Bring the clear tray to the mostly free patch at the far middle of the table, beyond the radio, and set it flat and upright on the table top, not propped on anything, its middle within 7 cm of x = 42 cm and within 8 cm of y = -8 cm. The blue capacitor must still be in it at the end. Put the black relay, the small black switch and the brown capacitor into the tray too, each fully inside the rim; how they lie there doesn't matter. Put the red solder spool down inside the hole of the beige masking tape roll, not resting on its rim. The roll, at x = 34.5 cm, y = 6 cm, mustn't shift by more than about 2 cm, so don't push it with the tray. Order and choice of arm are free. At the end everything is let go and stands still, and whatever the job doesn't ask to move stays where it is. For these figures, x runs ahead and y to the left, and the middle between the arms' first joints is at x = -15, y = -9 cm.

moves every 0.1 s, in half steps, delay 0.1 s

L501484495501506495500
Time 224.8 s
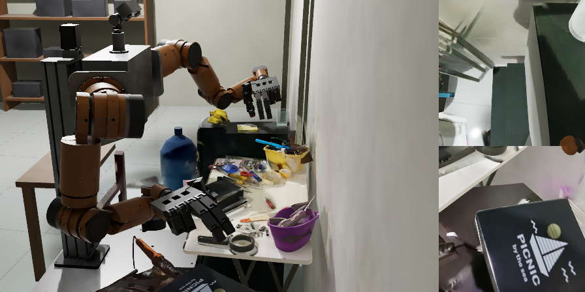C520 R496676558556583492513500599150e409668561 L548666821499600502561502420151e502654853

L503466489504510491500
L506444475507520480500
L509428467510530469500e531460521
L516422456514538457500e535448528
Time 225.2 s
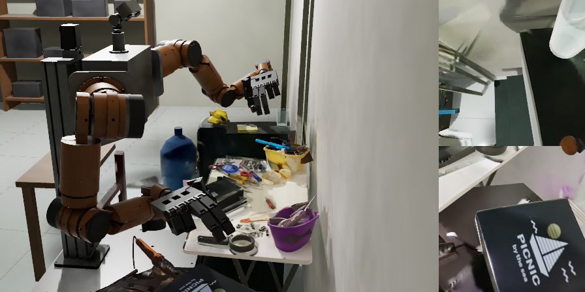C520 R496676558556583492513500599150e409668561 L549657817512599505551498414151e507650853

L517428450517544450500
L526430441517546442500
L532432432516550433500e541432506
L534432420515552426500e534430510
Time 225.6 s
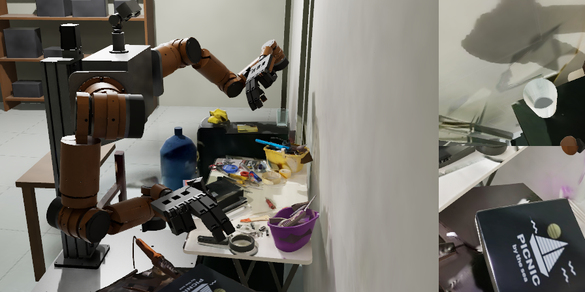C520 R496676558556583492513500599150e409668561 L555641804554584505517495402151e516637854

L536434414516552424500
L536434407509546425500
L534432399503542426500e521450492
L530438397501538430500e514460496
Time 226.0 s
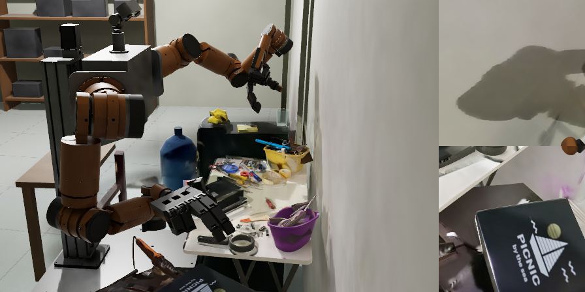C520 R496676558556583492513500599150e409668561 L563627784590540482479505402151e522625852

L528444401500534433500
L523448401497532435500
L522448399496530433500
L518452404495528436500
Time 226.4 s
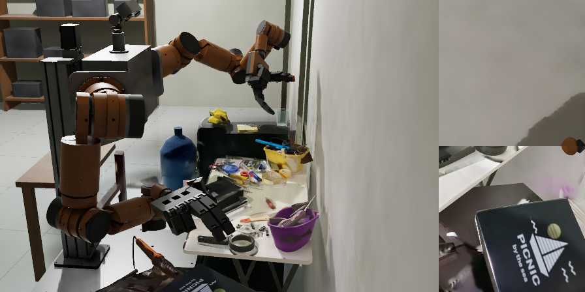C520 R496676558556583492513500599150e409668561 L569614762590490457460521411151e524621848

L513456407495528436500
L509466412498526434500
L503472415501526434500
L495474420503526433500
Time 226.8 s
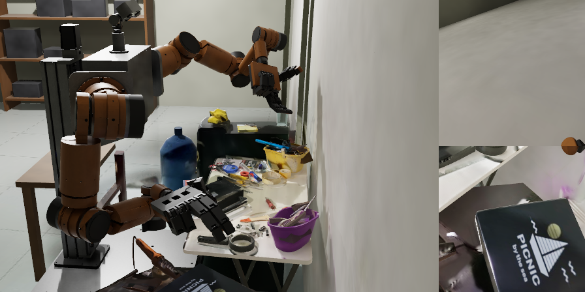C520 R496676558556583492513500599150e409668561 L572604741562448441457541419151e524624842

L489474421505526432500
L480488426508526435500
L474498427512528433500
L466516430517528430500
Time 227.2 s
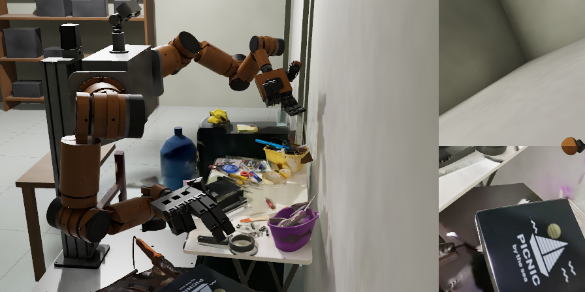C520 R496676558556583492513500599150e409668561 L569600724514431429470565430151e523627838

L458526432521528430500
L451544436525530432500
L448556438529532430500
L445572446532532428500
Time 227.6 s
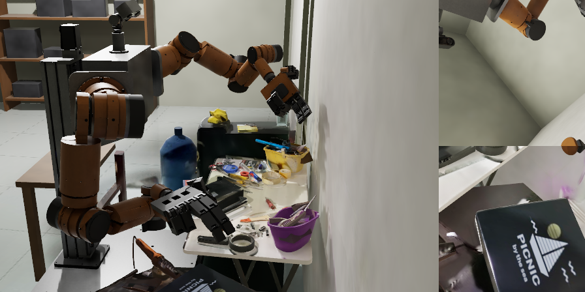C520 R496676558556583492513500599150e409668561 L559607709461452421498586449151e522629834

L441582451534534427500
L443592462537534425500
L448598470539536424500
L455594482542538425500e509472492
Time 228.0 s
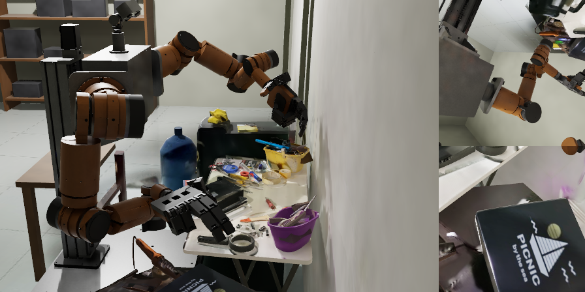C520 R496676558556583492513500599150e409668561 L547626700428508431539586468151e522628831

L460586491543538424500e513464490
L473576504543540419463
L479568512542542418463
L489566518537538425500
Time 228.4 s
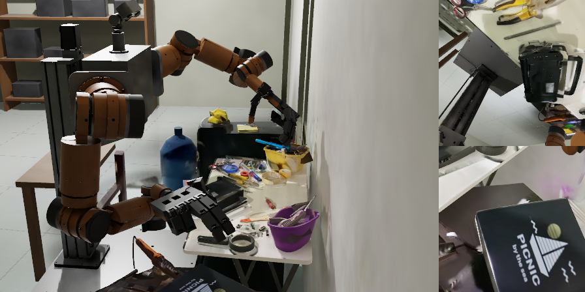C520 R496676558556583492513500599150e409668561 L539645700437570467578558475115e524622829

L496566521535538429500
L500552521527532443500
L501536518520526456500
L503526512513516471500e498508504
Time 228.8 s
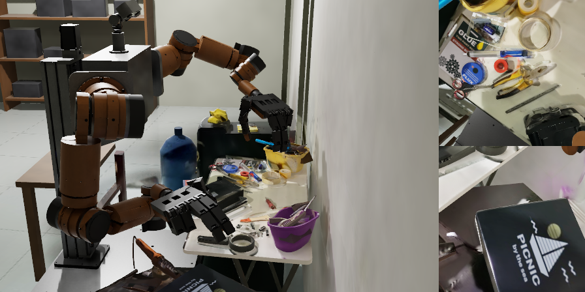C520 R496676558556583492513500599150e409668561 L539657704476597500590522462115e525618829

L501520506506510483500e497514502
L498512504503504494500
L499504503
hold
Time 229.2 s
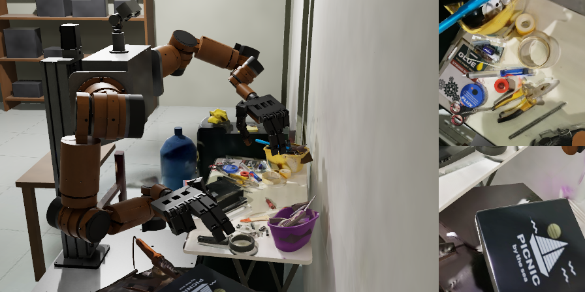C520 R496676558556583492513500599150e409668561 L539661705487599506589514457115e525619830

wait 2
L501506509501504495500
L501512518501508490500
L504524535504516484500
L506534550506524475500
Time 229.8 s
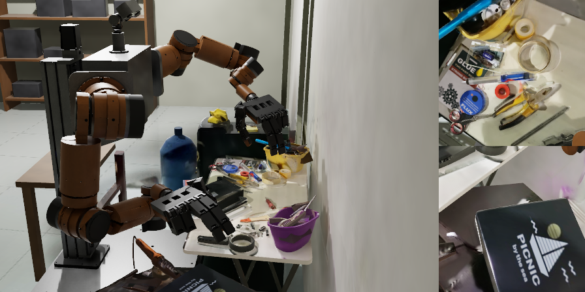C520 R496676558556583492513500599150e409668561 L539663708493600507588509453115e525618834

L509544567507530468500
L510552580508534463500
L510556585510534462500e493446564
L510556585511534463500e490454554
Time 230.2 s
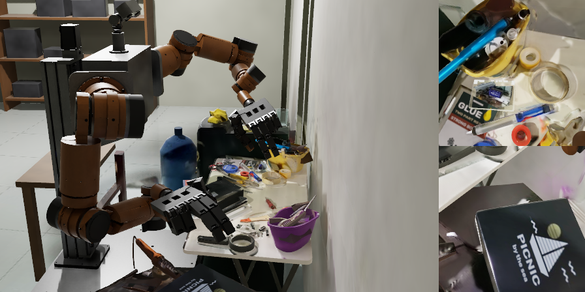C520 R496676558556583492513500599150e409668561 L540672722521597511574491433115e524611848

L512550581513530467500
L510548577512522477500
L509546578514518485500
L511548582516514491500
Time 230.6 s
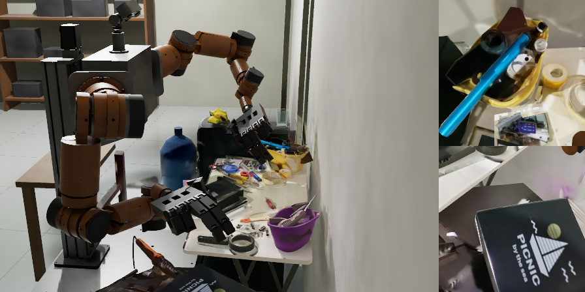C520 R496676558556583492513500599150e409668561 L542683739544589512555484418115e521604858

L510538573512510493500
L507534568510508497500e480502537
L505524553504506500500e480512537
L506516543502506499500
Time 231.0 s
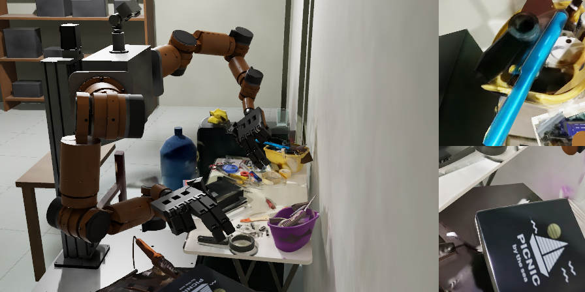C520 R496676558556583492513500599150e409668561 L544691754548586515548489413115e518602865

L503510529
L503506517
L501504506
hold
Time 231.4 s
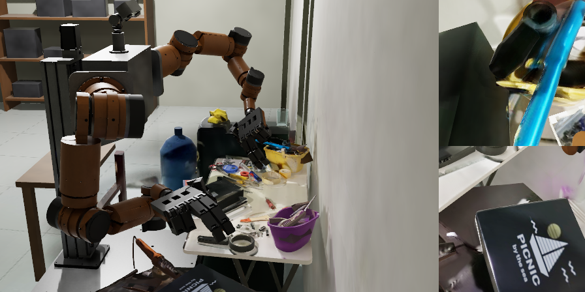C520 R496676558556583492513500599150e409668561 L544693759549586515546489412115e516602868

hold
hold
L500502507
L501506513499500498500
L499514526502496496500
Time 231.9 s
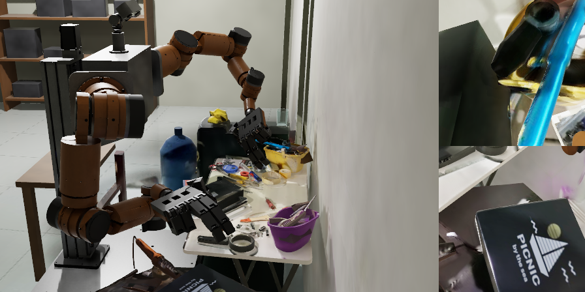C520 R496676558556583492513500599150e409668561 L544693760549586515546489412115e515603869

L498520536504494495500
L499520533503494494500
L498522529504494495500
L498524520506496494500
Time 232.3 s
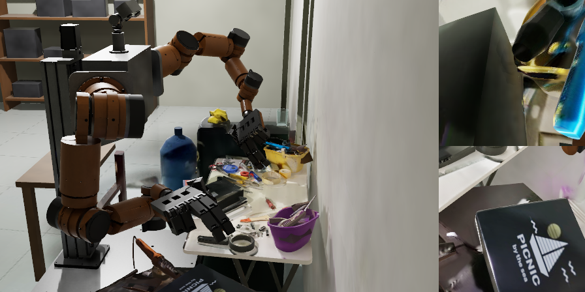C520 R496676558556583492513500599150e409668561 L544697767552583519549489413115e513604873

L497524511505498493500e491524508
L496518505e491524508
L498514504502500496500
L501506502
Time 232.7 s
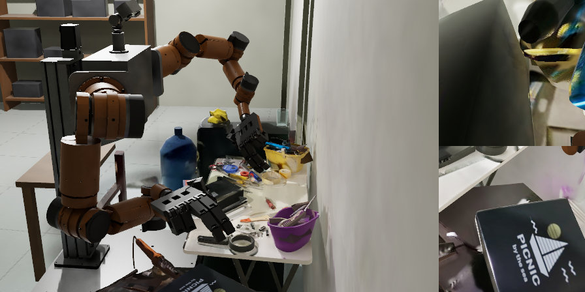C520 R496676558556583492513500599150e409668561 L544701769555580522549489414115e511607874

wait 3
L500502500
L500504500
hold
L500504500
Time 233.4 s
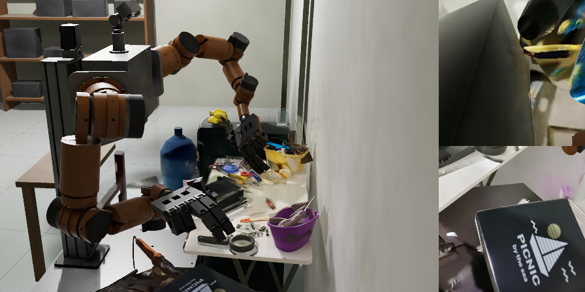C520 R496676558556583492513500599150e409668561 L544702769556580522549490414115e511608874

L500506500
hold
L500502500
L500504500
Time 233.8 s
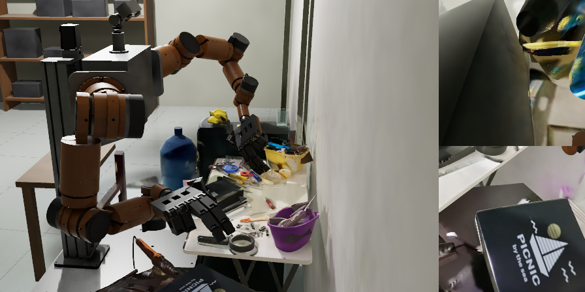C520 R496676558556583492513500599150e409668561 L544703769556580522549490414115e511609874

hold
L500504500
L500504500e493512504
L500500500
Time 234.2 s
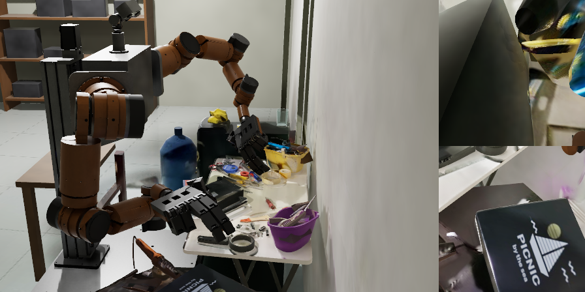C520 R496676558556583492513500599150e409668561 L544703769556580522549490414115e511609874

L500500500
hold
hold
L500498500500500500466
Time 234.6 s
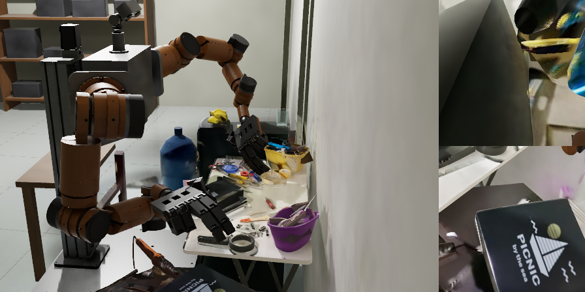C520 R496676558556583492513500599150e409668561 L544703769556580522549490414115e511610874

L500494500500500500466
L500494500500500500493
hold
hold
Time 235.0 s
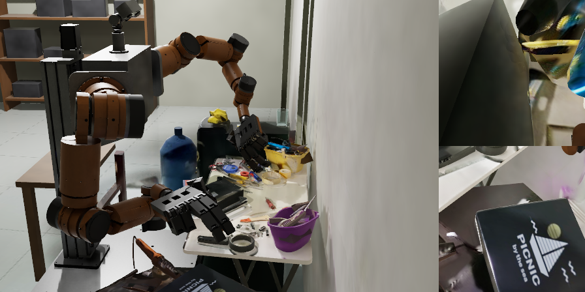C520 R496676558556583492513500599150e409668561 L544703769556580522549490414082e511610875

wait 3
L497496499
L495492499498502501500
L490484499499504503500
L487478498499506503500
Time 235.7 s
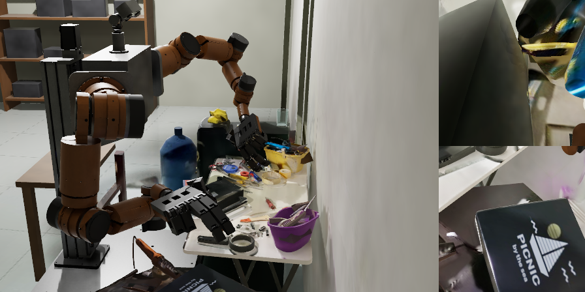C520 R496676558556583492513500599150e409668561 L543701769555581521548490413082e511609875

L485472483498506501500
L482472473498504501500
L483474452
L488478435500498500500
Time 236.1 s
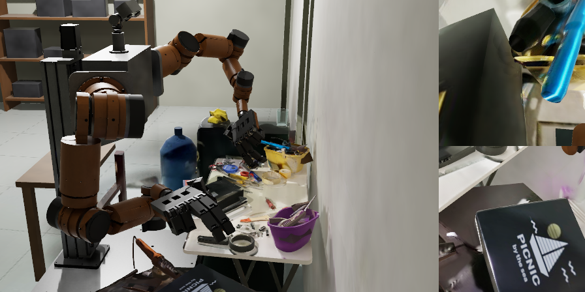C520 R496676558556583492513500599150e409668561 L539696764555582519546490412082e513605872

L494482418501494497500
L500488409501492495500
L513492407501490497500
L525494404498488501500
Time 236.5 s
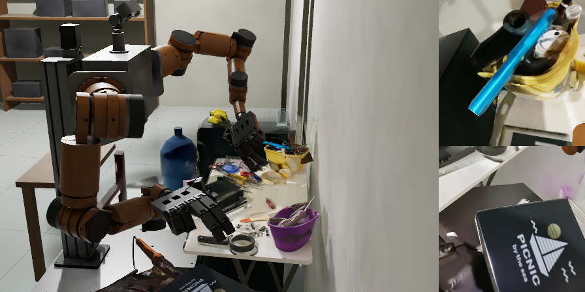C520 R496676558556583492513500599150e409668561 L540694747554581523552490415082e522603856

L538496402498484501500
L545500399498480501500
L548500400497480502500e508524403
L550502399497480502500e499526403
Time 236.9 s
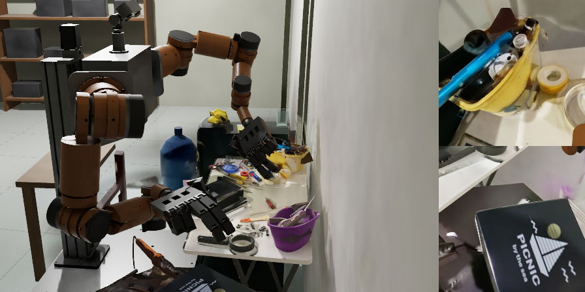C520 R496676558556583492513500599150e409668561 L549693727550581530563489423082e527604834

L543504403498482504500
L543504408499482503500
L540508414498484501500
L534512423500486500500e471522410
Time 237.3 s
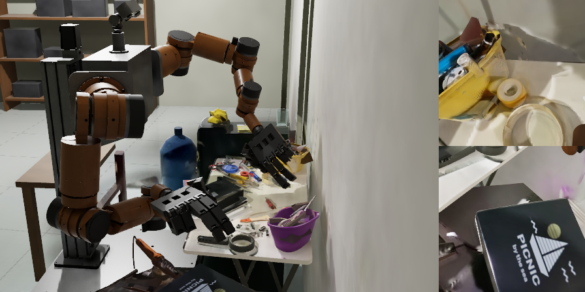C520 R496676558556583492513500599150e409668561 L560694707544582536574489433082e525608812

L527518440502488499500
L519522449502490499500
L511522463502494499500
L505522474502496499500
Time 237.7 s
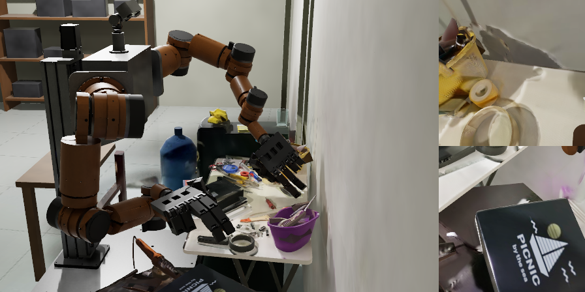C520 R496676558556583492513500599150e409668561 L566698694542582540579489440082e519612796

L504520486
L500518496503500498500
L500512500e492500486
L499506498
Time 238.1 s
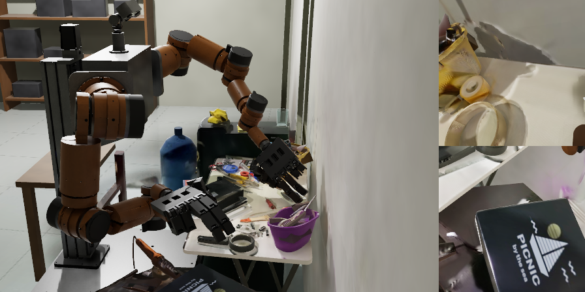C520 R496676558556583492513500599150e409668561 L567702692542580542580490441082e515614790

hold
hold
hold
hold
L500502500500500500533
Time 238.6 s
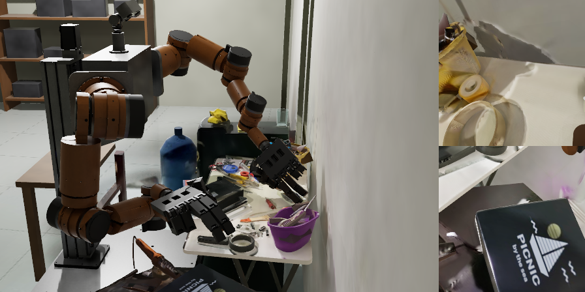C520 R496676558556583492513500599150e409668561 L567703692542580542580489440082e515614789

L500502500500500500533
L500500500500500500511
L500496500
L500488500
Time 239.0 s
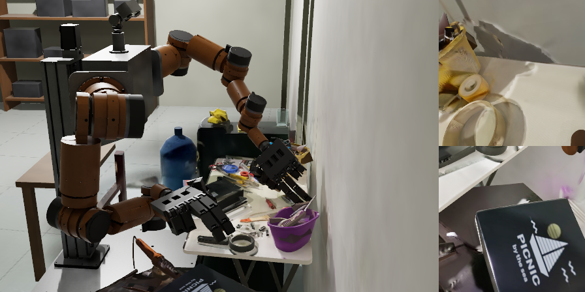C520 R496676558556583492513500599150e409668561 L567703692542580542580489440115e515614789

L500482500
L501478502
L501478502
L489470513499498498460
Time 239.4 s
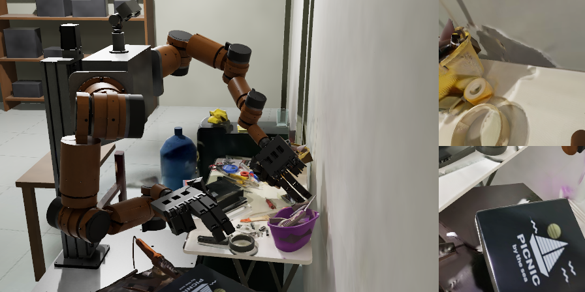C520 R496676558556583492513500599150e409668561 L567699692542580542580490440115e516611791

L476462526499498498460
L451470543499496494486
L427484557496494493487
L415494566496494493500
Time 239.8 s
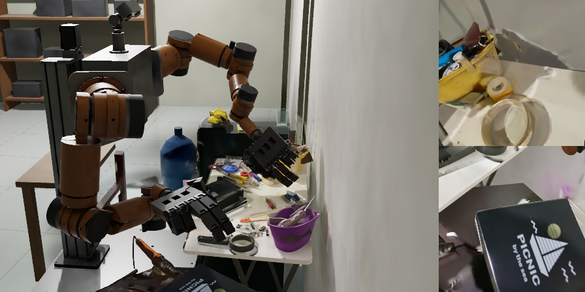C520 R496676558556583492513500599150e409668561 L560693697544579543581487442063e521611799

L413498569499494494500
L414506567501492497500
L419512563502488499500e487554521
L421514560501486502500e482556513
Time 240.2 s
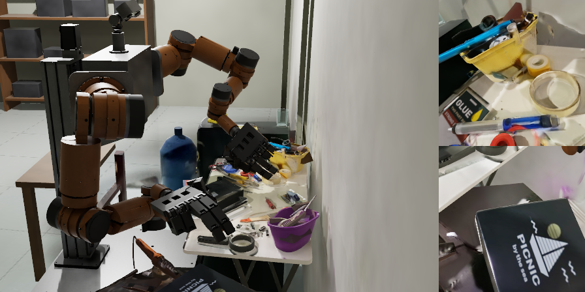C520 R496676558556583492513500599150e409668561 L540692714544577545584483448062e521619809

L427518557500486504500
L435516552502488503500
L438516548503488505500
L455512533502492503500
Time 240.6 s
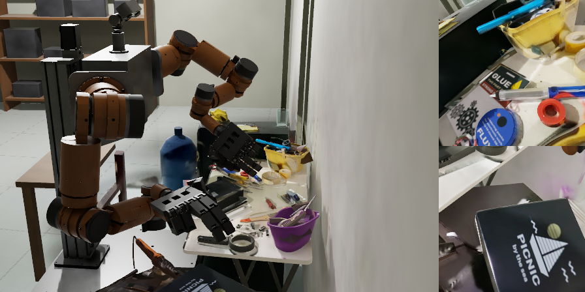C520 R496676558556583492513500599150e409668561 L525695726537578551589485458061e518628810

L472508519501496502500e495500484
L487504510e501492486
hold
hold
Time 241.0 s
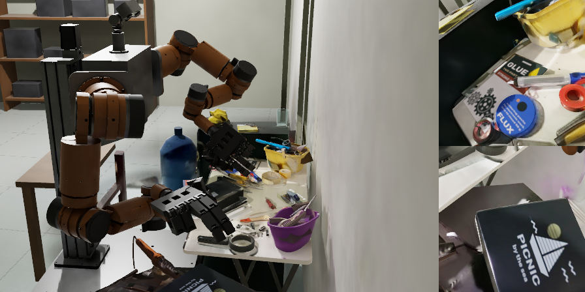C520 R496676558556583492513500599150e409668561 L520697730534578553591487460061e517630808

hold
L500500512502500499513
L497500523501500497513
L494502550504498495500
L491506572509498495500
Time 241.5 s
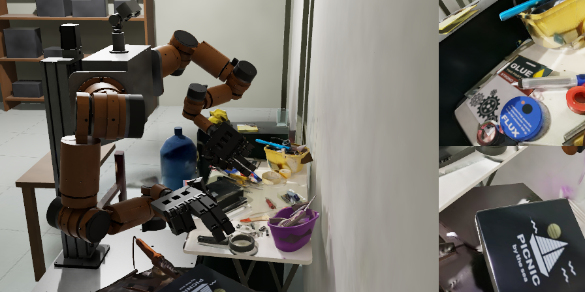C520 R496676558556583492513500599150e409668561 L520697734535577554591486461075e517629808

L491508572507500496500e519452482
L493506564504500495500
L501504546503502494500
L499508533
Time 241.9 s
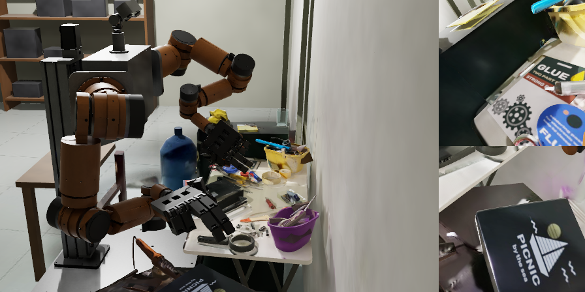C520 R496676558556583492513500599150e409668561 L518699748536574557591485462075e520621805

L497508523
L500504512
L499502505
hold
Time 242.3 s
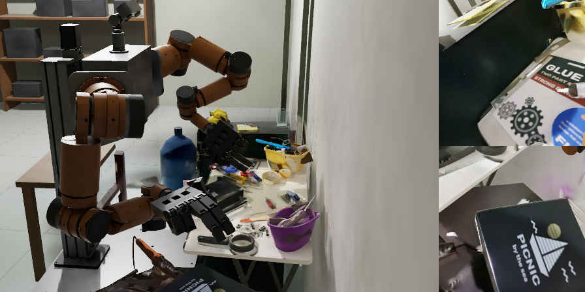C520 R496676558556583492513500599150e409668561 L517700753538573557591484461075e520617800

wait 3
L500502500
L500504500
L500500500
L500500500
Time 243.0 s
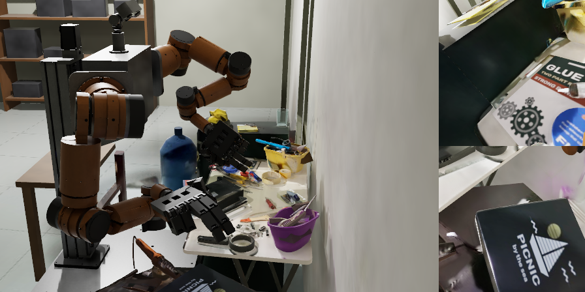C520 R496676558556583492513500599150e409668561 L517701753538573557590484461075e519617799

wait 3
L500502500
L494502506
L486502513
L484502512
L485500511
L492496507
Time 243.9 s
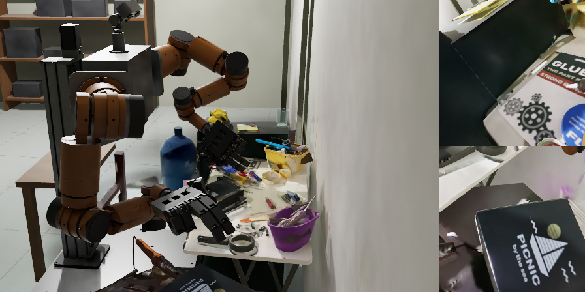C520 R496676558556583492513500599150e409668561 L515701756537573557591484461075e518615795

L497492499
L499484498
L500478500
L509484488501502497487
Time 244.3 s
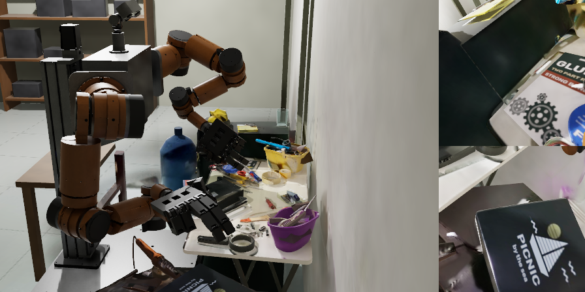C520 R496676558556583492513500599150e409668561 L514699756537573557591484461074e516610788

L512496481500502500487
L513500483
L512500484e515514533
L512500484e515518538
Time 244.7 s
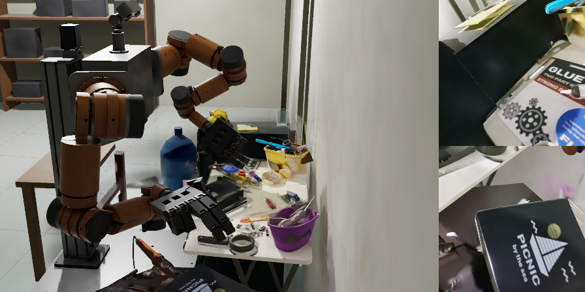C520 R496676558556583492513500599150e409668561 L516698753538573557590484460062e517609789

L509502488
L507500489
L507500492e509516527
L507500492e510524533
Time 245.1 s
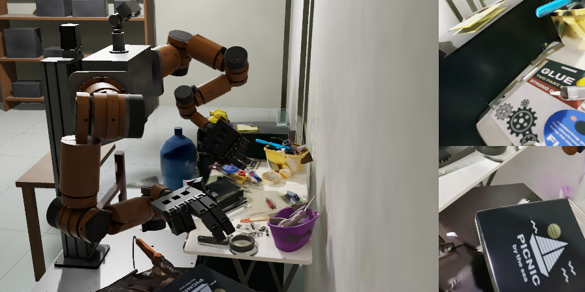C520 R496676558556583492513500599150e409668561 L518698750538573557590484460062e518611794

L505504493
L505502493
L505502493
L505500493e505518525
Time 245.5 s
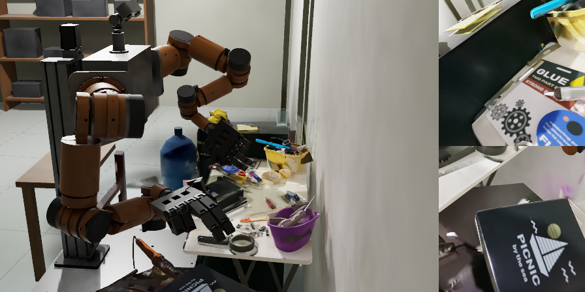C520 R496676558556583492513500599150e409668561 L519698748538573557590484460062e520614798

L504500495e505522529
L503504498
L504502495
L504500495
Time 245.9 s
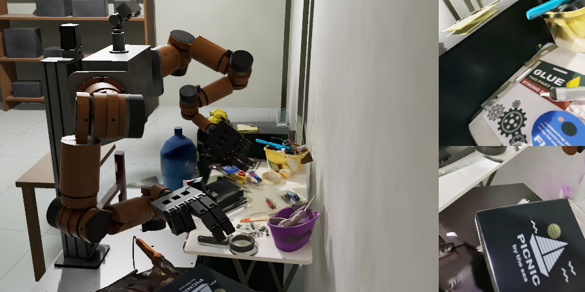C520 R496676558556583492513500599150e409668561 L520698747538573557590484460062e520617801

L502500496e502516520
L502500496e502520524
L501502497
L502502496
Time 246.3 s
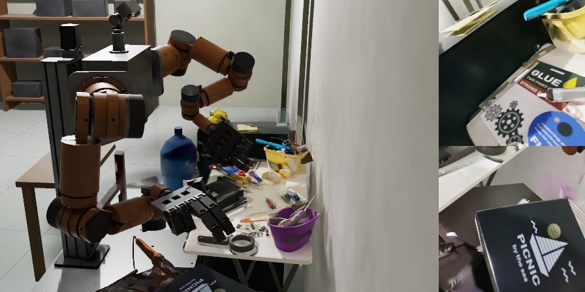C520 R496676558556583492513500599150e409668561 L521698746538573557590484460062e520619804

L502502496
L502500496e500512516
L502500496e499516519
L503502498
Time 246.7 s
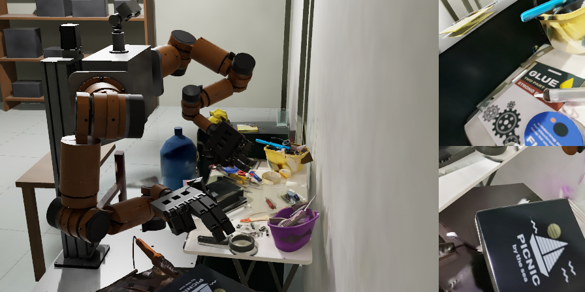C520 R496676558556583492513500599150e409668561 L521699745538573557590484460062e520620805

L502502496
L502500496
hold
Le501508509
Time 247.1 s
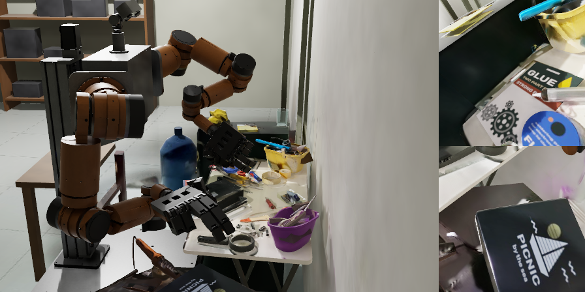C520 R496676558556583492513500599150e409668561 L522699745538573557590484460062e520621806

Le501508509
hold
hold
hold
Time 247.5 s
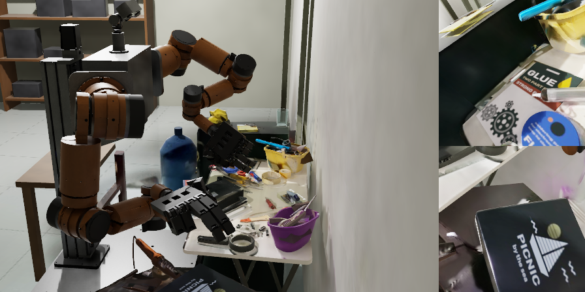C520 R496676558556583492513500599150e409668561 L522699745538573557590484460062e520622807

hold
L502506503501496502500
L505512504503494501500
L506520506503494501500
L504528507503492501500
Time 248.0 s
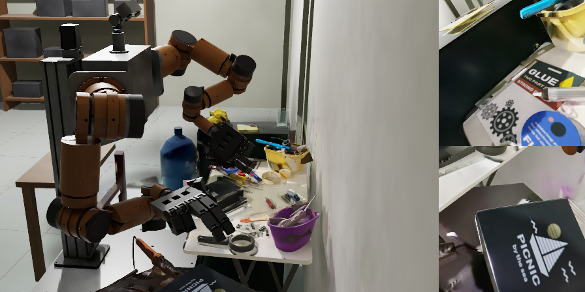C520 R496676558556583492513500599150e409668561 L522701745536572559592485463062e519623806

L502522503
L500514500
L500506500e499512510
Le499508510
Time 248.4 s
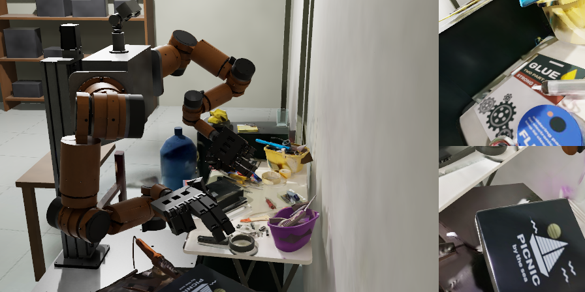C520 R496676558556583492513500599150e409668561 L523704746534572561593485465062e518626806

hold
hold
hold
L500504500500500500495
L501506502500500500495
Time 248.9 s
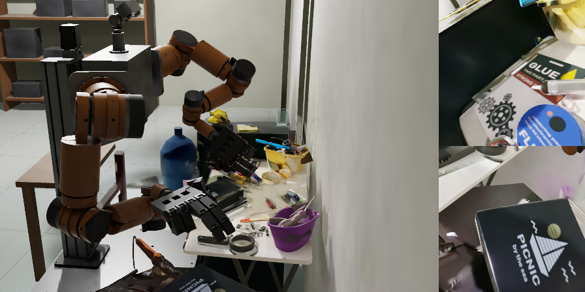C520 R496676558556583492513500599150e409668561 L523705746534572561593485465060e518627807

L499504503
L498504501
L498504501500500500494
L500500500500500500494
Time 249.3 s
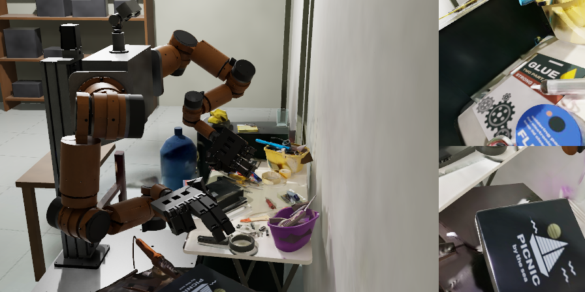C520 R496676558556583492513500599150e409668561 L523705746535572561593485466054e518627807

hold
hold
hold
L500502500500500500481
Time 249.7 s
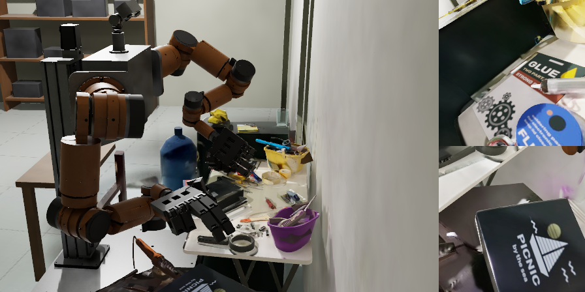C520 R496676558556583492513500599150e409668561 L523705746534572561593485466051e518628807

L500504500500500500481
L500502500500500500481
L500502500500500500486
hold
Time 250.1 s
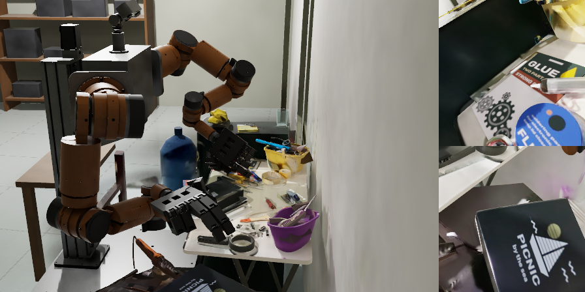C520 R496676558556583492513500599150e409668561 L523706746534572561593485466023e518628807

hold
hold
hold
L498500501500500500509
L498498501500500500509
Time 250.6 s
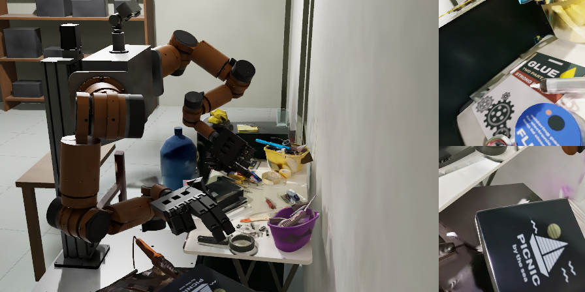C520 R496676558556583492513500599150e409668561 L523706746535572561593485466021e518628807

L498500501500500500506
L498500504
L496500505
L498500504
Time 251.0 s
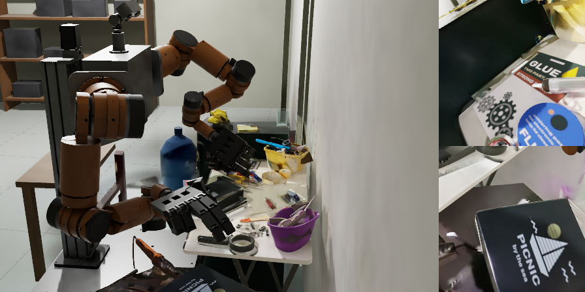C520 R496676558556583492513500599150e409668561 L523705746535572561593485466031e518628807

L498500504
L498500504
L499504503499502498514
L501504502497504495513
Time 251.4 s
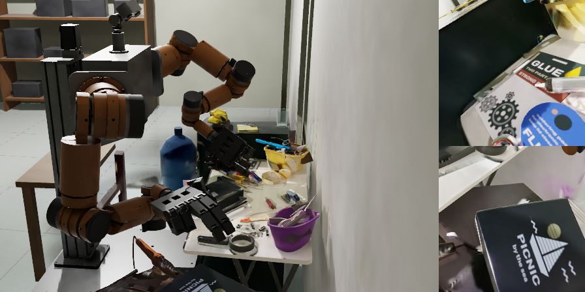C520 R496676558556583492513500599150e409668561 L522705747535572560592484465036e518628807

L501504502498504497500
L501504502498504497500
L503504501497504495500
L501504502
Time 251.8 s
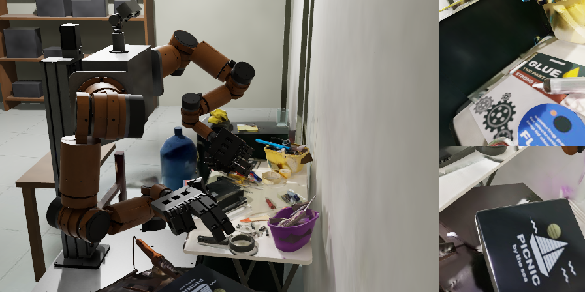C520 R496676558556583492513500599150e409668561 L523706747539572558591480463044e517629808

L499504503500502500488
L500502500500502500488
L500500500500500500482
L500500500500500500485
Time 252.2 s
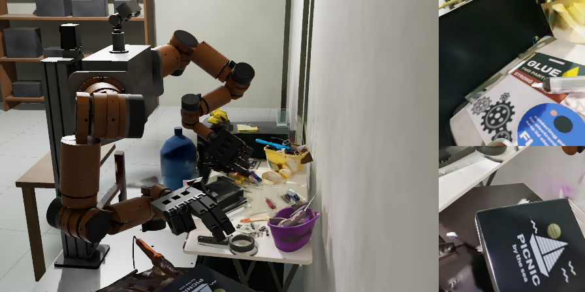C520 R496676558556583492513500599150e409668561 L523707747540572557590480462026e517629809

hold
hold
hold
hold
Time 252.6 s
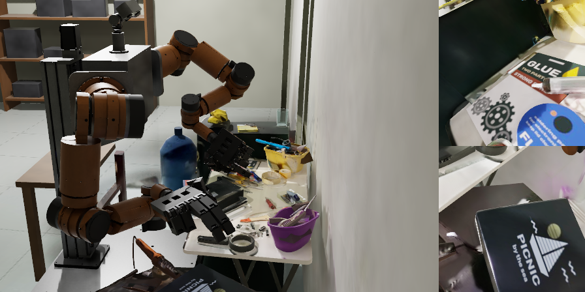C520 R496676558556583492513500599150e409668561 L523706747540572557590480462018e517629809

L500498500
L500496500
L502484499
L502472499
L517464493500502500500
L529460486498506501500
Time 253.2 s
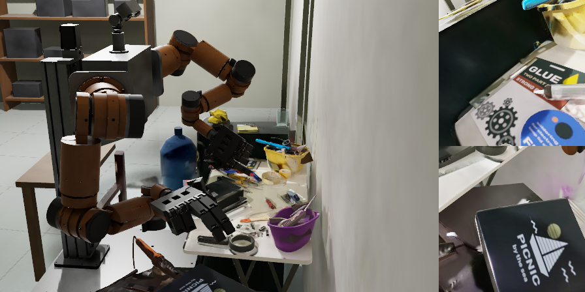C520 R496676558556583492513500599150e409668561 L523702747540571557590480461018e519626809

L551468477498510501500
L572480472499514503500
L582488470498514504500
L586490468497514502500e516468560
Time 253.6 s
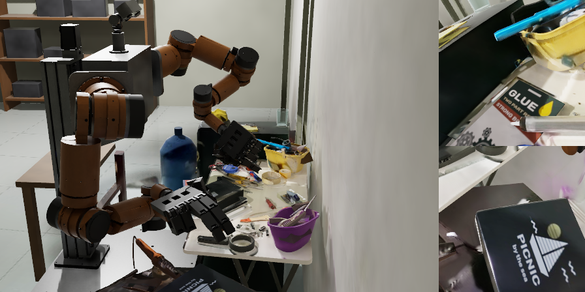C520 R496676558556583492513500599150e409668561 L535697741544573552586482453018e524615815

L581496471498512501500e508490553
L572504477499508503500
L548510483
L531516489e493530516
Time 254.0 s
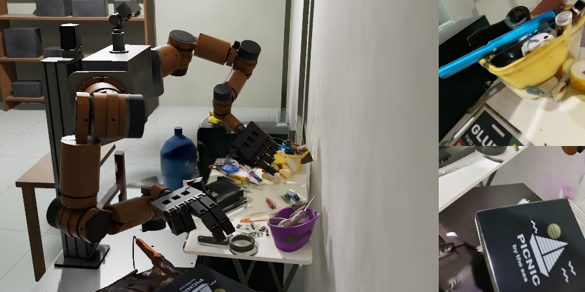C520 R496676558556583492513500599150e409668561 L550698735547575548583483446018e526611824

L513516495e492540521
L505514501
L500506500
hold
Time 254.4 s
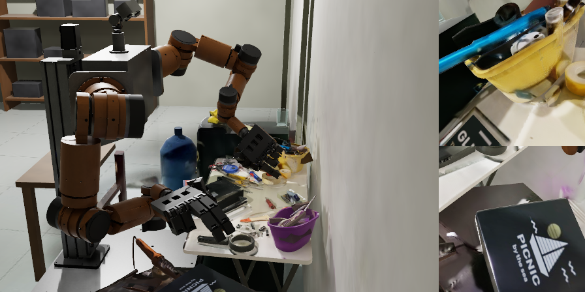C520 R496676558556583492513500599150e409668561 L553700734547574548583483446018e525615826

hold
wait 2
R511494507499496498500 L500500500500500500520
R522490515500492496500 L500502500500500500520
R546478531499482491500 L499500498500500500520
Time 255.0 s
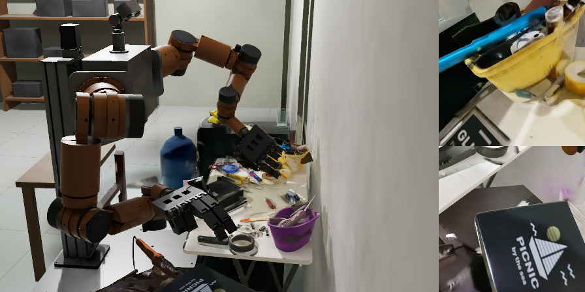C520 R498675559557582493511500599150e410668561 L553700734547574548583483446034e525616826

R566468545497472488500e512500493 L498498501500500500513e494522517
R584454569495462484500e524500486 L500496500500500500508e492524521
R593446585494456482500 L500498500
R594436610491446480500 L500492500
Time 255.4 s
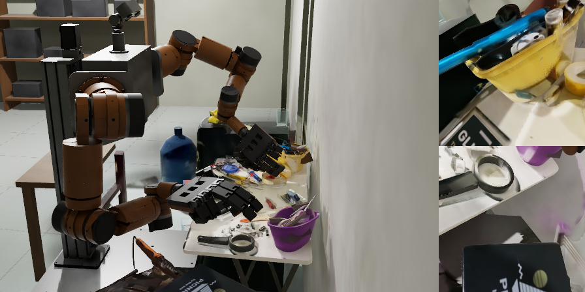C520 R514667572565576507486503599150e415668558 L553700734547574548582483446055e524619828

R589434624488442479500 L500486500
R566444626487444482500 L496476500495498503500e500500516
R551450630484444484500 L493466500491496505500e500498521
R531464628481446488460 L486456499485492511500
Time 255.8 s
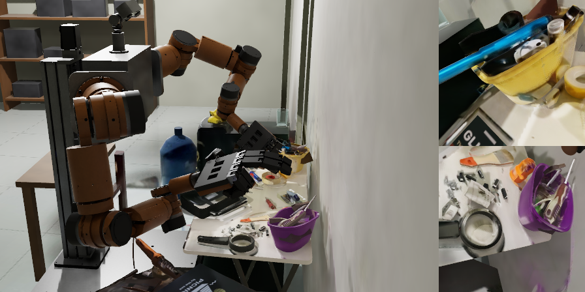C520 R531654600567568530447516583150e428666550 L552696734545576546583483447055e525617830

R516476627480448489460 L479444496480490517500
R502492622479450492460 L479452496480488517500
R490504614476450495460 L481462495480488514500e495510526
R481518602473452497471 L485474497485494511500e493516523
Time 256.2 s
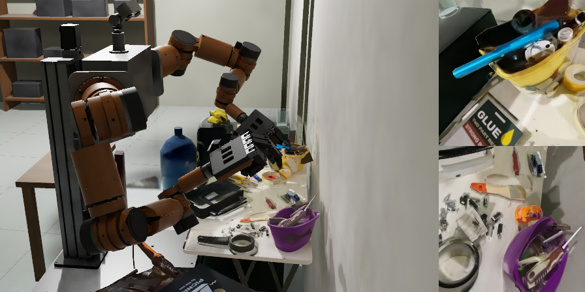C520 R534651625558569544423529556072e439662544 L549686733534586539588485456055e525615834

R476528593471454498472 L490484499489496509500
R473536573471460503500 L497494499495496503500
R471542561470462504500
R472548547466464506500
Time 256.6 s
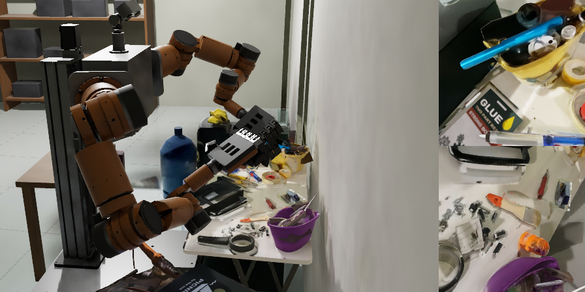C520 R527658647539580545408537514042e450653536 L546682733527591532591487461055e524617838

R474550531466468508500
R477554511465470511500
R479556496463474512500
R484556477465480511500
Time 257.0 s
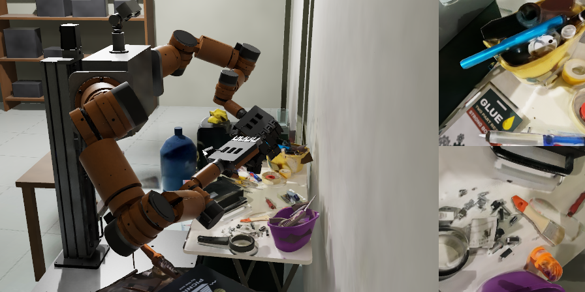C520 R521670653522593530406528482042e459643530 L546682733527591532591487461055e524617838

R485556467466482513500
R490546464472488512500
R493538465477492509500
R497528474484496505500
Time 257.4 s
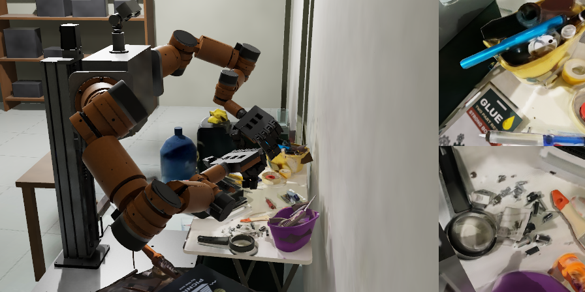C520 R518681647511599511407514467042e463634525 L546682733527591532591487461055e524617838

R500516484492498502500
R498508492
hold
hold
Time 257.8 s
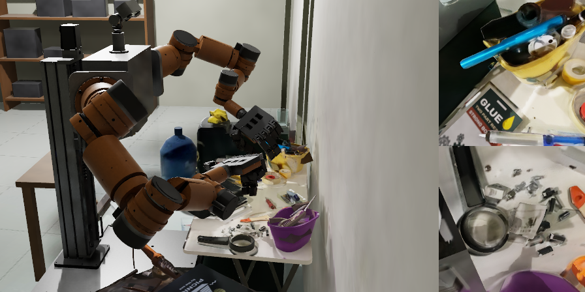C520 R517685643508600504407509463042e463632523 L546682733527591532591487461055e524617838

hold
R510498494499508498500
R522496487501518497500
R533496481502530496500
R545496474503538494500
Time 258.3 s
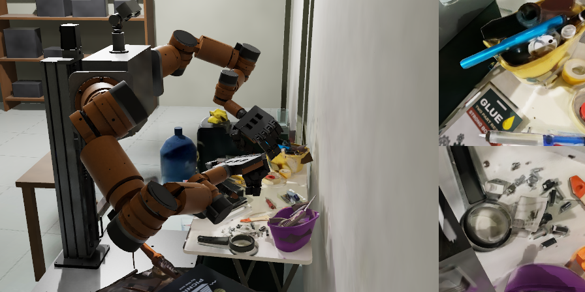C520 R520684642511599502405511470042e460635524 L546682733527591532591487461055e524617838

R531500482506532499500
R522500487503522498500
R510500494502510499500
hold
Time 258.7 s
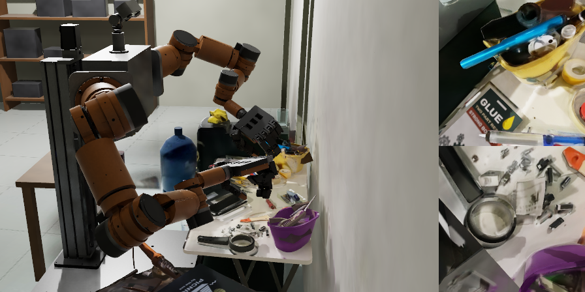C520 R529683637516599501401516493042e453645528 L546682733527591532591487461055e524617838

hold
hold
R499498503501502502500e502502503
R502492511506504503500e507504508
R501486522514506504500e513506514
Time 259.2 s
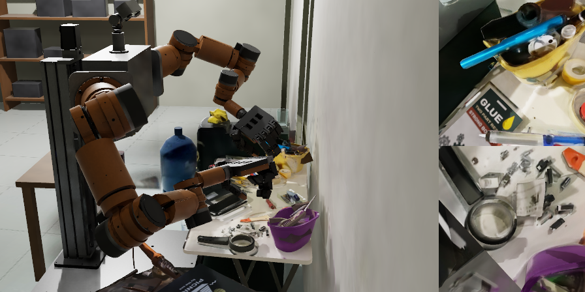C520 R529683637515599502401515495042e453646529 L546682733527591532591487461055e524617838

R504482530517510506500e519508521
R502482536519514510500e526510529
R502482538523516512500e531510533
R501488537522518515500e534508538
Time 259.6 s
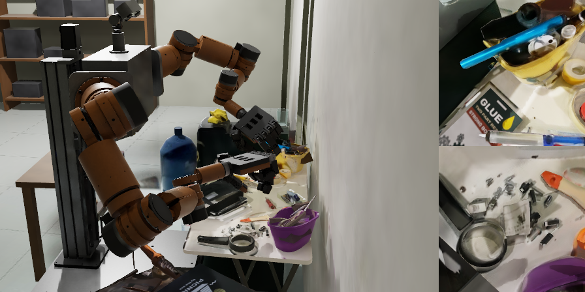C520 R530679644510598515401509506042e458648534 L546682733527591532591487461055e524617838

R499496531518520515500e538506541
R496506528517520518500e538504545
R491516524516522519500e540502549
R487524514508524518500e542500552
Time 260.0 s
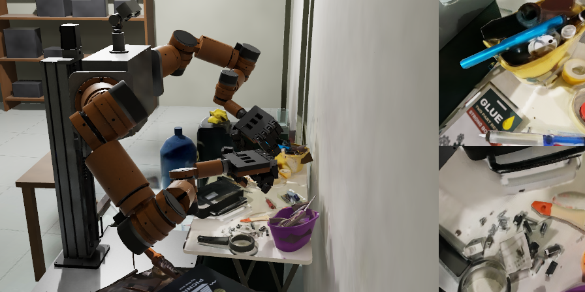C520 R530680649501596528403494523042e466649543 L546682733527591532591487461055e524617838

R485530506501524518500e540498553
R480534498497522515500e536494551
R480536489494520513500e534492547
R479536480490520511500e532490546
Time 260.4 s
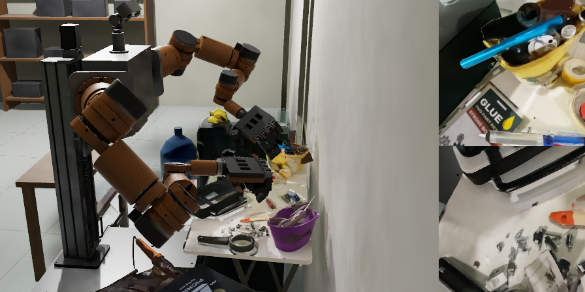C520 R526687649494595529411481541042e474649555 L546682733527591532591487461055e524617838

R480530474487520510500e529490546
R481524472485516506500e526488540
R484518472486512504500e522488534
R489514474487510501500e516492528
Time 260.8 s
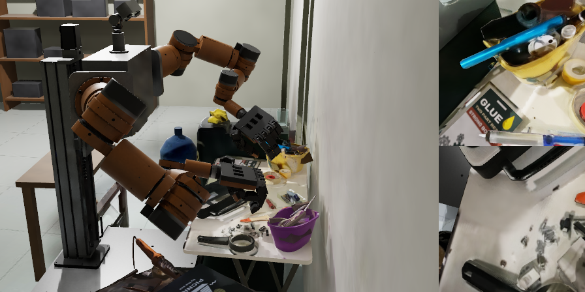C520 R522694642491597521419481555042e480646563 L546682733527591532591487461055e524617838

R492506479490508499500e510494522
R496504489494504501500e505496513
Re503498505
hold
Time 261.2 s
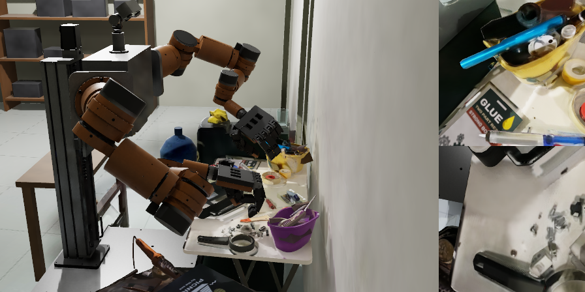C520 R521695639492599515422484560042e482645567 L546682733527591532591487461055e524617838

hold
hold
hold
R502506499502502499540
R502514499501502497540
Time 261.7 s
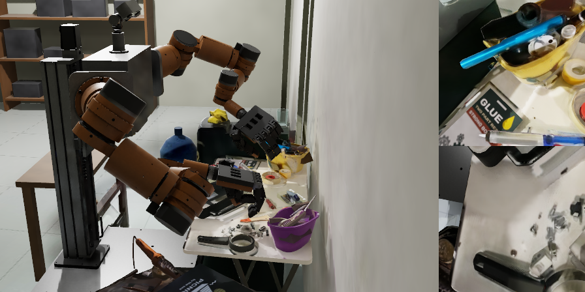C520 R521695639492598515422484560055e482645567 L546682733527591532591487461055e524617838

R503524498499500498514
R503530498e478522490
R502524499e474524492
R499518498
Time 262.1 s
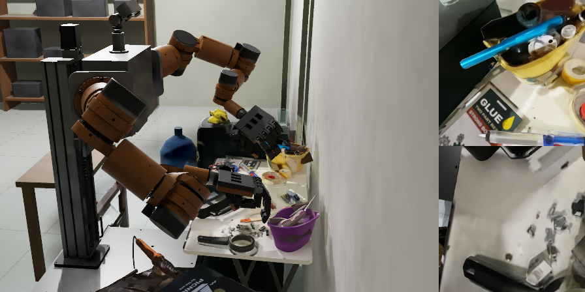C520 R522700638493599515422485561083e479648566 L546682733527591532591487461055e524617838

R500508500
hold
hold
hold
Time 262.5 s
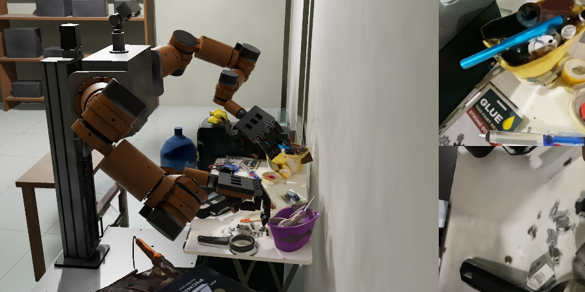C520 R522702638493599515422485561083e478649566 L546682733527591532591487461055e524617838

R500502500
R500504500
hold
R500502500
R500504500e485512495
Re483514494
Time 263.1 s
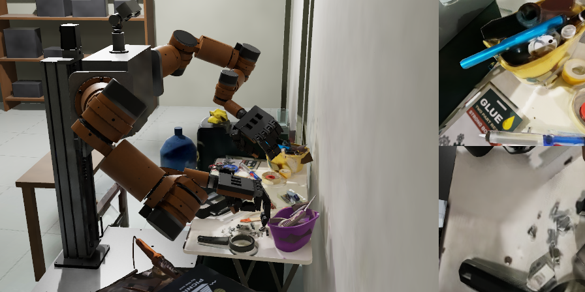C520 R522702638493599515422485561083e477649566 L546682733527591532591487461055e524617838

R499504498
R500504500
hold
R500504500
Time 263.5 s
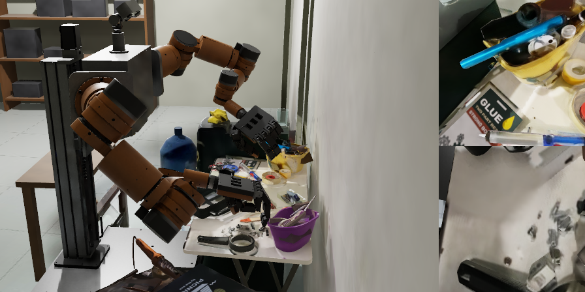C520 R522703638493599515422485561083e475651565 L546682733527591532591487461055e524617838

R500506500e486510496
Re484512496
R499504498
R500504500
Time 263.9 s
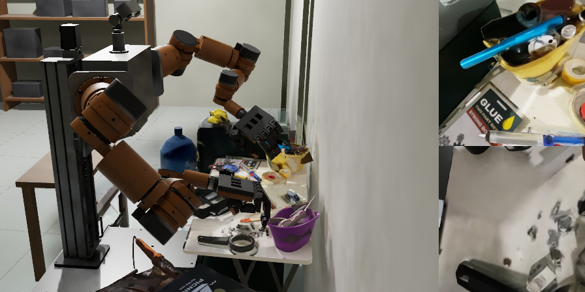C520 R522704638493599515422485561083e474653565 L546682733527591532591487461055e524617838

hold
R500500500
hold
hold
hold
R500502500
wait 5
R500502500
R500504500
R501502506
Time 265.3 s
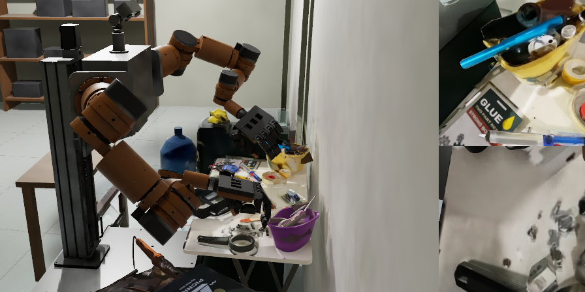C520 R522704638493599515422485561083e473653565 L546682733527591532591487461055e524617838

R500500512500502500500
R501500513500504500500
R500500512
R500500512501502502500
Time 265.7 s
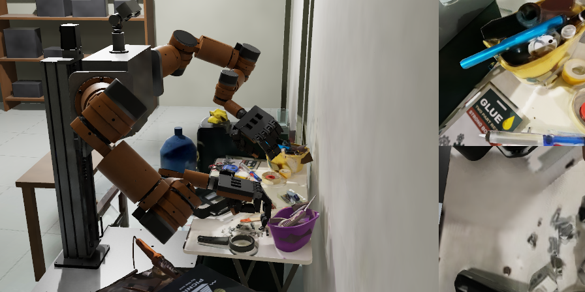C520 R522705640493599515423485562083e473654568 L546682733527591532591487461055e524617838

R501500509e488510512
R501500509500502500500e488510512
R500502507
R500500507
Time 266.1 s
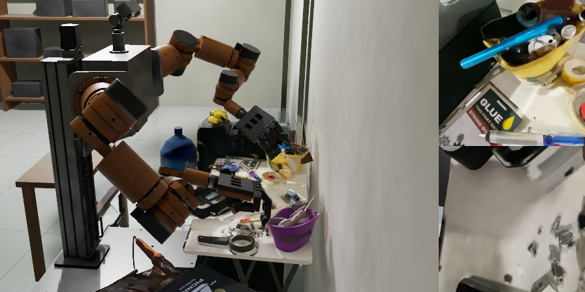C520 R522705642493599515424484563083e472655570 L546682733527591532591487461055e524617838

R500500507500502500500
R501500506
R500498504
R500498504
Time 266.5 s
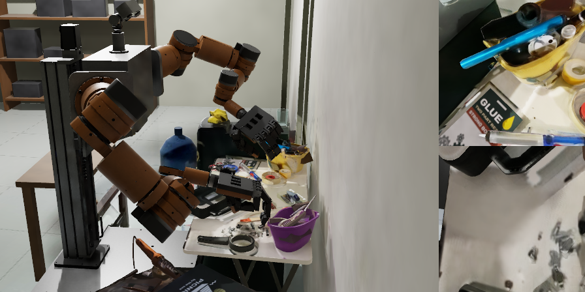C520 R522705644493599515425484564083e472655572 L546682733527591532591487461055e524617838

R499500505500502500500
R500500504
R501500506
R500500504
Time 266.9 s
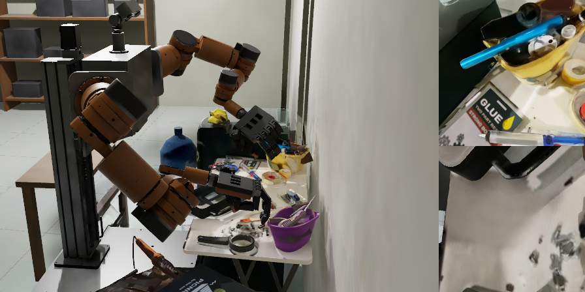C520 R522705645493599515425484565083e472655574 L546682733527591532591487461055e524617838

R500500504500502500500
R500500504
R500500507
R500500504
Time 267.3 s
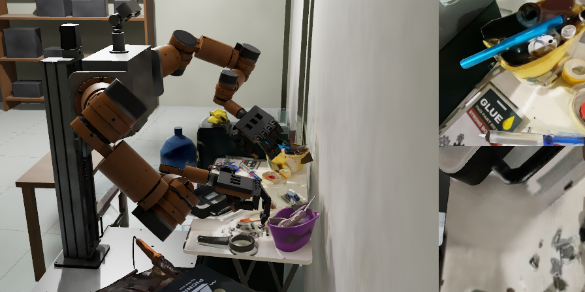C520 R522705646493599515426484565083e472656575 L546682733527591532591487461055e524617838

R499500503500502500500
R501500502
hold
hold
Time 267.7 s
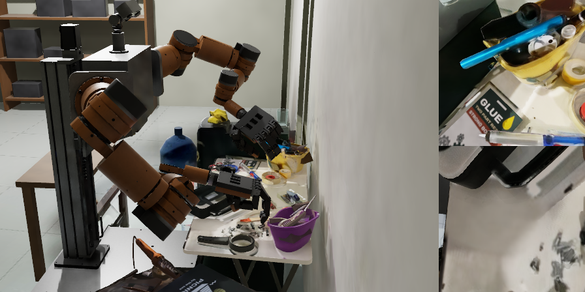C520 R522705646493599515426484566083e472656576 L546682733527591532591487461055e524617838

hold
R500492500
R500482500
R507470496500500500460
R514462492500500500460
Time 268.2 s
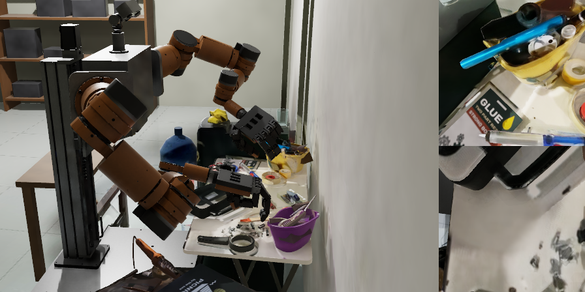C520 R522702646493599515426484566063e472655576 L546682733527591532591487461055e524617838

R515470494
R513480495
R507490496
R502496499
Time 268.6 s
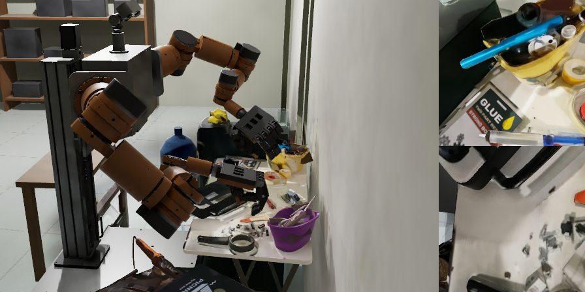C520 R525696645493599515426485566043e475653575 L546682733527591532591487461055e524617838

hold
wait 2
R499504503e503498505
R498516508497502502500e511492519
R497526515491502505500e520484539
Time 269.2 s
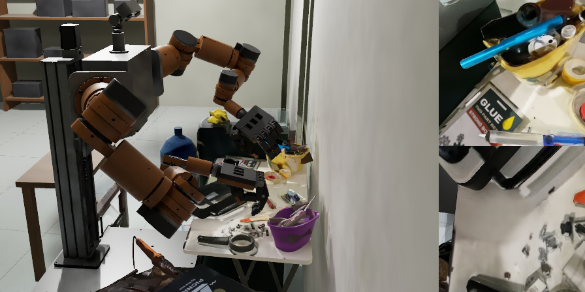C520 R524697645492599515427484566043e476652576 L546682733527591532591487461055e524617838

R500530516487504505500e527474554
R506528510483508503500e531466565
R515518503480510498500e530460571
R525506492480514493500e526456573
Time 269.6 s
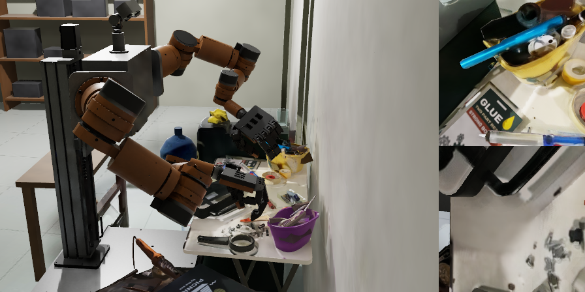C520 R525704647490599505431490571043e481646587 L546682733527591532591487461055e524617838

R535490484480516489500e522452570
R537478481480516486500e517454564
R537470481484516484500e511460554
R530470485489512485500e507468540
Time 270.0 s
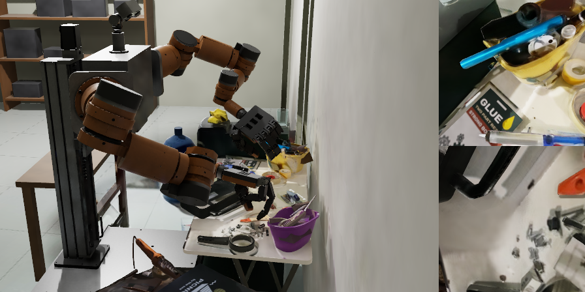C520 R531703643496600492439504579043e485638600 L546682733527591532591487461055e524617838

R518480492495506491500e505480520
R507492496e501492506
hold
hold
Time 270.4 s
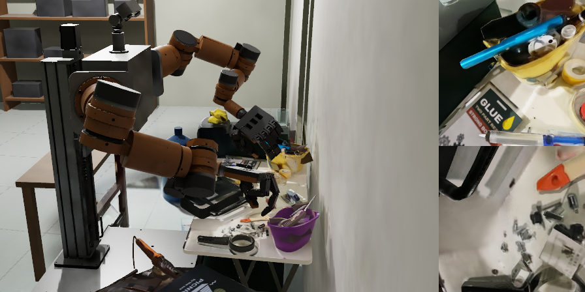C520 R535698641503599487444512582043e486633606 L546682733527591532591487461055e524617838

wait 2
R504502491500502500490
R507506480498504501490
R510516466498506501500
R513522458498506501500e492534458
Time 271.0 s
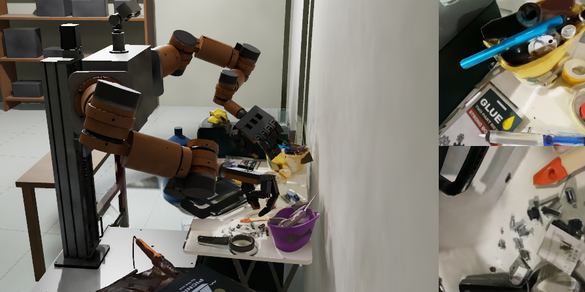C520 R536699638502599487446512583032e486634604 L546682733527591532591487461055e524617838

R508530470e482544464
R502542483501504502500
R500532493
R499520498
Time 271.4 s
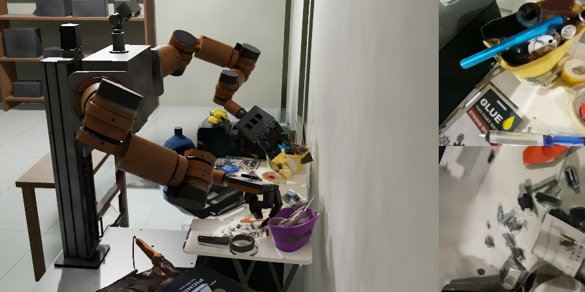C520 R538706632501599486448512585032e484641599 L546682733527591532591487461055e524617838

R500512500500500500494e484522493
R500508500500500500494e483522491
R497508499
hold
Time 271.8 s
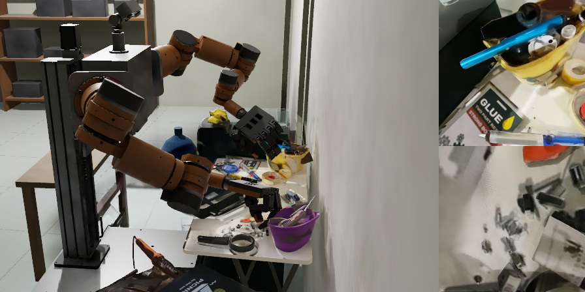C520 R538708632501599486448513585026e481644599 L546682733527591532591487461055e524617838

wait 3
R500502500
R500504500
R500504500
R500504500e489514493
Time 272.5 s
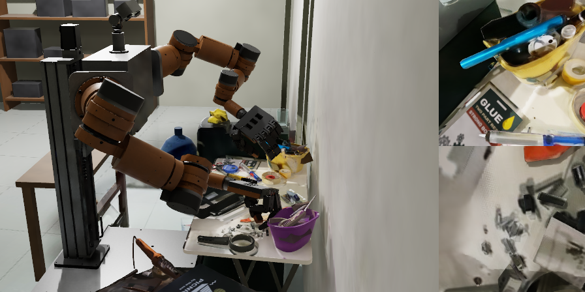C520 R538709632501599486448512585026e480644599 L546682733527591532591487461055e524617838

R500504500e486516492
R499506498
R500504500
R500504500
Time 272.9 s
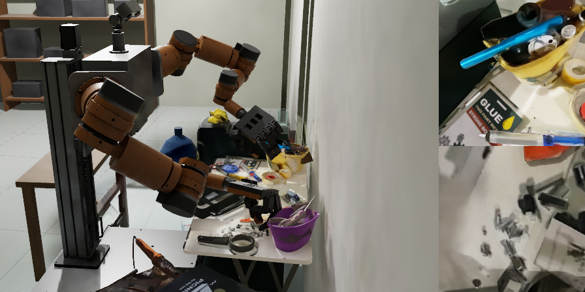C520 R538710632501599486448513585026e479646598 L546682733527591532591487461055e524617838

R500500500
R500500500
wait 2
R500502500500500500496
hold
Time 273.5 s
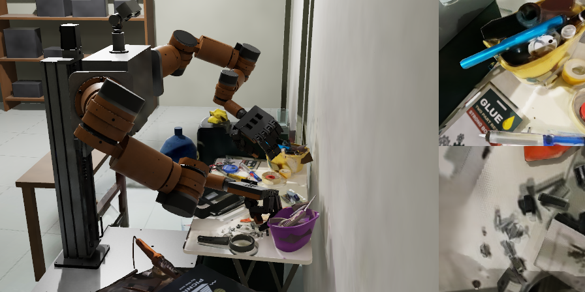C520 R538710632501599486448512585024e479646598 L546682733527591532591487461055e524617838

R500504500500500500495
R500506500
R500502500500500500495
hold
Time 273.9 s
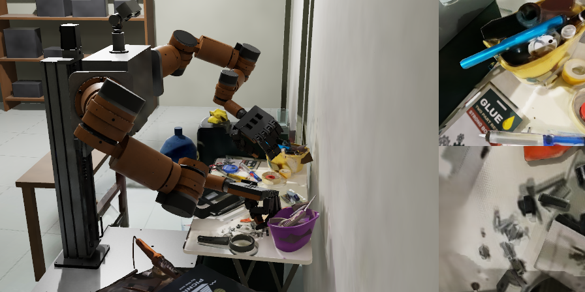C520 R538711632501599486448512585015e478647598 L546682733527591532591487461055e524617838

R500496500e494508494
R500492500e493508492
R499482498
R500468500
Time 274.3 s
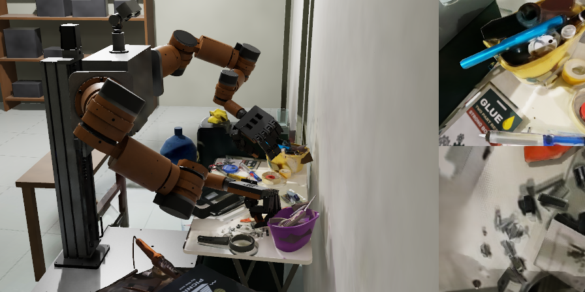C520 R538709632501599486448512585012e478648597 L546682733527591532591487461055e524617838

R500480500
R500496500
R502500499
hold
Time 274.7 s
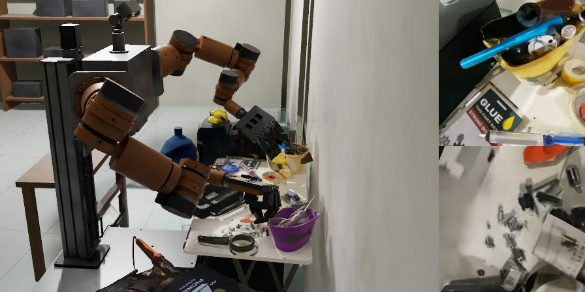C520 R538706632501599486448512585012e479646596 L546682733527591532591487461055e524617838

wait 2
R500494507500496500500
R498488513502494499500
R496478525504486500500
R496470537504478500500
R503468549503468498500
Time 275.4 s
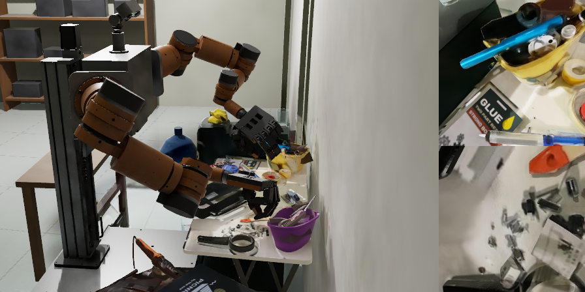C520 R537702637502599488441511580012e481645594 L546682733527591532591487461055e524617838

R508468562502458496500e517490458
R518474566501450495500e518490448
R526484568500444493500
R535488568499446491500
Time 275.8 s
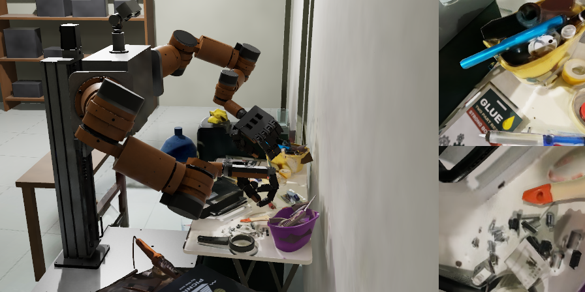C520 R540696652509599492417512555012e486641586 L546682733527591532591487461055e524617838

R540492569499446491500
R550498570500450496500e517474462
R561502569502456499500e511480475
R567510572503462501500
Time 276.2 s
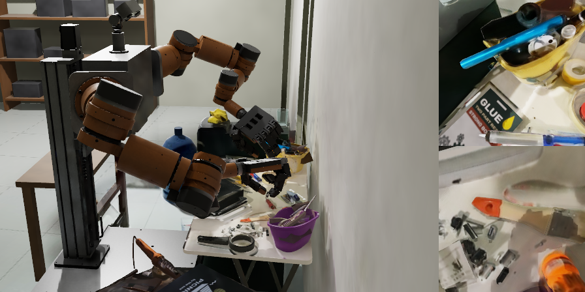C520 R549696669515599499403515518013e491634578 L546682733527591532591487461055e524617838

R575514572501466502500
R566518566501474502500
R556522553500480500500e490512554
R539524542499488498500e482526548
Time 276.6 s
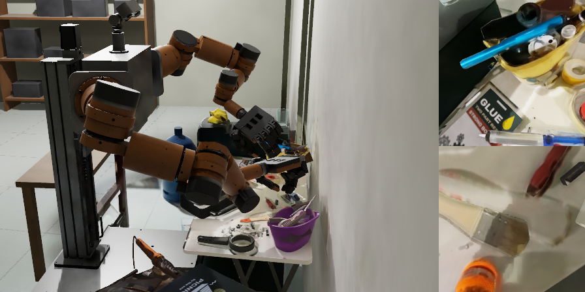C520 R563700684512599505401512495012e494629585 L546682733527591532591487461055e524617838

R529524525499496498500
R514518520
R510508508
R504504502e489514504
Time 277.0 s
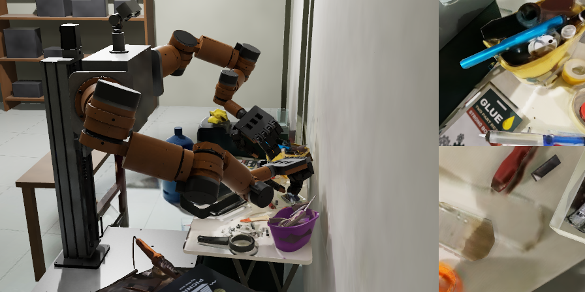C520 R568704689512599505401512491012e491633593 L546682733527591532591487461055e524617838

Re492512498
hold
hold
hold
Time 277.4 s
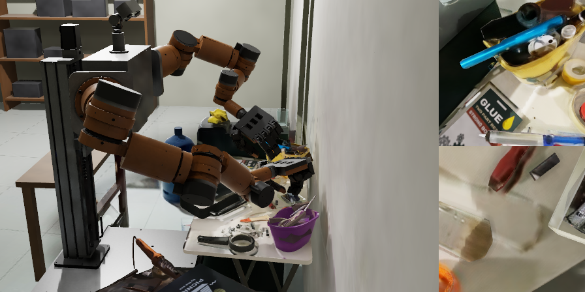C520 R568704689512599505401512491012e490634593 L546682733527591532591487461055e524617838

R497494499
R495488496
R490482487494492494540
R485478479489484490540
R487486473490482487540e508492451
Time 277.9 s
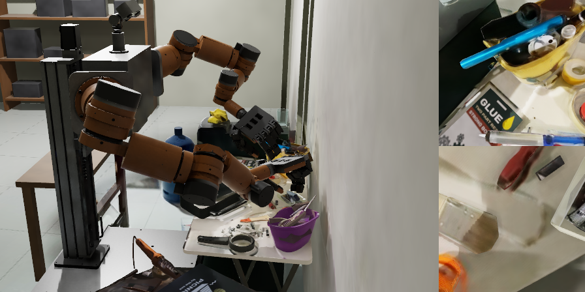C520 R566702688514599503402514487039e491632590 L546682733527591532591487461055e524617838

R488496475490482487540e501502458
R492510482494488494526
R495518487498494497509
R498516492
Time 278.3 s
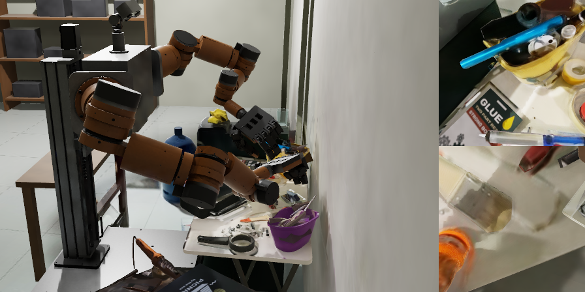C520 R563702684522598499406521474097e493631582 L546682733527591532591487461055e524617838

R499510498
R500504500e492514498
Re493512495
hold
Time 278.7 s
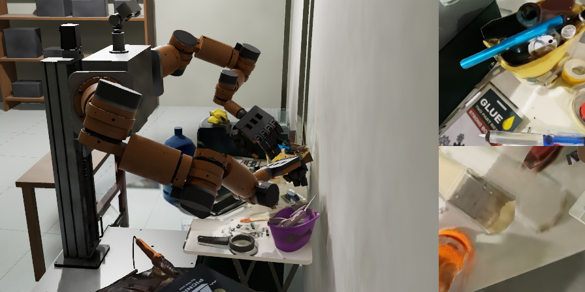C520 R563703683523597499406521473098e492633582 L546682733527591532591487461055e524617838

hold
hold
hold
R500502500
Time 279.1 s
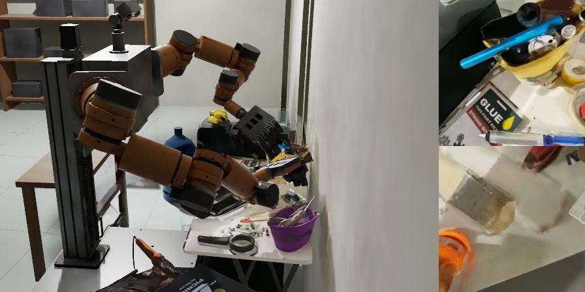C520 R563703683522597499406521473098e492633582 L546682733527591532591487461055e524617838

R500504500
R500506500
R500506500
R500500500
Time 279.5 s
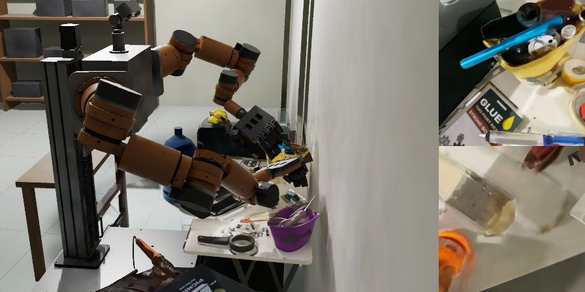C520 R563704683522597499406521473098e491634582 L546682733527591532591487461055e524617838

R500500500
hold
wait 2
R500502500
R506502490
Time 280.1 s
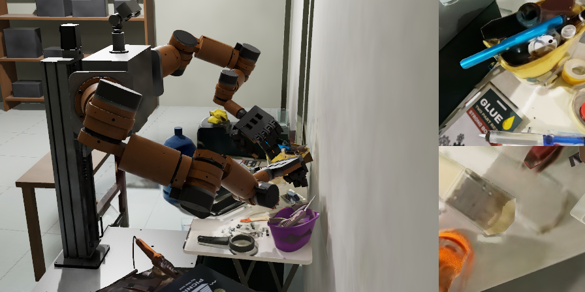C520 R563704683522597499406521473097e491634582 L546682733527591532591487461055e524617838

R511502480
R511500482
R511500480e495508484
R514500476e494510482
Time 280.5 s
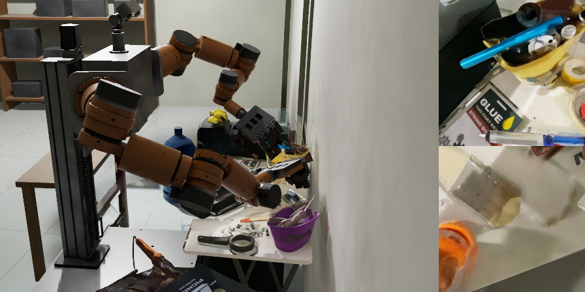C520 R565704680522597499406521473097e492633581 L546682733527591532591487461055e524617838

R511500482
R511500482
R513500479
R511500480
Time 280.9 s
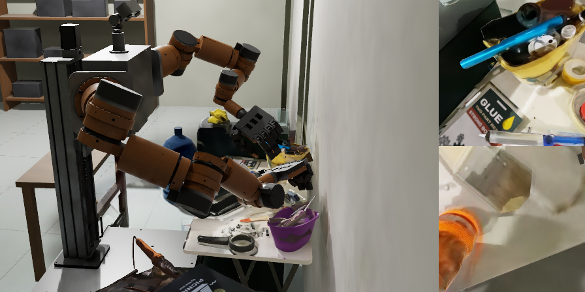C520 R567704676522598499406521473097e491634578 L546682733527591532591487461055e524617838

R511500482
R511500482
R509500483e494508490
R507500489e492510491
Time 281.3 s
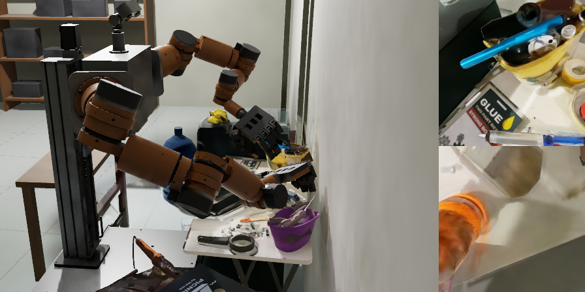C520 R569704672522597499406521473098e492633576 L546682733527591532591487461055e524617838

R507500489
R506500487
R506500487
R506500490
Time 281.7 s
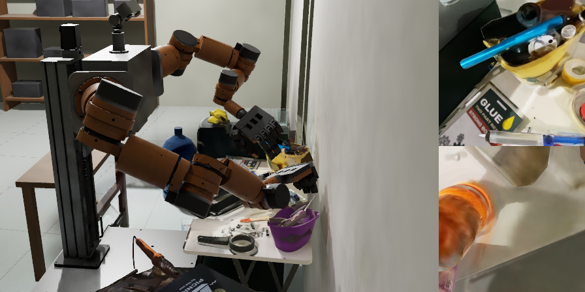C520 R571705669522597499406521473098e491634574 L546682733527591532591487461055e524617838

R507500492
R505500493
R502494496
R502490499e494506490
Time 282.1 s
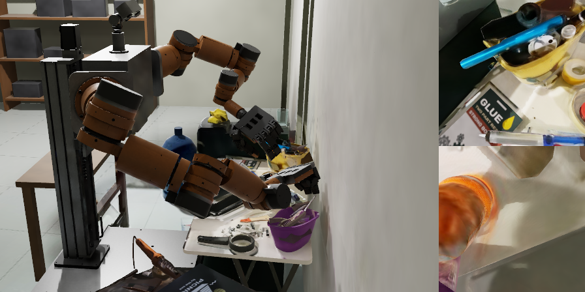C520 R572704668522597499406521473098e491634573 L546682733527591532591487461055e524617838

R500480500e495504484
R500472500
R502482499
R502494499
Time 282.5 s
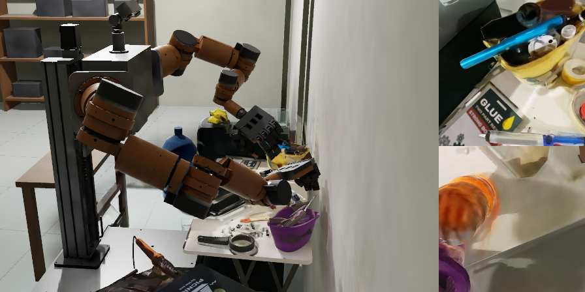C520 R572700668522597499406521473097e491633571 L546682733527591532591487461055e524617838

hold
hold
R498498501501508502465
R496496505502514503465
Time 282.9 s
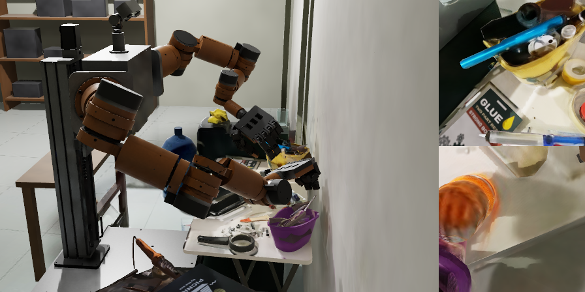C520 R572700667522597498406521474080e490634570 L546682733527591532591487461055e524617838

R487494510502526508500
R485492511502538511500
R477498516509542516469
R475504517510542517470
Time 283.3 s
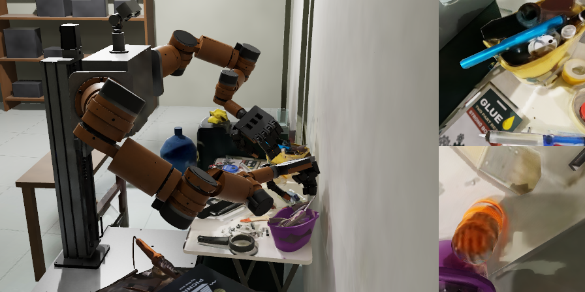C520 R571698668518598493402518497047e483644572 L546682733527591532591487461055e524617838

R476510519508540518500
R479510519507540517500
R483506515507530512500
R487504514504518507500
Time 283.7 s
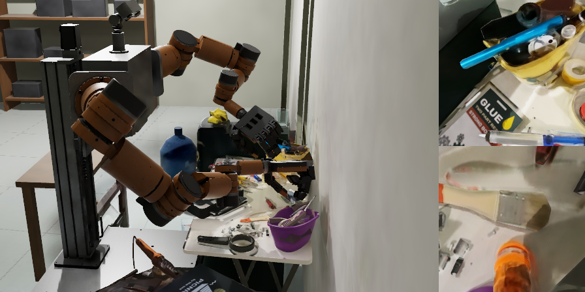C520 R567699670505600494404506527032e473655586 L546682733527591532591487461055e524617838

R496502505502510503500
R498500504
hold
hold
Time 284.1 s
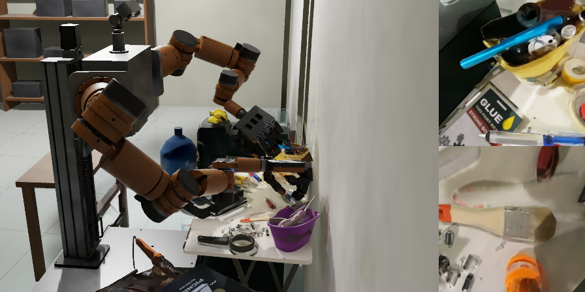C520 R566700671502600496406503534032e471655591 L546682733527591532591487461055e524617838

hold
R500504493500498500500
R500508484500496500500
R501518478498494501500
R500528477498494501500
R500530484
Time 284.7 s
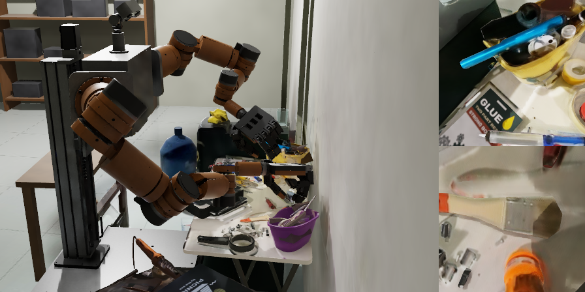C520 R566703669502600496405503530032e471656587 L546682733527591532591487461055e524617838

R500532493
R501524497e509492499
R500516500e509492499
R502512499499500498494
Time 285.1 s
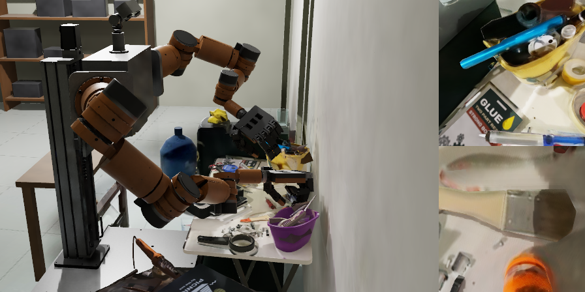C520 R566708667502600496405503530032e472655586 L546682733527591532591487461055e524617838

R500512500500500500494
R500506500
hold
hold
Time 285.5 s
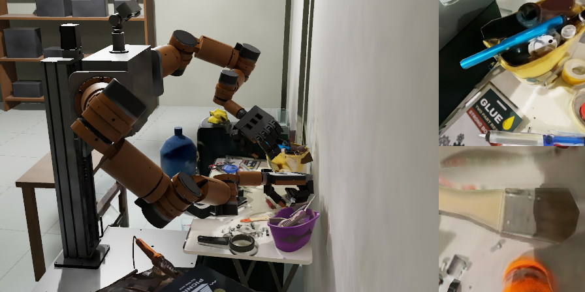C520 R566710667502600496405503530026e472655586 L546682733527591532591487461055e524617838

hold
R500502500
hold
R500504500
R500504500
R500500500
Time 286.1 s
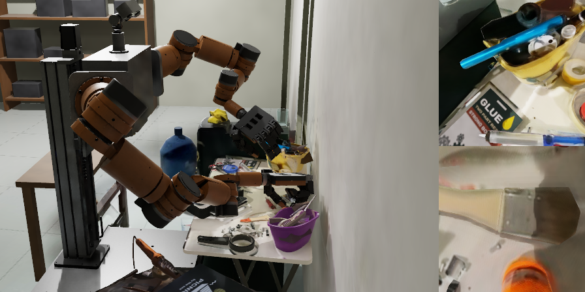C520 R566710667502600496405503530026e472655587 L546682733527591532591487461055e524617838

hold
hold
hold
R500502500
R500504500
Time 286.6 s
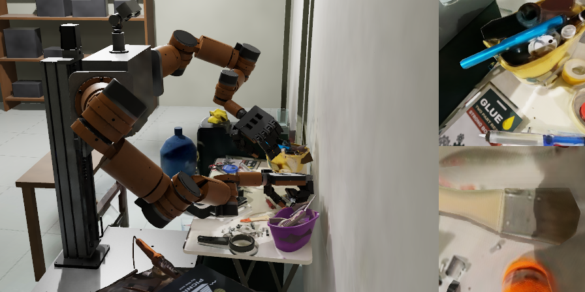C520 R566711667502600496405503530026e472655587 L546682733527591532591487461055e524617838

R500504500500500500491
R500506500500500500491
R500502500500500500495
hold
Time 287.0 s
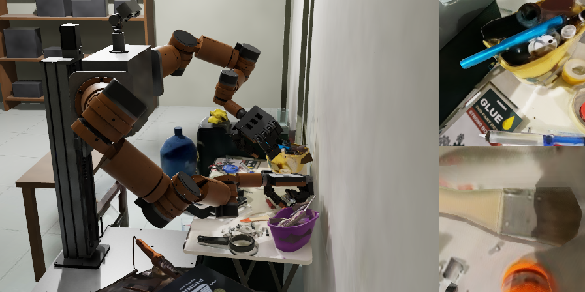C520 R566711667502600496405503530015e472655587 L546682733527591532591487461055e524617838

R500496500
R500492500
R500478500
R500466500
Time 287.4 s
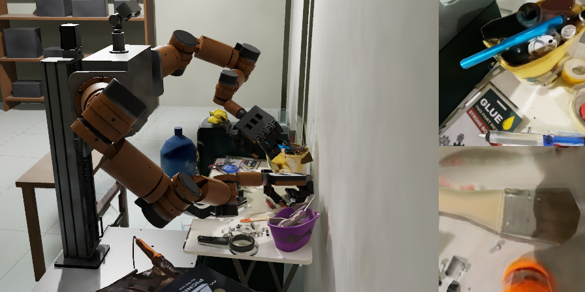C520 R566710667502600495405503530013e472655586 L546682733527591532591487461055e524617838

R500480500e511492491
R500496500e509492495
hold
hold
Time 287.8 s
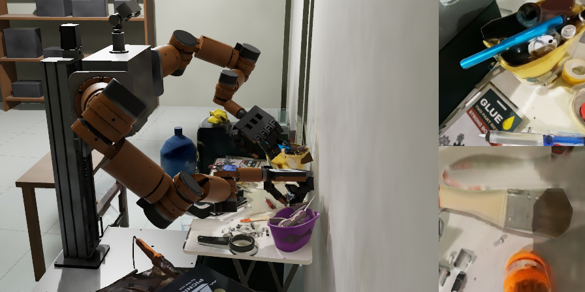C520 R566707667502600496405503530013e473654585 L546682733527591532591487461055e524617838

hold
R501490502
R502484503
R505478513501490497500
R509472523500482496500
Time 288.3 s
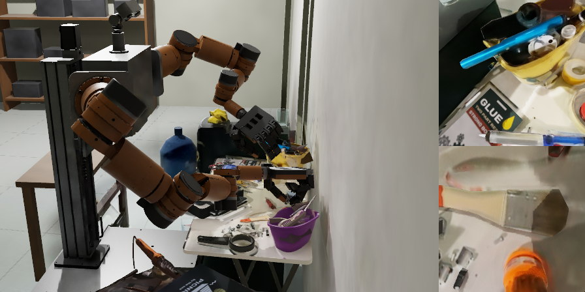C520 R566705667502600495405503530013e474654585 L546682733527591532591487461055e524617838

R520482535498468489500
R526494549499456487500
R527508531494468490500
R525514523494480490500
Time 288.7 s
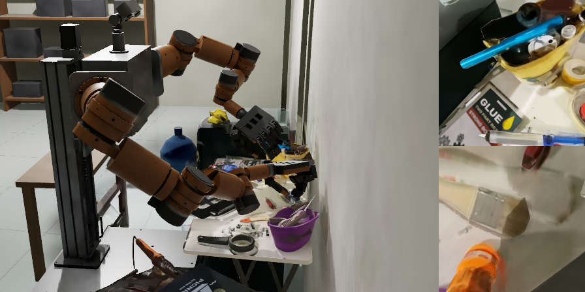C520 R570702677509600498400509503013e481647582 L546682733527591532591487461055e524617838

R515512517497490495500
R508510507
R503506505
hold
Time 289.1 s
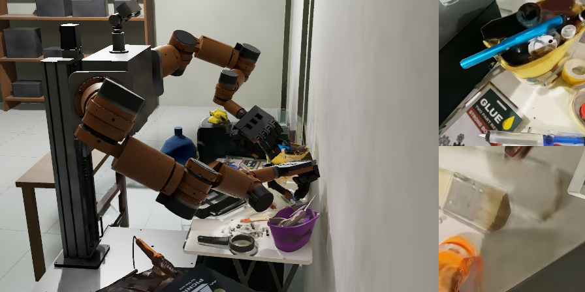C520 R572704680512599497401512497013e485643586 L546682733527591532591487461055e524617838

hold
hold
R498500501500500500518
R500500500500500500518
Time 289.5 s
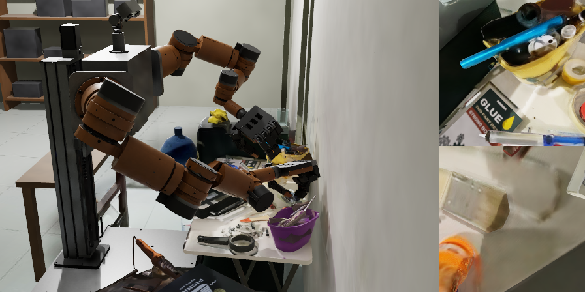C520 R572704680512599497401512497019e485643587 L546682733527591532591487461055e524617838

R500498500500500500511
R500496500500500500505
R497490499500500500507
R493484500500500500506
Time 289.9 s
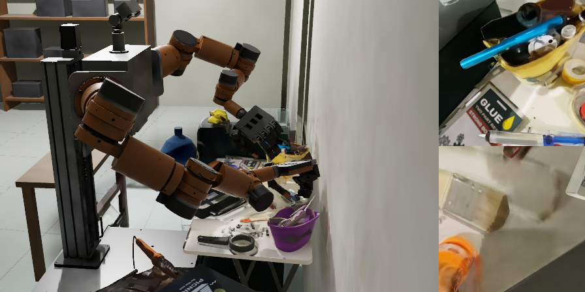C520 R572704680512599497401512497039e484643586 L546682733527591532591487461055e524617838

R480470493502500499540
R470460485501498497538
R460462470502498499540
R451466459501496497540
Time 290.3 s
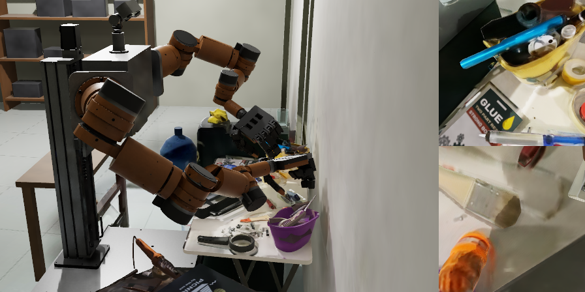C520 R567697678514599496401514495090e483645578 L546682733527591532591487461055e524617838

R459480466501496497540
R470486473502498499534
R486494485502500499517
R497498495
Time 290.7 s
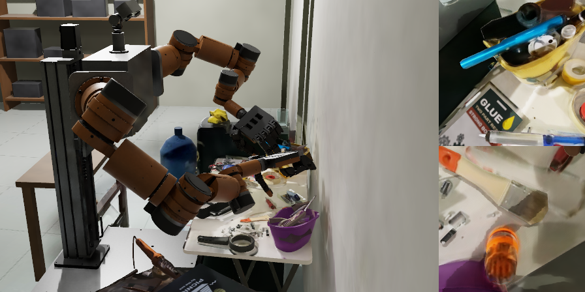C520 R560692672516599498401516493148e480647567 L546682733527591532591487461055e524617838

hold
hold
hold
R501496497499498498500e504494495
R502488492499496494500e514480485
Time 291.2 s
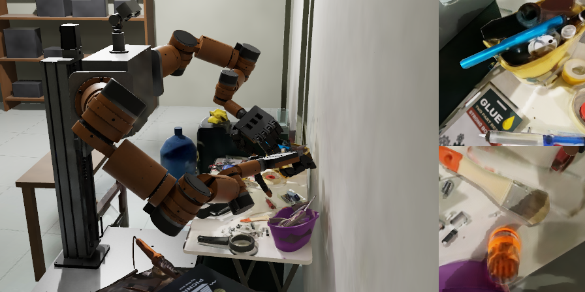C520 R559692671516599498402516493150e480646565 L546682733527591532591487461055e524617838

R502480480497492488500e524464470
R500480465496490486500e529448455
R498488448495488487500e530436448
R490500432494488490500e526430441
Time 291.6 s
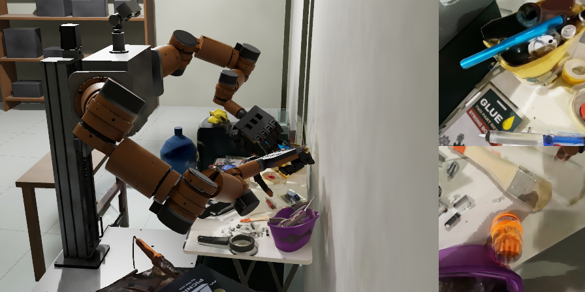C520 R559689666524597498404524487150e485638558 L546682733527591532591487461055e524617838

R486512413495490496500e518428436
R481520404497492502500e508432438
R481520400497496506500e501438442
R480520405499498510500e495446447
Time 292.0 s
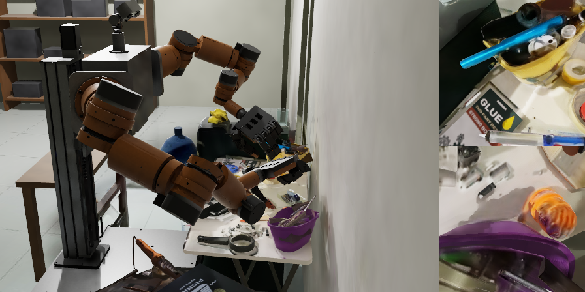C520 R555692648525597498405524479150e488624546 L546682733527591532591487461055e524617838

R483514427500500507500e494462462
R488508456500502504500e494478478
R497502483e497492490
hold
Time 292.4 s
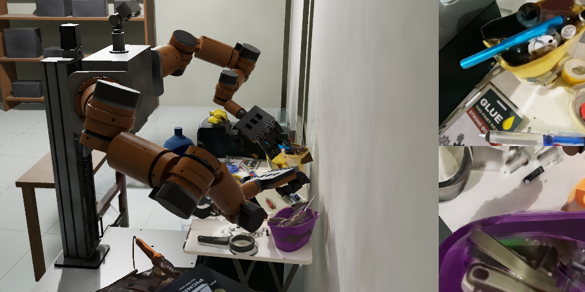C520 R551694635520598499404519479150e487617539 L546682733527591532591487461055e524617838

hold
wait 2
R499502491498498497500
R498504485497496495500
R500508472493492492500
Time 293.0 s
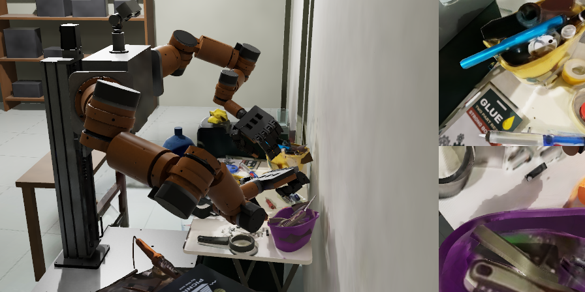C520 R551694634521598498405520478150e486617538 L546682733527591532591487461055e524617838

R501512462491488489500e479508475
R501518467492492491500e475520477
R501524474494496494500
R499520487
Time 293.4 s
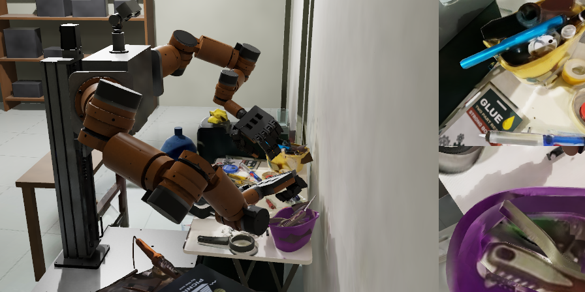C520 R551697627528596494408525471150e483618534 L546682733527591532591487461055e524617838

R500514493
R499506498e488516495
Re487514494
hold
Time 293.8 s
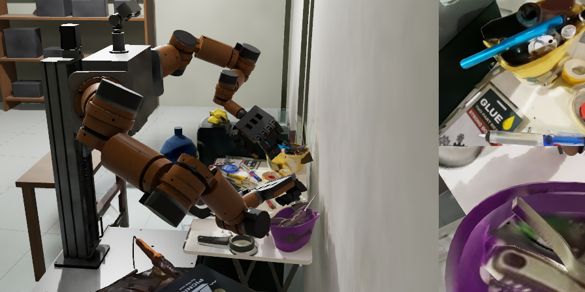C520 R551700626529596494408526470150e482620534 L546682733527591532591487461055e524617838

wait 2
R500502500
R500504500
hold
R500500500
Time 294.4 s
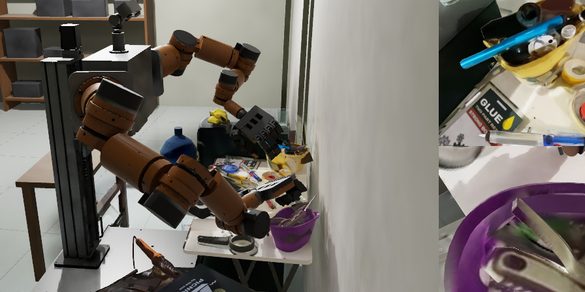C520 R551700626529596494408526470150e481621534 L546682733527591532591487461055e524617838

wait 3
R500502500
hold
R500500504502516499500
R502500511501530497500
R493502516502532499500e470560508
R493502516503534498500e471566517
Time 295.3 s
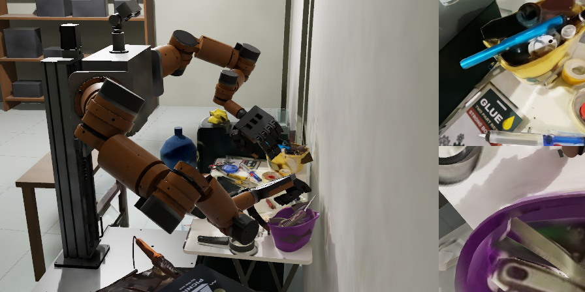C520 R552700627530595489405528484150e479627535 L546682733527591532591487461055e524617838

R491504517504532500500
R490502519504532500500
R491500517503532498500
R491502517502530499500
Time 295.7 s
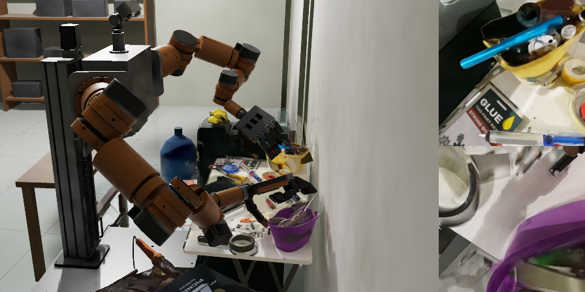C520 R552699629529594482405531509150e475640542 L546682733527591532591487461055e524617838

R492502514503518501500
R494502513502516499500
R496500509499520498500
R494500513502518499500
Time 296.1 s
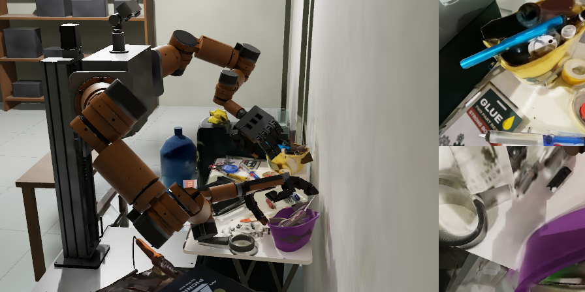C520 R551700631527594478409532525150e473648551 L546682733527591532591487461055e524617838

R494500510502512499500
R496500509500512500500
R497500506499512498500
R496500509501510497500
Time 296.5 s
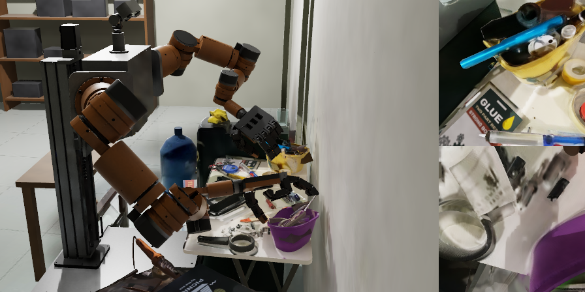C520 R550699633525593475412533535150e472652559 L546682733527591532591487461055e524617838

R497500506500510500500
R497500506500510500500
R497500506502510499500
R496500505500506500500
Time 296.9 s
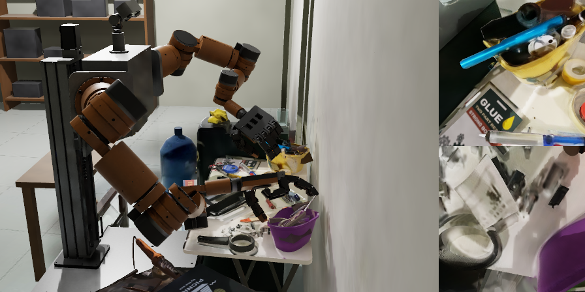C520 R549699634524593473416534542150e471654565 L546682733527591532591487461055e524617838

R499492503
R501486502
R500490500
hold
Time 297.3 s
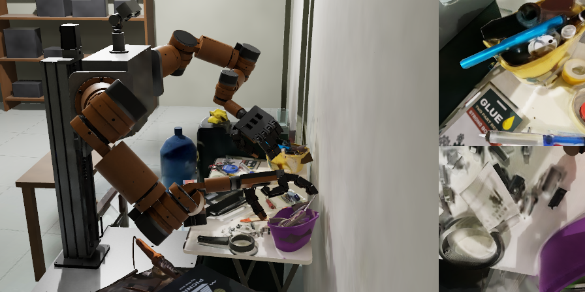C520 R549698635524593472416534543150e471655566 L546682733527591532591487461055e524617838

hold
hold
R503500498503490501500
R505500497504480502500
R509498488506462506500
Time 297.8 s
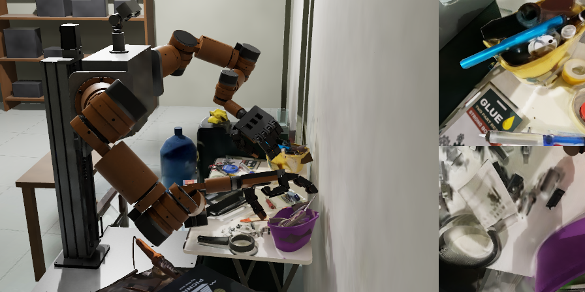C520 R549698635524594475414533539150e472652561 L546682733527591532591487461055e524617838

R513496486508446509500
R517496474506442510500
R517498474506440510500
R519498473502440508500
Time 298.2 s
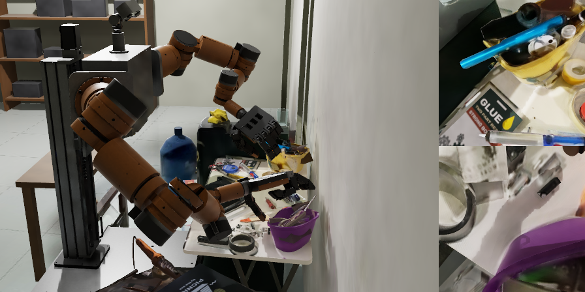C520 R550697635522597494403523502150e476637540 L546682733527591532591487461055e524617838

R519504473500438507500
R521508476499446505500e548434514
R520510479497452506500e544460532
R513514486497472502500
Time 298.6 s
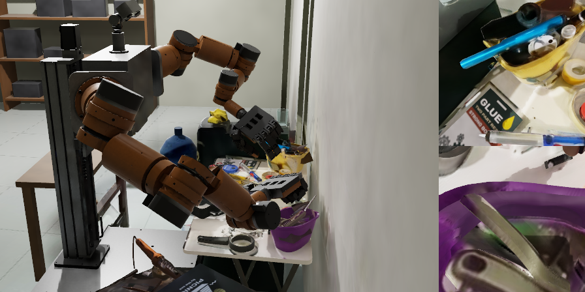C520 R552699631515599506408516464150e483621537 L546682733527591532591487461055e524617838

R509510495496492498500
R500506500
hold
hold
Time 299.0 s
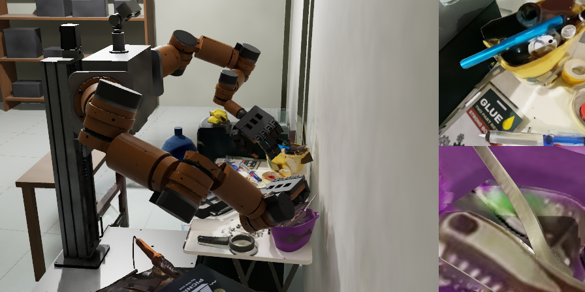C520 R554700630515599505412516456150e486620540 L546682733527591532591487461055e524617838

hold
R500502500
R500504500
R500504500
R500504500
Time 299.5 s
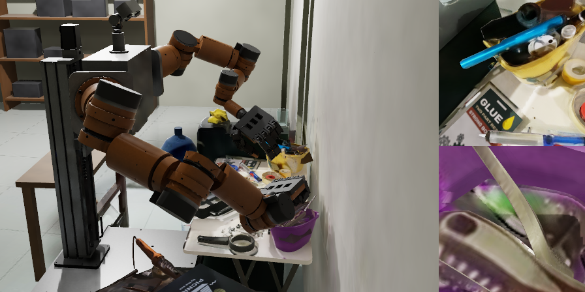C520 R554701630515599505412516456150e486620540 L546682733527591532591487461055e524617838

R500504500e488520495
R500504500e485520495
R500504500
R500504500
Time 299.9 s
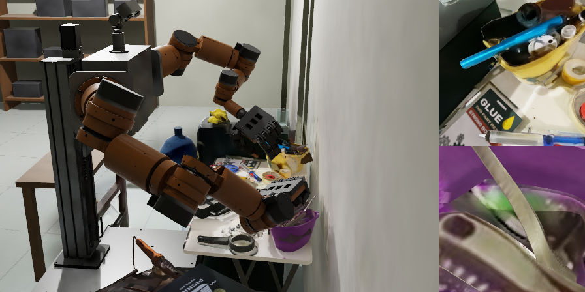C520 R554701630515599505412516456150e485623539 L546682733527591532591487461055e524617838

R500500500
hold
hold
hold
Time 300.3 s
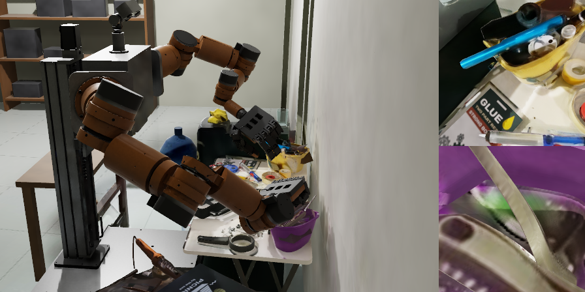C520 R554702630515599505412515456150e485623540 L546682733527591532591487461055e524617838

R499502510500514500500
R498502517500526500500
R491500512502516503500
R491500512501514502500
R496500514500522500500
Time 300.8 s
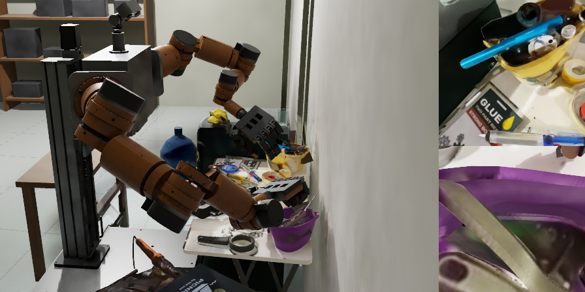C520 R554702632516599503406516468150e481627537 L546682733527591532591487461055e524617838

R490502515504520502500
R491502512501518502500
R494500513501518502500
R492500514504516502500
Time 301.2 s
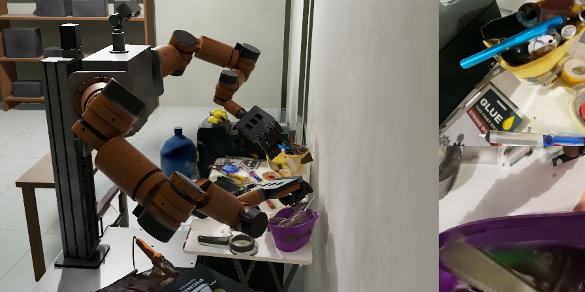C520 R553702634517599500403516481150e476633536 L546682733527591532591487461055e524617838

R491502512501514502500
R493502511501512502500
R494500510503510501500
R495500507501510502500
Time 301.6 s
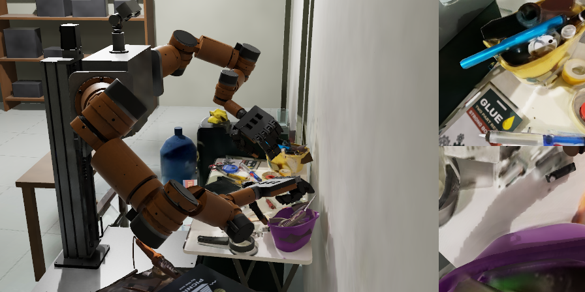C520 R552702637516599499402516493150e472640538 L546682733527591532591487461055e524617838

R495500507501508502500
R495500507503508501500
R495500507500508500500e483524510
R495502507500506500500
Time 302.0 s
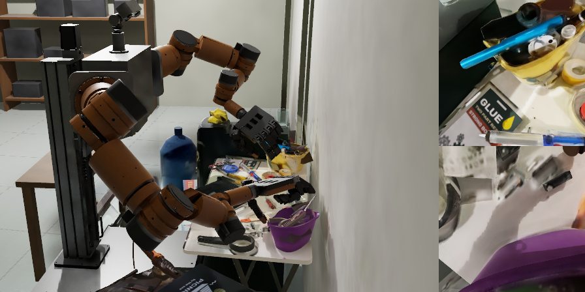C520 R552702638516599498401516500150e469644540 L546682733527591532591487461055e524617838

R496500505
R498492501
R500484500
R500490500
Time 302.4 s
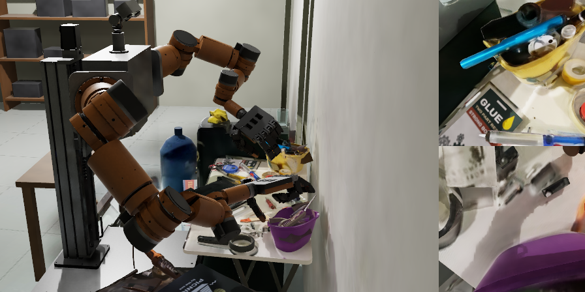C520 R551701639516599498401516502150e467646541 L546682733527591532591487461055e524617838

hold
hold
hold
R495492503501506502500
R490484506501512502500
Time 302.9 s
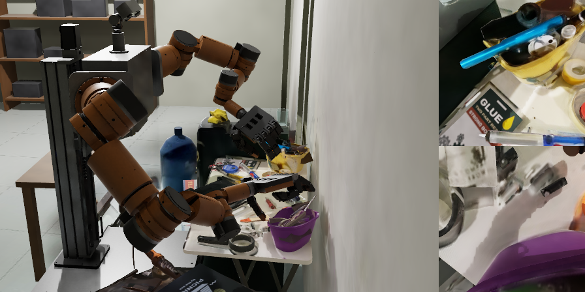C520 R551699639516599497401516503150e467647542 L546682733527591532591487461055e524617838

R474470515503522505500
R461458520502532508500
R450462525506544510460
R447466524508554509460
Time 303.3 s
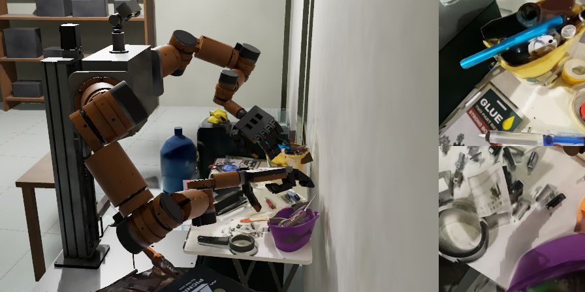C520 R546692640512599494404514524131e461655551 L546682733527591532591487461055e524617838

R449480523509560511489
R451492519510566513491
R452498517510570513500
R455500517510572513500e506474665
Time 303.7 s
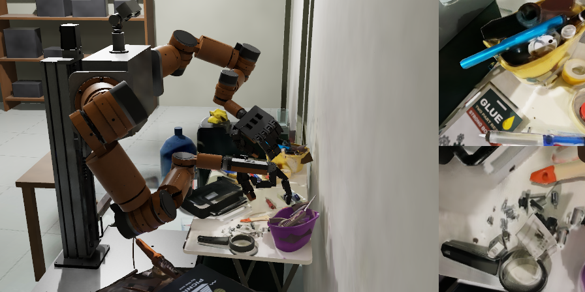C520 R536689642501600496427504568101e456664581 L546682733527591532591487461055e524617838

R467516510510564513500e517460632
R482528506508552509500
R494542497510538508500
R505544493507528505500
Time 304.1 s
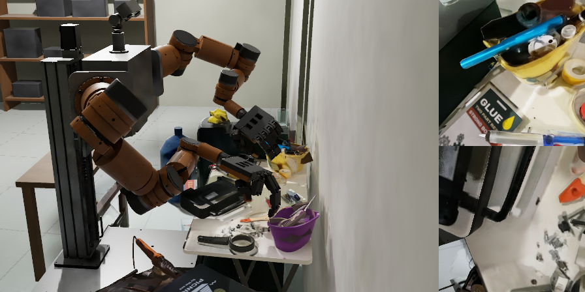C520 R529695643492600505465492593101e459657607 L546682733527591532591487461055e524617838

R508536493505518504500
R508522493502510503500
R503510498
hold
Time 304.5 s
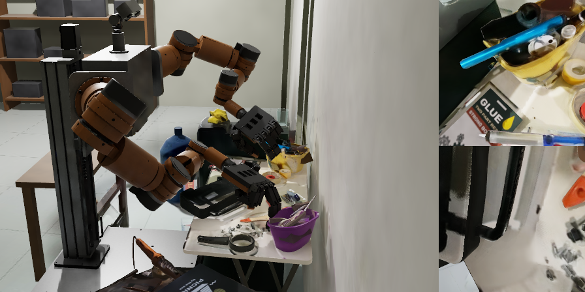C520 R531702641490599510477488596101e464653611 L546682733527591532591487461055e524617838

hold
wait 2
R501500497
R501502497
R502504496502502499500
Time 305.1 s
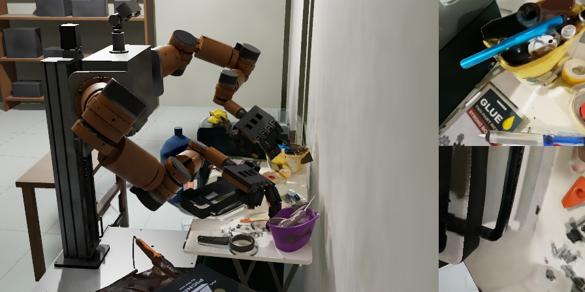C520 R531702641490599510477488596101e464653611 L546682733527591532591487461055e524617838

R502504496
R502504496e516492491
Re520490491
R502498496
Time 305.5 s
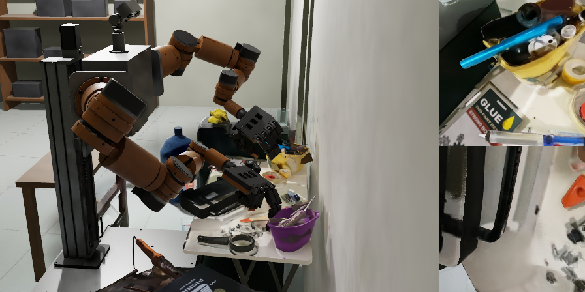C520 R531703641490599511478487597101e465652610 L546682733527591532591487461055e524617838

R501502497
R502504496
R502504496
R501504497
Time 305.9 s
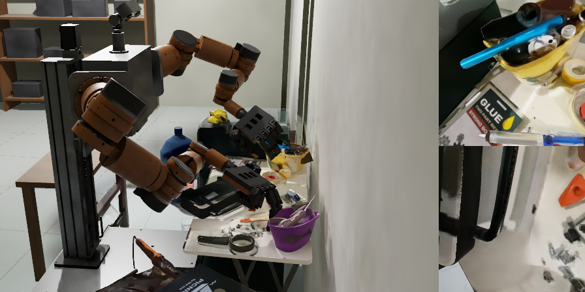C520 R531703640490599511478487597101e467652609 L546682733527591532591487461055e524617838

R501504497502500499500e516492491
R502504496e518490492
R505498497
R502502499
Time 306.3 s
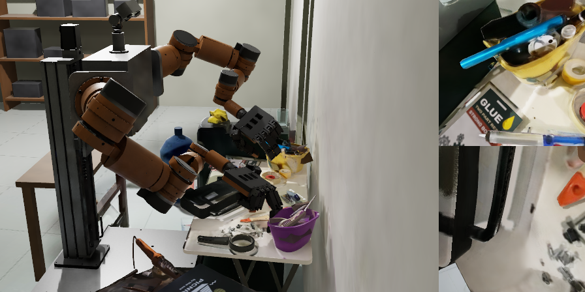C520 R532704640491599512478486597101e469651608 L546682733527591532591487461055e524617838

R500504500
R500504500
R500504500
R499506498
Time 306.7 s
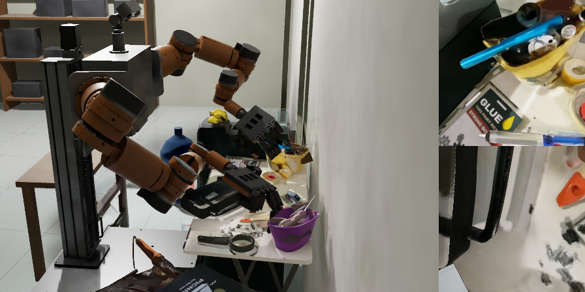C520 R532705639491599512478486597101e469651608 L546682733527591532591487461055e524617838

R500504500e512490497
R500504500e515488498
R502502499
hold
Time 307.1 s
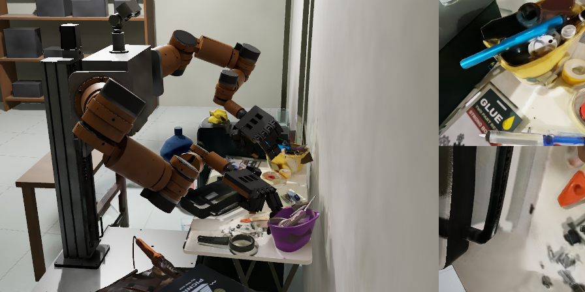C520 R532706640491599512478486596101e470650608 L546682733527591532591487461055e524617838

R500502500
R500504500
hold
R500504500
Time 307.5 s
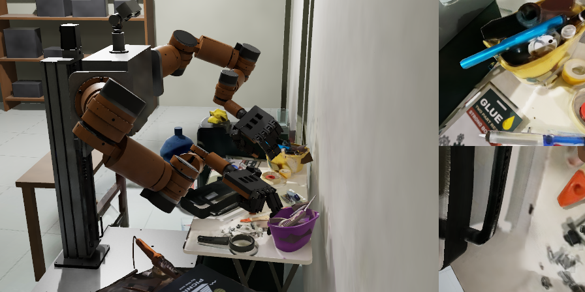C520 R532706639491599512478486597101e470649608 L546682733527591532591487461055e524617838

R500506500e509492499
R500500500
R500500500
hold
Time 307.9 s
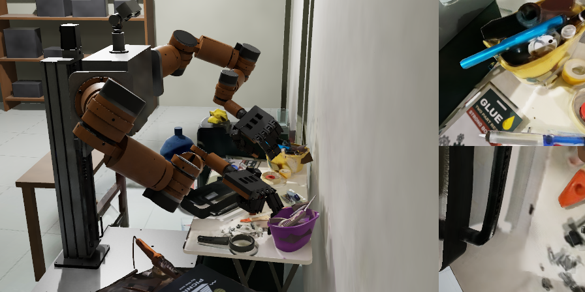C520 R532707640491599512478486597101e471649608 L546682733527591532591487461055e524617838

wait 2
R500498500
R494496510504500502500
R490496519505500504500
R491496517
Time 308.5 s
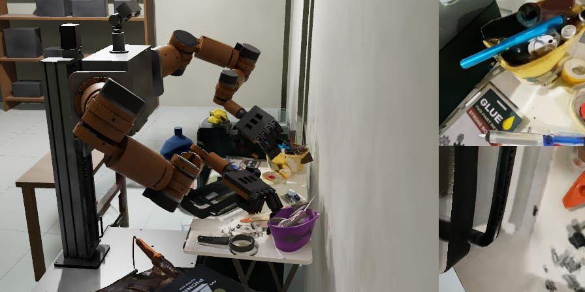C520 R531707641490599513478485596101e471648609 L546682733527591532591487461055e524617838

R491496517504500502500
R491496517506500503500
R491496517
R494498513501498502500
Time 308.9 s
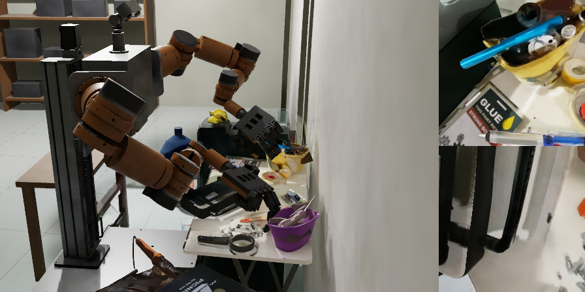C520 R529706645488598517478481596101e471648610 L546682733527591532591487461055e524617838

R495498512504498502500e511488503
R494496510e513488502
R496496509
R494498510501500502500
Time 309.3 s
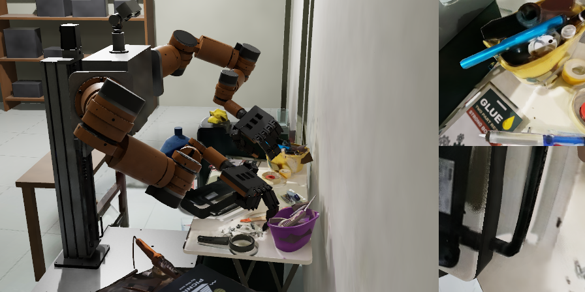C520 R528706647486597518478479595101e472646611 L546682733527591532591487461055e524617838

R494498510504500502500
R498498508
R503494501
R505488497
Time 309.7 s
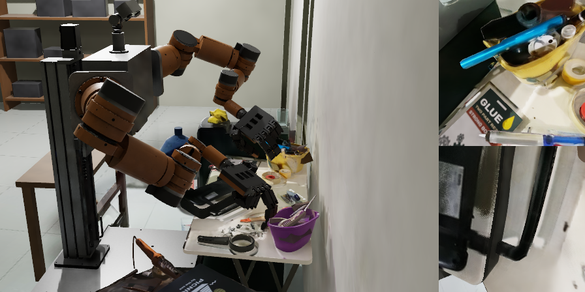C520 R527705649485597520478477595101e472646612 L546682733527591532591487461055e524617838

R503480498
R500474500
R500484500
R502496499
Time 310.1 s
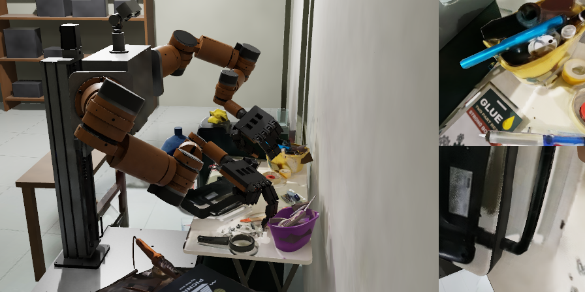C520 R527701648485597520478477595101e473645611 L546682733527591532591487461055e524617838

hold
hold
hold
R503496498500500500460
R505492497500500500460
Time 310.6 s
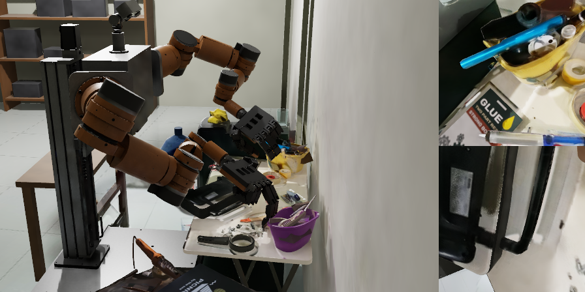C520 R528701648485597520478477595081e474644611 L546682733527591532591487461055e524617838

R508492493496496500473
R509494492490490499474
R505496497495494499500
hold
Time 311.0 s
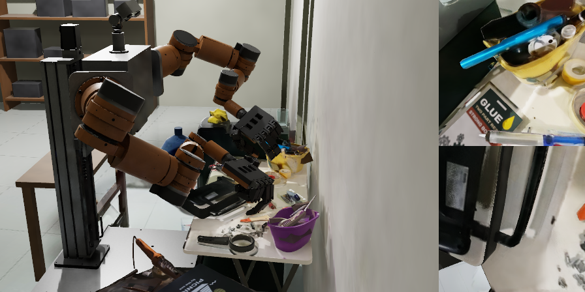C520 R529699647485598515474481595034e475644610 L546682733527591532591487461055e524617838

hold
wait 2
R502498503501498497500e503498498
R509494511498492492500e511490498
R514490515495484487500e519480501
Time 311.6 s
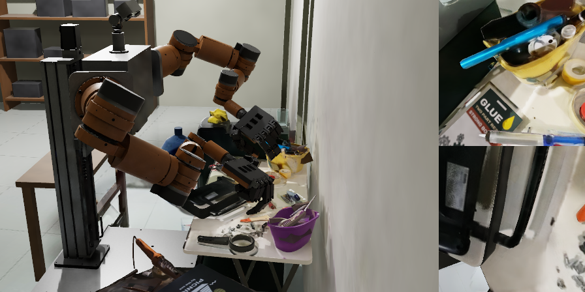C520 R529699648487598515472482594034e476643610 L546682733527591532591487461055e524617838

R515488514491480484500e527472498
R517494502488480484500e530466499
R520504486484482484500e531464498
R520510467480484486500e529466497
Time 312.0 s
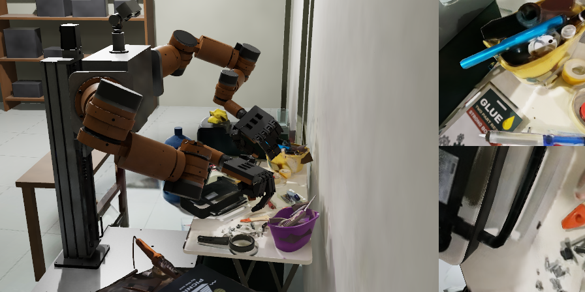C520 R533698650496600507458492590034e481637610 L546682733527591532591487461055e524617838

R520510456481488490500e525470495
R518510455484492493500e519476496
R512506470490496494500e511486498
R506500487e503494501
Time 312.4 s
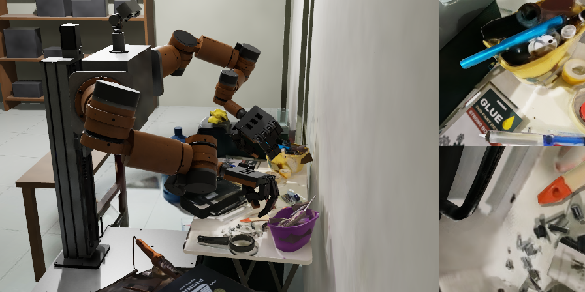C520 R536700642503600495451506587034e486631609 L546682733527591532591487461055e524617838

hold
hold
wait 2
R502504492502502499500
R504510484
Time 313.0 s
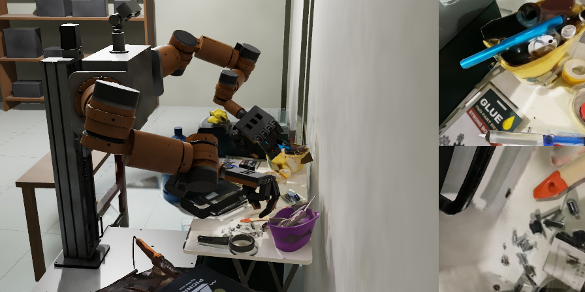C520 R537700640504600494451507587034e486631609 L546682733527591532591487461055e524617838

R507518473502504496500
R509524464504504495500e491544457
R508530470e485548458
R505538476
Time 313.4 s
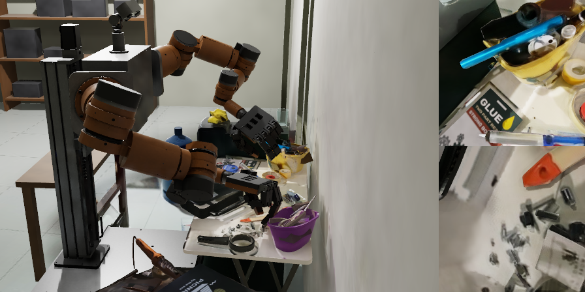C520 R539704635506600496452506588034e485636604 L546682733527591532591487461055e524617838

R505526488
R501516495
R502510499502502499494e483524491
R500508500502502499494e481526490
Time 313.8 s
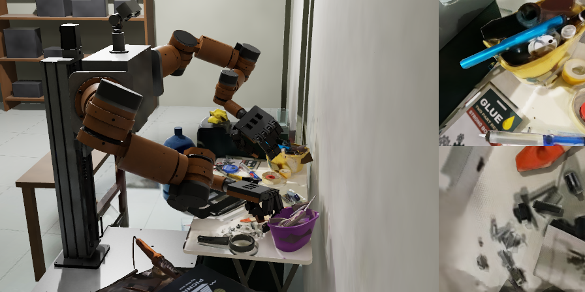C520 R540709633506600496453506588031e483640601 L546682733527591532591487461055e524617838

R497508499
hold
hold
hold
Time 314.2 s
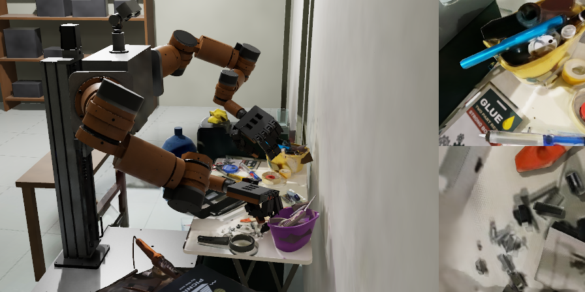C520 R540710632507600497454506589028e481643600 L546682733527591532591487461055e524617838

R500502500
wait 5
R500500500500500500495
R500502500500500500495
R500504500500500500494
R500506500500500500495
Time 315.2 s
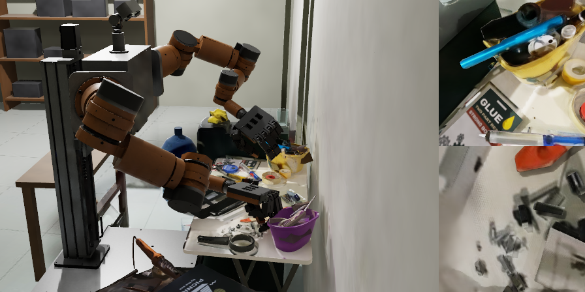C520 R540710632507600497454506589022e481643600 L546682733527591532591487461055e524617838

R500504500500500500495e489516493
Re487516489
R499498498
R500492500
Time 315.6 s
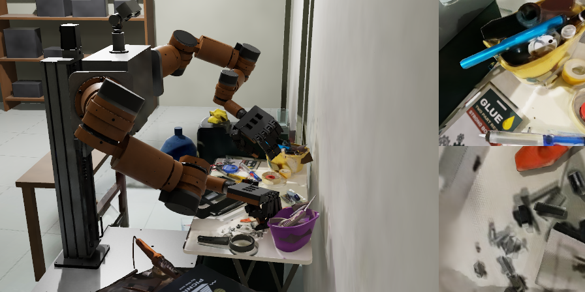C520 R540711633507600497454506588012e480645599 L546682733527591532591487461055e524617838

R500478500
R500466500
R502480499e501502490
R502496499e494508494
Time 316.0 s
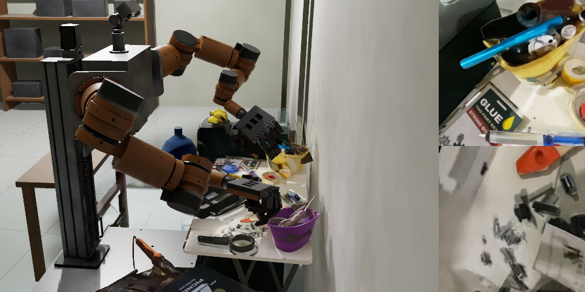C520 R539707633506600497454506588012e481644598 L546682733527591532591487461055e524617838

hold
hold
hold
R499494505498498501500
R495488512496496505500
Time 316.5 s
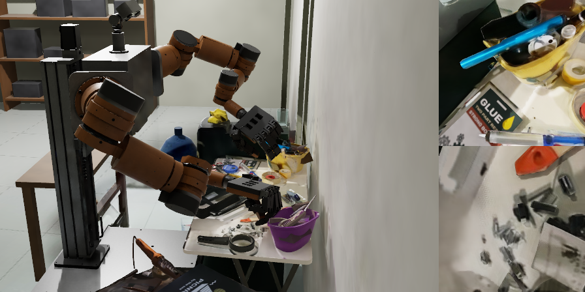C520 R540706632507600497454506588012e481645597 L546682733527591532591487461055e524617838

R494480525493494508500
R493474532490490511500
R497470546493478511500e510490497
R500466556495470512500e513490483
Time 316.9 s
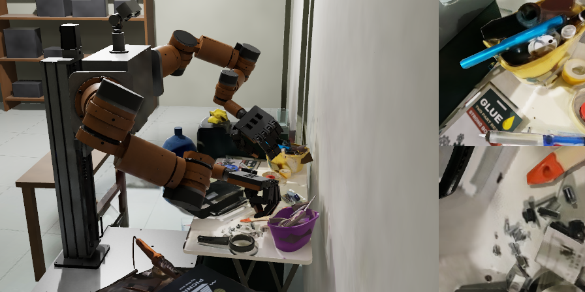C520 R538701638500600491446508584012e483641598 L546682733527591532591487461055e524617838

R507476556501460506500
R516480560506450503500
R521486552507448500500
R526488552511448498500e516490417
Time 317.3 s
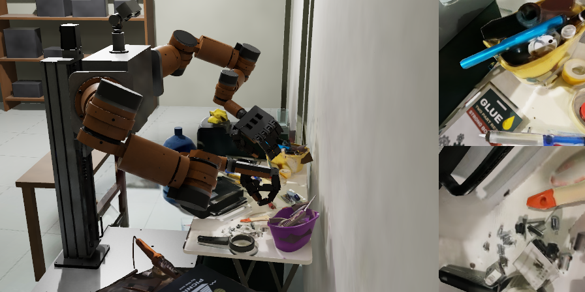C520 R540697652498600492421503561012e488637590 L546682733527591532591487461055e524617838

R534494554509448499500e510492418
R539498558507448500500
R549500560502454496500
R557504562500458496500e508484486
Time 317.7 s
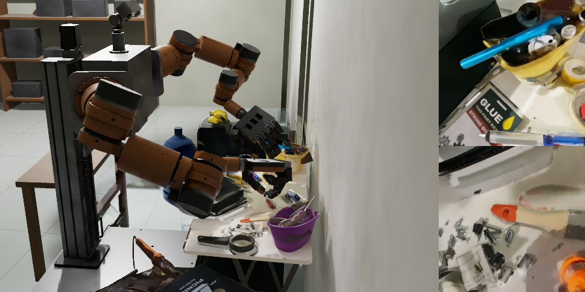C520 R547696666500600499403501525012e492632576 L546682733527591532591487461055e524617838

R563512565497462495500e502496511
R570518568496466493500
R560520560496476493500
R550524550495482496500
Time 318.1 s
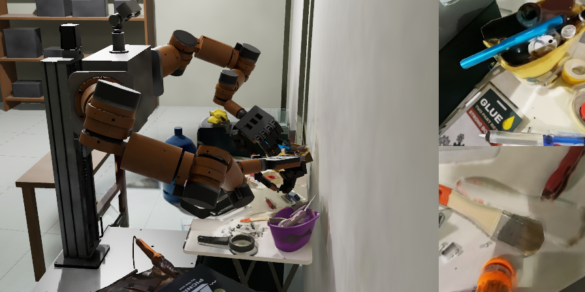C520 R558698680503600499400503499012e494629579 L546682733527591532591487461055e524617838

R533524536496490498500e486520548
R524518521e479530535
R508518514
R506510510
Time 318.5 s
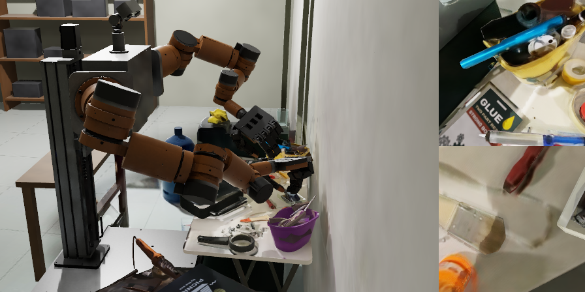C520 R567704688505600497401505491012e492632590 L546682733527591532591487461055e524617838

R503506505
hold
hold
hold
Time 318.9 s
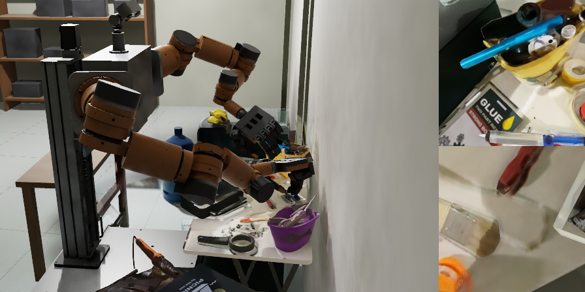C520 R567705689506600497401505491012e491632592 L546682733527591532591487461055e524617838

R500500500500498500518
R500500500500498500518
R501496497500500500512
R500496500500500500505e493514492
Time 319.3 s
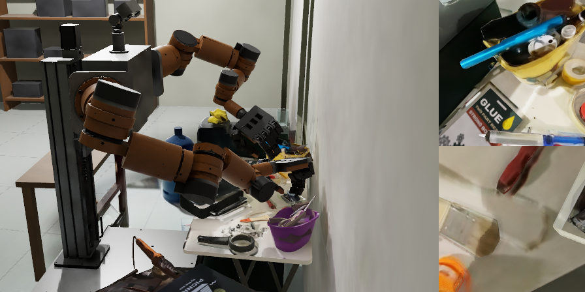C520 R567705689506600497401505490031e491632592 L546682733527591532591487461055e524617838

R496488500500500500507e492516486
R491482501501500502506
R487462501502500499500
R482446501502498496500
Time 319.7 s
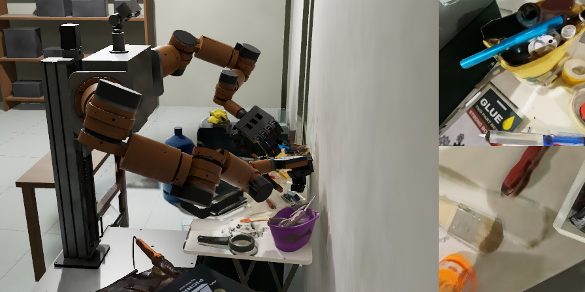C520 R566701689506600496401506490043e490634589 L546682733527591532591487461055e524617838

R483454503503498498500
R489466502502500496500e491518480
R493484504e488520491
R496498505
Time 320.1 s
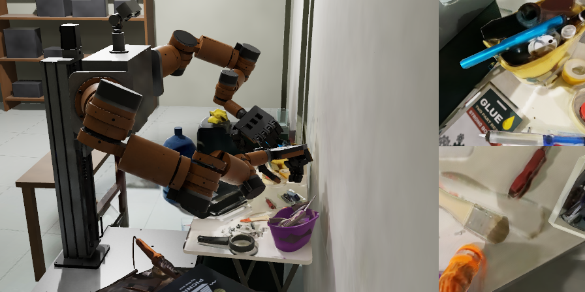C520 R563692689509600497401509490042e490635583 L546682733527591532591487461055e524617838

hold
hold
hold
hold
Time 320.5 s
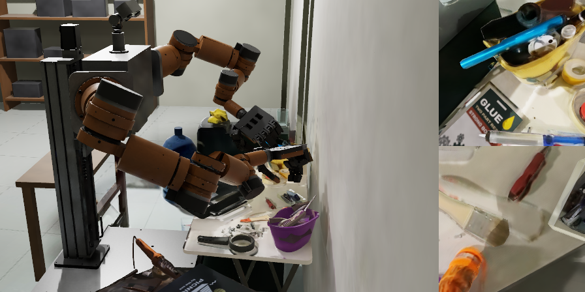C520 R563692690509600498401509490042e490636583 L546682733527591532591487461055e524617838

hold
hold
R493500488499500498540
R485500479501502497540
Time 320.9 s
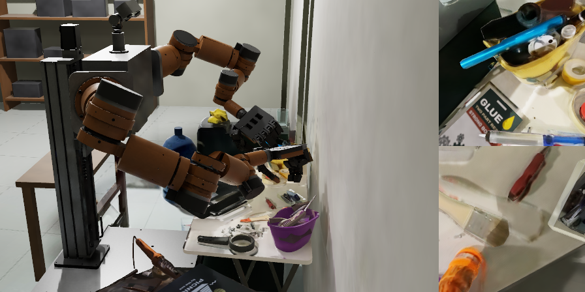C520 R563692689510600498401509490056e490636582 L546682733527591532591487461055e524617838

R471502459503506498540
R461504444503508498540
R446504423505510497540e460540419
R435506404506512494532e450540406
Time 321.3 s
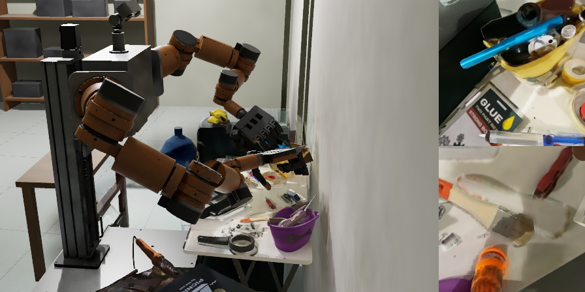C520 R556692679513599499401513495126e486640572 L546682733527591532591487461055e524617838

R435510397507514496516
R441510395504514495500
R450514395504514495500
R456518396506514494500
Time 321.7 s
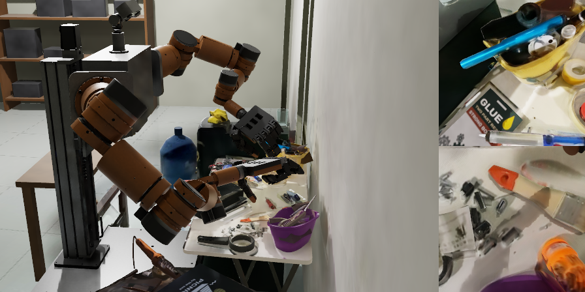C520 R543693657517598502402517505150e475646553 L546682733527591532591487461055e524617838

R467516415504512495500
R475512429502508496500
R483508452501506497500e487490470
R489508469e495492484
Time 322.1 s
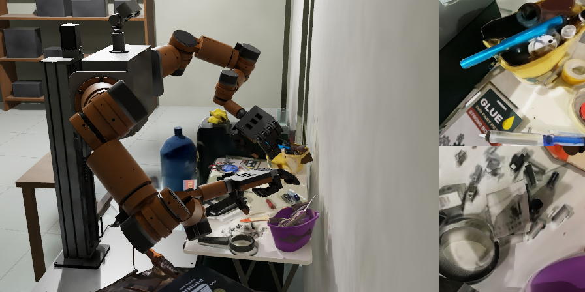C520 R537695641521598504403520513150e467647542 L546682733527591532591487461055e524617838

R495502487
R500500496
hold
hold
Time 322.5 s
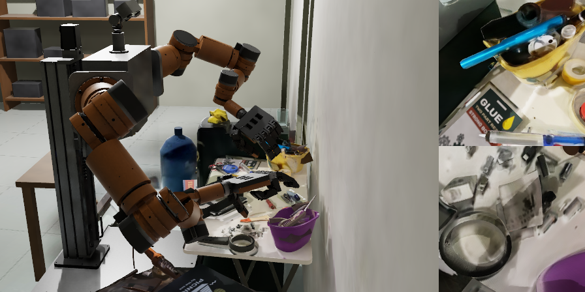C520 R535696637521598503403521514150e467645539 L546682733527591532591487461055e524617838

R499500503500492500500
R499500505500482500500
R501502506497460502500
R502502511495442503500
R506502506490440499500
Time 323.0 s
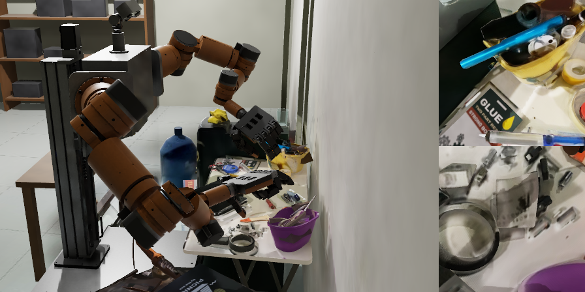C520 R534697641517598508402518491150e471637535 L546682733527591532591487461055e524617838

R504504507489440497500
R500504507489438497500
R495506507490438494500
R493510508493446495500
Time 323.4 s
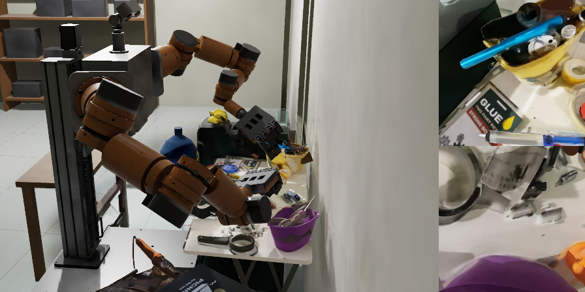C520 R532698643512599510417515446150e484621537 L546682733527591532591487461055e524617838

R491516508491452496500
R495514503494470497500e515512538
R501510502499490498500e495522507
R499504503
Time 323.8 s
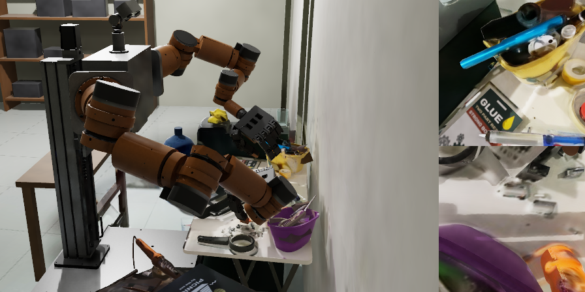C520 R530700644511599509436514424150e491618547 L546682733527591532591487461055e524617838

hold
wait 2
R499502498
R501504497
R501504497
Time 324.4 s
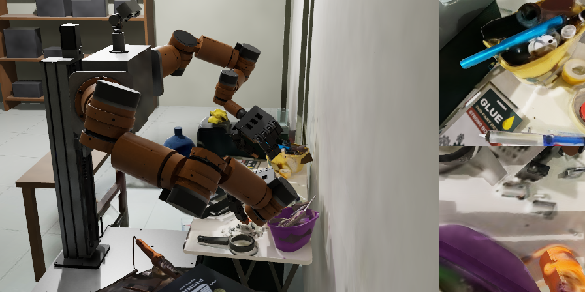C520 R530701644511599509437514424150e490620547 L546682733527591532591487461055e524617838

R499504498
R499504498e489516493
R500504500e489518493
R501502502
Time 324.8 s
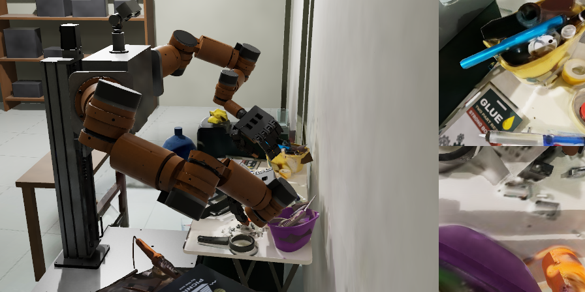C520 R530702644511599509437514424150e490622547 L546682733527591532591487461055e524617838

R500504500
R500504500
R500504500
R500500500
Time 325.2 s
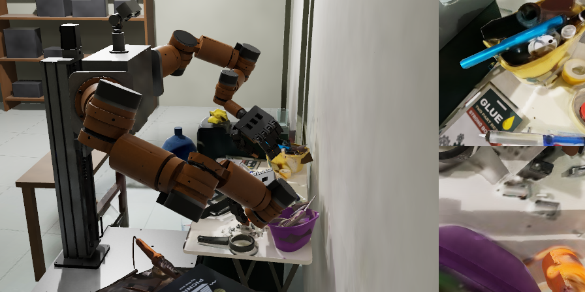C520 R530703644511599509437514424150e489623547 L546682733527591532591487461055e524617838

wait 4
R499502498
hold
R501502502
R500502504
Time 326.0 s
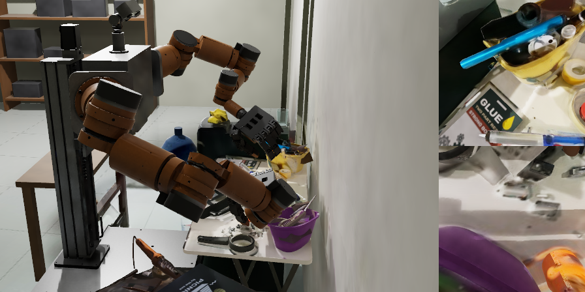C520 R530703644511599509437514424150e489623547 L546682733527591532591487461055e524617838

R497502511
R496500514
R479500519
R464500526
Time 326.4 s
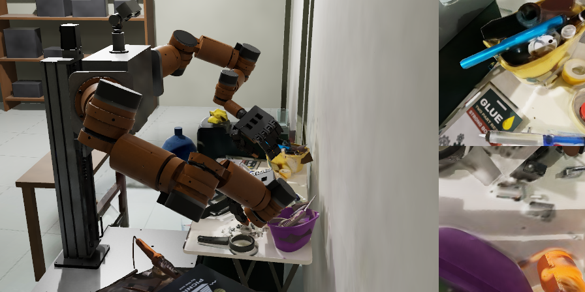C520 R529703646511599509437514424150e489623548 L546682733527591532591487461055e524617838

R455500526
R454498524
R454498524
R456500523
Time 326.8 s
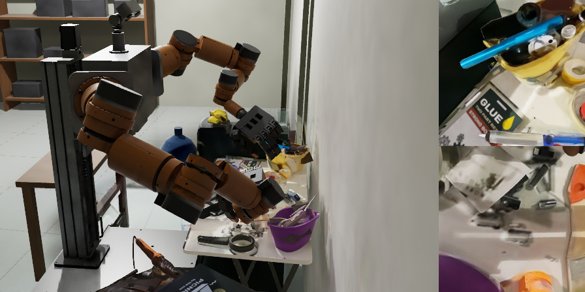C520 R521703651512599509437514424150e488623545 L546682733527591532591487461055e524617838

R472492516
R486484508
R493482508e493500488
R494482510e495502491
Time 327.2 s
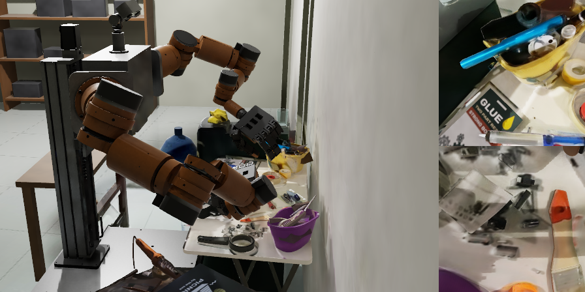C520 R515701655511599509437514424150e487623543 L546682733527591532591487461055e524617838

R497488506
hold
hold
hold
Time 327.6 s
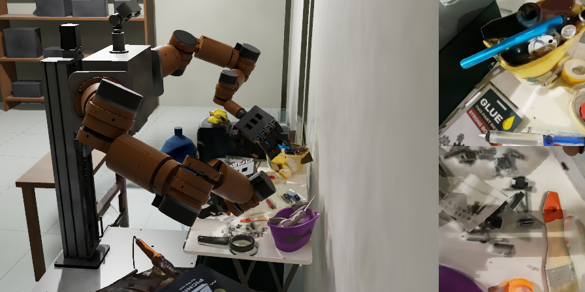C520 R514699656511599509437514424150e486623543 L546682733527591532591487461055e524617838

R513502490
R526502480
R547502466
R565504453499500498500
R561510458
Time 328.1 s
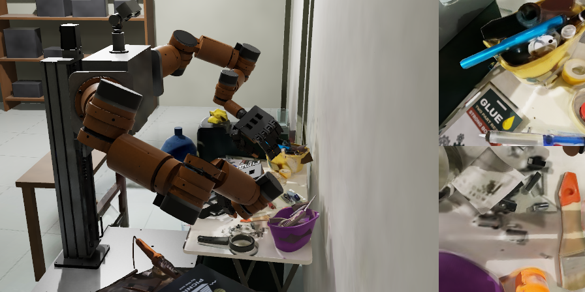C520 R522699650511599510437514424150e487622543 L546682733527591532591487461055e524617838

R547514466
R526512478
R512510488
R504506495
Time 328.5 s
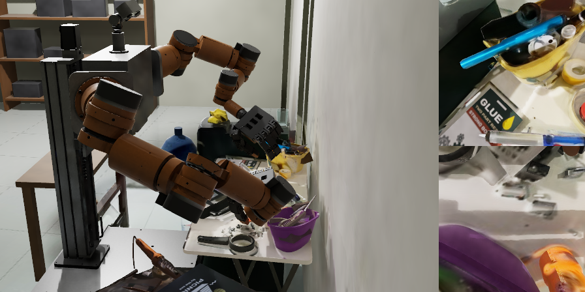C520 R530701644512599509437515424150e488623546 L546682733527591532591487461055e524617838

hold
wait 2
R498502501
R498504501
hold
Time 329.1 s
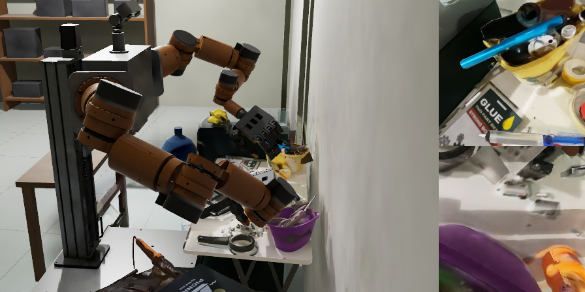C520 R530702644512599509437514424150e488623546 L546682733527591532591487461055e524617838

R500502500
R500504500
R499504503
R500504500
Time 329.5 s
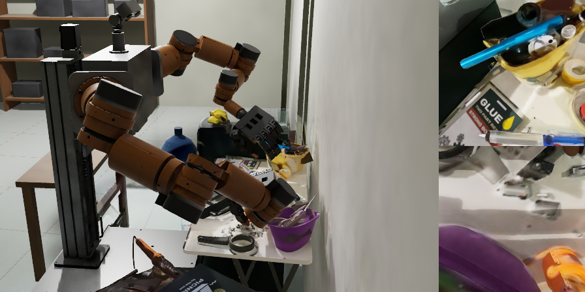C520 R530703644512599509437514424150e488624546 L546682733527591532591487461055e524617838

R500500500
R500500500
hold
hold
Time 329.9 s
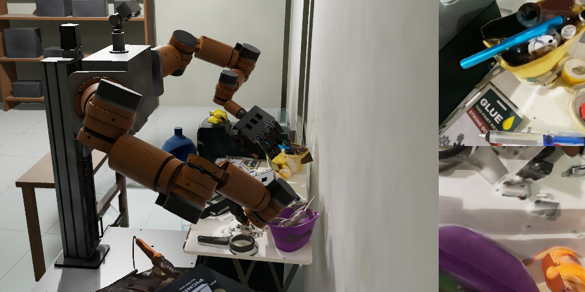C520 R530703644512599509437514424150e488624547 L546682733527591532591487461055e524617838

hold
hold
hold
R500502500
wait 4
R500500504
R500500507
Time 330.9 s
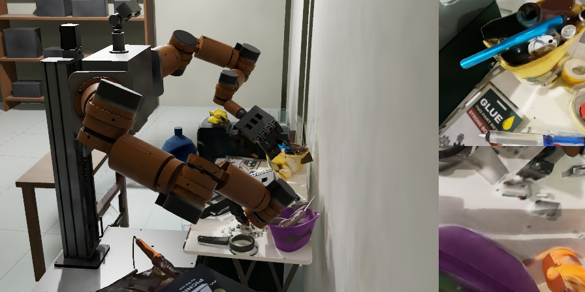C520 R530703644512599509437514424150e488624547 L546682733527591532591487461055e524617838

R494500510
R489500513
R474500520
R463500524
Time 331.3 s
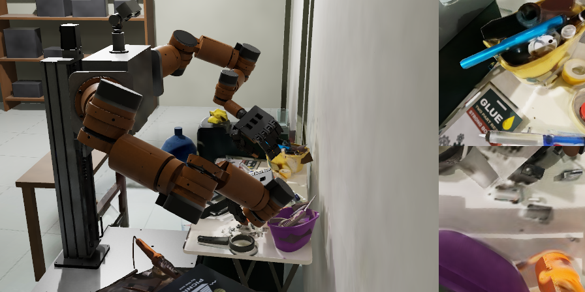C520 R528703647512599509437514424150e488624547 L546682733527591532591487461055e524617838

R458498522
R457498521
R457500509
R455500498
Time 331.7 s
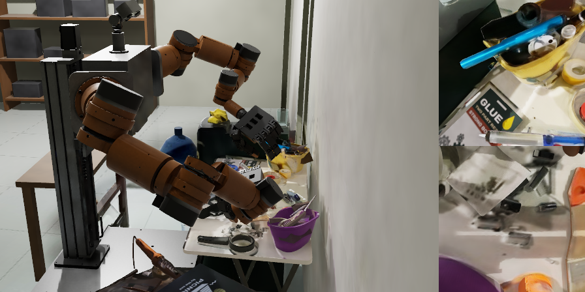C520 R521703651512599509437515424150e487625544 L546682733527591532591487461055e524617838

R459500482
R463500468
R464500463
R468500461
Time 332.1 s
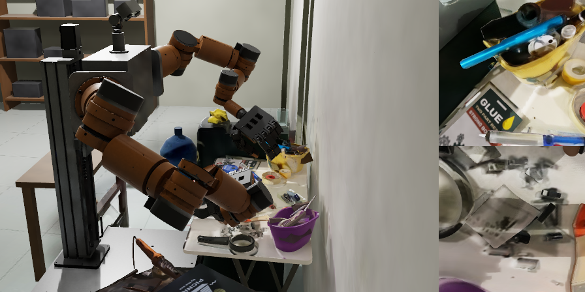C520 R510703647512599509437515424150e482624537 L546682733527591532591487461055e524617838

R471500462
R472500463
R479494480
R488486495
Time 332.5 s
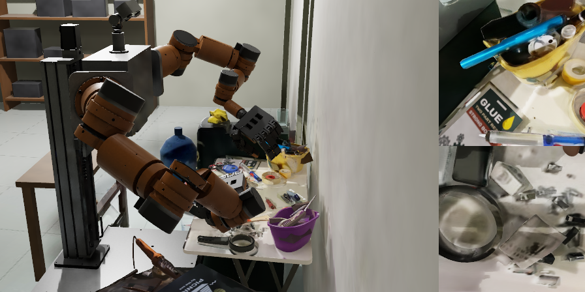C520 R504703639512599509437514424150e478622531 L546682733527591532591487461055e524617838

R486478508
R485474518
R491484512
R499494503
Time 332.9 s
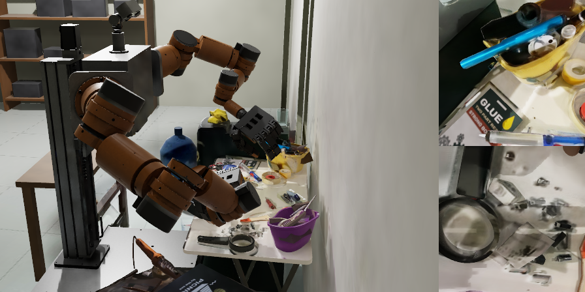C520 R501699641512599509437514424150e477621529 L546682733527591532591487461055e524617838

hold
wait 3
R500498500499506503500
R502496499499512505500
R501492497496528514500
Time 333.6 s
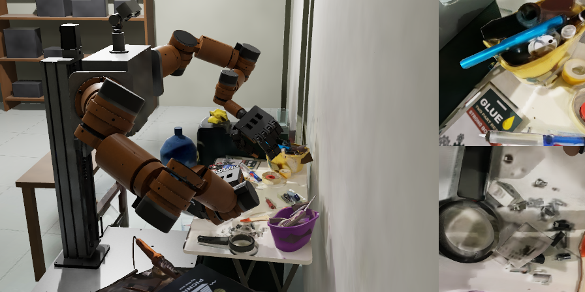C520 R501698641511599509435514425150e476620528 L546682733527591532591487461055e524617838

R502488496493544520500
R498488497493548523460
R494490497492548526460
R490492499493548527500
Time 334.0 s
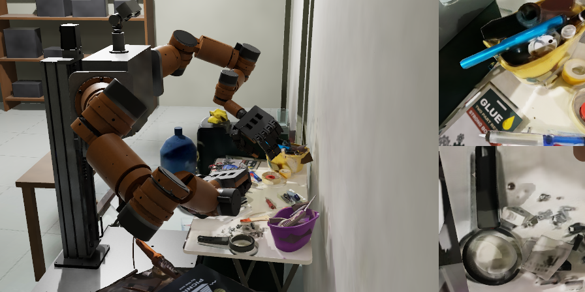C520 R503696640499600500413500451111e466626522 L546682733527591532591487461055e524617838

R488492503495550526500
R486496499495556531500e454574532
R485508490489566537500e489566553
R477528481482572545500e375662626
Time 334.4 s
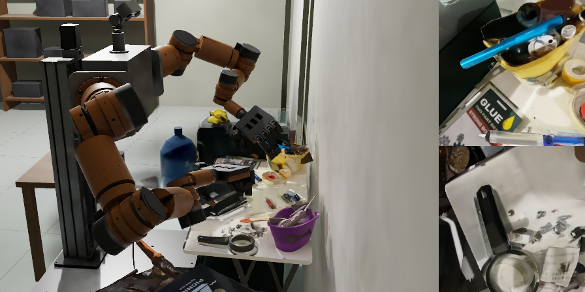C520 R505690642489599503403490478111e451642526 L546682733527591532591487461055e524617838

R463536480478570550500e272714737
R456536480481574555500e297680764
R447542473484578560500e362620759
R442532492492566553500e445556703
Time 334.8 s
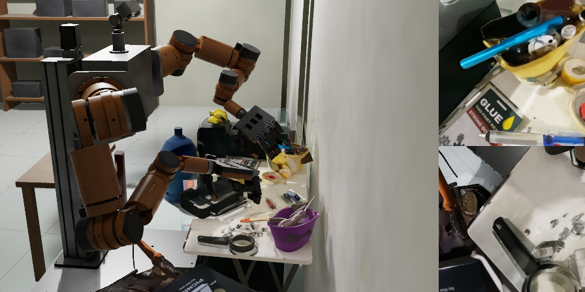C520 R505691640472596502407472522111e435665552 L546682733527591532591487461055e524617838

R472506512498548532500e516514630
R498500508497530515500
R499506505496520509500
R499508503498510504500e528496500
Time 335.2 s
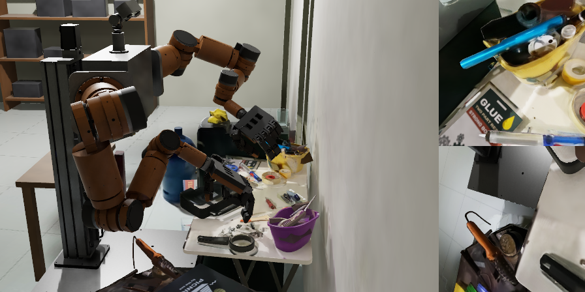C520 R500694639453588512428454552111e431672580 L546682733527591532591487461055e524617838

R501506502e533496476
R502502496
hold
hold
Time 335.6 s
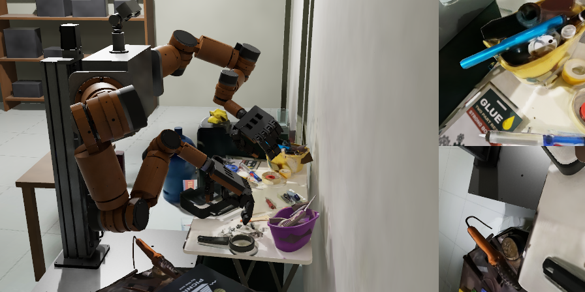C520 R500695640453587513430454554111e435671579 L546682733527591532591487461055e524617838

hold
R501502502
R501504502
R500504500502498499500
Re517498481
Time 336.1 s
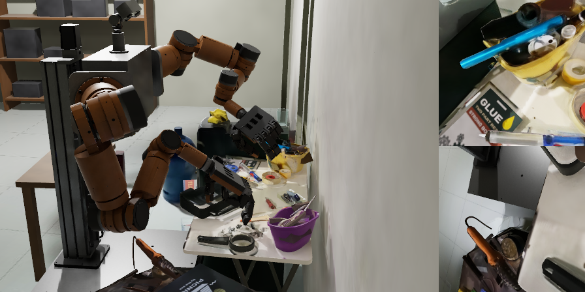C520 R500696640453587513429454554111e435671579 L546682733527591532591487461055e524617838

R500504500e523496484
R503504501
R500506500
R500504500
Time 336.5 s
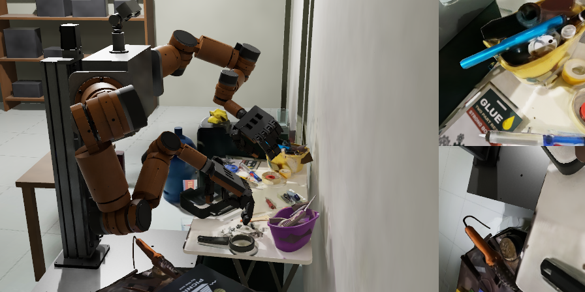C520 R500696640453587513429454553111e438671576 L546682733527591532591487461055e524617838

R500504500
Re514498492
R500504500e516496491
R502504499
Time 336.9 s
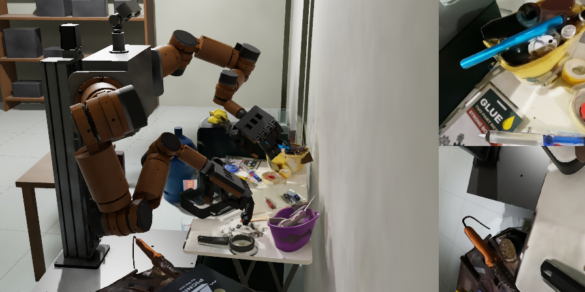C520 R500697640453587513429454553111e438671575 L546682733527591532591487461055e524617838

hold
hold
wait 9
R500502504
R501502509
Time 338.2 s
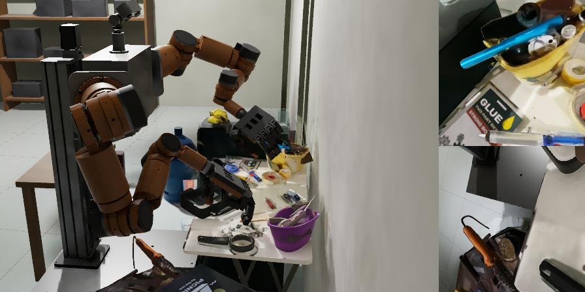C520 R500698640453587513429454553111e439670575 L546682733527591532591487461055e524617838

R501500513
R501500518
R493500520
R485500518e510498508
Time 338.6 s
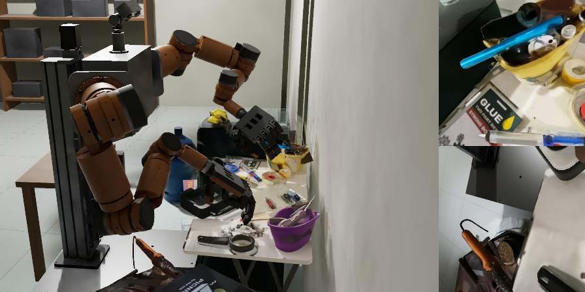C520 R500698643453587513429454554111e440670577 L546682733527591532591487461055e524617838

R477500516e507498505
R472500516
R470500513
R472500507
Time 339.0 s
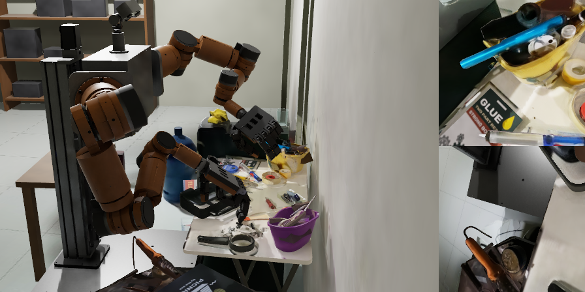C520 R495698647453587513429454554111e440670579 L546682733527591532591487461055e524617838

R478500501
R483500498e502500492
R490500499e508498493
hold
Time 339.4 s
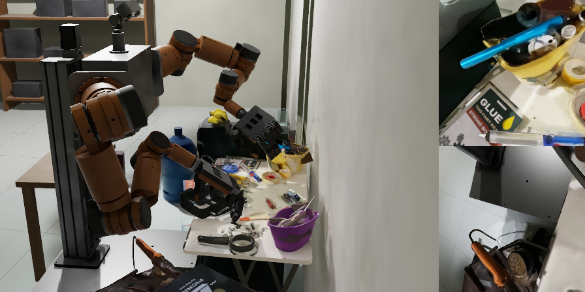C520 R490698647453587513429454553111e438670579 L546682733527591532591487461055e524617838

hold
hold
R504490500
R509482499
R535476500502498492500
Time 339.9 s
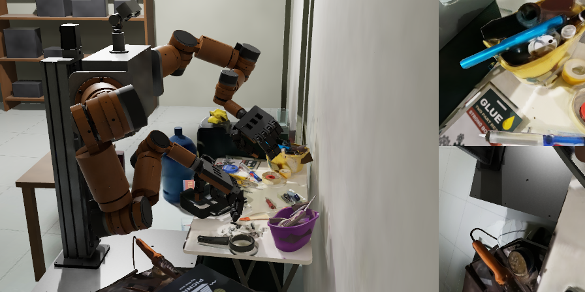C520 R491697647453587513429454554111e439670578 L546682733527591532591487461055e524617838

R563474500504496484500
R582480498504496479500
R591488498504496475500
R570492496502496480500
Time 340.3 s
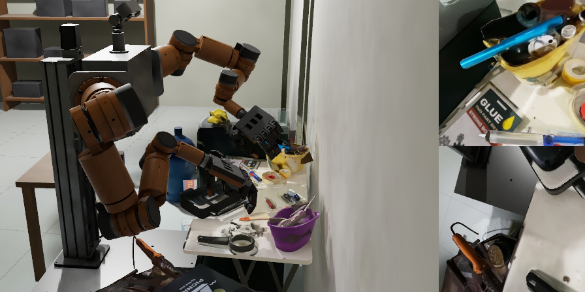C520 R505692647464592515422462550111e445669575 L546682733527591532591487461055e524617838

R544496495500498488500e519492477
R522498499
R506500499
hold
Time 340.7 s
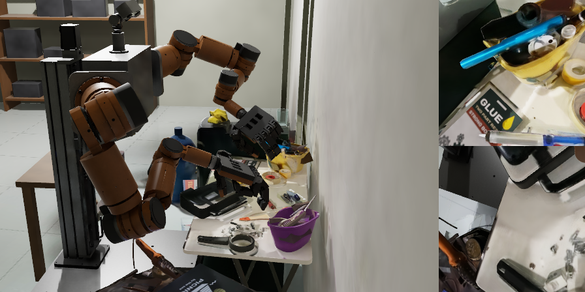C520 R513691647471595515419468549111e448667570 L546682733527591532591487461055e524617838

hold
R493502495502492499500
R487506489502486499500
R475516473501476497500
R464522463501464495500
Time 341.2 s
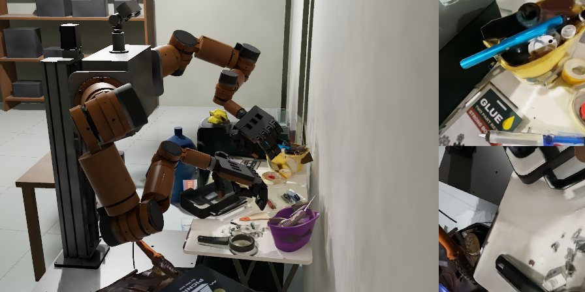C520 R511692646471595514414468541111e447666562 L546682733527591532591487461055e524617838

R459528454501458495500
R457528451501456495500e454440365
R456530449500458493500e450432383
R459530450500456493500
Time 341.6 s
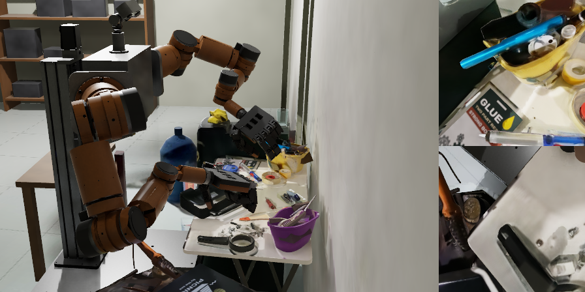C520 R502697638472596508405472510111e439656535 L546682733527591532591487461055e524617838

R465530456499464494500
R475530461500472496500
R484528477499484498500
R498526485
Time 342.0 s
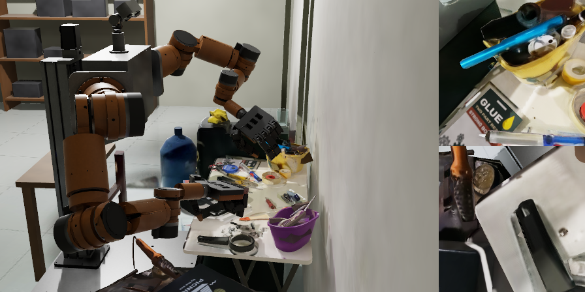C520 R495702631475597502404475485111e429647522 L546682733527591532591487461055e524617838

R498514497
R499510498e476516514
R494504497e474512511
R491500496
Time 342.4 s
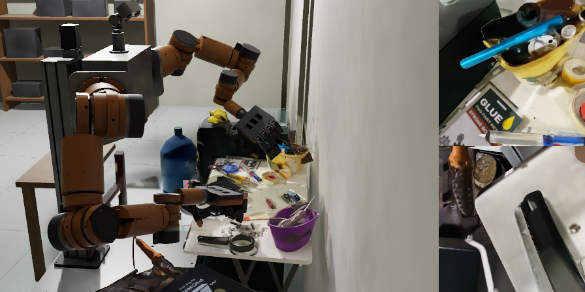C520 R494706629475597501404476484111e424650524 L546682733527591532591487461055e524617838

R481500488
R473500481
R472502479
R475500480
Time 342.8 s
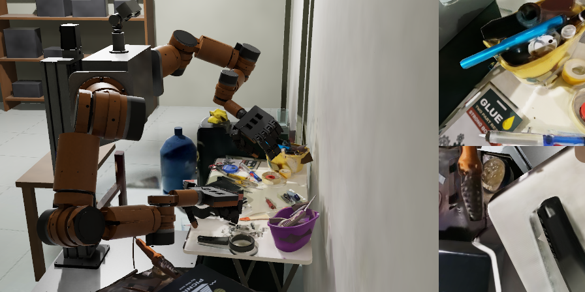C520 R489706627475597501404476484111e412651527 L546682733527591532591487461055e524617838

R475500480500498500500e409516555
R473500481503496501500e427506542
R475500480503494501500
R471500482501492502500
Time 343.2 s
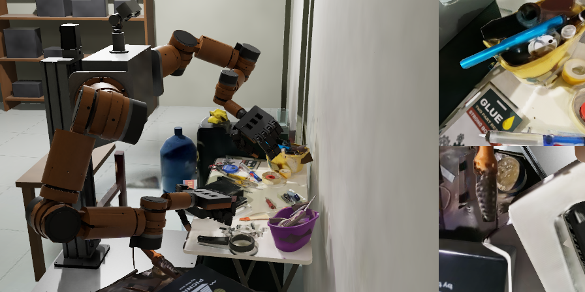C520 R484706622476597500405476481111e396653536 L546682733527591532591487461055e524617838

R475500477500488500500
R478500474501484502500
R484500481500488500500
R493500488500492500500
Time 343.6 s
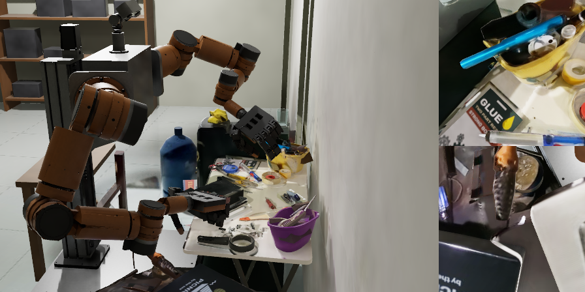C520 R478706618475597498407476471111e392651535 L546682733527591532591487461055e524617838

R497494495
R502488499
R507480505500492496464
R512474509500484493464
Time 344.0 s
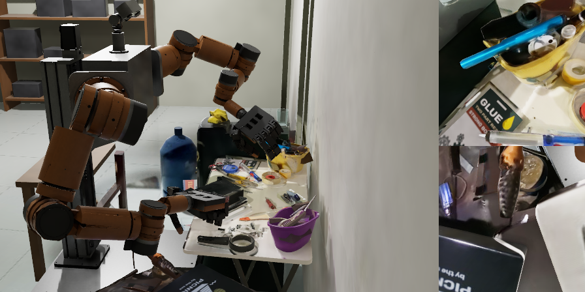C520 R478704617476597498408476468093e395651533 L546682733527591532591487461055e524617838

R520480514502468487500
R525486515502454480500
R531488521506452478460
R533490525507452480460
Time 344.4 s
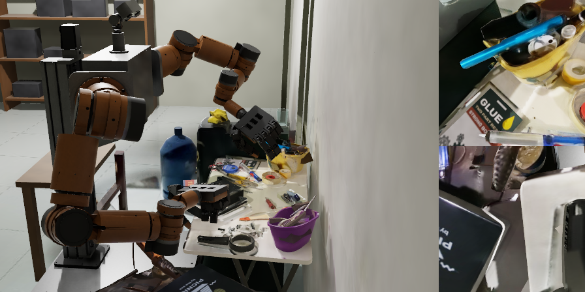C520 R482700620488599495419487443055e409654531 L546682733527591532591487461055e524617838

R536496530510452481495
R539500535512452481500
R531500529509466488500
R523498519505480493500e561502513
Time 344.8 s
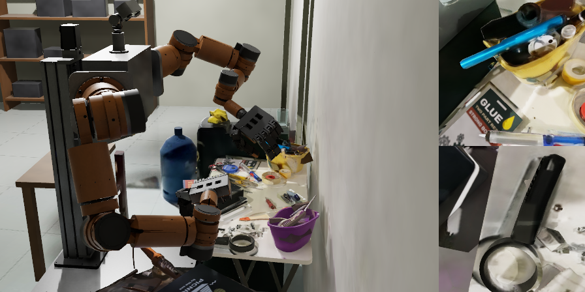C520 R489699627503600500443502418029e429660535 L546682733527591532591487461055e524617838

R510500508502490496500e529496502
hold
hold
hold
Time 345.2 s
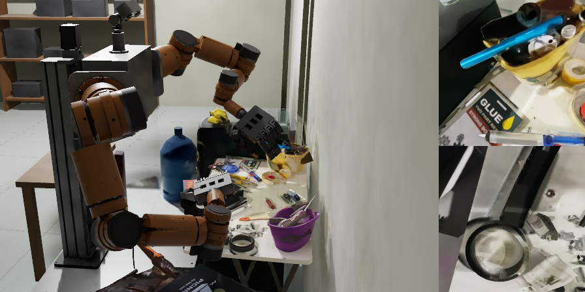C520 R490699628505600502448505414029e436660537 L546682733527591532591487461055e524617838

R502500499
R503502498501496502500
R503502498500496504500
R503502498500496504500
R502502496
R503502498501498502500
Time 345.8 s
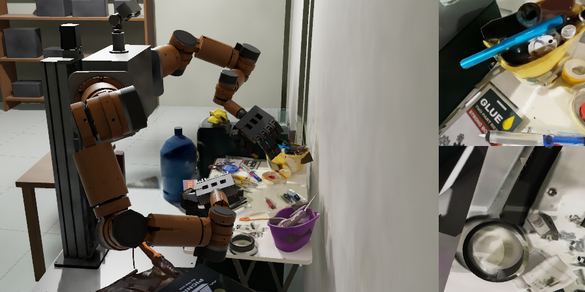C520 R491700628503600503451504413029e439660538 L546682733527591532591487461055e524617838

R503504498499496503500
R503502498499496503500
R502502496500496504500
R502504496
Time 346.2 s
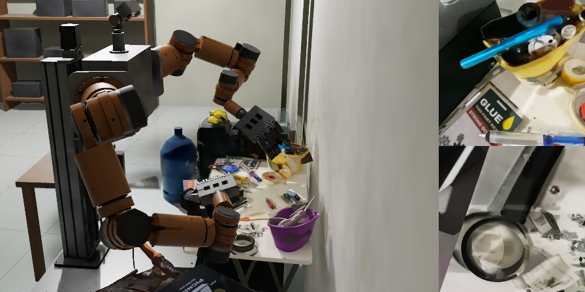C520 R491700627500600503453503412029e442660538 L546682733527591532591487461055e524617838

R505502497501496502500
R503502498502494503500
R503502498
R503502498499496503500
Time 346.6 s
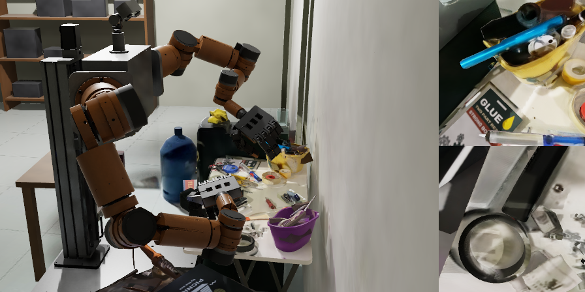C520 R492701627498600504456503410029e445659539 L546682733527591532591487461055e524617838

R502502496500496504500
R505502497500496504500
R503504498
hold
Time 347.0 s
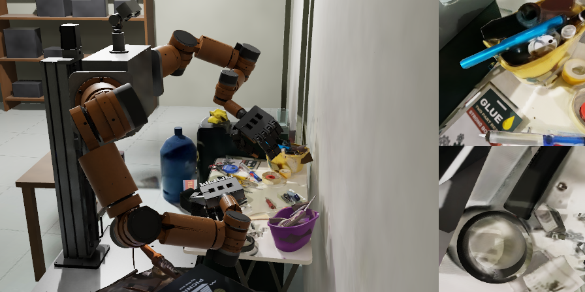C520 R493702626495600504458501409029e448659541 L546682733527591532591487461055e524617838

R502502499501498502500
R502502496500496504500
R503502498500496504500
R503502498501496502500
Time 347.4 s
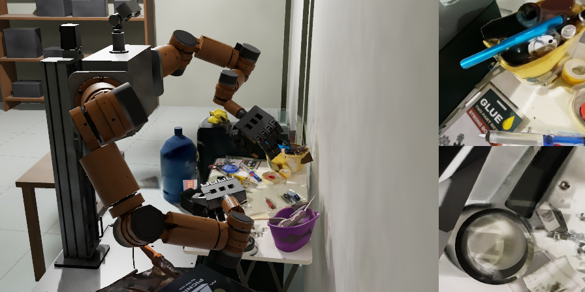C520 R493702626493600504460500408029e450659542 L546682733527591532591487461055e524617838

R503502498501496502500
R503502498499496503500
R503502498499496503500
R503504498502496503500
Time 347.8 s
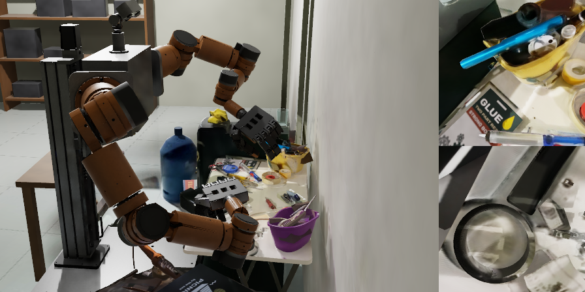C520 R494703625491600503463500407029e454658543 L546682733527591532591487461055e524617838

R503504498502496503500
R503502498499496503500
R503502498499496503500
R503502498500496504500
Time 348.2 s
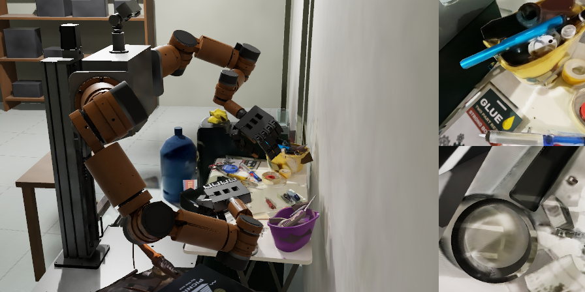C520 R494703624488599504466499406029e457658545 L546682733527591532591487461055e524617838

R503502498
R502502499501498502500
R501504497
R502504499501498502500
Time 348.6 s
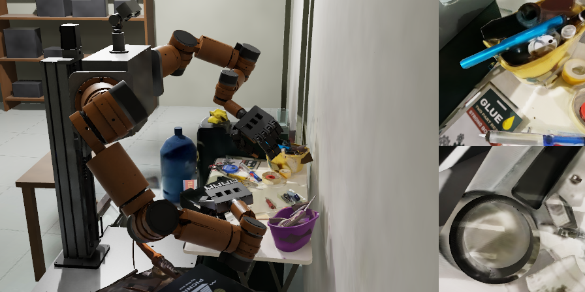C520 R495704624486599504468499405029e459657547 L546682733527591532591487461055e524617838

R502504499
R502504499499498503500
R502504499
R502504499501498502500
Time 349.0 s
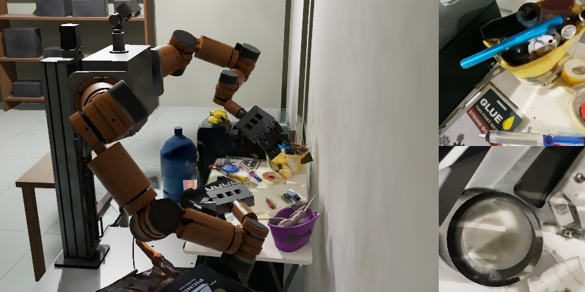C520 R495705624485599503469499405029e461657548 L546682733527591532591487461055e524617838

hold
R502502499500498500500
R502504499501496502500
R502504499
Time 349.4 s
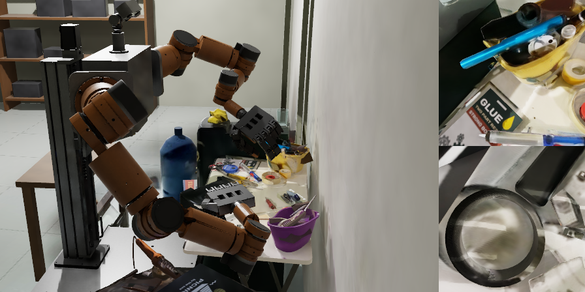C520 R495706623484599504471499404029e462657549 L546682733527591532591487461055e524617838

R503504501
R500504500
R500504500
R500506500
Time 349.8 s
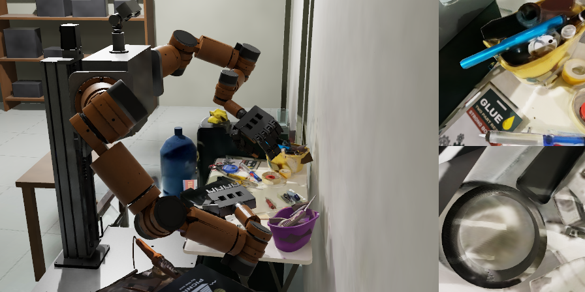C520 R495706623483598504472499404029e464656550 L546682733527591532591487461055e524617838

R500504500
R500502500
R500504500
R500504500
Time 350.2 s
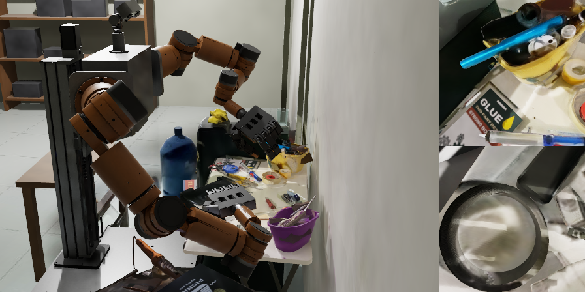C520 R495707623483598504472499404029e464656551 L546682733527591532591487461055e524617838

R500500500
R500500500
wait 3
R500502500
hold
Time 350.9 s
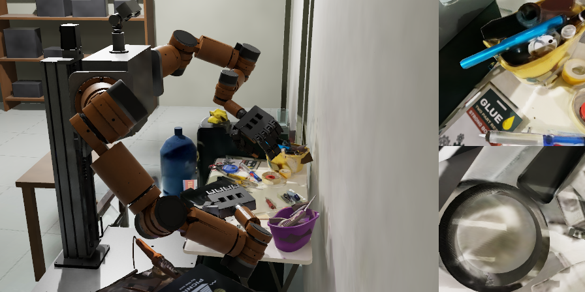C520 R495708623483598504472499404029e464657551 L546682733527591532591487461055e524617838

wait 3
R498502501
hold
R486502504
R475502505
R471500505
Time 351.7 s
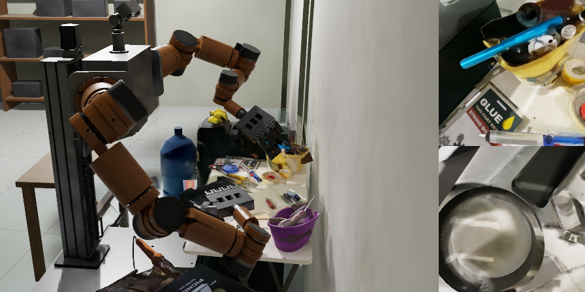C520 R493708624483599504472499404029e462657550 L546682733527591532591487461055e524617838

R467500507
R481502504
R496502500
hold
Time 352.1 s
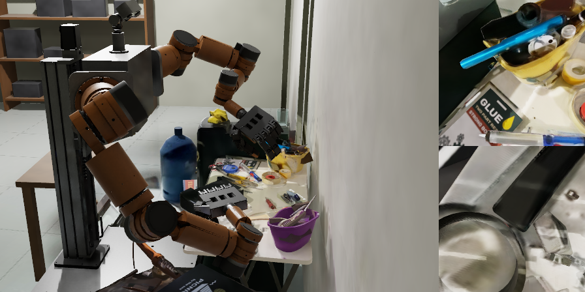C520 R489708625483598504472499404029e458659548 L546682733527591532591487461055e524617838

hold
R500496500
R500492500
R505484504500502493500
R511480510500502488500
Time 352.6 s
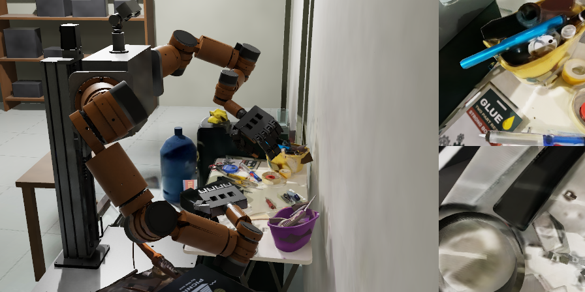C520 R489707625484599504472499404029e457659548 L546682733527591532591487461055e524617838

R517482518500504479500
R525486527499506470500
R518490519500504477500
R511494510501502486500
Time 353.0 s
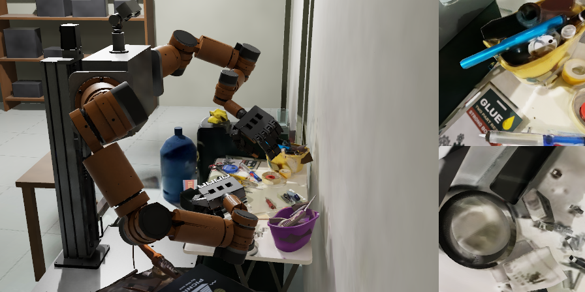C520 R493703629501600504469504405029e454659545 L546682733527591532591487461055e524617838

R503498505
hold
hold
hold
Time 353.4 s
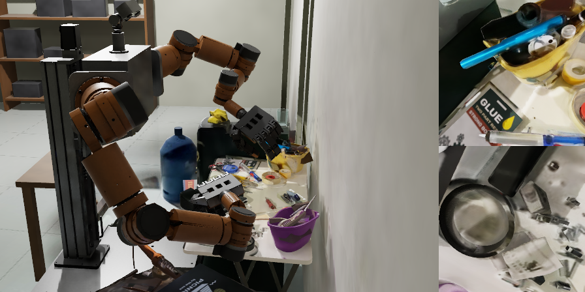C520 R494703630506600504468506405029e453659545 L546682733527591532591487461055e524617838

R504502507
R508506514
R507518512498498501500
R505528509
R503526505
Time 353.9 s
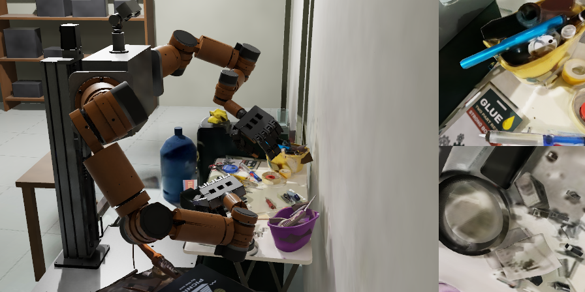C520 R495706632505600503469505405029e455660547 L546682733527591532591487461055e524617838

R501520502
R500514500501500502495
R498508501501500502495
hold
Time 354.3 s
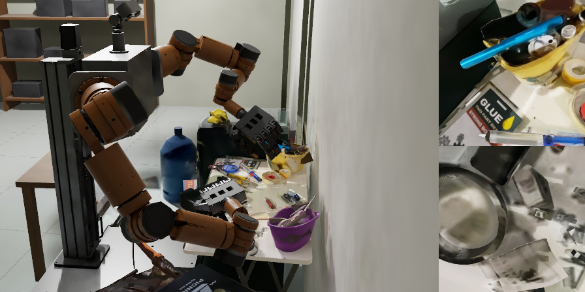C520 R496710633505600504469505405025e456660549 L546682733527591532591487461055e524617838

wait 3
R500502500
R500504500
R500504500
R500504500
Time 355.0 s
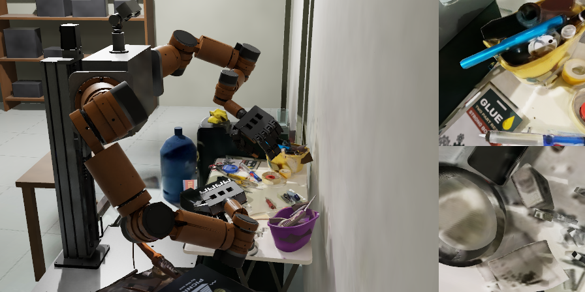C520 R495710633504600504469505405024e456660549 L546682733527591532591487461055e524617838

hold
R500504500
R500500500
R500500500
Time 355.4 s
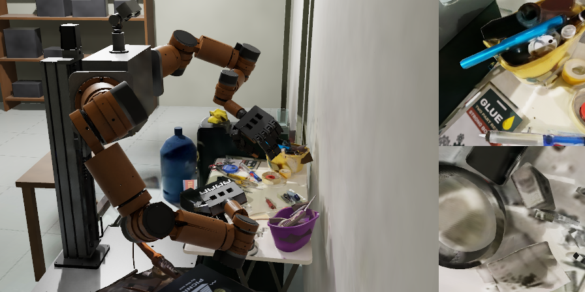C520 R495711633504600504469505405024e456660549 L546682733527591532591487461055e524617838

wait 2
R500502500494500501500
R500504500490500503500
R500506500490500503491
R500508500490500503491
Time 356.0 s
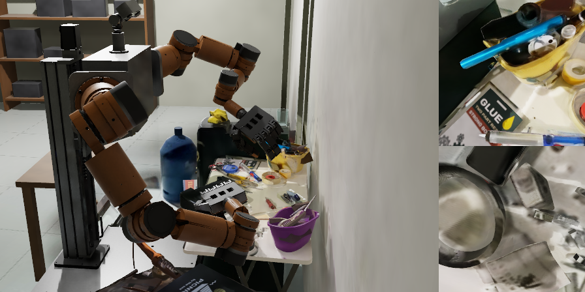C520 R495711633503600500469501405024e456660549 L546682733527591532591487461055e524617838

R502504499
R502504499
hold
R500500500
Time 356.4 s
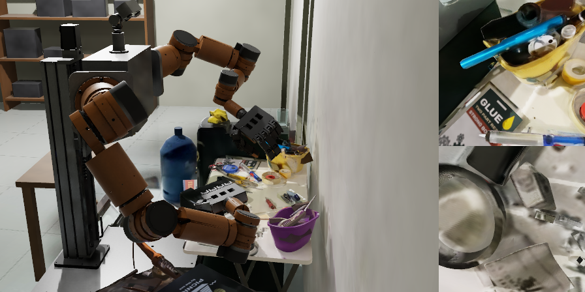C520 R495712633501600496469496405015e458659550 L546682733527591532591487461055e524617838

hold
R500498500
R500494500
R500492500
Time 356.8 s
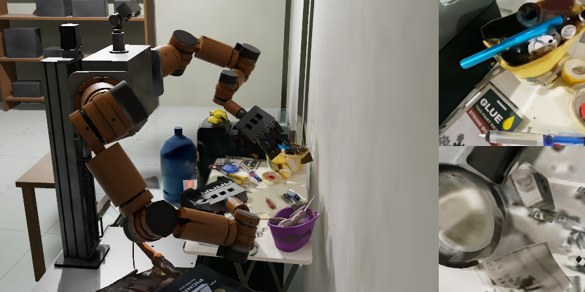C520 R495712633501600496469496405015e458659549 L546682733527591532591487461055e524617838

R500480500
R500468500
R502482499
R502496499
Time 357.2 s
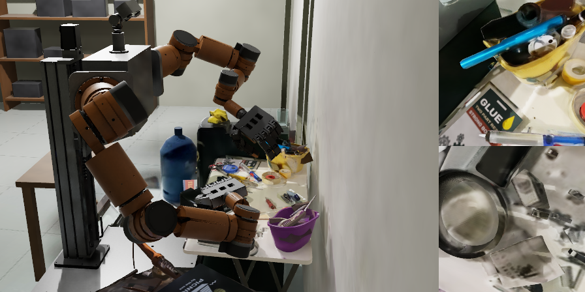C520 R495708633501600496469496405015e457659548 L546682733527591532591487461055e524617838

hold
hold
R503496498502506499500
R509492495501512497500
R516482491501524497500
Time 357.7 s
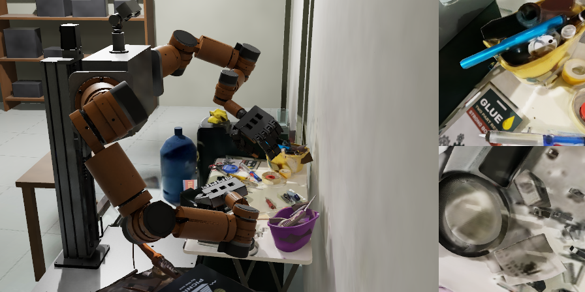C520 R496707633502600496466497406015e455659546 L546682733527591532591487461055e524617838

R523474489502534496500
R534470492501546495500
R544468495501554495500
R556474509502558492500
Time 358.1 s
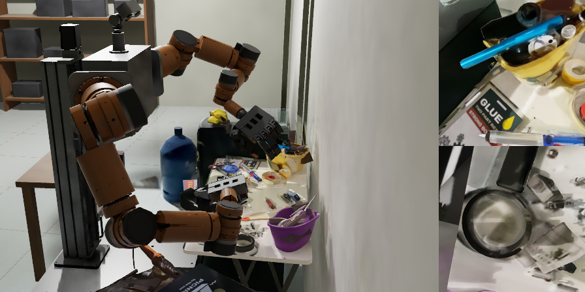C520 R503701631504600496439500421015e444660541 L546682733527591532591487461055e524617838

R566480522500558493500
R572484532501556495500e472512516
R573490541501552495500e497510523
R569494550500546496500
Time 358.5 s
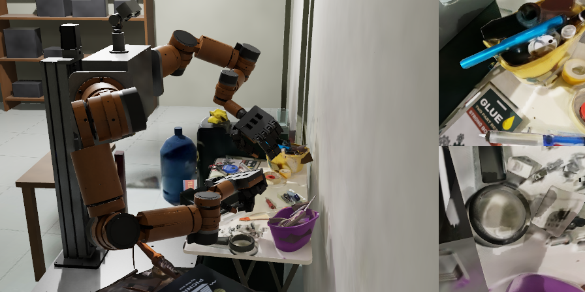C520 R519697636507600494411504455015e435663542 L546682733527591532591487461055e524617838

R570494556500540496500
R575498565500530496500
R574502571497522495500e614474540
R572504576498520497500
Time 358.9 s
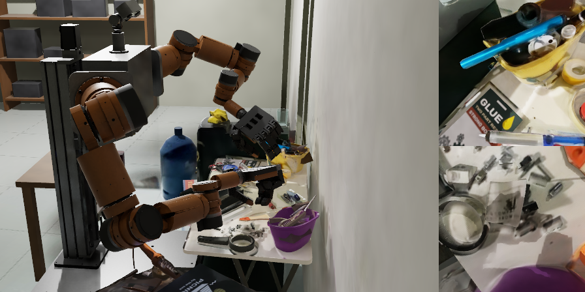C520 R536697649507599492402506483015e450661548 L546682733527591532591487461055e524617838

R569504582499516498500
R573502585499516498500
R571500586499518498500
R573502585501518497500
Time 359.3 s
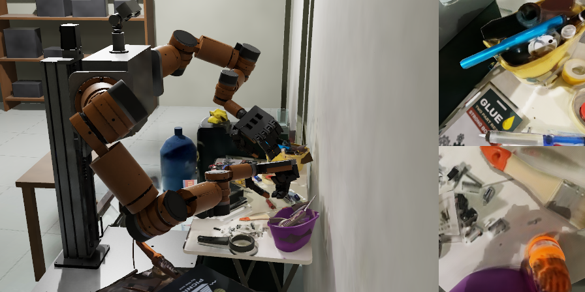C520 R552698665508599490400507497015e465659568 L546682733527591532591487461055e524617838

R573504585501516497500e551464619
R561510569498512497500e546456598
R548512555498508497500
R534518538
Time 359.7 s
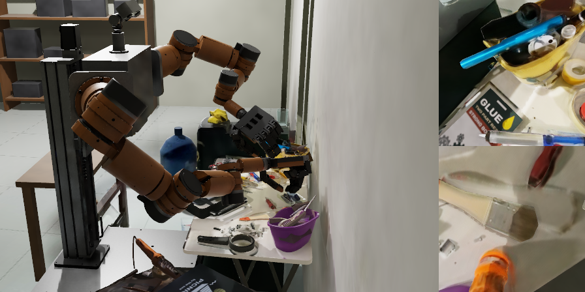C520 R566701681507599489401508509015e474653590 L546682733527591532591487461055e524617838

R521518525
R512514512
R507508508
R502504503
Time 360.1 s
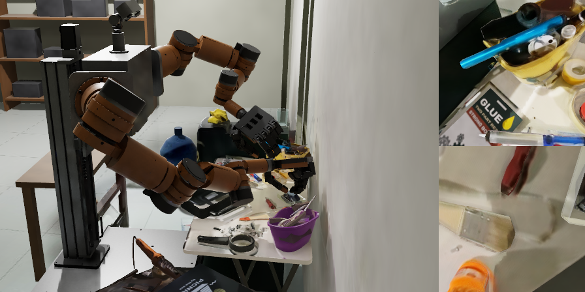C520 R570704686508599489401509510015e476649599 L546682733527591532591487461055e524617838

hold
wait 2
R498494497500502500519
R495490496500502500519
R483482487501498502505
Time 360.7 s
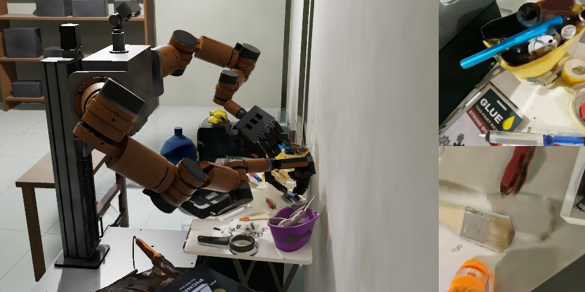C520 R570703686508599488401510510031e475650598 L546682733527591532591487461055e524617838

R474472476
R460474463503496501500
R446480455503492501500e487524410
R433488442504488502500e483520392
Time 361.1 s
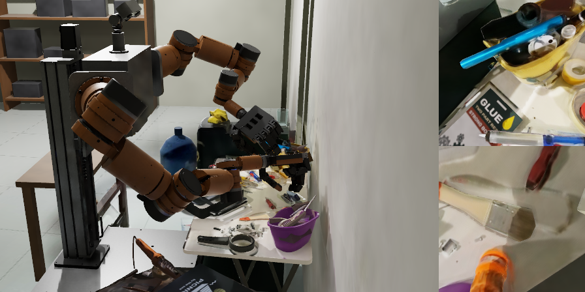C520 R563698680509599489401509507033e472655587 L546682733527591532591487461055e524617838

R422496434504484502500
R417500426503482501500
R412498421503482501500
R415500422503484501500
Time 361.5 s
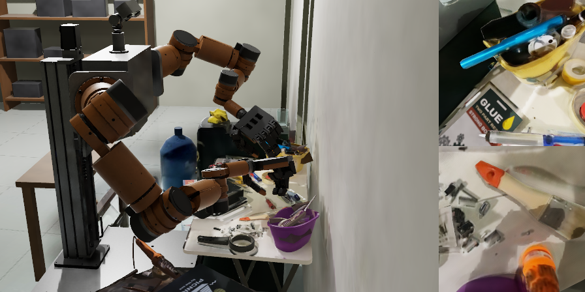C520 R545696666509599493401509495033e466658563 L546682733527591532591487461055e524617838

R420504426503484501500
R420500426503484501500e462466395
R422500425500484500500e467450396
R430502432499484498500
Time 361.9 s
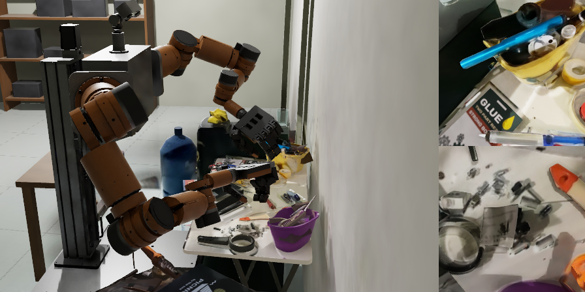C520 R527695651509600498402508482033e456653540 L546682733527591532591487461055e524617838

R440500440500488500500
R461500458499492498500
R477502476
R491502489
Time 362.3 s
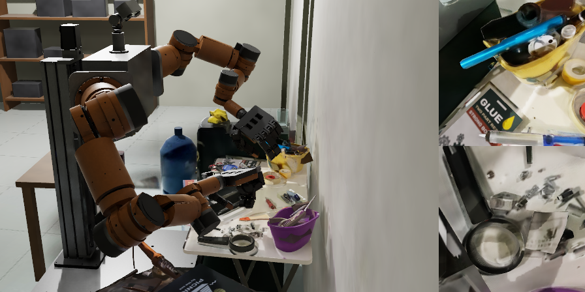C520 R516695641509600499404508474033e452644526 L546682733527591532591487461055e524617838

R496500498e506492494
hold
hold
hold
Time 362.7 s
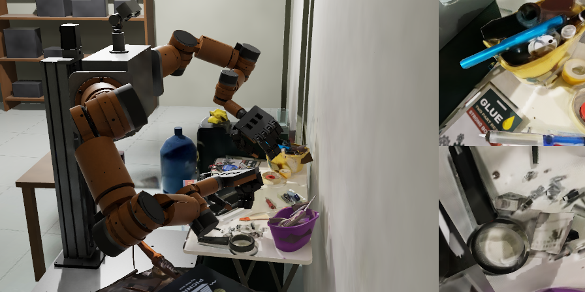C520 R515695640509600499404509474033e453642525 L546682733527591532591487461055e524617838

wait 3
R496502498500492500500
R492502493500484500500
R486504485496472498500
R477508481495462499500
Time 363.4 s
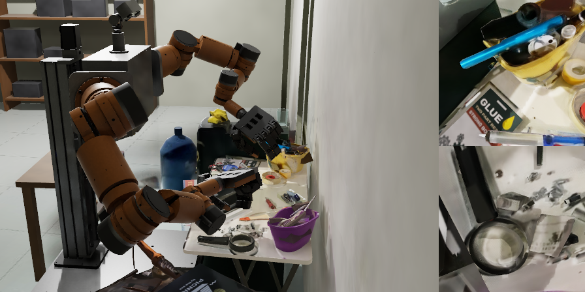C520 R512696640508600501407507465033e458636523 L546682733527591532591487461055e524617838

R479510473494454497500
R475510473496450498500
R475510473495448496500
R470512473495444496500
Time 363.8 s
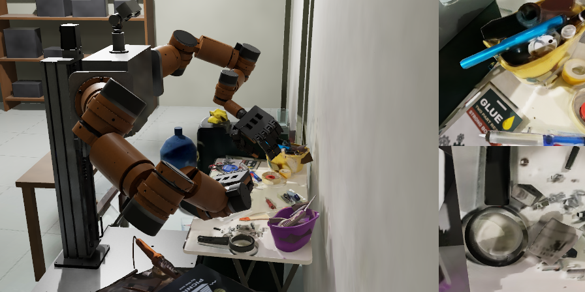C520 R505698635506600501425506434033e471619523 L546682733527591532591487461055e524617838

R473512477498450497500
R474514483497460499500
R477516488497474499500
R483516494499486498500
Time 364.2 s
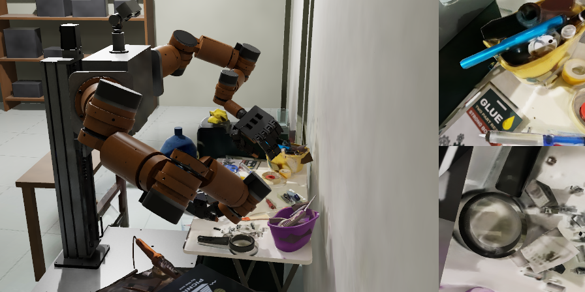C520 R499700631507600502449505414033e479614528 L546682733527591532591487461055e524617838

R486514496500494500500
R492508498
R496504500e508494507
Re508494507
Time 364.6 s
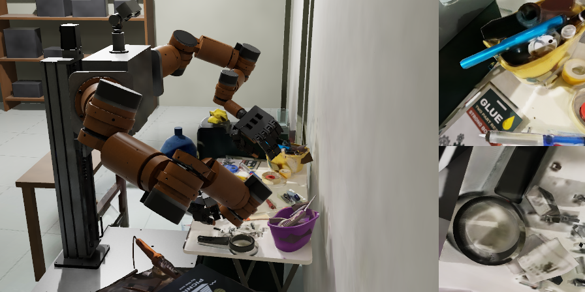C520 R496703630507600502455505411033e481615530 L546682733527591532591487461055e524617838

hold
hold
hold
R506502503
R514504508500502500500
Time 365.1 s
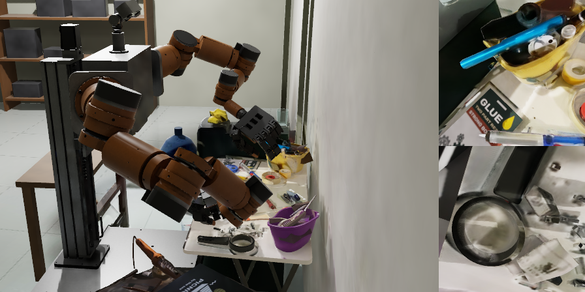C520 R496703630507600502455505411033e482615531 L546682733527591532591487461055e524617838

R515518510
R511532507501504502500
R503528505
R498520501
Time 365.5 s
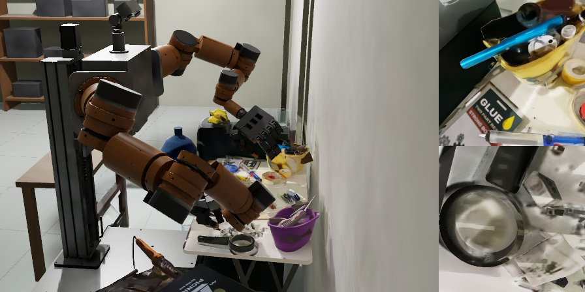C520 R499707632507600502453505412033e483618534 L546682733527591532591487461055e524617838

R500512500500498500491
R500508500500500500491
R500504500
Re507494505
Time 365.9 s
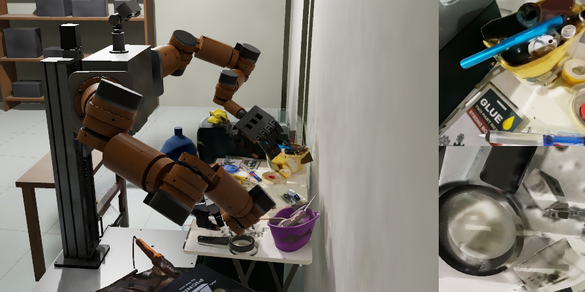C520 R499710632507600502453505412024e483619535 L546682733527591532591487461055e524617838

Re507494505
hold
hold
R500502500
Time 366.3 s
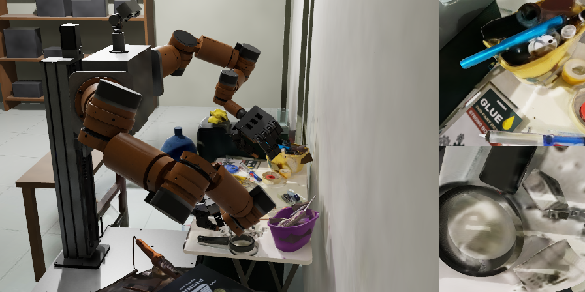C520 R499710632507600502453505412024e484619536 L546682733527591532591487461055e524617838

R500504500
hold
hold
hold
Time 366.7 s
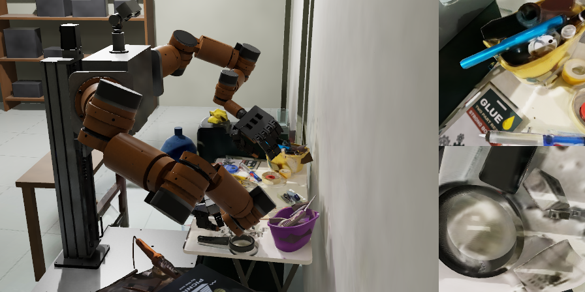C520 R499710632507600502453505412024e484619536 L546682733527591532591487461055e524617838

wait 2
R500502500495500503500
R500504500491500505500
R501502502493500504493
R500504500495500503493
hold
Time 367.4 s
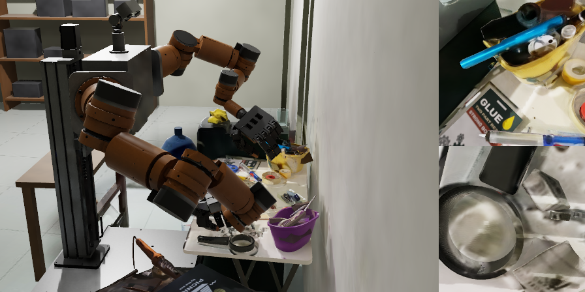C520 R499711632503600497452499412017e485617537 L546682733527591532591487461055e524617838

R500502500497500499496
R500504500496500500500
hold
R500500500
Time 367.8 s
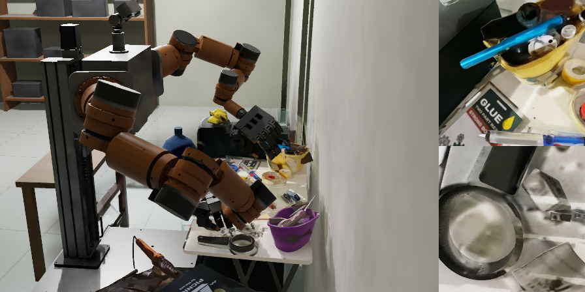C520 R499712632503600495452497412012e486617537 L546682733527591532591487461055e524617838

R500498500
hold
R502494499
R500490500
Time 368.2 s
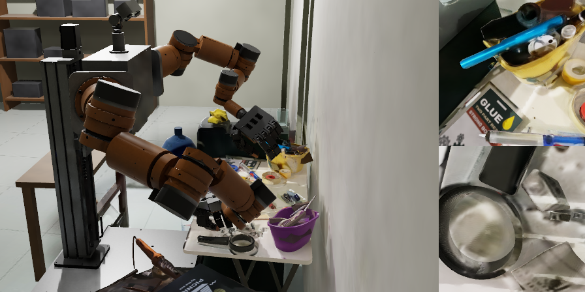C520 R499712632503600495452497412012e486617537 L546682733527591532591487461055e524617838

R500494500
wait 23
R501498502
R501496502
R503490501
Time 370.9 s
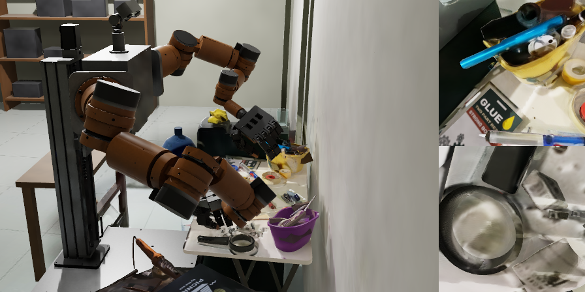C520 R499710632503600495452497412012e486615537 L546682733527591532591487461055e524617838

R505486501
R517486506503504501500
R527486510503506501500
R537488516504510500500
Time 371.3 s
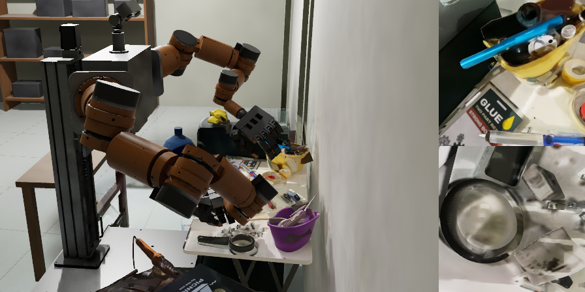C520 R502708633503600496451497413012e486615537 L546682733527591532591487461055e524617838

R547490521504514500500
R552494530504520500500
R557496538506524499500
R557498543506526499500
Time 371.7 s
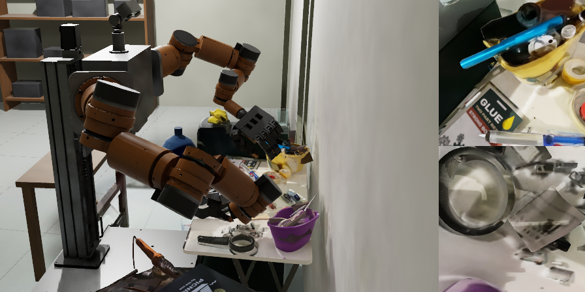C520 R513706638503600499440501420012e487617539 L546682733527591532591487461055e524617838

R559498549504528500500
R562496554504532500500
R563496556506532499500e488548519
R563496560506532499500e487556526
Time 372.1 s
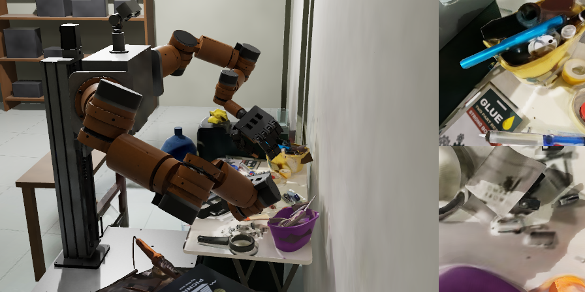C520 R525705647505600501425504434012e487622542 L546682733527591532591487461055e524617838

R565494564506534499500
R564492567506534499500
R559494565504530500500
R556494564504530500500
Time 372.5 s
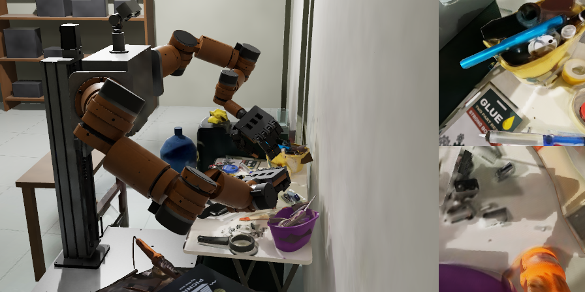C520 R542704662508600503410509458012e483636551 L546682733527591532591487461055e524617838

R558492563506530499500
R556494560507524500500
R555494558504522500500
R551494551503518498500
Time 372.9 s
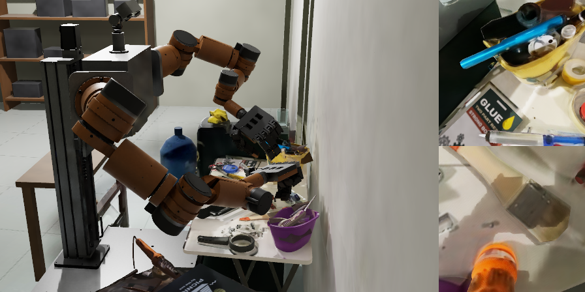C520 R556703674511599504403512478012e480646566 L546682733527591532591487461055e524617838

R547498549504514500500e510496577
R545500541502512499500e515486573
R539504535500508500500
R527506526
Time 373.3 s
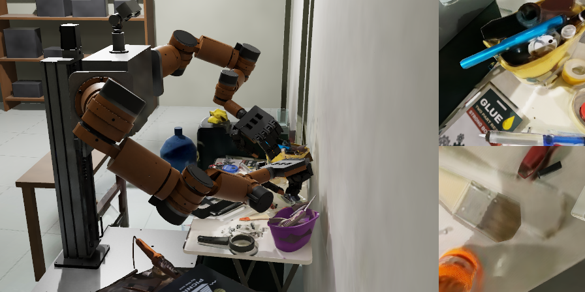C520 R566703683512599505401512489012e481647582 L546682733527591532591487461055e524617838

R518506519
R512506512
R507504508
R502502503
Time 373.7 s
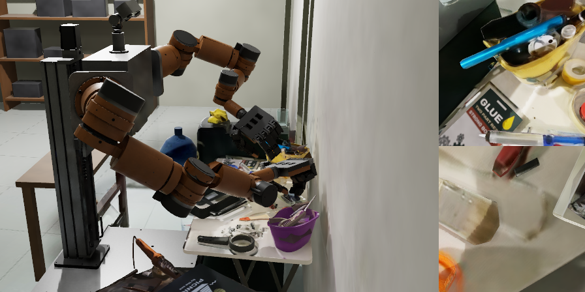C520 R570704687512599505401512490012e483644590 L546682733527591532591487461055e524617838

hold
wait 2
R494492497
R488486491
R476482482501504502500
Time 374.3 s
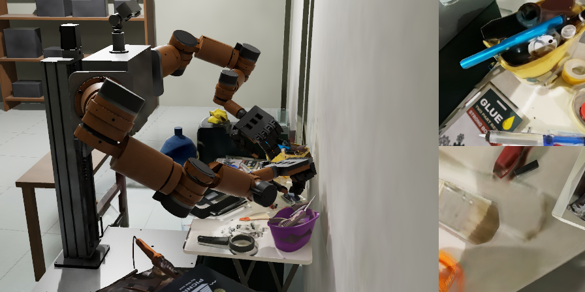C520 R569703686512599504401513490012e482645588 L546682733527591532591487461055e524617838

R465478476500504504500
R451482468498508513540
R449488465495512515540
R461494481501508513540
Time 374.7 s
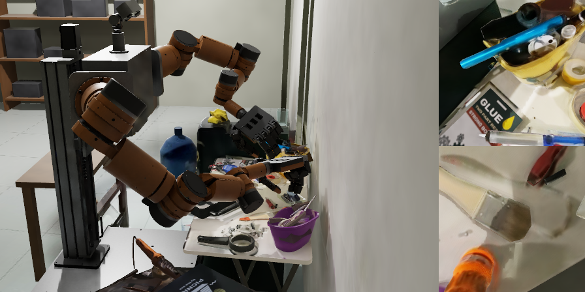C520 R563700681510599500401510493039e477652579 L546682733527591532591487461055e524617838

R456496477500508516540
R448496466492512518521e466522485
R434496462494516525500
R427500459492514526500
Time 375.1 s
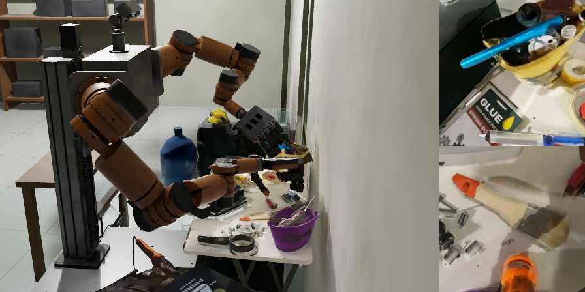C520 R552698673497600496400497503093e467660577 L546682733527591532591487461055e524617838

R437502467493512520500
R447502468494512517500
R468510481497506511500
R484518493499502505500
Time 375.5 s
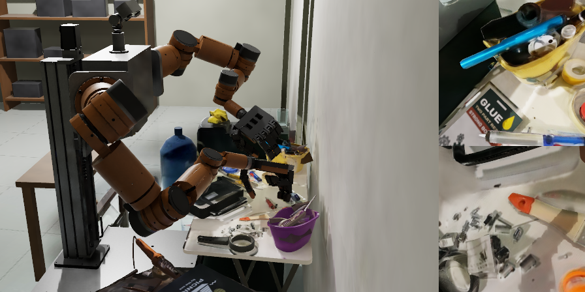C520 R541698666482598491402483513092e465661574 L546682733527591532591487461055e524617838

R494518497
R496512500
R498506501
Re507496496
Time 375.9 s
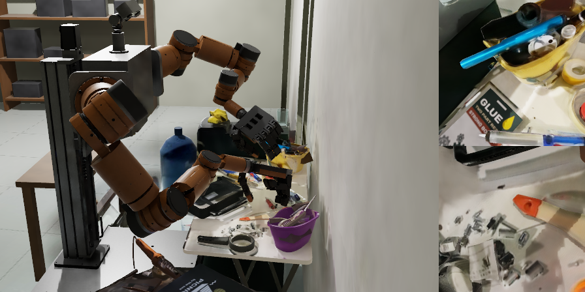C520 R539702665480597491403481514092e464661573 L546682733527591532591487461055e524617838

Re507494496
hold
hold
hold
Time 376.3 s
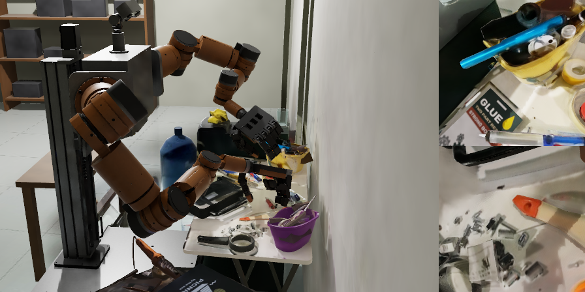C520 R539702665480597491403481514092e464661573 L546682733527591532591487461055e524617838

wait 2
R500502500
hold
R500504500
R500504500
R500504500
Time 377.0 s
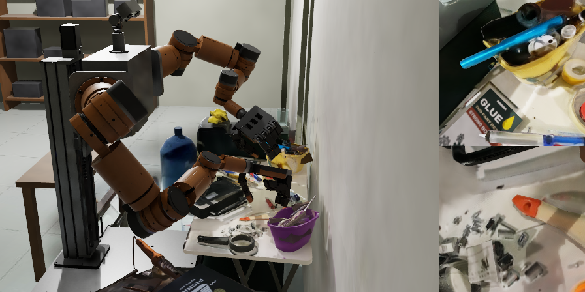C520 R539702665480597491403481514092e464661573 L546682733527591532591487461055e524617838

R500504500
R500504500
R500504500
R500504500
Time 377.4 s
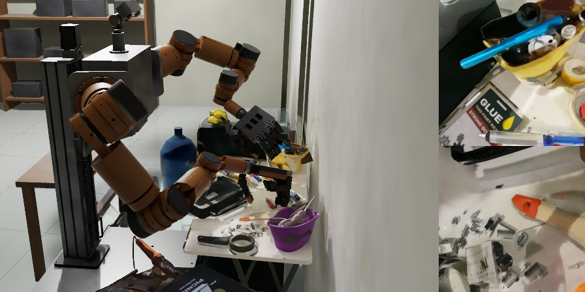C520 R539703665480598491403481514092e464661573 L546682733527591532591487461055e524617838

R500504500
R500500500
R500500500
hold
hold
hold
R500502500
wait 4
R502502499
R502504499
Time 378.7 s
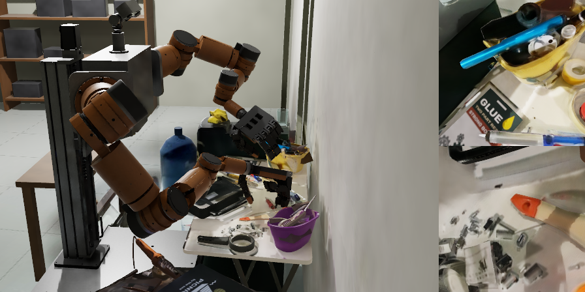C520 R539704665480598491403481514092e464661573 L546682733527591532591487461055e524617838

R508502490
R516500484
R522500478
R526500473
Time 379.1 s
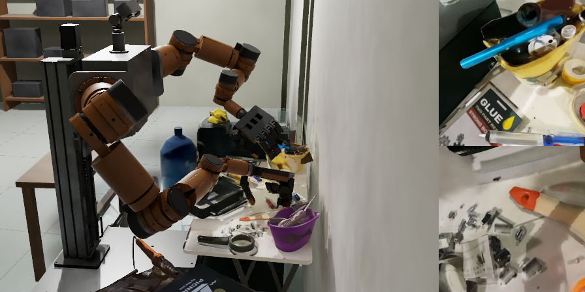C520 R541704662480597491403481514092e465660571 L546682733527591532591487461055e524617838

R526500478
R527500482
R526498485
R526498489
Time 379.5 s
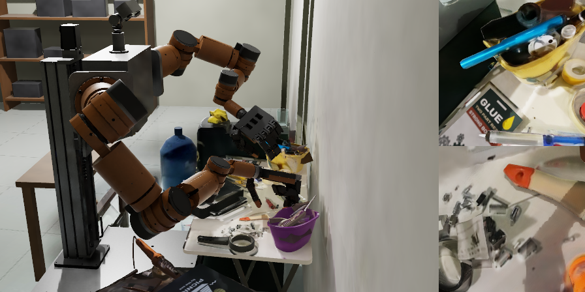C520 R547704658480597491403481514092e466659569 L546682733527591532591487461055e524617838

R519500493
R514500496
R508492498
R502486499
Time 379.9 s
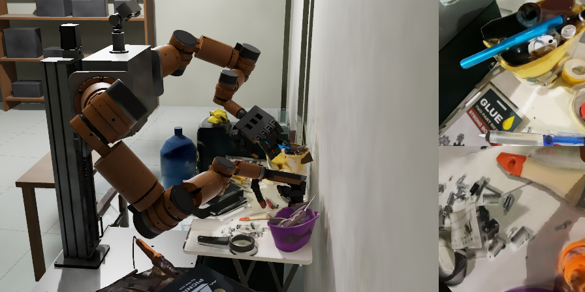C520 R550704657480597491403481514092e468658569 L546682733527591532591487461055e524617838

R507484505500504496460
R515482510500506493460
R526492522501512486478
R539502531501518478478
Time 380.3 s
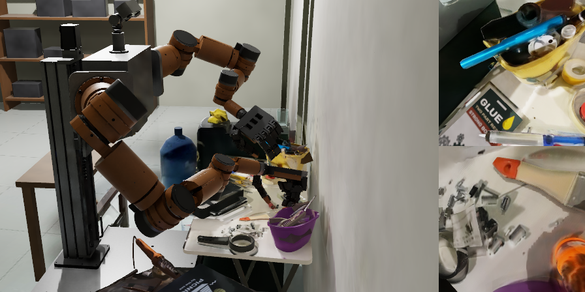C520 R553701658484598492403486518041e469658572 L546682733527591532591487461055e524617838

R542508536500520477500
R543508535499520478500e511490566
R532506527499514482500e517484548
R523502519499508487500
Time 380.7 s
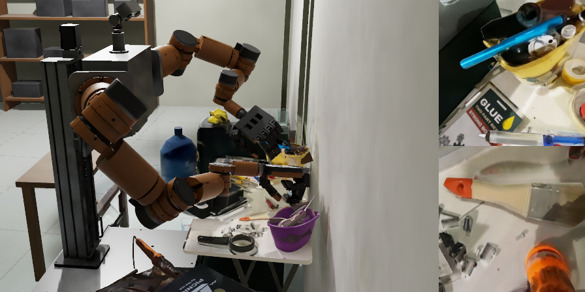C520 R562702665499600494405501532030e468658584 L546682733527591532591487461055e524617838

R511502510499504494500
hold
hold
hold
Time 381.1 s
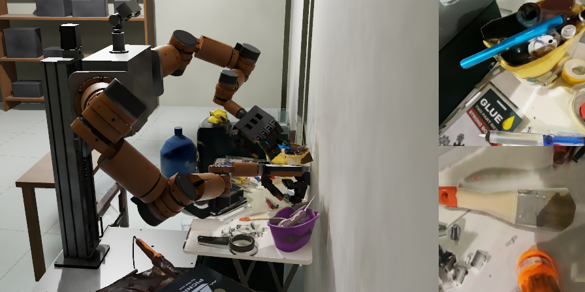C520 R564702667503600493406505535030e469657587 L546682733527591532591487461055e524617838

hold
R493494495499492503500
R483488491499486505500
R467478482495474512540
R450470478493462516540
R447476473493458516535
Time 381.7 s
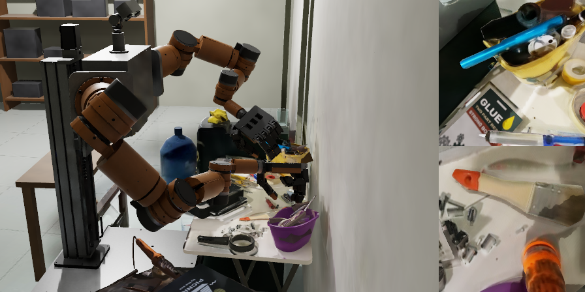C520 R558699665498599489402500518064e470657577 L546682733527591532591487461055e524617838

R443488470491454517522e537452400
R452500473490460515506e539444417
R461510472489466513500
R475518485495480507500
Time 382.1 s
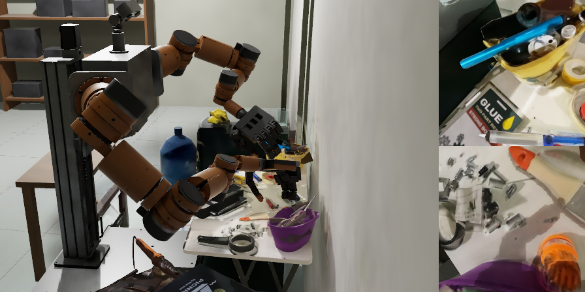C520 R547697660491598482401489489092e475650560 L546682733527591532591487461055e524617838

R489522490497492502500
R491520496
R497512499
R498506501
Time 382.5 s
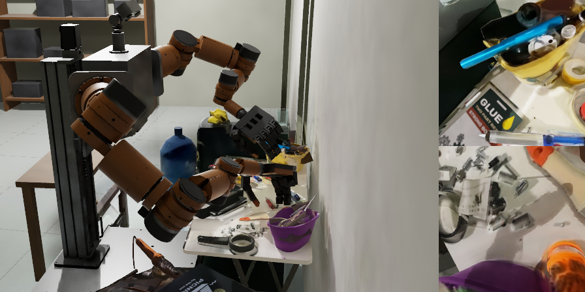C520 R543701658489597478403485480092e477647556 L546682733527591532591487461055e524617838

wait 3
R500502500
hold
R500504500
R500504500
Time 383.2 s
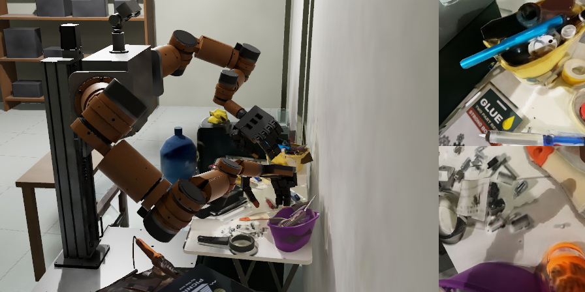C520 R543702658489597478403485480092e476648556 L546682733527591532591487461055e524617838

R500504500
R500504500
R500500500
hold
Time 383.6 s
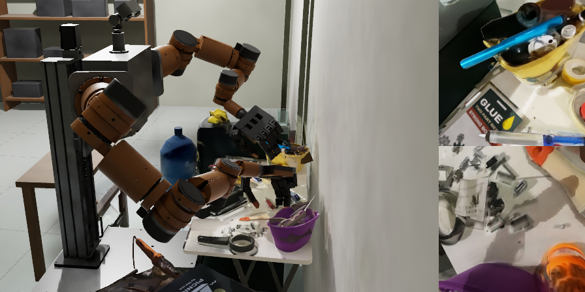C520 R543703658489597478403485480092e476648556 L546682733527591532591487461055e524617838

hold
hold
R500502500
R500504500
hold
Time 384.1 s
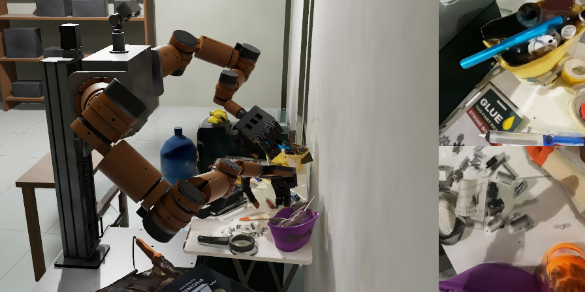C520 R543703658489597478403485480092e476648556 L546682733527591532591487461055e524617838

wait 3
R500502500
R502504499
R505502493
R509500488
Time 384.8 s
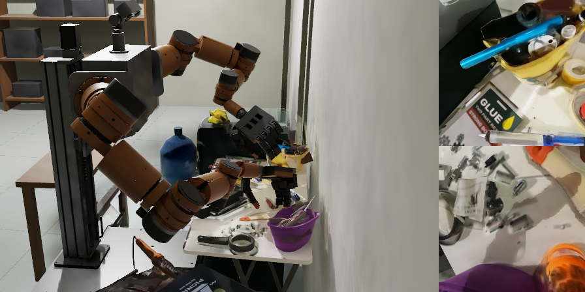C520 R543703658489597478403485480091e475648556 L546682733527591532591487461055e524617838

R513500483
R517500481
R523500480
R525500479
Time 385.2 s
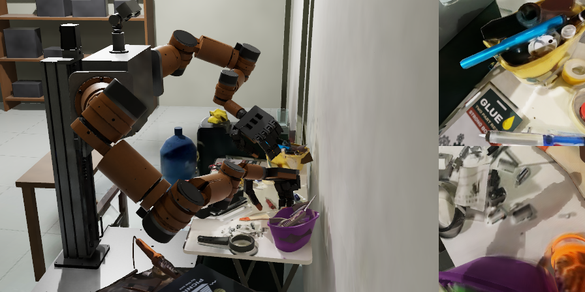C520 R546704655489597478403484480092e476647555 L546682733527591532591487461055e524617838

R526500485
R527500491
R522500494
R519500496
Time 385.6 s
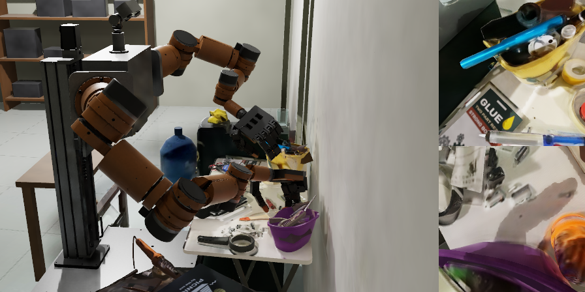C520 R551704652489597478403484480092e477646554 L546682733527591532591487461055e524617838

R510492497
R503486498
R504480502502504499500
R506476506502506496500
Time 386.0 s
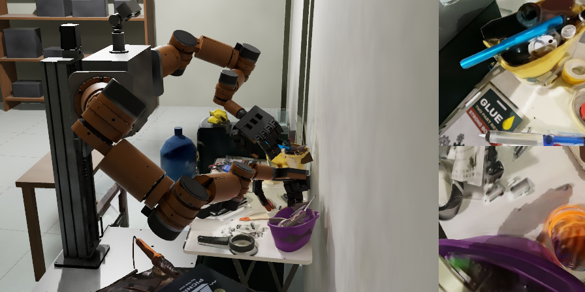C520 R553702651489597478403484480092e478644554 L546682733527591532591487461055e524617838

R514484520505518493460
R521494532510530489460
R522504545513536486483
R526510549512542484482
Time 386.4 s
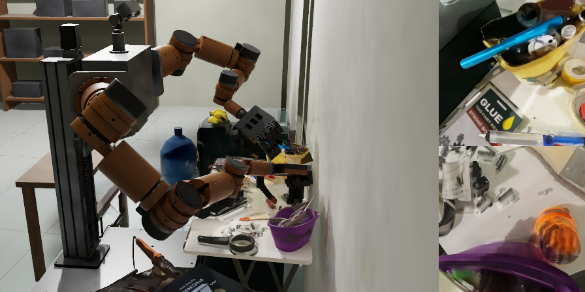C520 R558699656493599485400493497042e473653564 L546682733527591532591487461055e524617838

R520516551511540487500e461536604
R522518550508538486500e485508597
R518512536504526486500
R509506523502514492500
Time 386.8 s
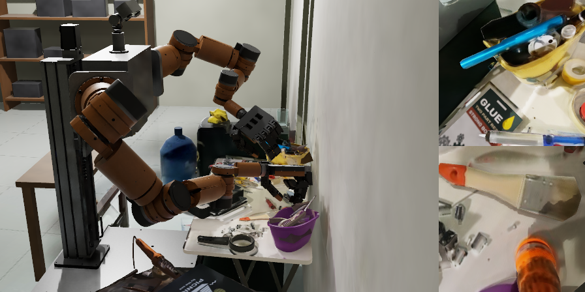C520 R563702665501600493404503527033e465661584 L546682733527591532591487461055e524617838

R505504509501508497500
R502500503
hold
hold
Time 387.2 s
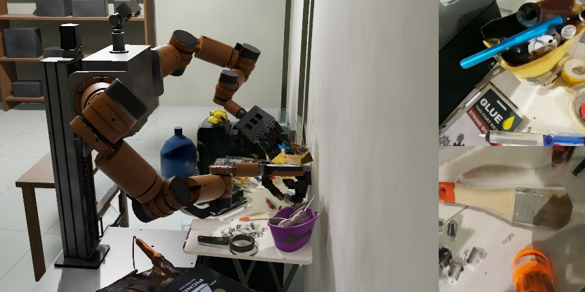C520 R564702667503600494405505532033e465660589 L546682733527591532591487461055e524617838

hold
R489496497497496502500
R480492493496490505500
R460482484494482513540
R443472473489476518540
R438478476491474517540e514492432
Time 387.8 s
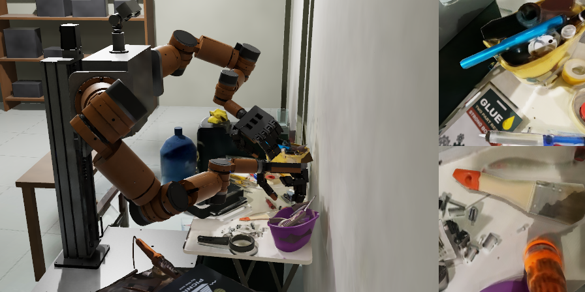C520 R558699665498599487402500521067e464661583 L546682733527591532591487461055e524617838

R435488476488474516527e528480428
R444500472484476512509
R449508476485478511500
R463516484491486508500
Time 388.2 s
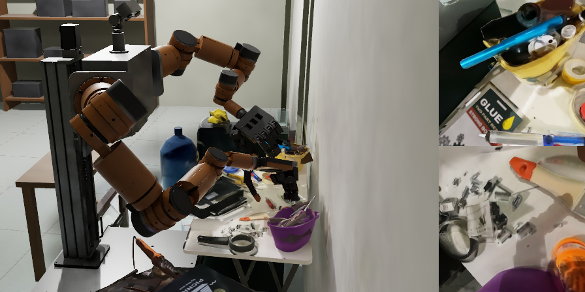C520 R544698659490596476401490502101e467659571 L546682733527591532591487461055e524617838

R480522493496492505500
R491520496
R496514498
R499506498
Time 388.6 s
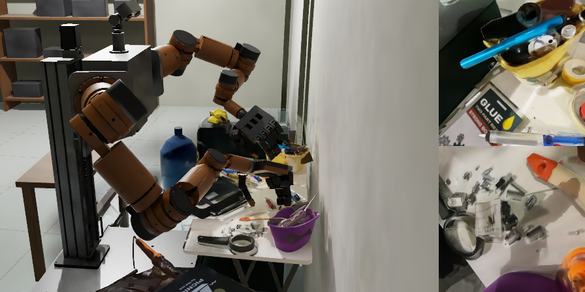C520 R540702658488595472401487497101e467658567 L546682733527591532591487461055e524617838

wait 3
R500502500
R500504500
R500504500
R500504500
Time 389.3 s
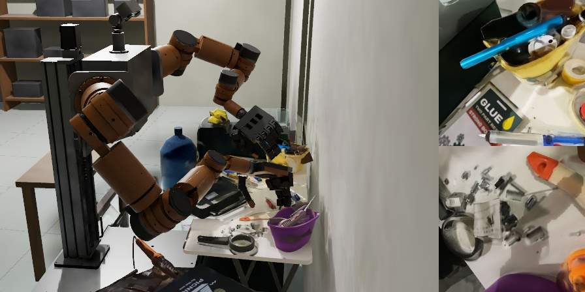C520 R540703657488595472401487497101e466659567 L546682733527591532591487461055e524617838

R500504500
R500500500
R500500500
hold
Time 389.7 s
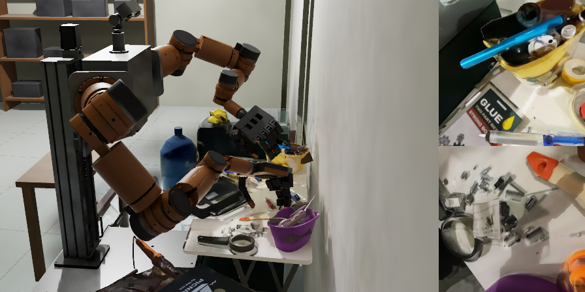C520 R540703657488595472401487497101e466659567 L546682733527591532591487461055e524617838

hold
R500502500
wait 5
R503502498
R504502495
R509502492
R511502491
R512500488
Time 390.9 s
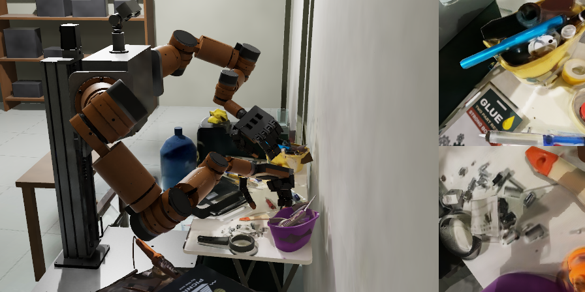C520 R541704656488595472401487497101e466658566 L546682733527591532591487461055e524617838

R512500488
R514500492
R515500494
R515500494
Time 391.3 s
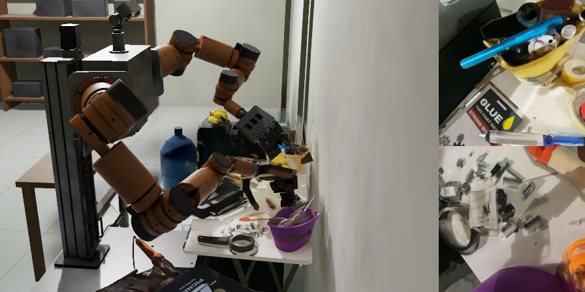C520 R544704655488595472401487497101e467658565 L546682733527591532591487461055e524617838

R515500494
R515500494
R516498495
R508492498
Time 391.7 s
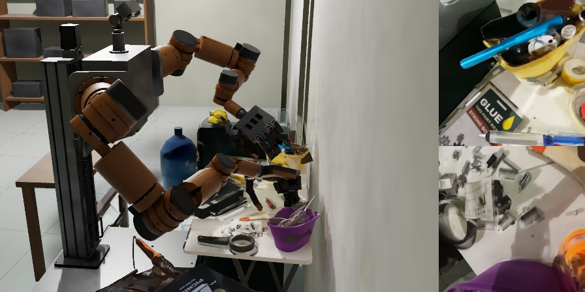C520 R547704654488595472401487497101e469657565 L546682733527591532591487461055e524617838

R502486499
R505480504502502499460
R508476507503506498460
R523484519509514492473
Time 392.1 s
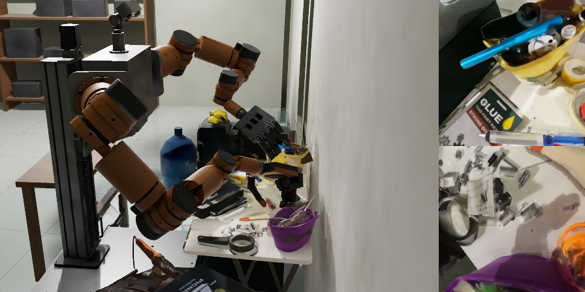C520 R548700654488596473401487499061e469656566 L546682733527591532591487461055e524617838

R535494533516522488473
R536506534515524486500
R535510535513524486500
R535516535513524486500e491506556
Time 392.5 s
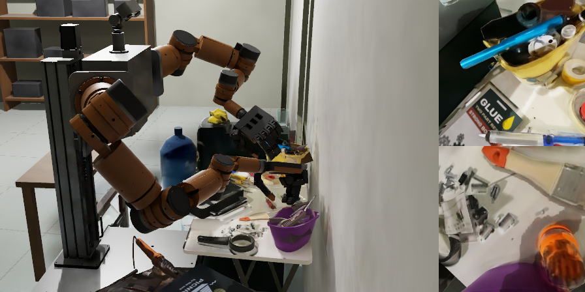C520 R556699660494599485401496514034e465661576 L546682733527591532591487461055e524617838

R536518537512526484500e507492556
R527512526504518486500
R519508521501510490500
R511504510501504495500
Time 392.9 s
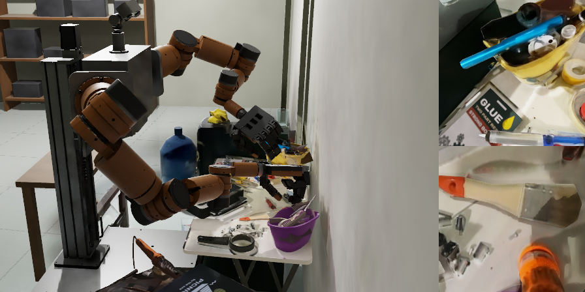C520 R563702666502600493405504530033e465661587 L546682733527591532591487461055e524617838

hold
hold
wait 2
R504500495
R510500489
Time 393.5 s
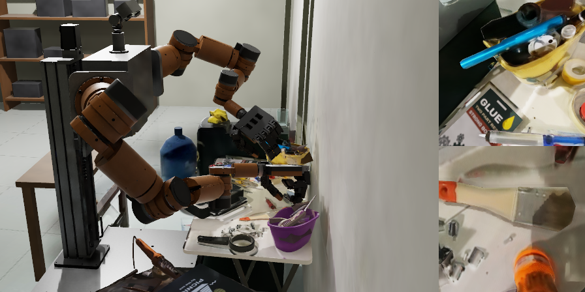C520 R564702667504600493405506531033e465660588 L546682733527591532591487461055e524617838

R513508483501502502500
R517516481
R510524489e517490490
R504530495e515490494
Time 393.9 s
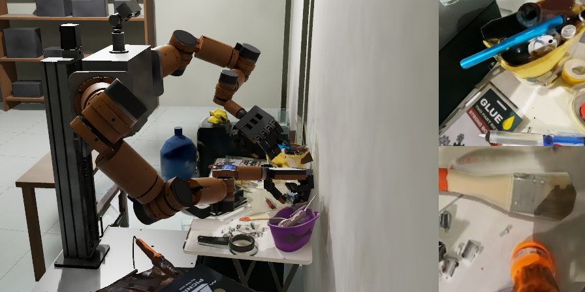C520 R566705664503600494405504532033e466659587 L546682733527591532591487461055e524617838

R502522496
R499514498
R500510500500500500491
R500508500500500500491
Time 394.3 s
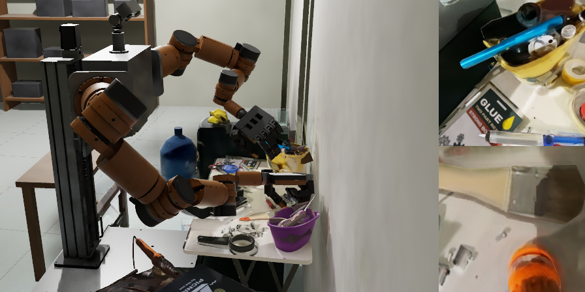C520 R567709664503600494405505532029e468658587 L546682733527591532591487461055e524617838

hold
hold
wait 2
R500502500
R500504500
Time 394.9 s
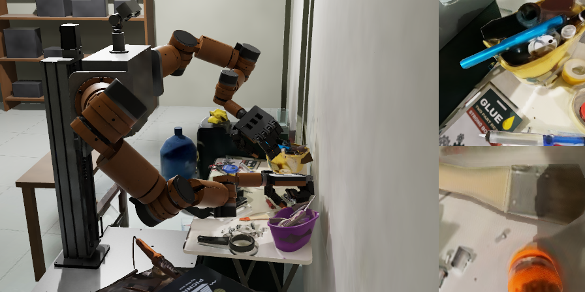C520 R567710664503600494405505532024e468658587 L546682733527591532591487461055e524617838

hold
R500504500
R500504500
R500504500
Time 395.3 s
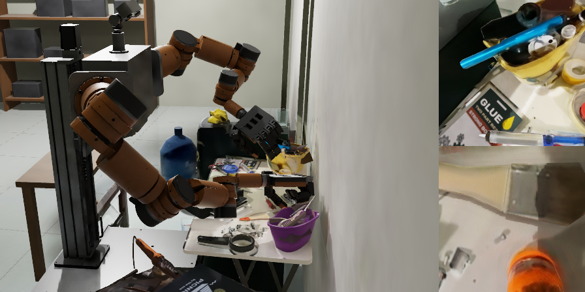C520 R567711664503600494405505532024e468658587 L546682733527591532591487461055e524617838

R500500500
R500500500
hold
hold
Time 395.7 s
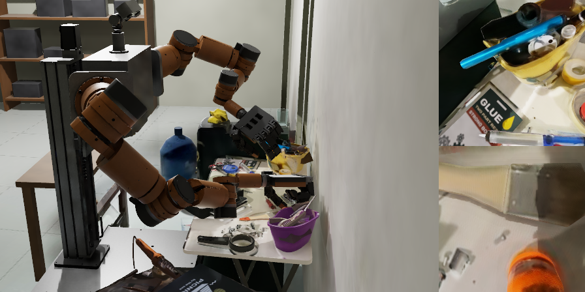C520 R567711664503600494405505532024e468658587 L546682733527591532591487461055e524617838

R500502500501500506500
R500504500503500510500
R500504500504500507493
R500504500503500505493
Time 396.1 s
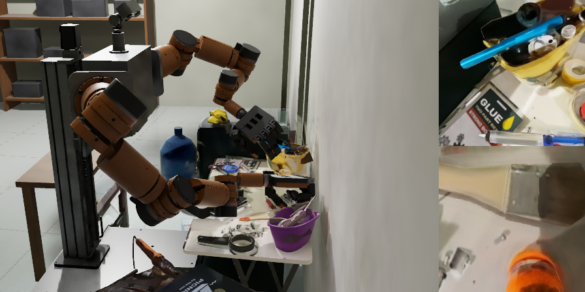C520 R567712664499600495405500532021e468658587 L546682733527591532591487461055e524617838

R502504499
R502504499499500503496
R500504500500500504495
Re510492494
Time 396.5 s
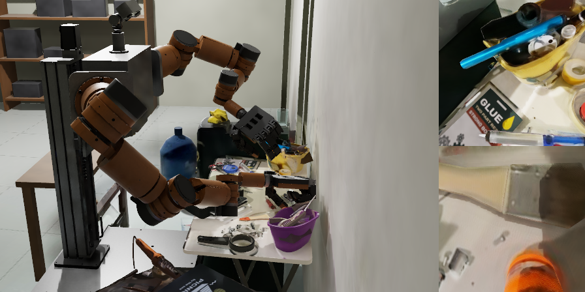C520 R567712664496600496405498532012e469658587 L546682733527591532591487461055e524617838

R500500500e512492493
R501496497
R500498500
R500494500
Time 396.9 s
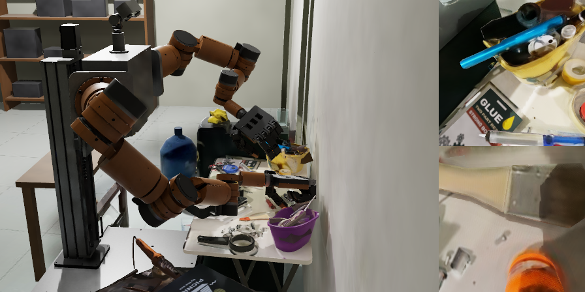C520 R566712664495600496405496532012e470657586 L546682733527591532591487461055e524617838

R500492500
R500496500
hold
hold
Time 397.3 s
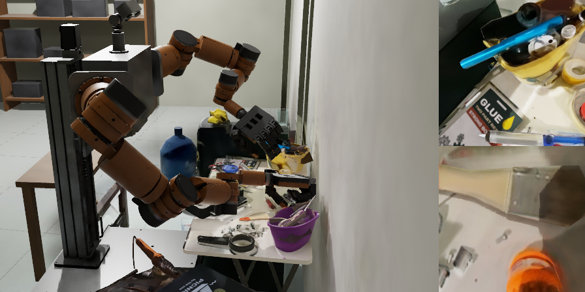C520 R566711664495600496405496532012e470657586 L546682733527591532591487461055e524617838

hold
R500498500
R500496500
R501490502
R499486503
R500484504
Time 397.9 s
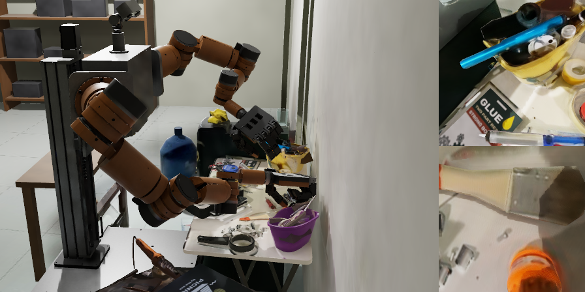C520 R566709664495600496405496532012e470657586 L546682733527591532591487461055e524617838

R500482504
R501482506
R501484506e512490497
R502488511e516488500
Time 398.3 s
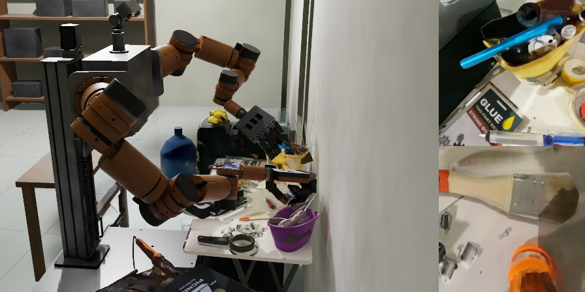C520 R566706665495600496405496532012e471656586 L546682733527591532591487461055e524617838

R503490512498498497500
R504492519
R506494522499498498500
R506494522499496498500
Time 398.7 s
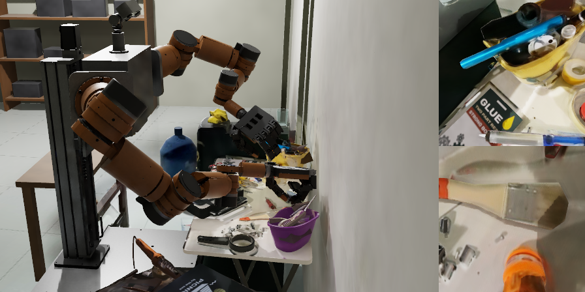C520 R567704668496600496405498531012e473654587 L546682733527591532591487461055e524617838

R506496522498496497500
R504496523
R504496523499498498500
R503498526499496498500e515482517
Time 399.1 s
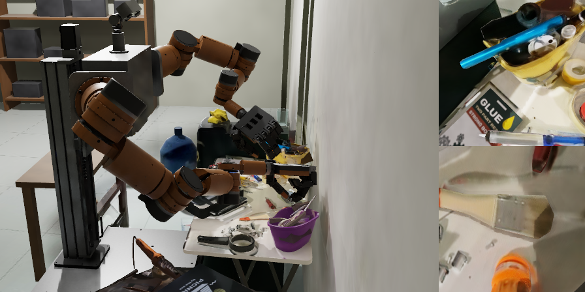C520 R568704673498600495404500529012e474653591 L546682733527591532591487461055e524617838

R502500524498496497500e515482517
R505500520
R501500522
R501500525499498498500
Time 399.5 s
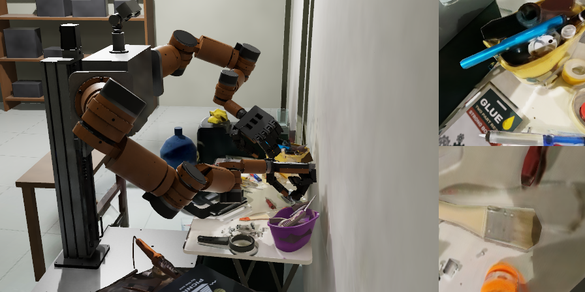C520 R569704677500600494404501527012e476650595 L546682733527591532591487461055e524617838

R502500527498496497500
R501500522
R500500521
R501500513499498498500e509486511
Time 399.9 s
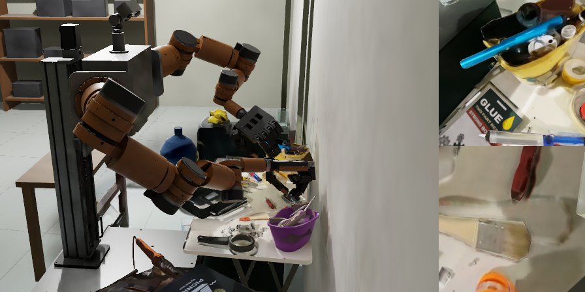C520 R570704682501600493403503526012e476648600 L546682733527591532591487461055e524617838

R501498509e512486505
hold
hold
hold
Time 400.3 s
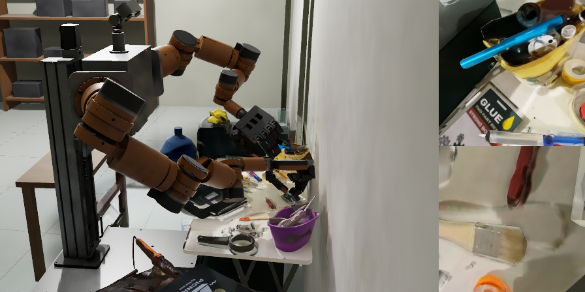C520 R570704684502600493403504525012e477647602 L546682733527591532591487461055e524617838

hold
R497490502
R495480503
R488464512500492500531
R481452518502482499531
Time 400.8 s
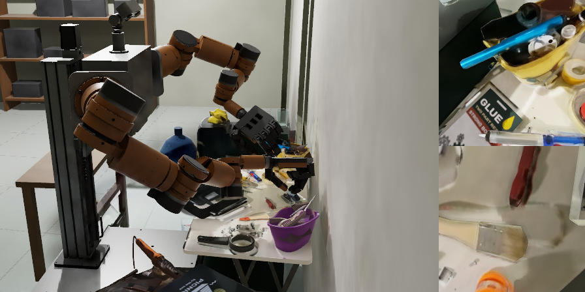C520 R568701685502600492403504523022e478646599 L546682733527591532591487461055e524617838

R477454525504466495509
R477458527505454493500
R486470515501464495500
R494484506500478496500
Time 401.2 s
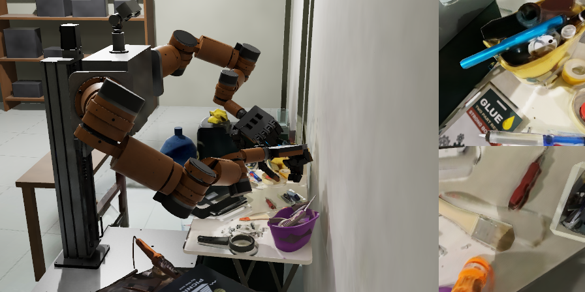C520 R563691691507600497400507497042e483644588 L546682733527591532591487461055e524617838

R498492504501490497500
R502498496
hold
hold
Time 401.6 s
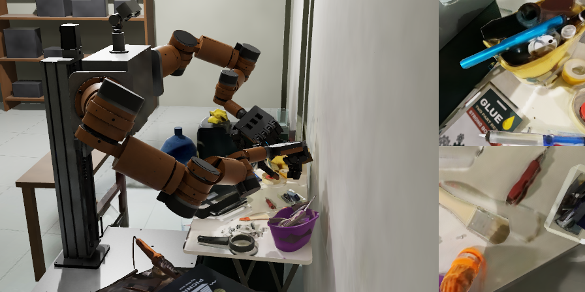C520 R563690691509600497401508490042e486642585 L546682733527591532591487461055e524617838

hold
hold
hold
hold
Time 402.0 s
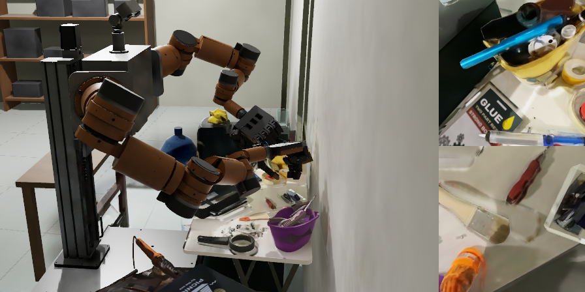C520 R563690691509600497401508490042e486642585 L546682733527591532591487461055e524617838

hold
hold
hold
hold
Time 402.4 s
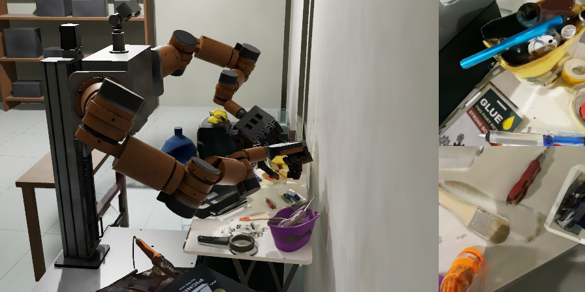C520 R563690691509600497401508490042e486642585 L546682733527591532591487461055e524617838

hold
hold
hold
hold
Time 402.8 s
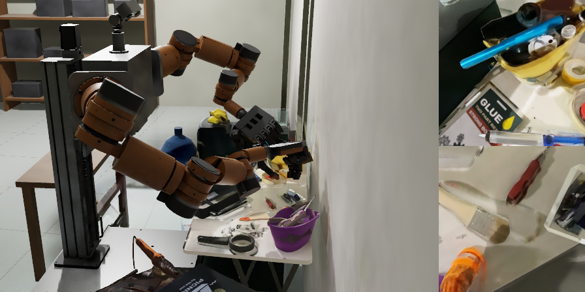C520 R563690691509600497401508490042e486642585 L546682733527591532591487461055e524617838

done
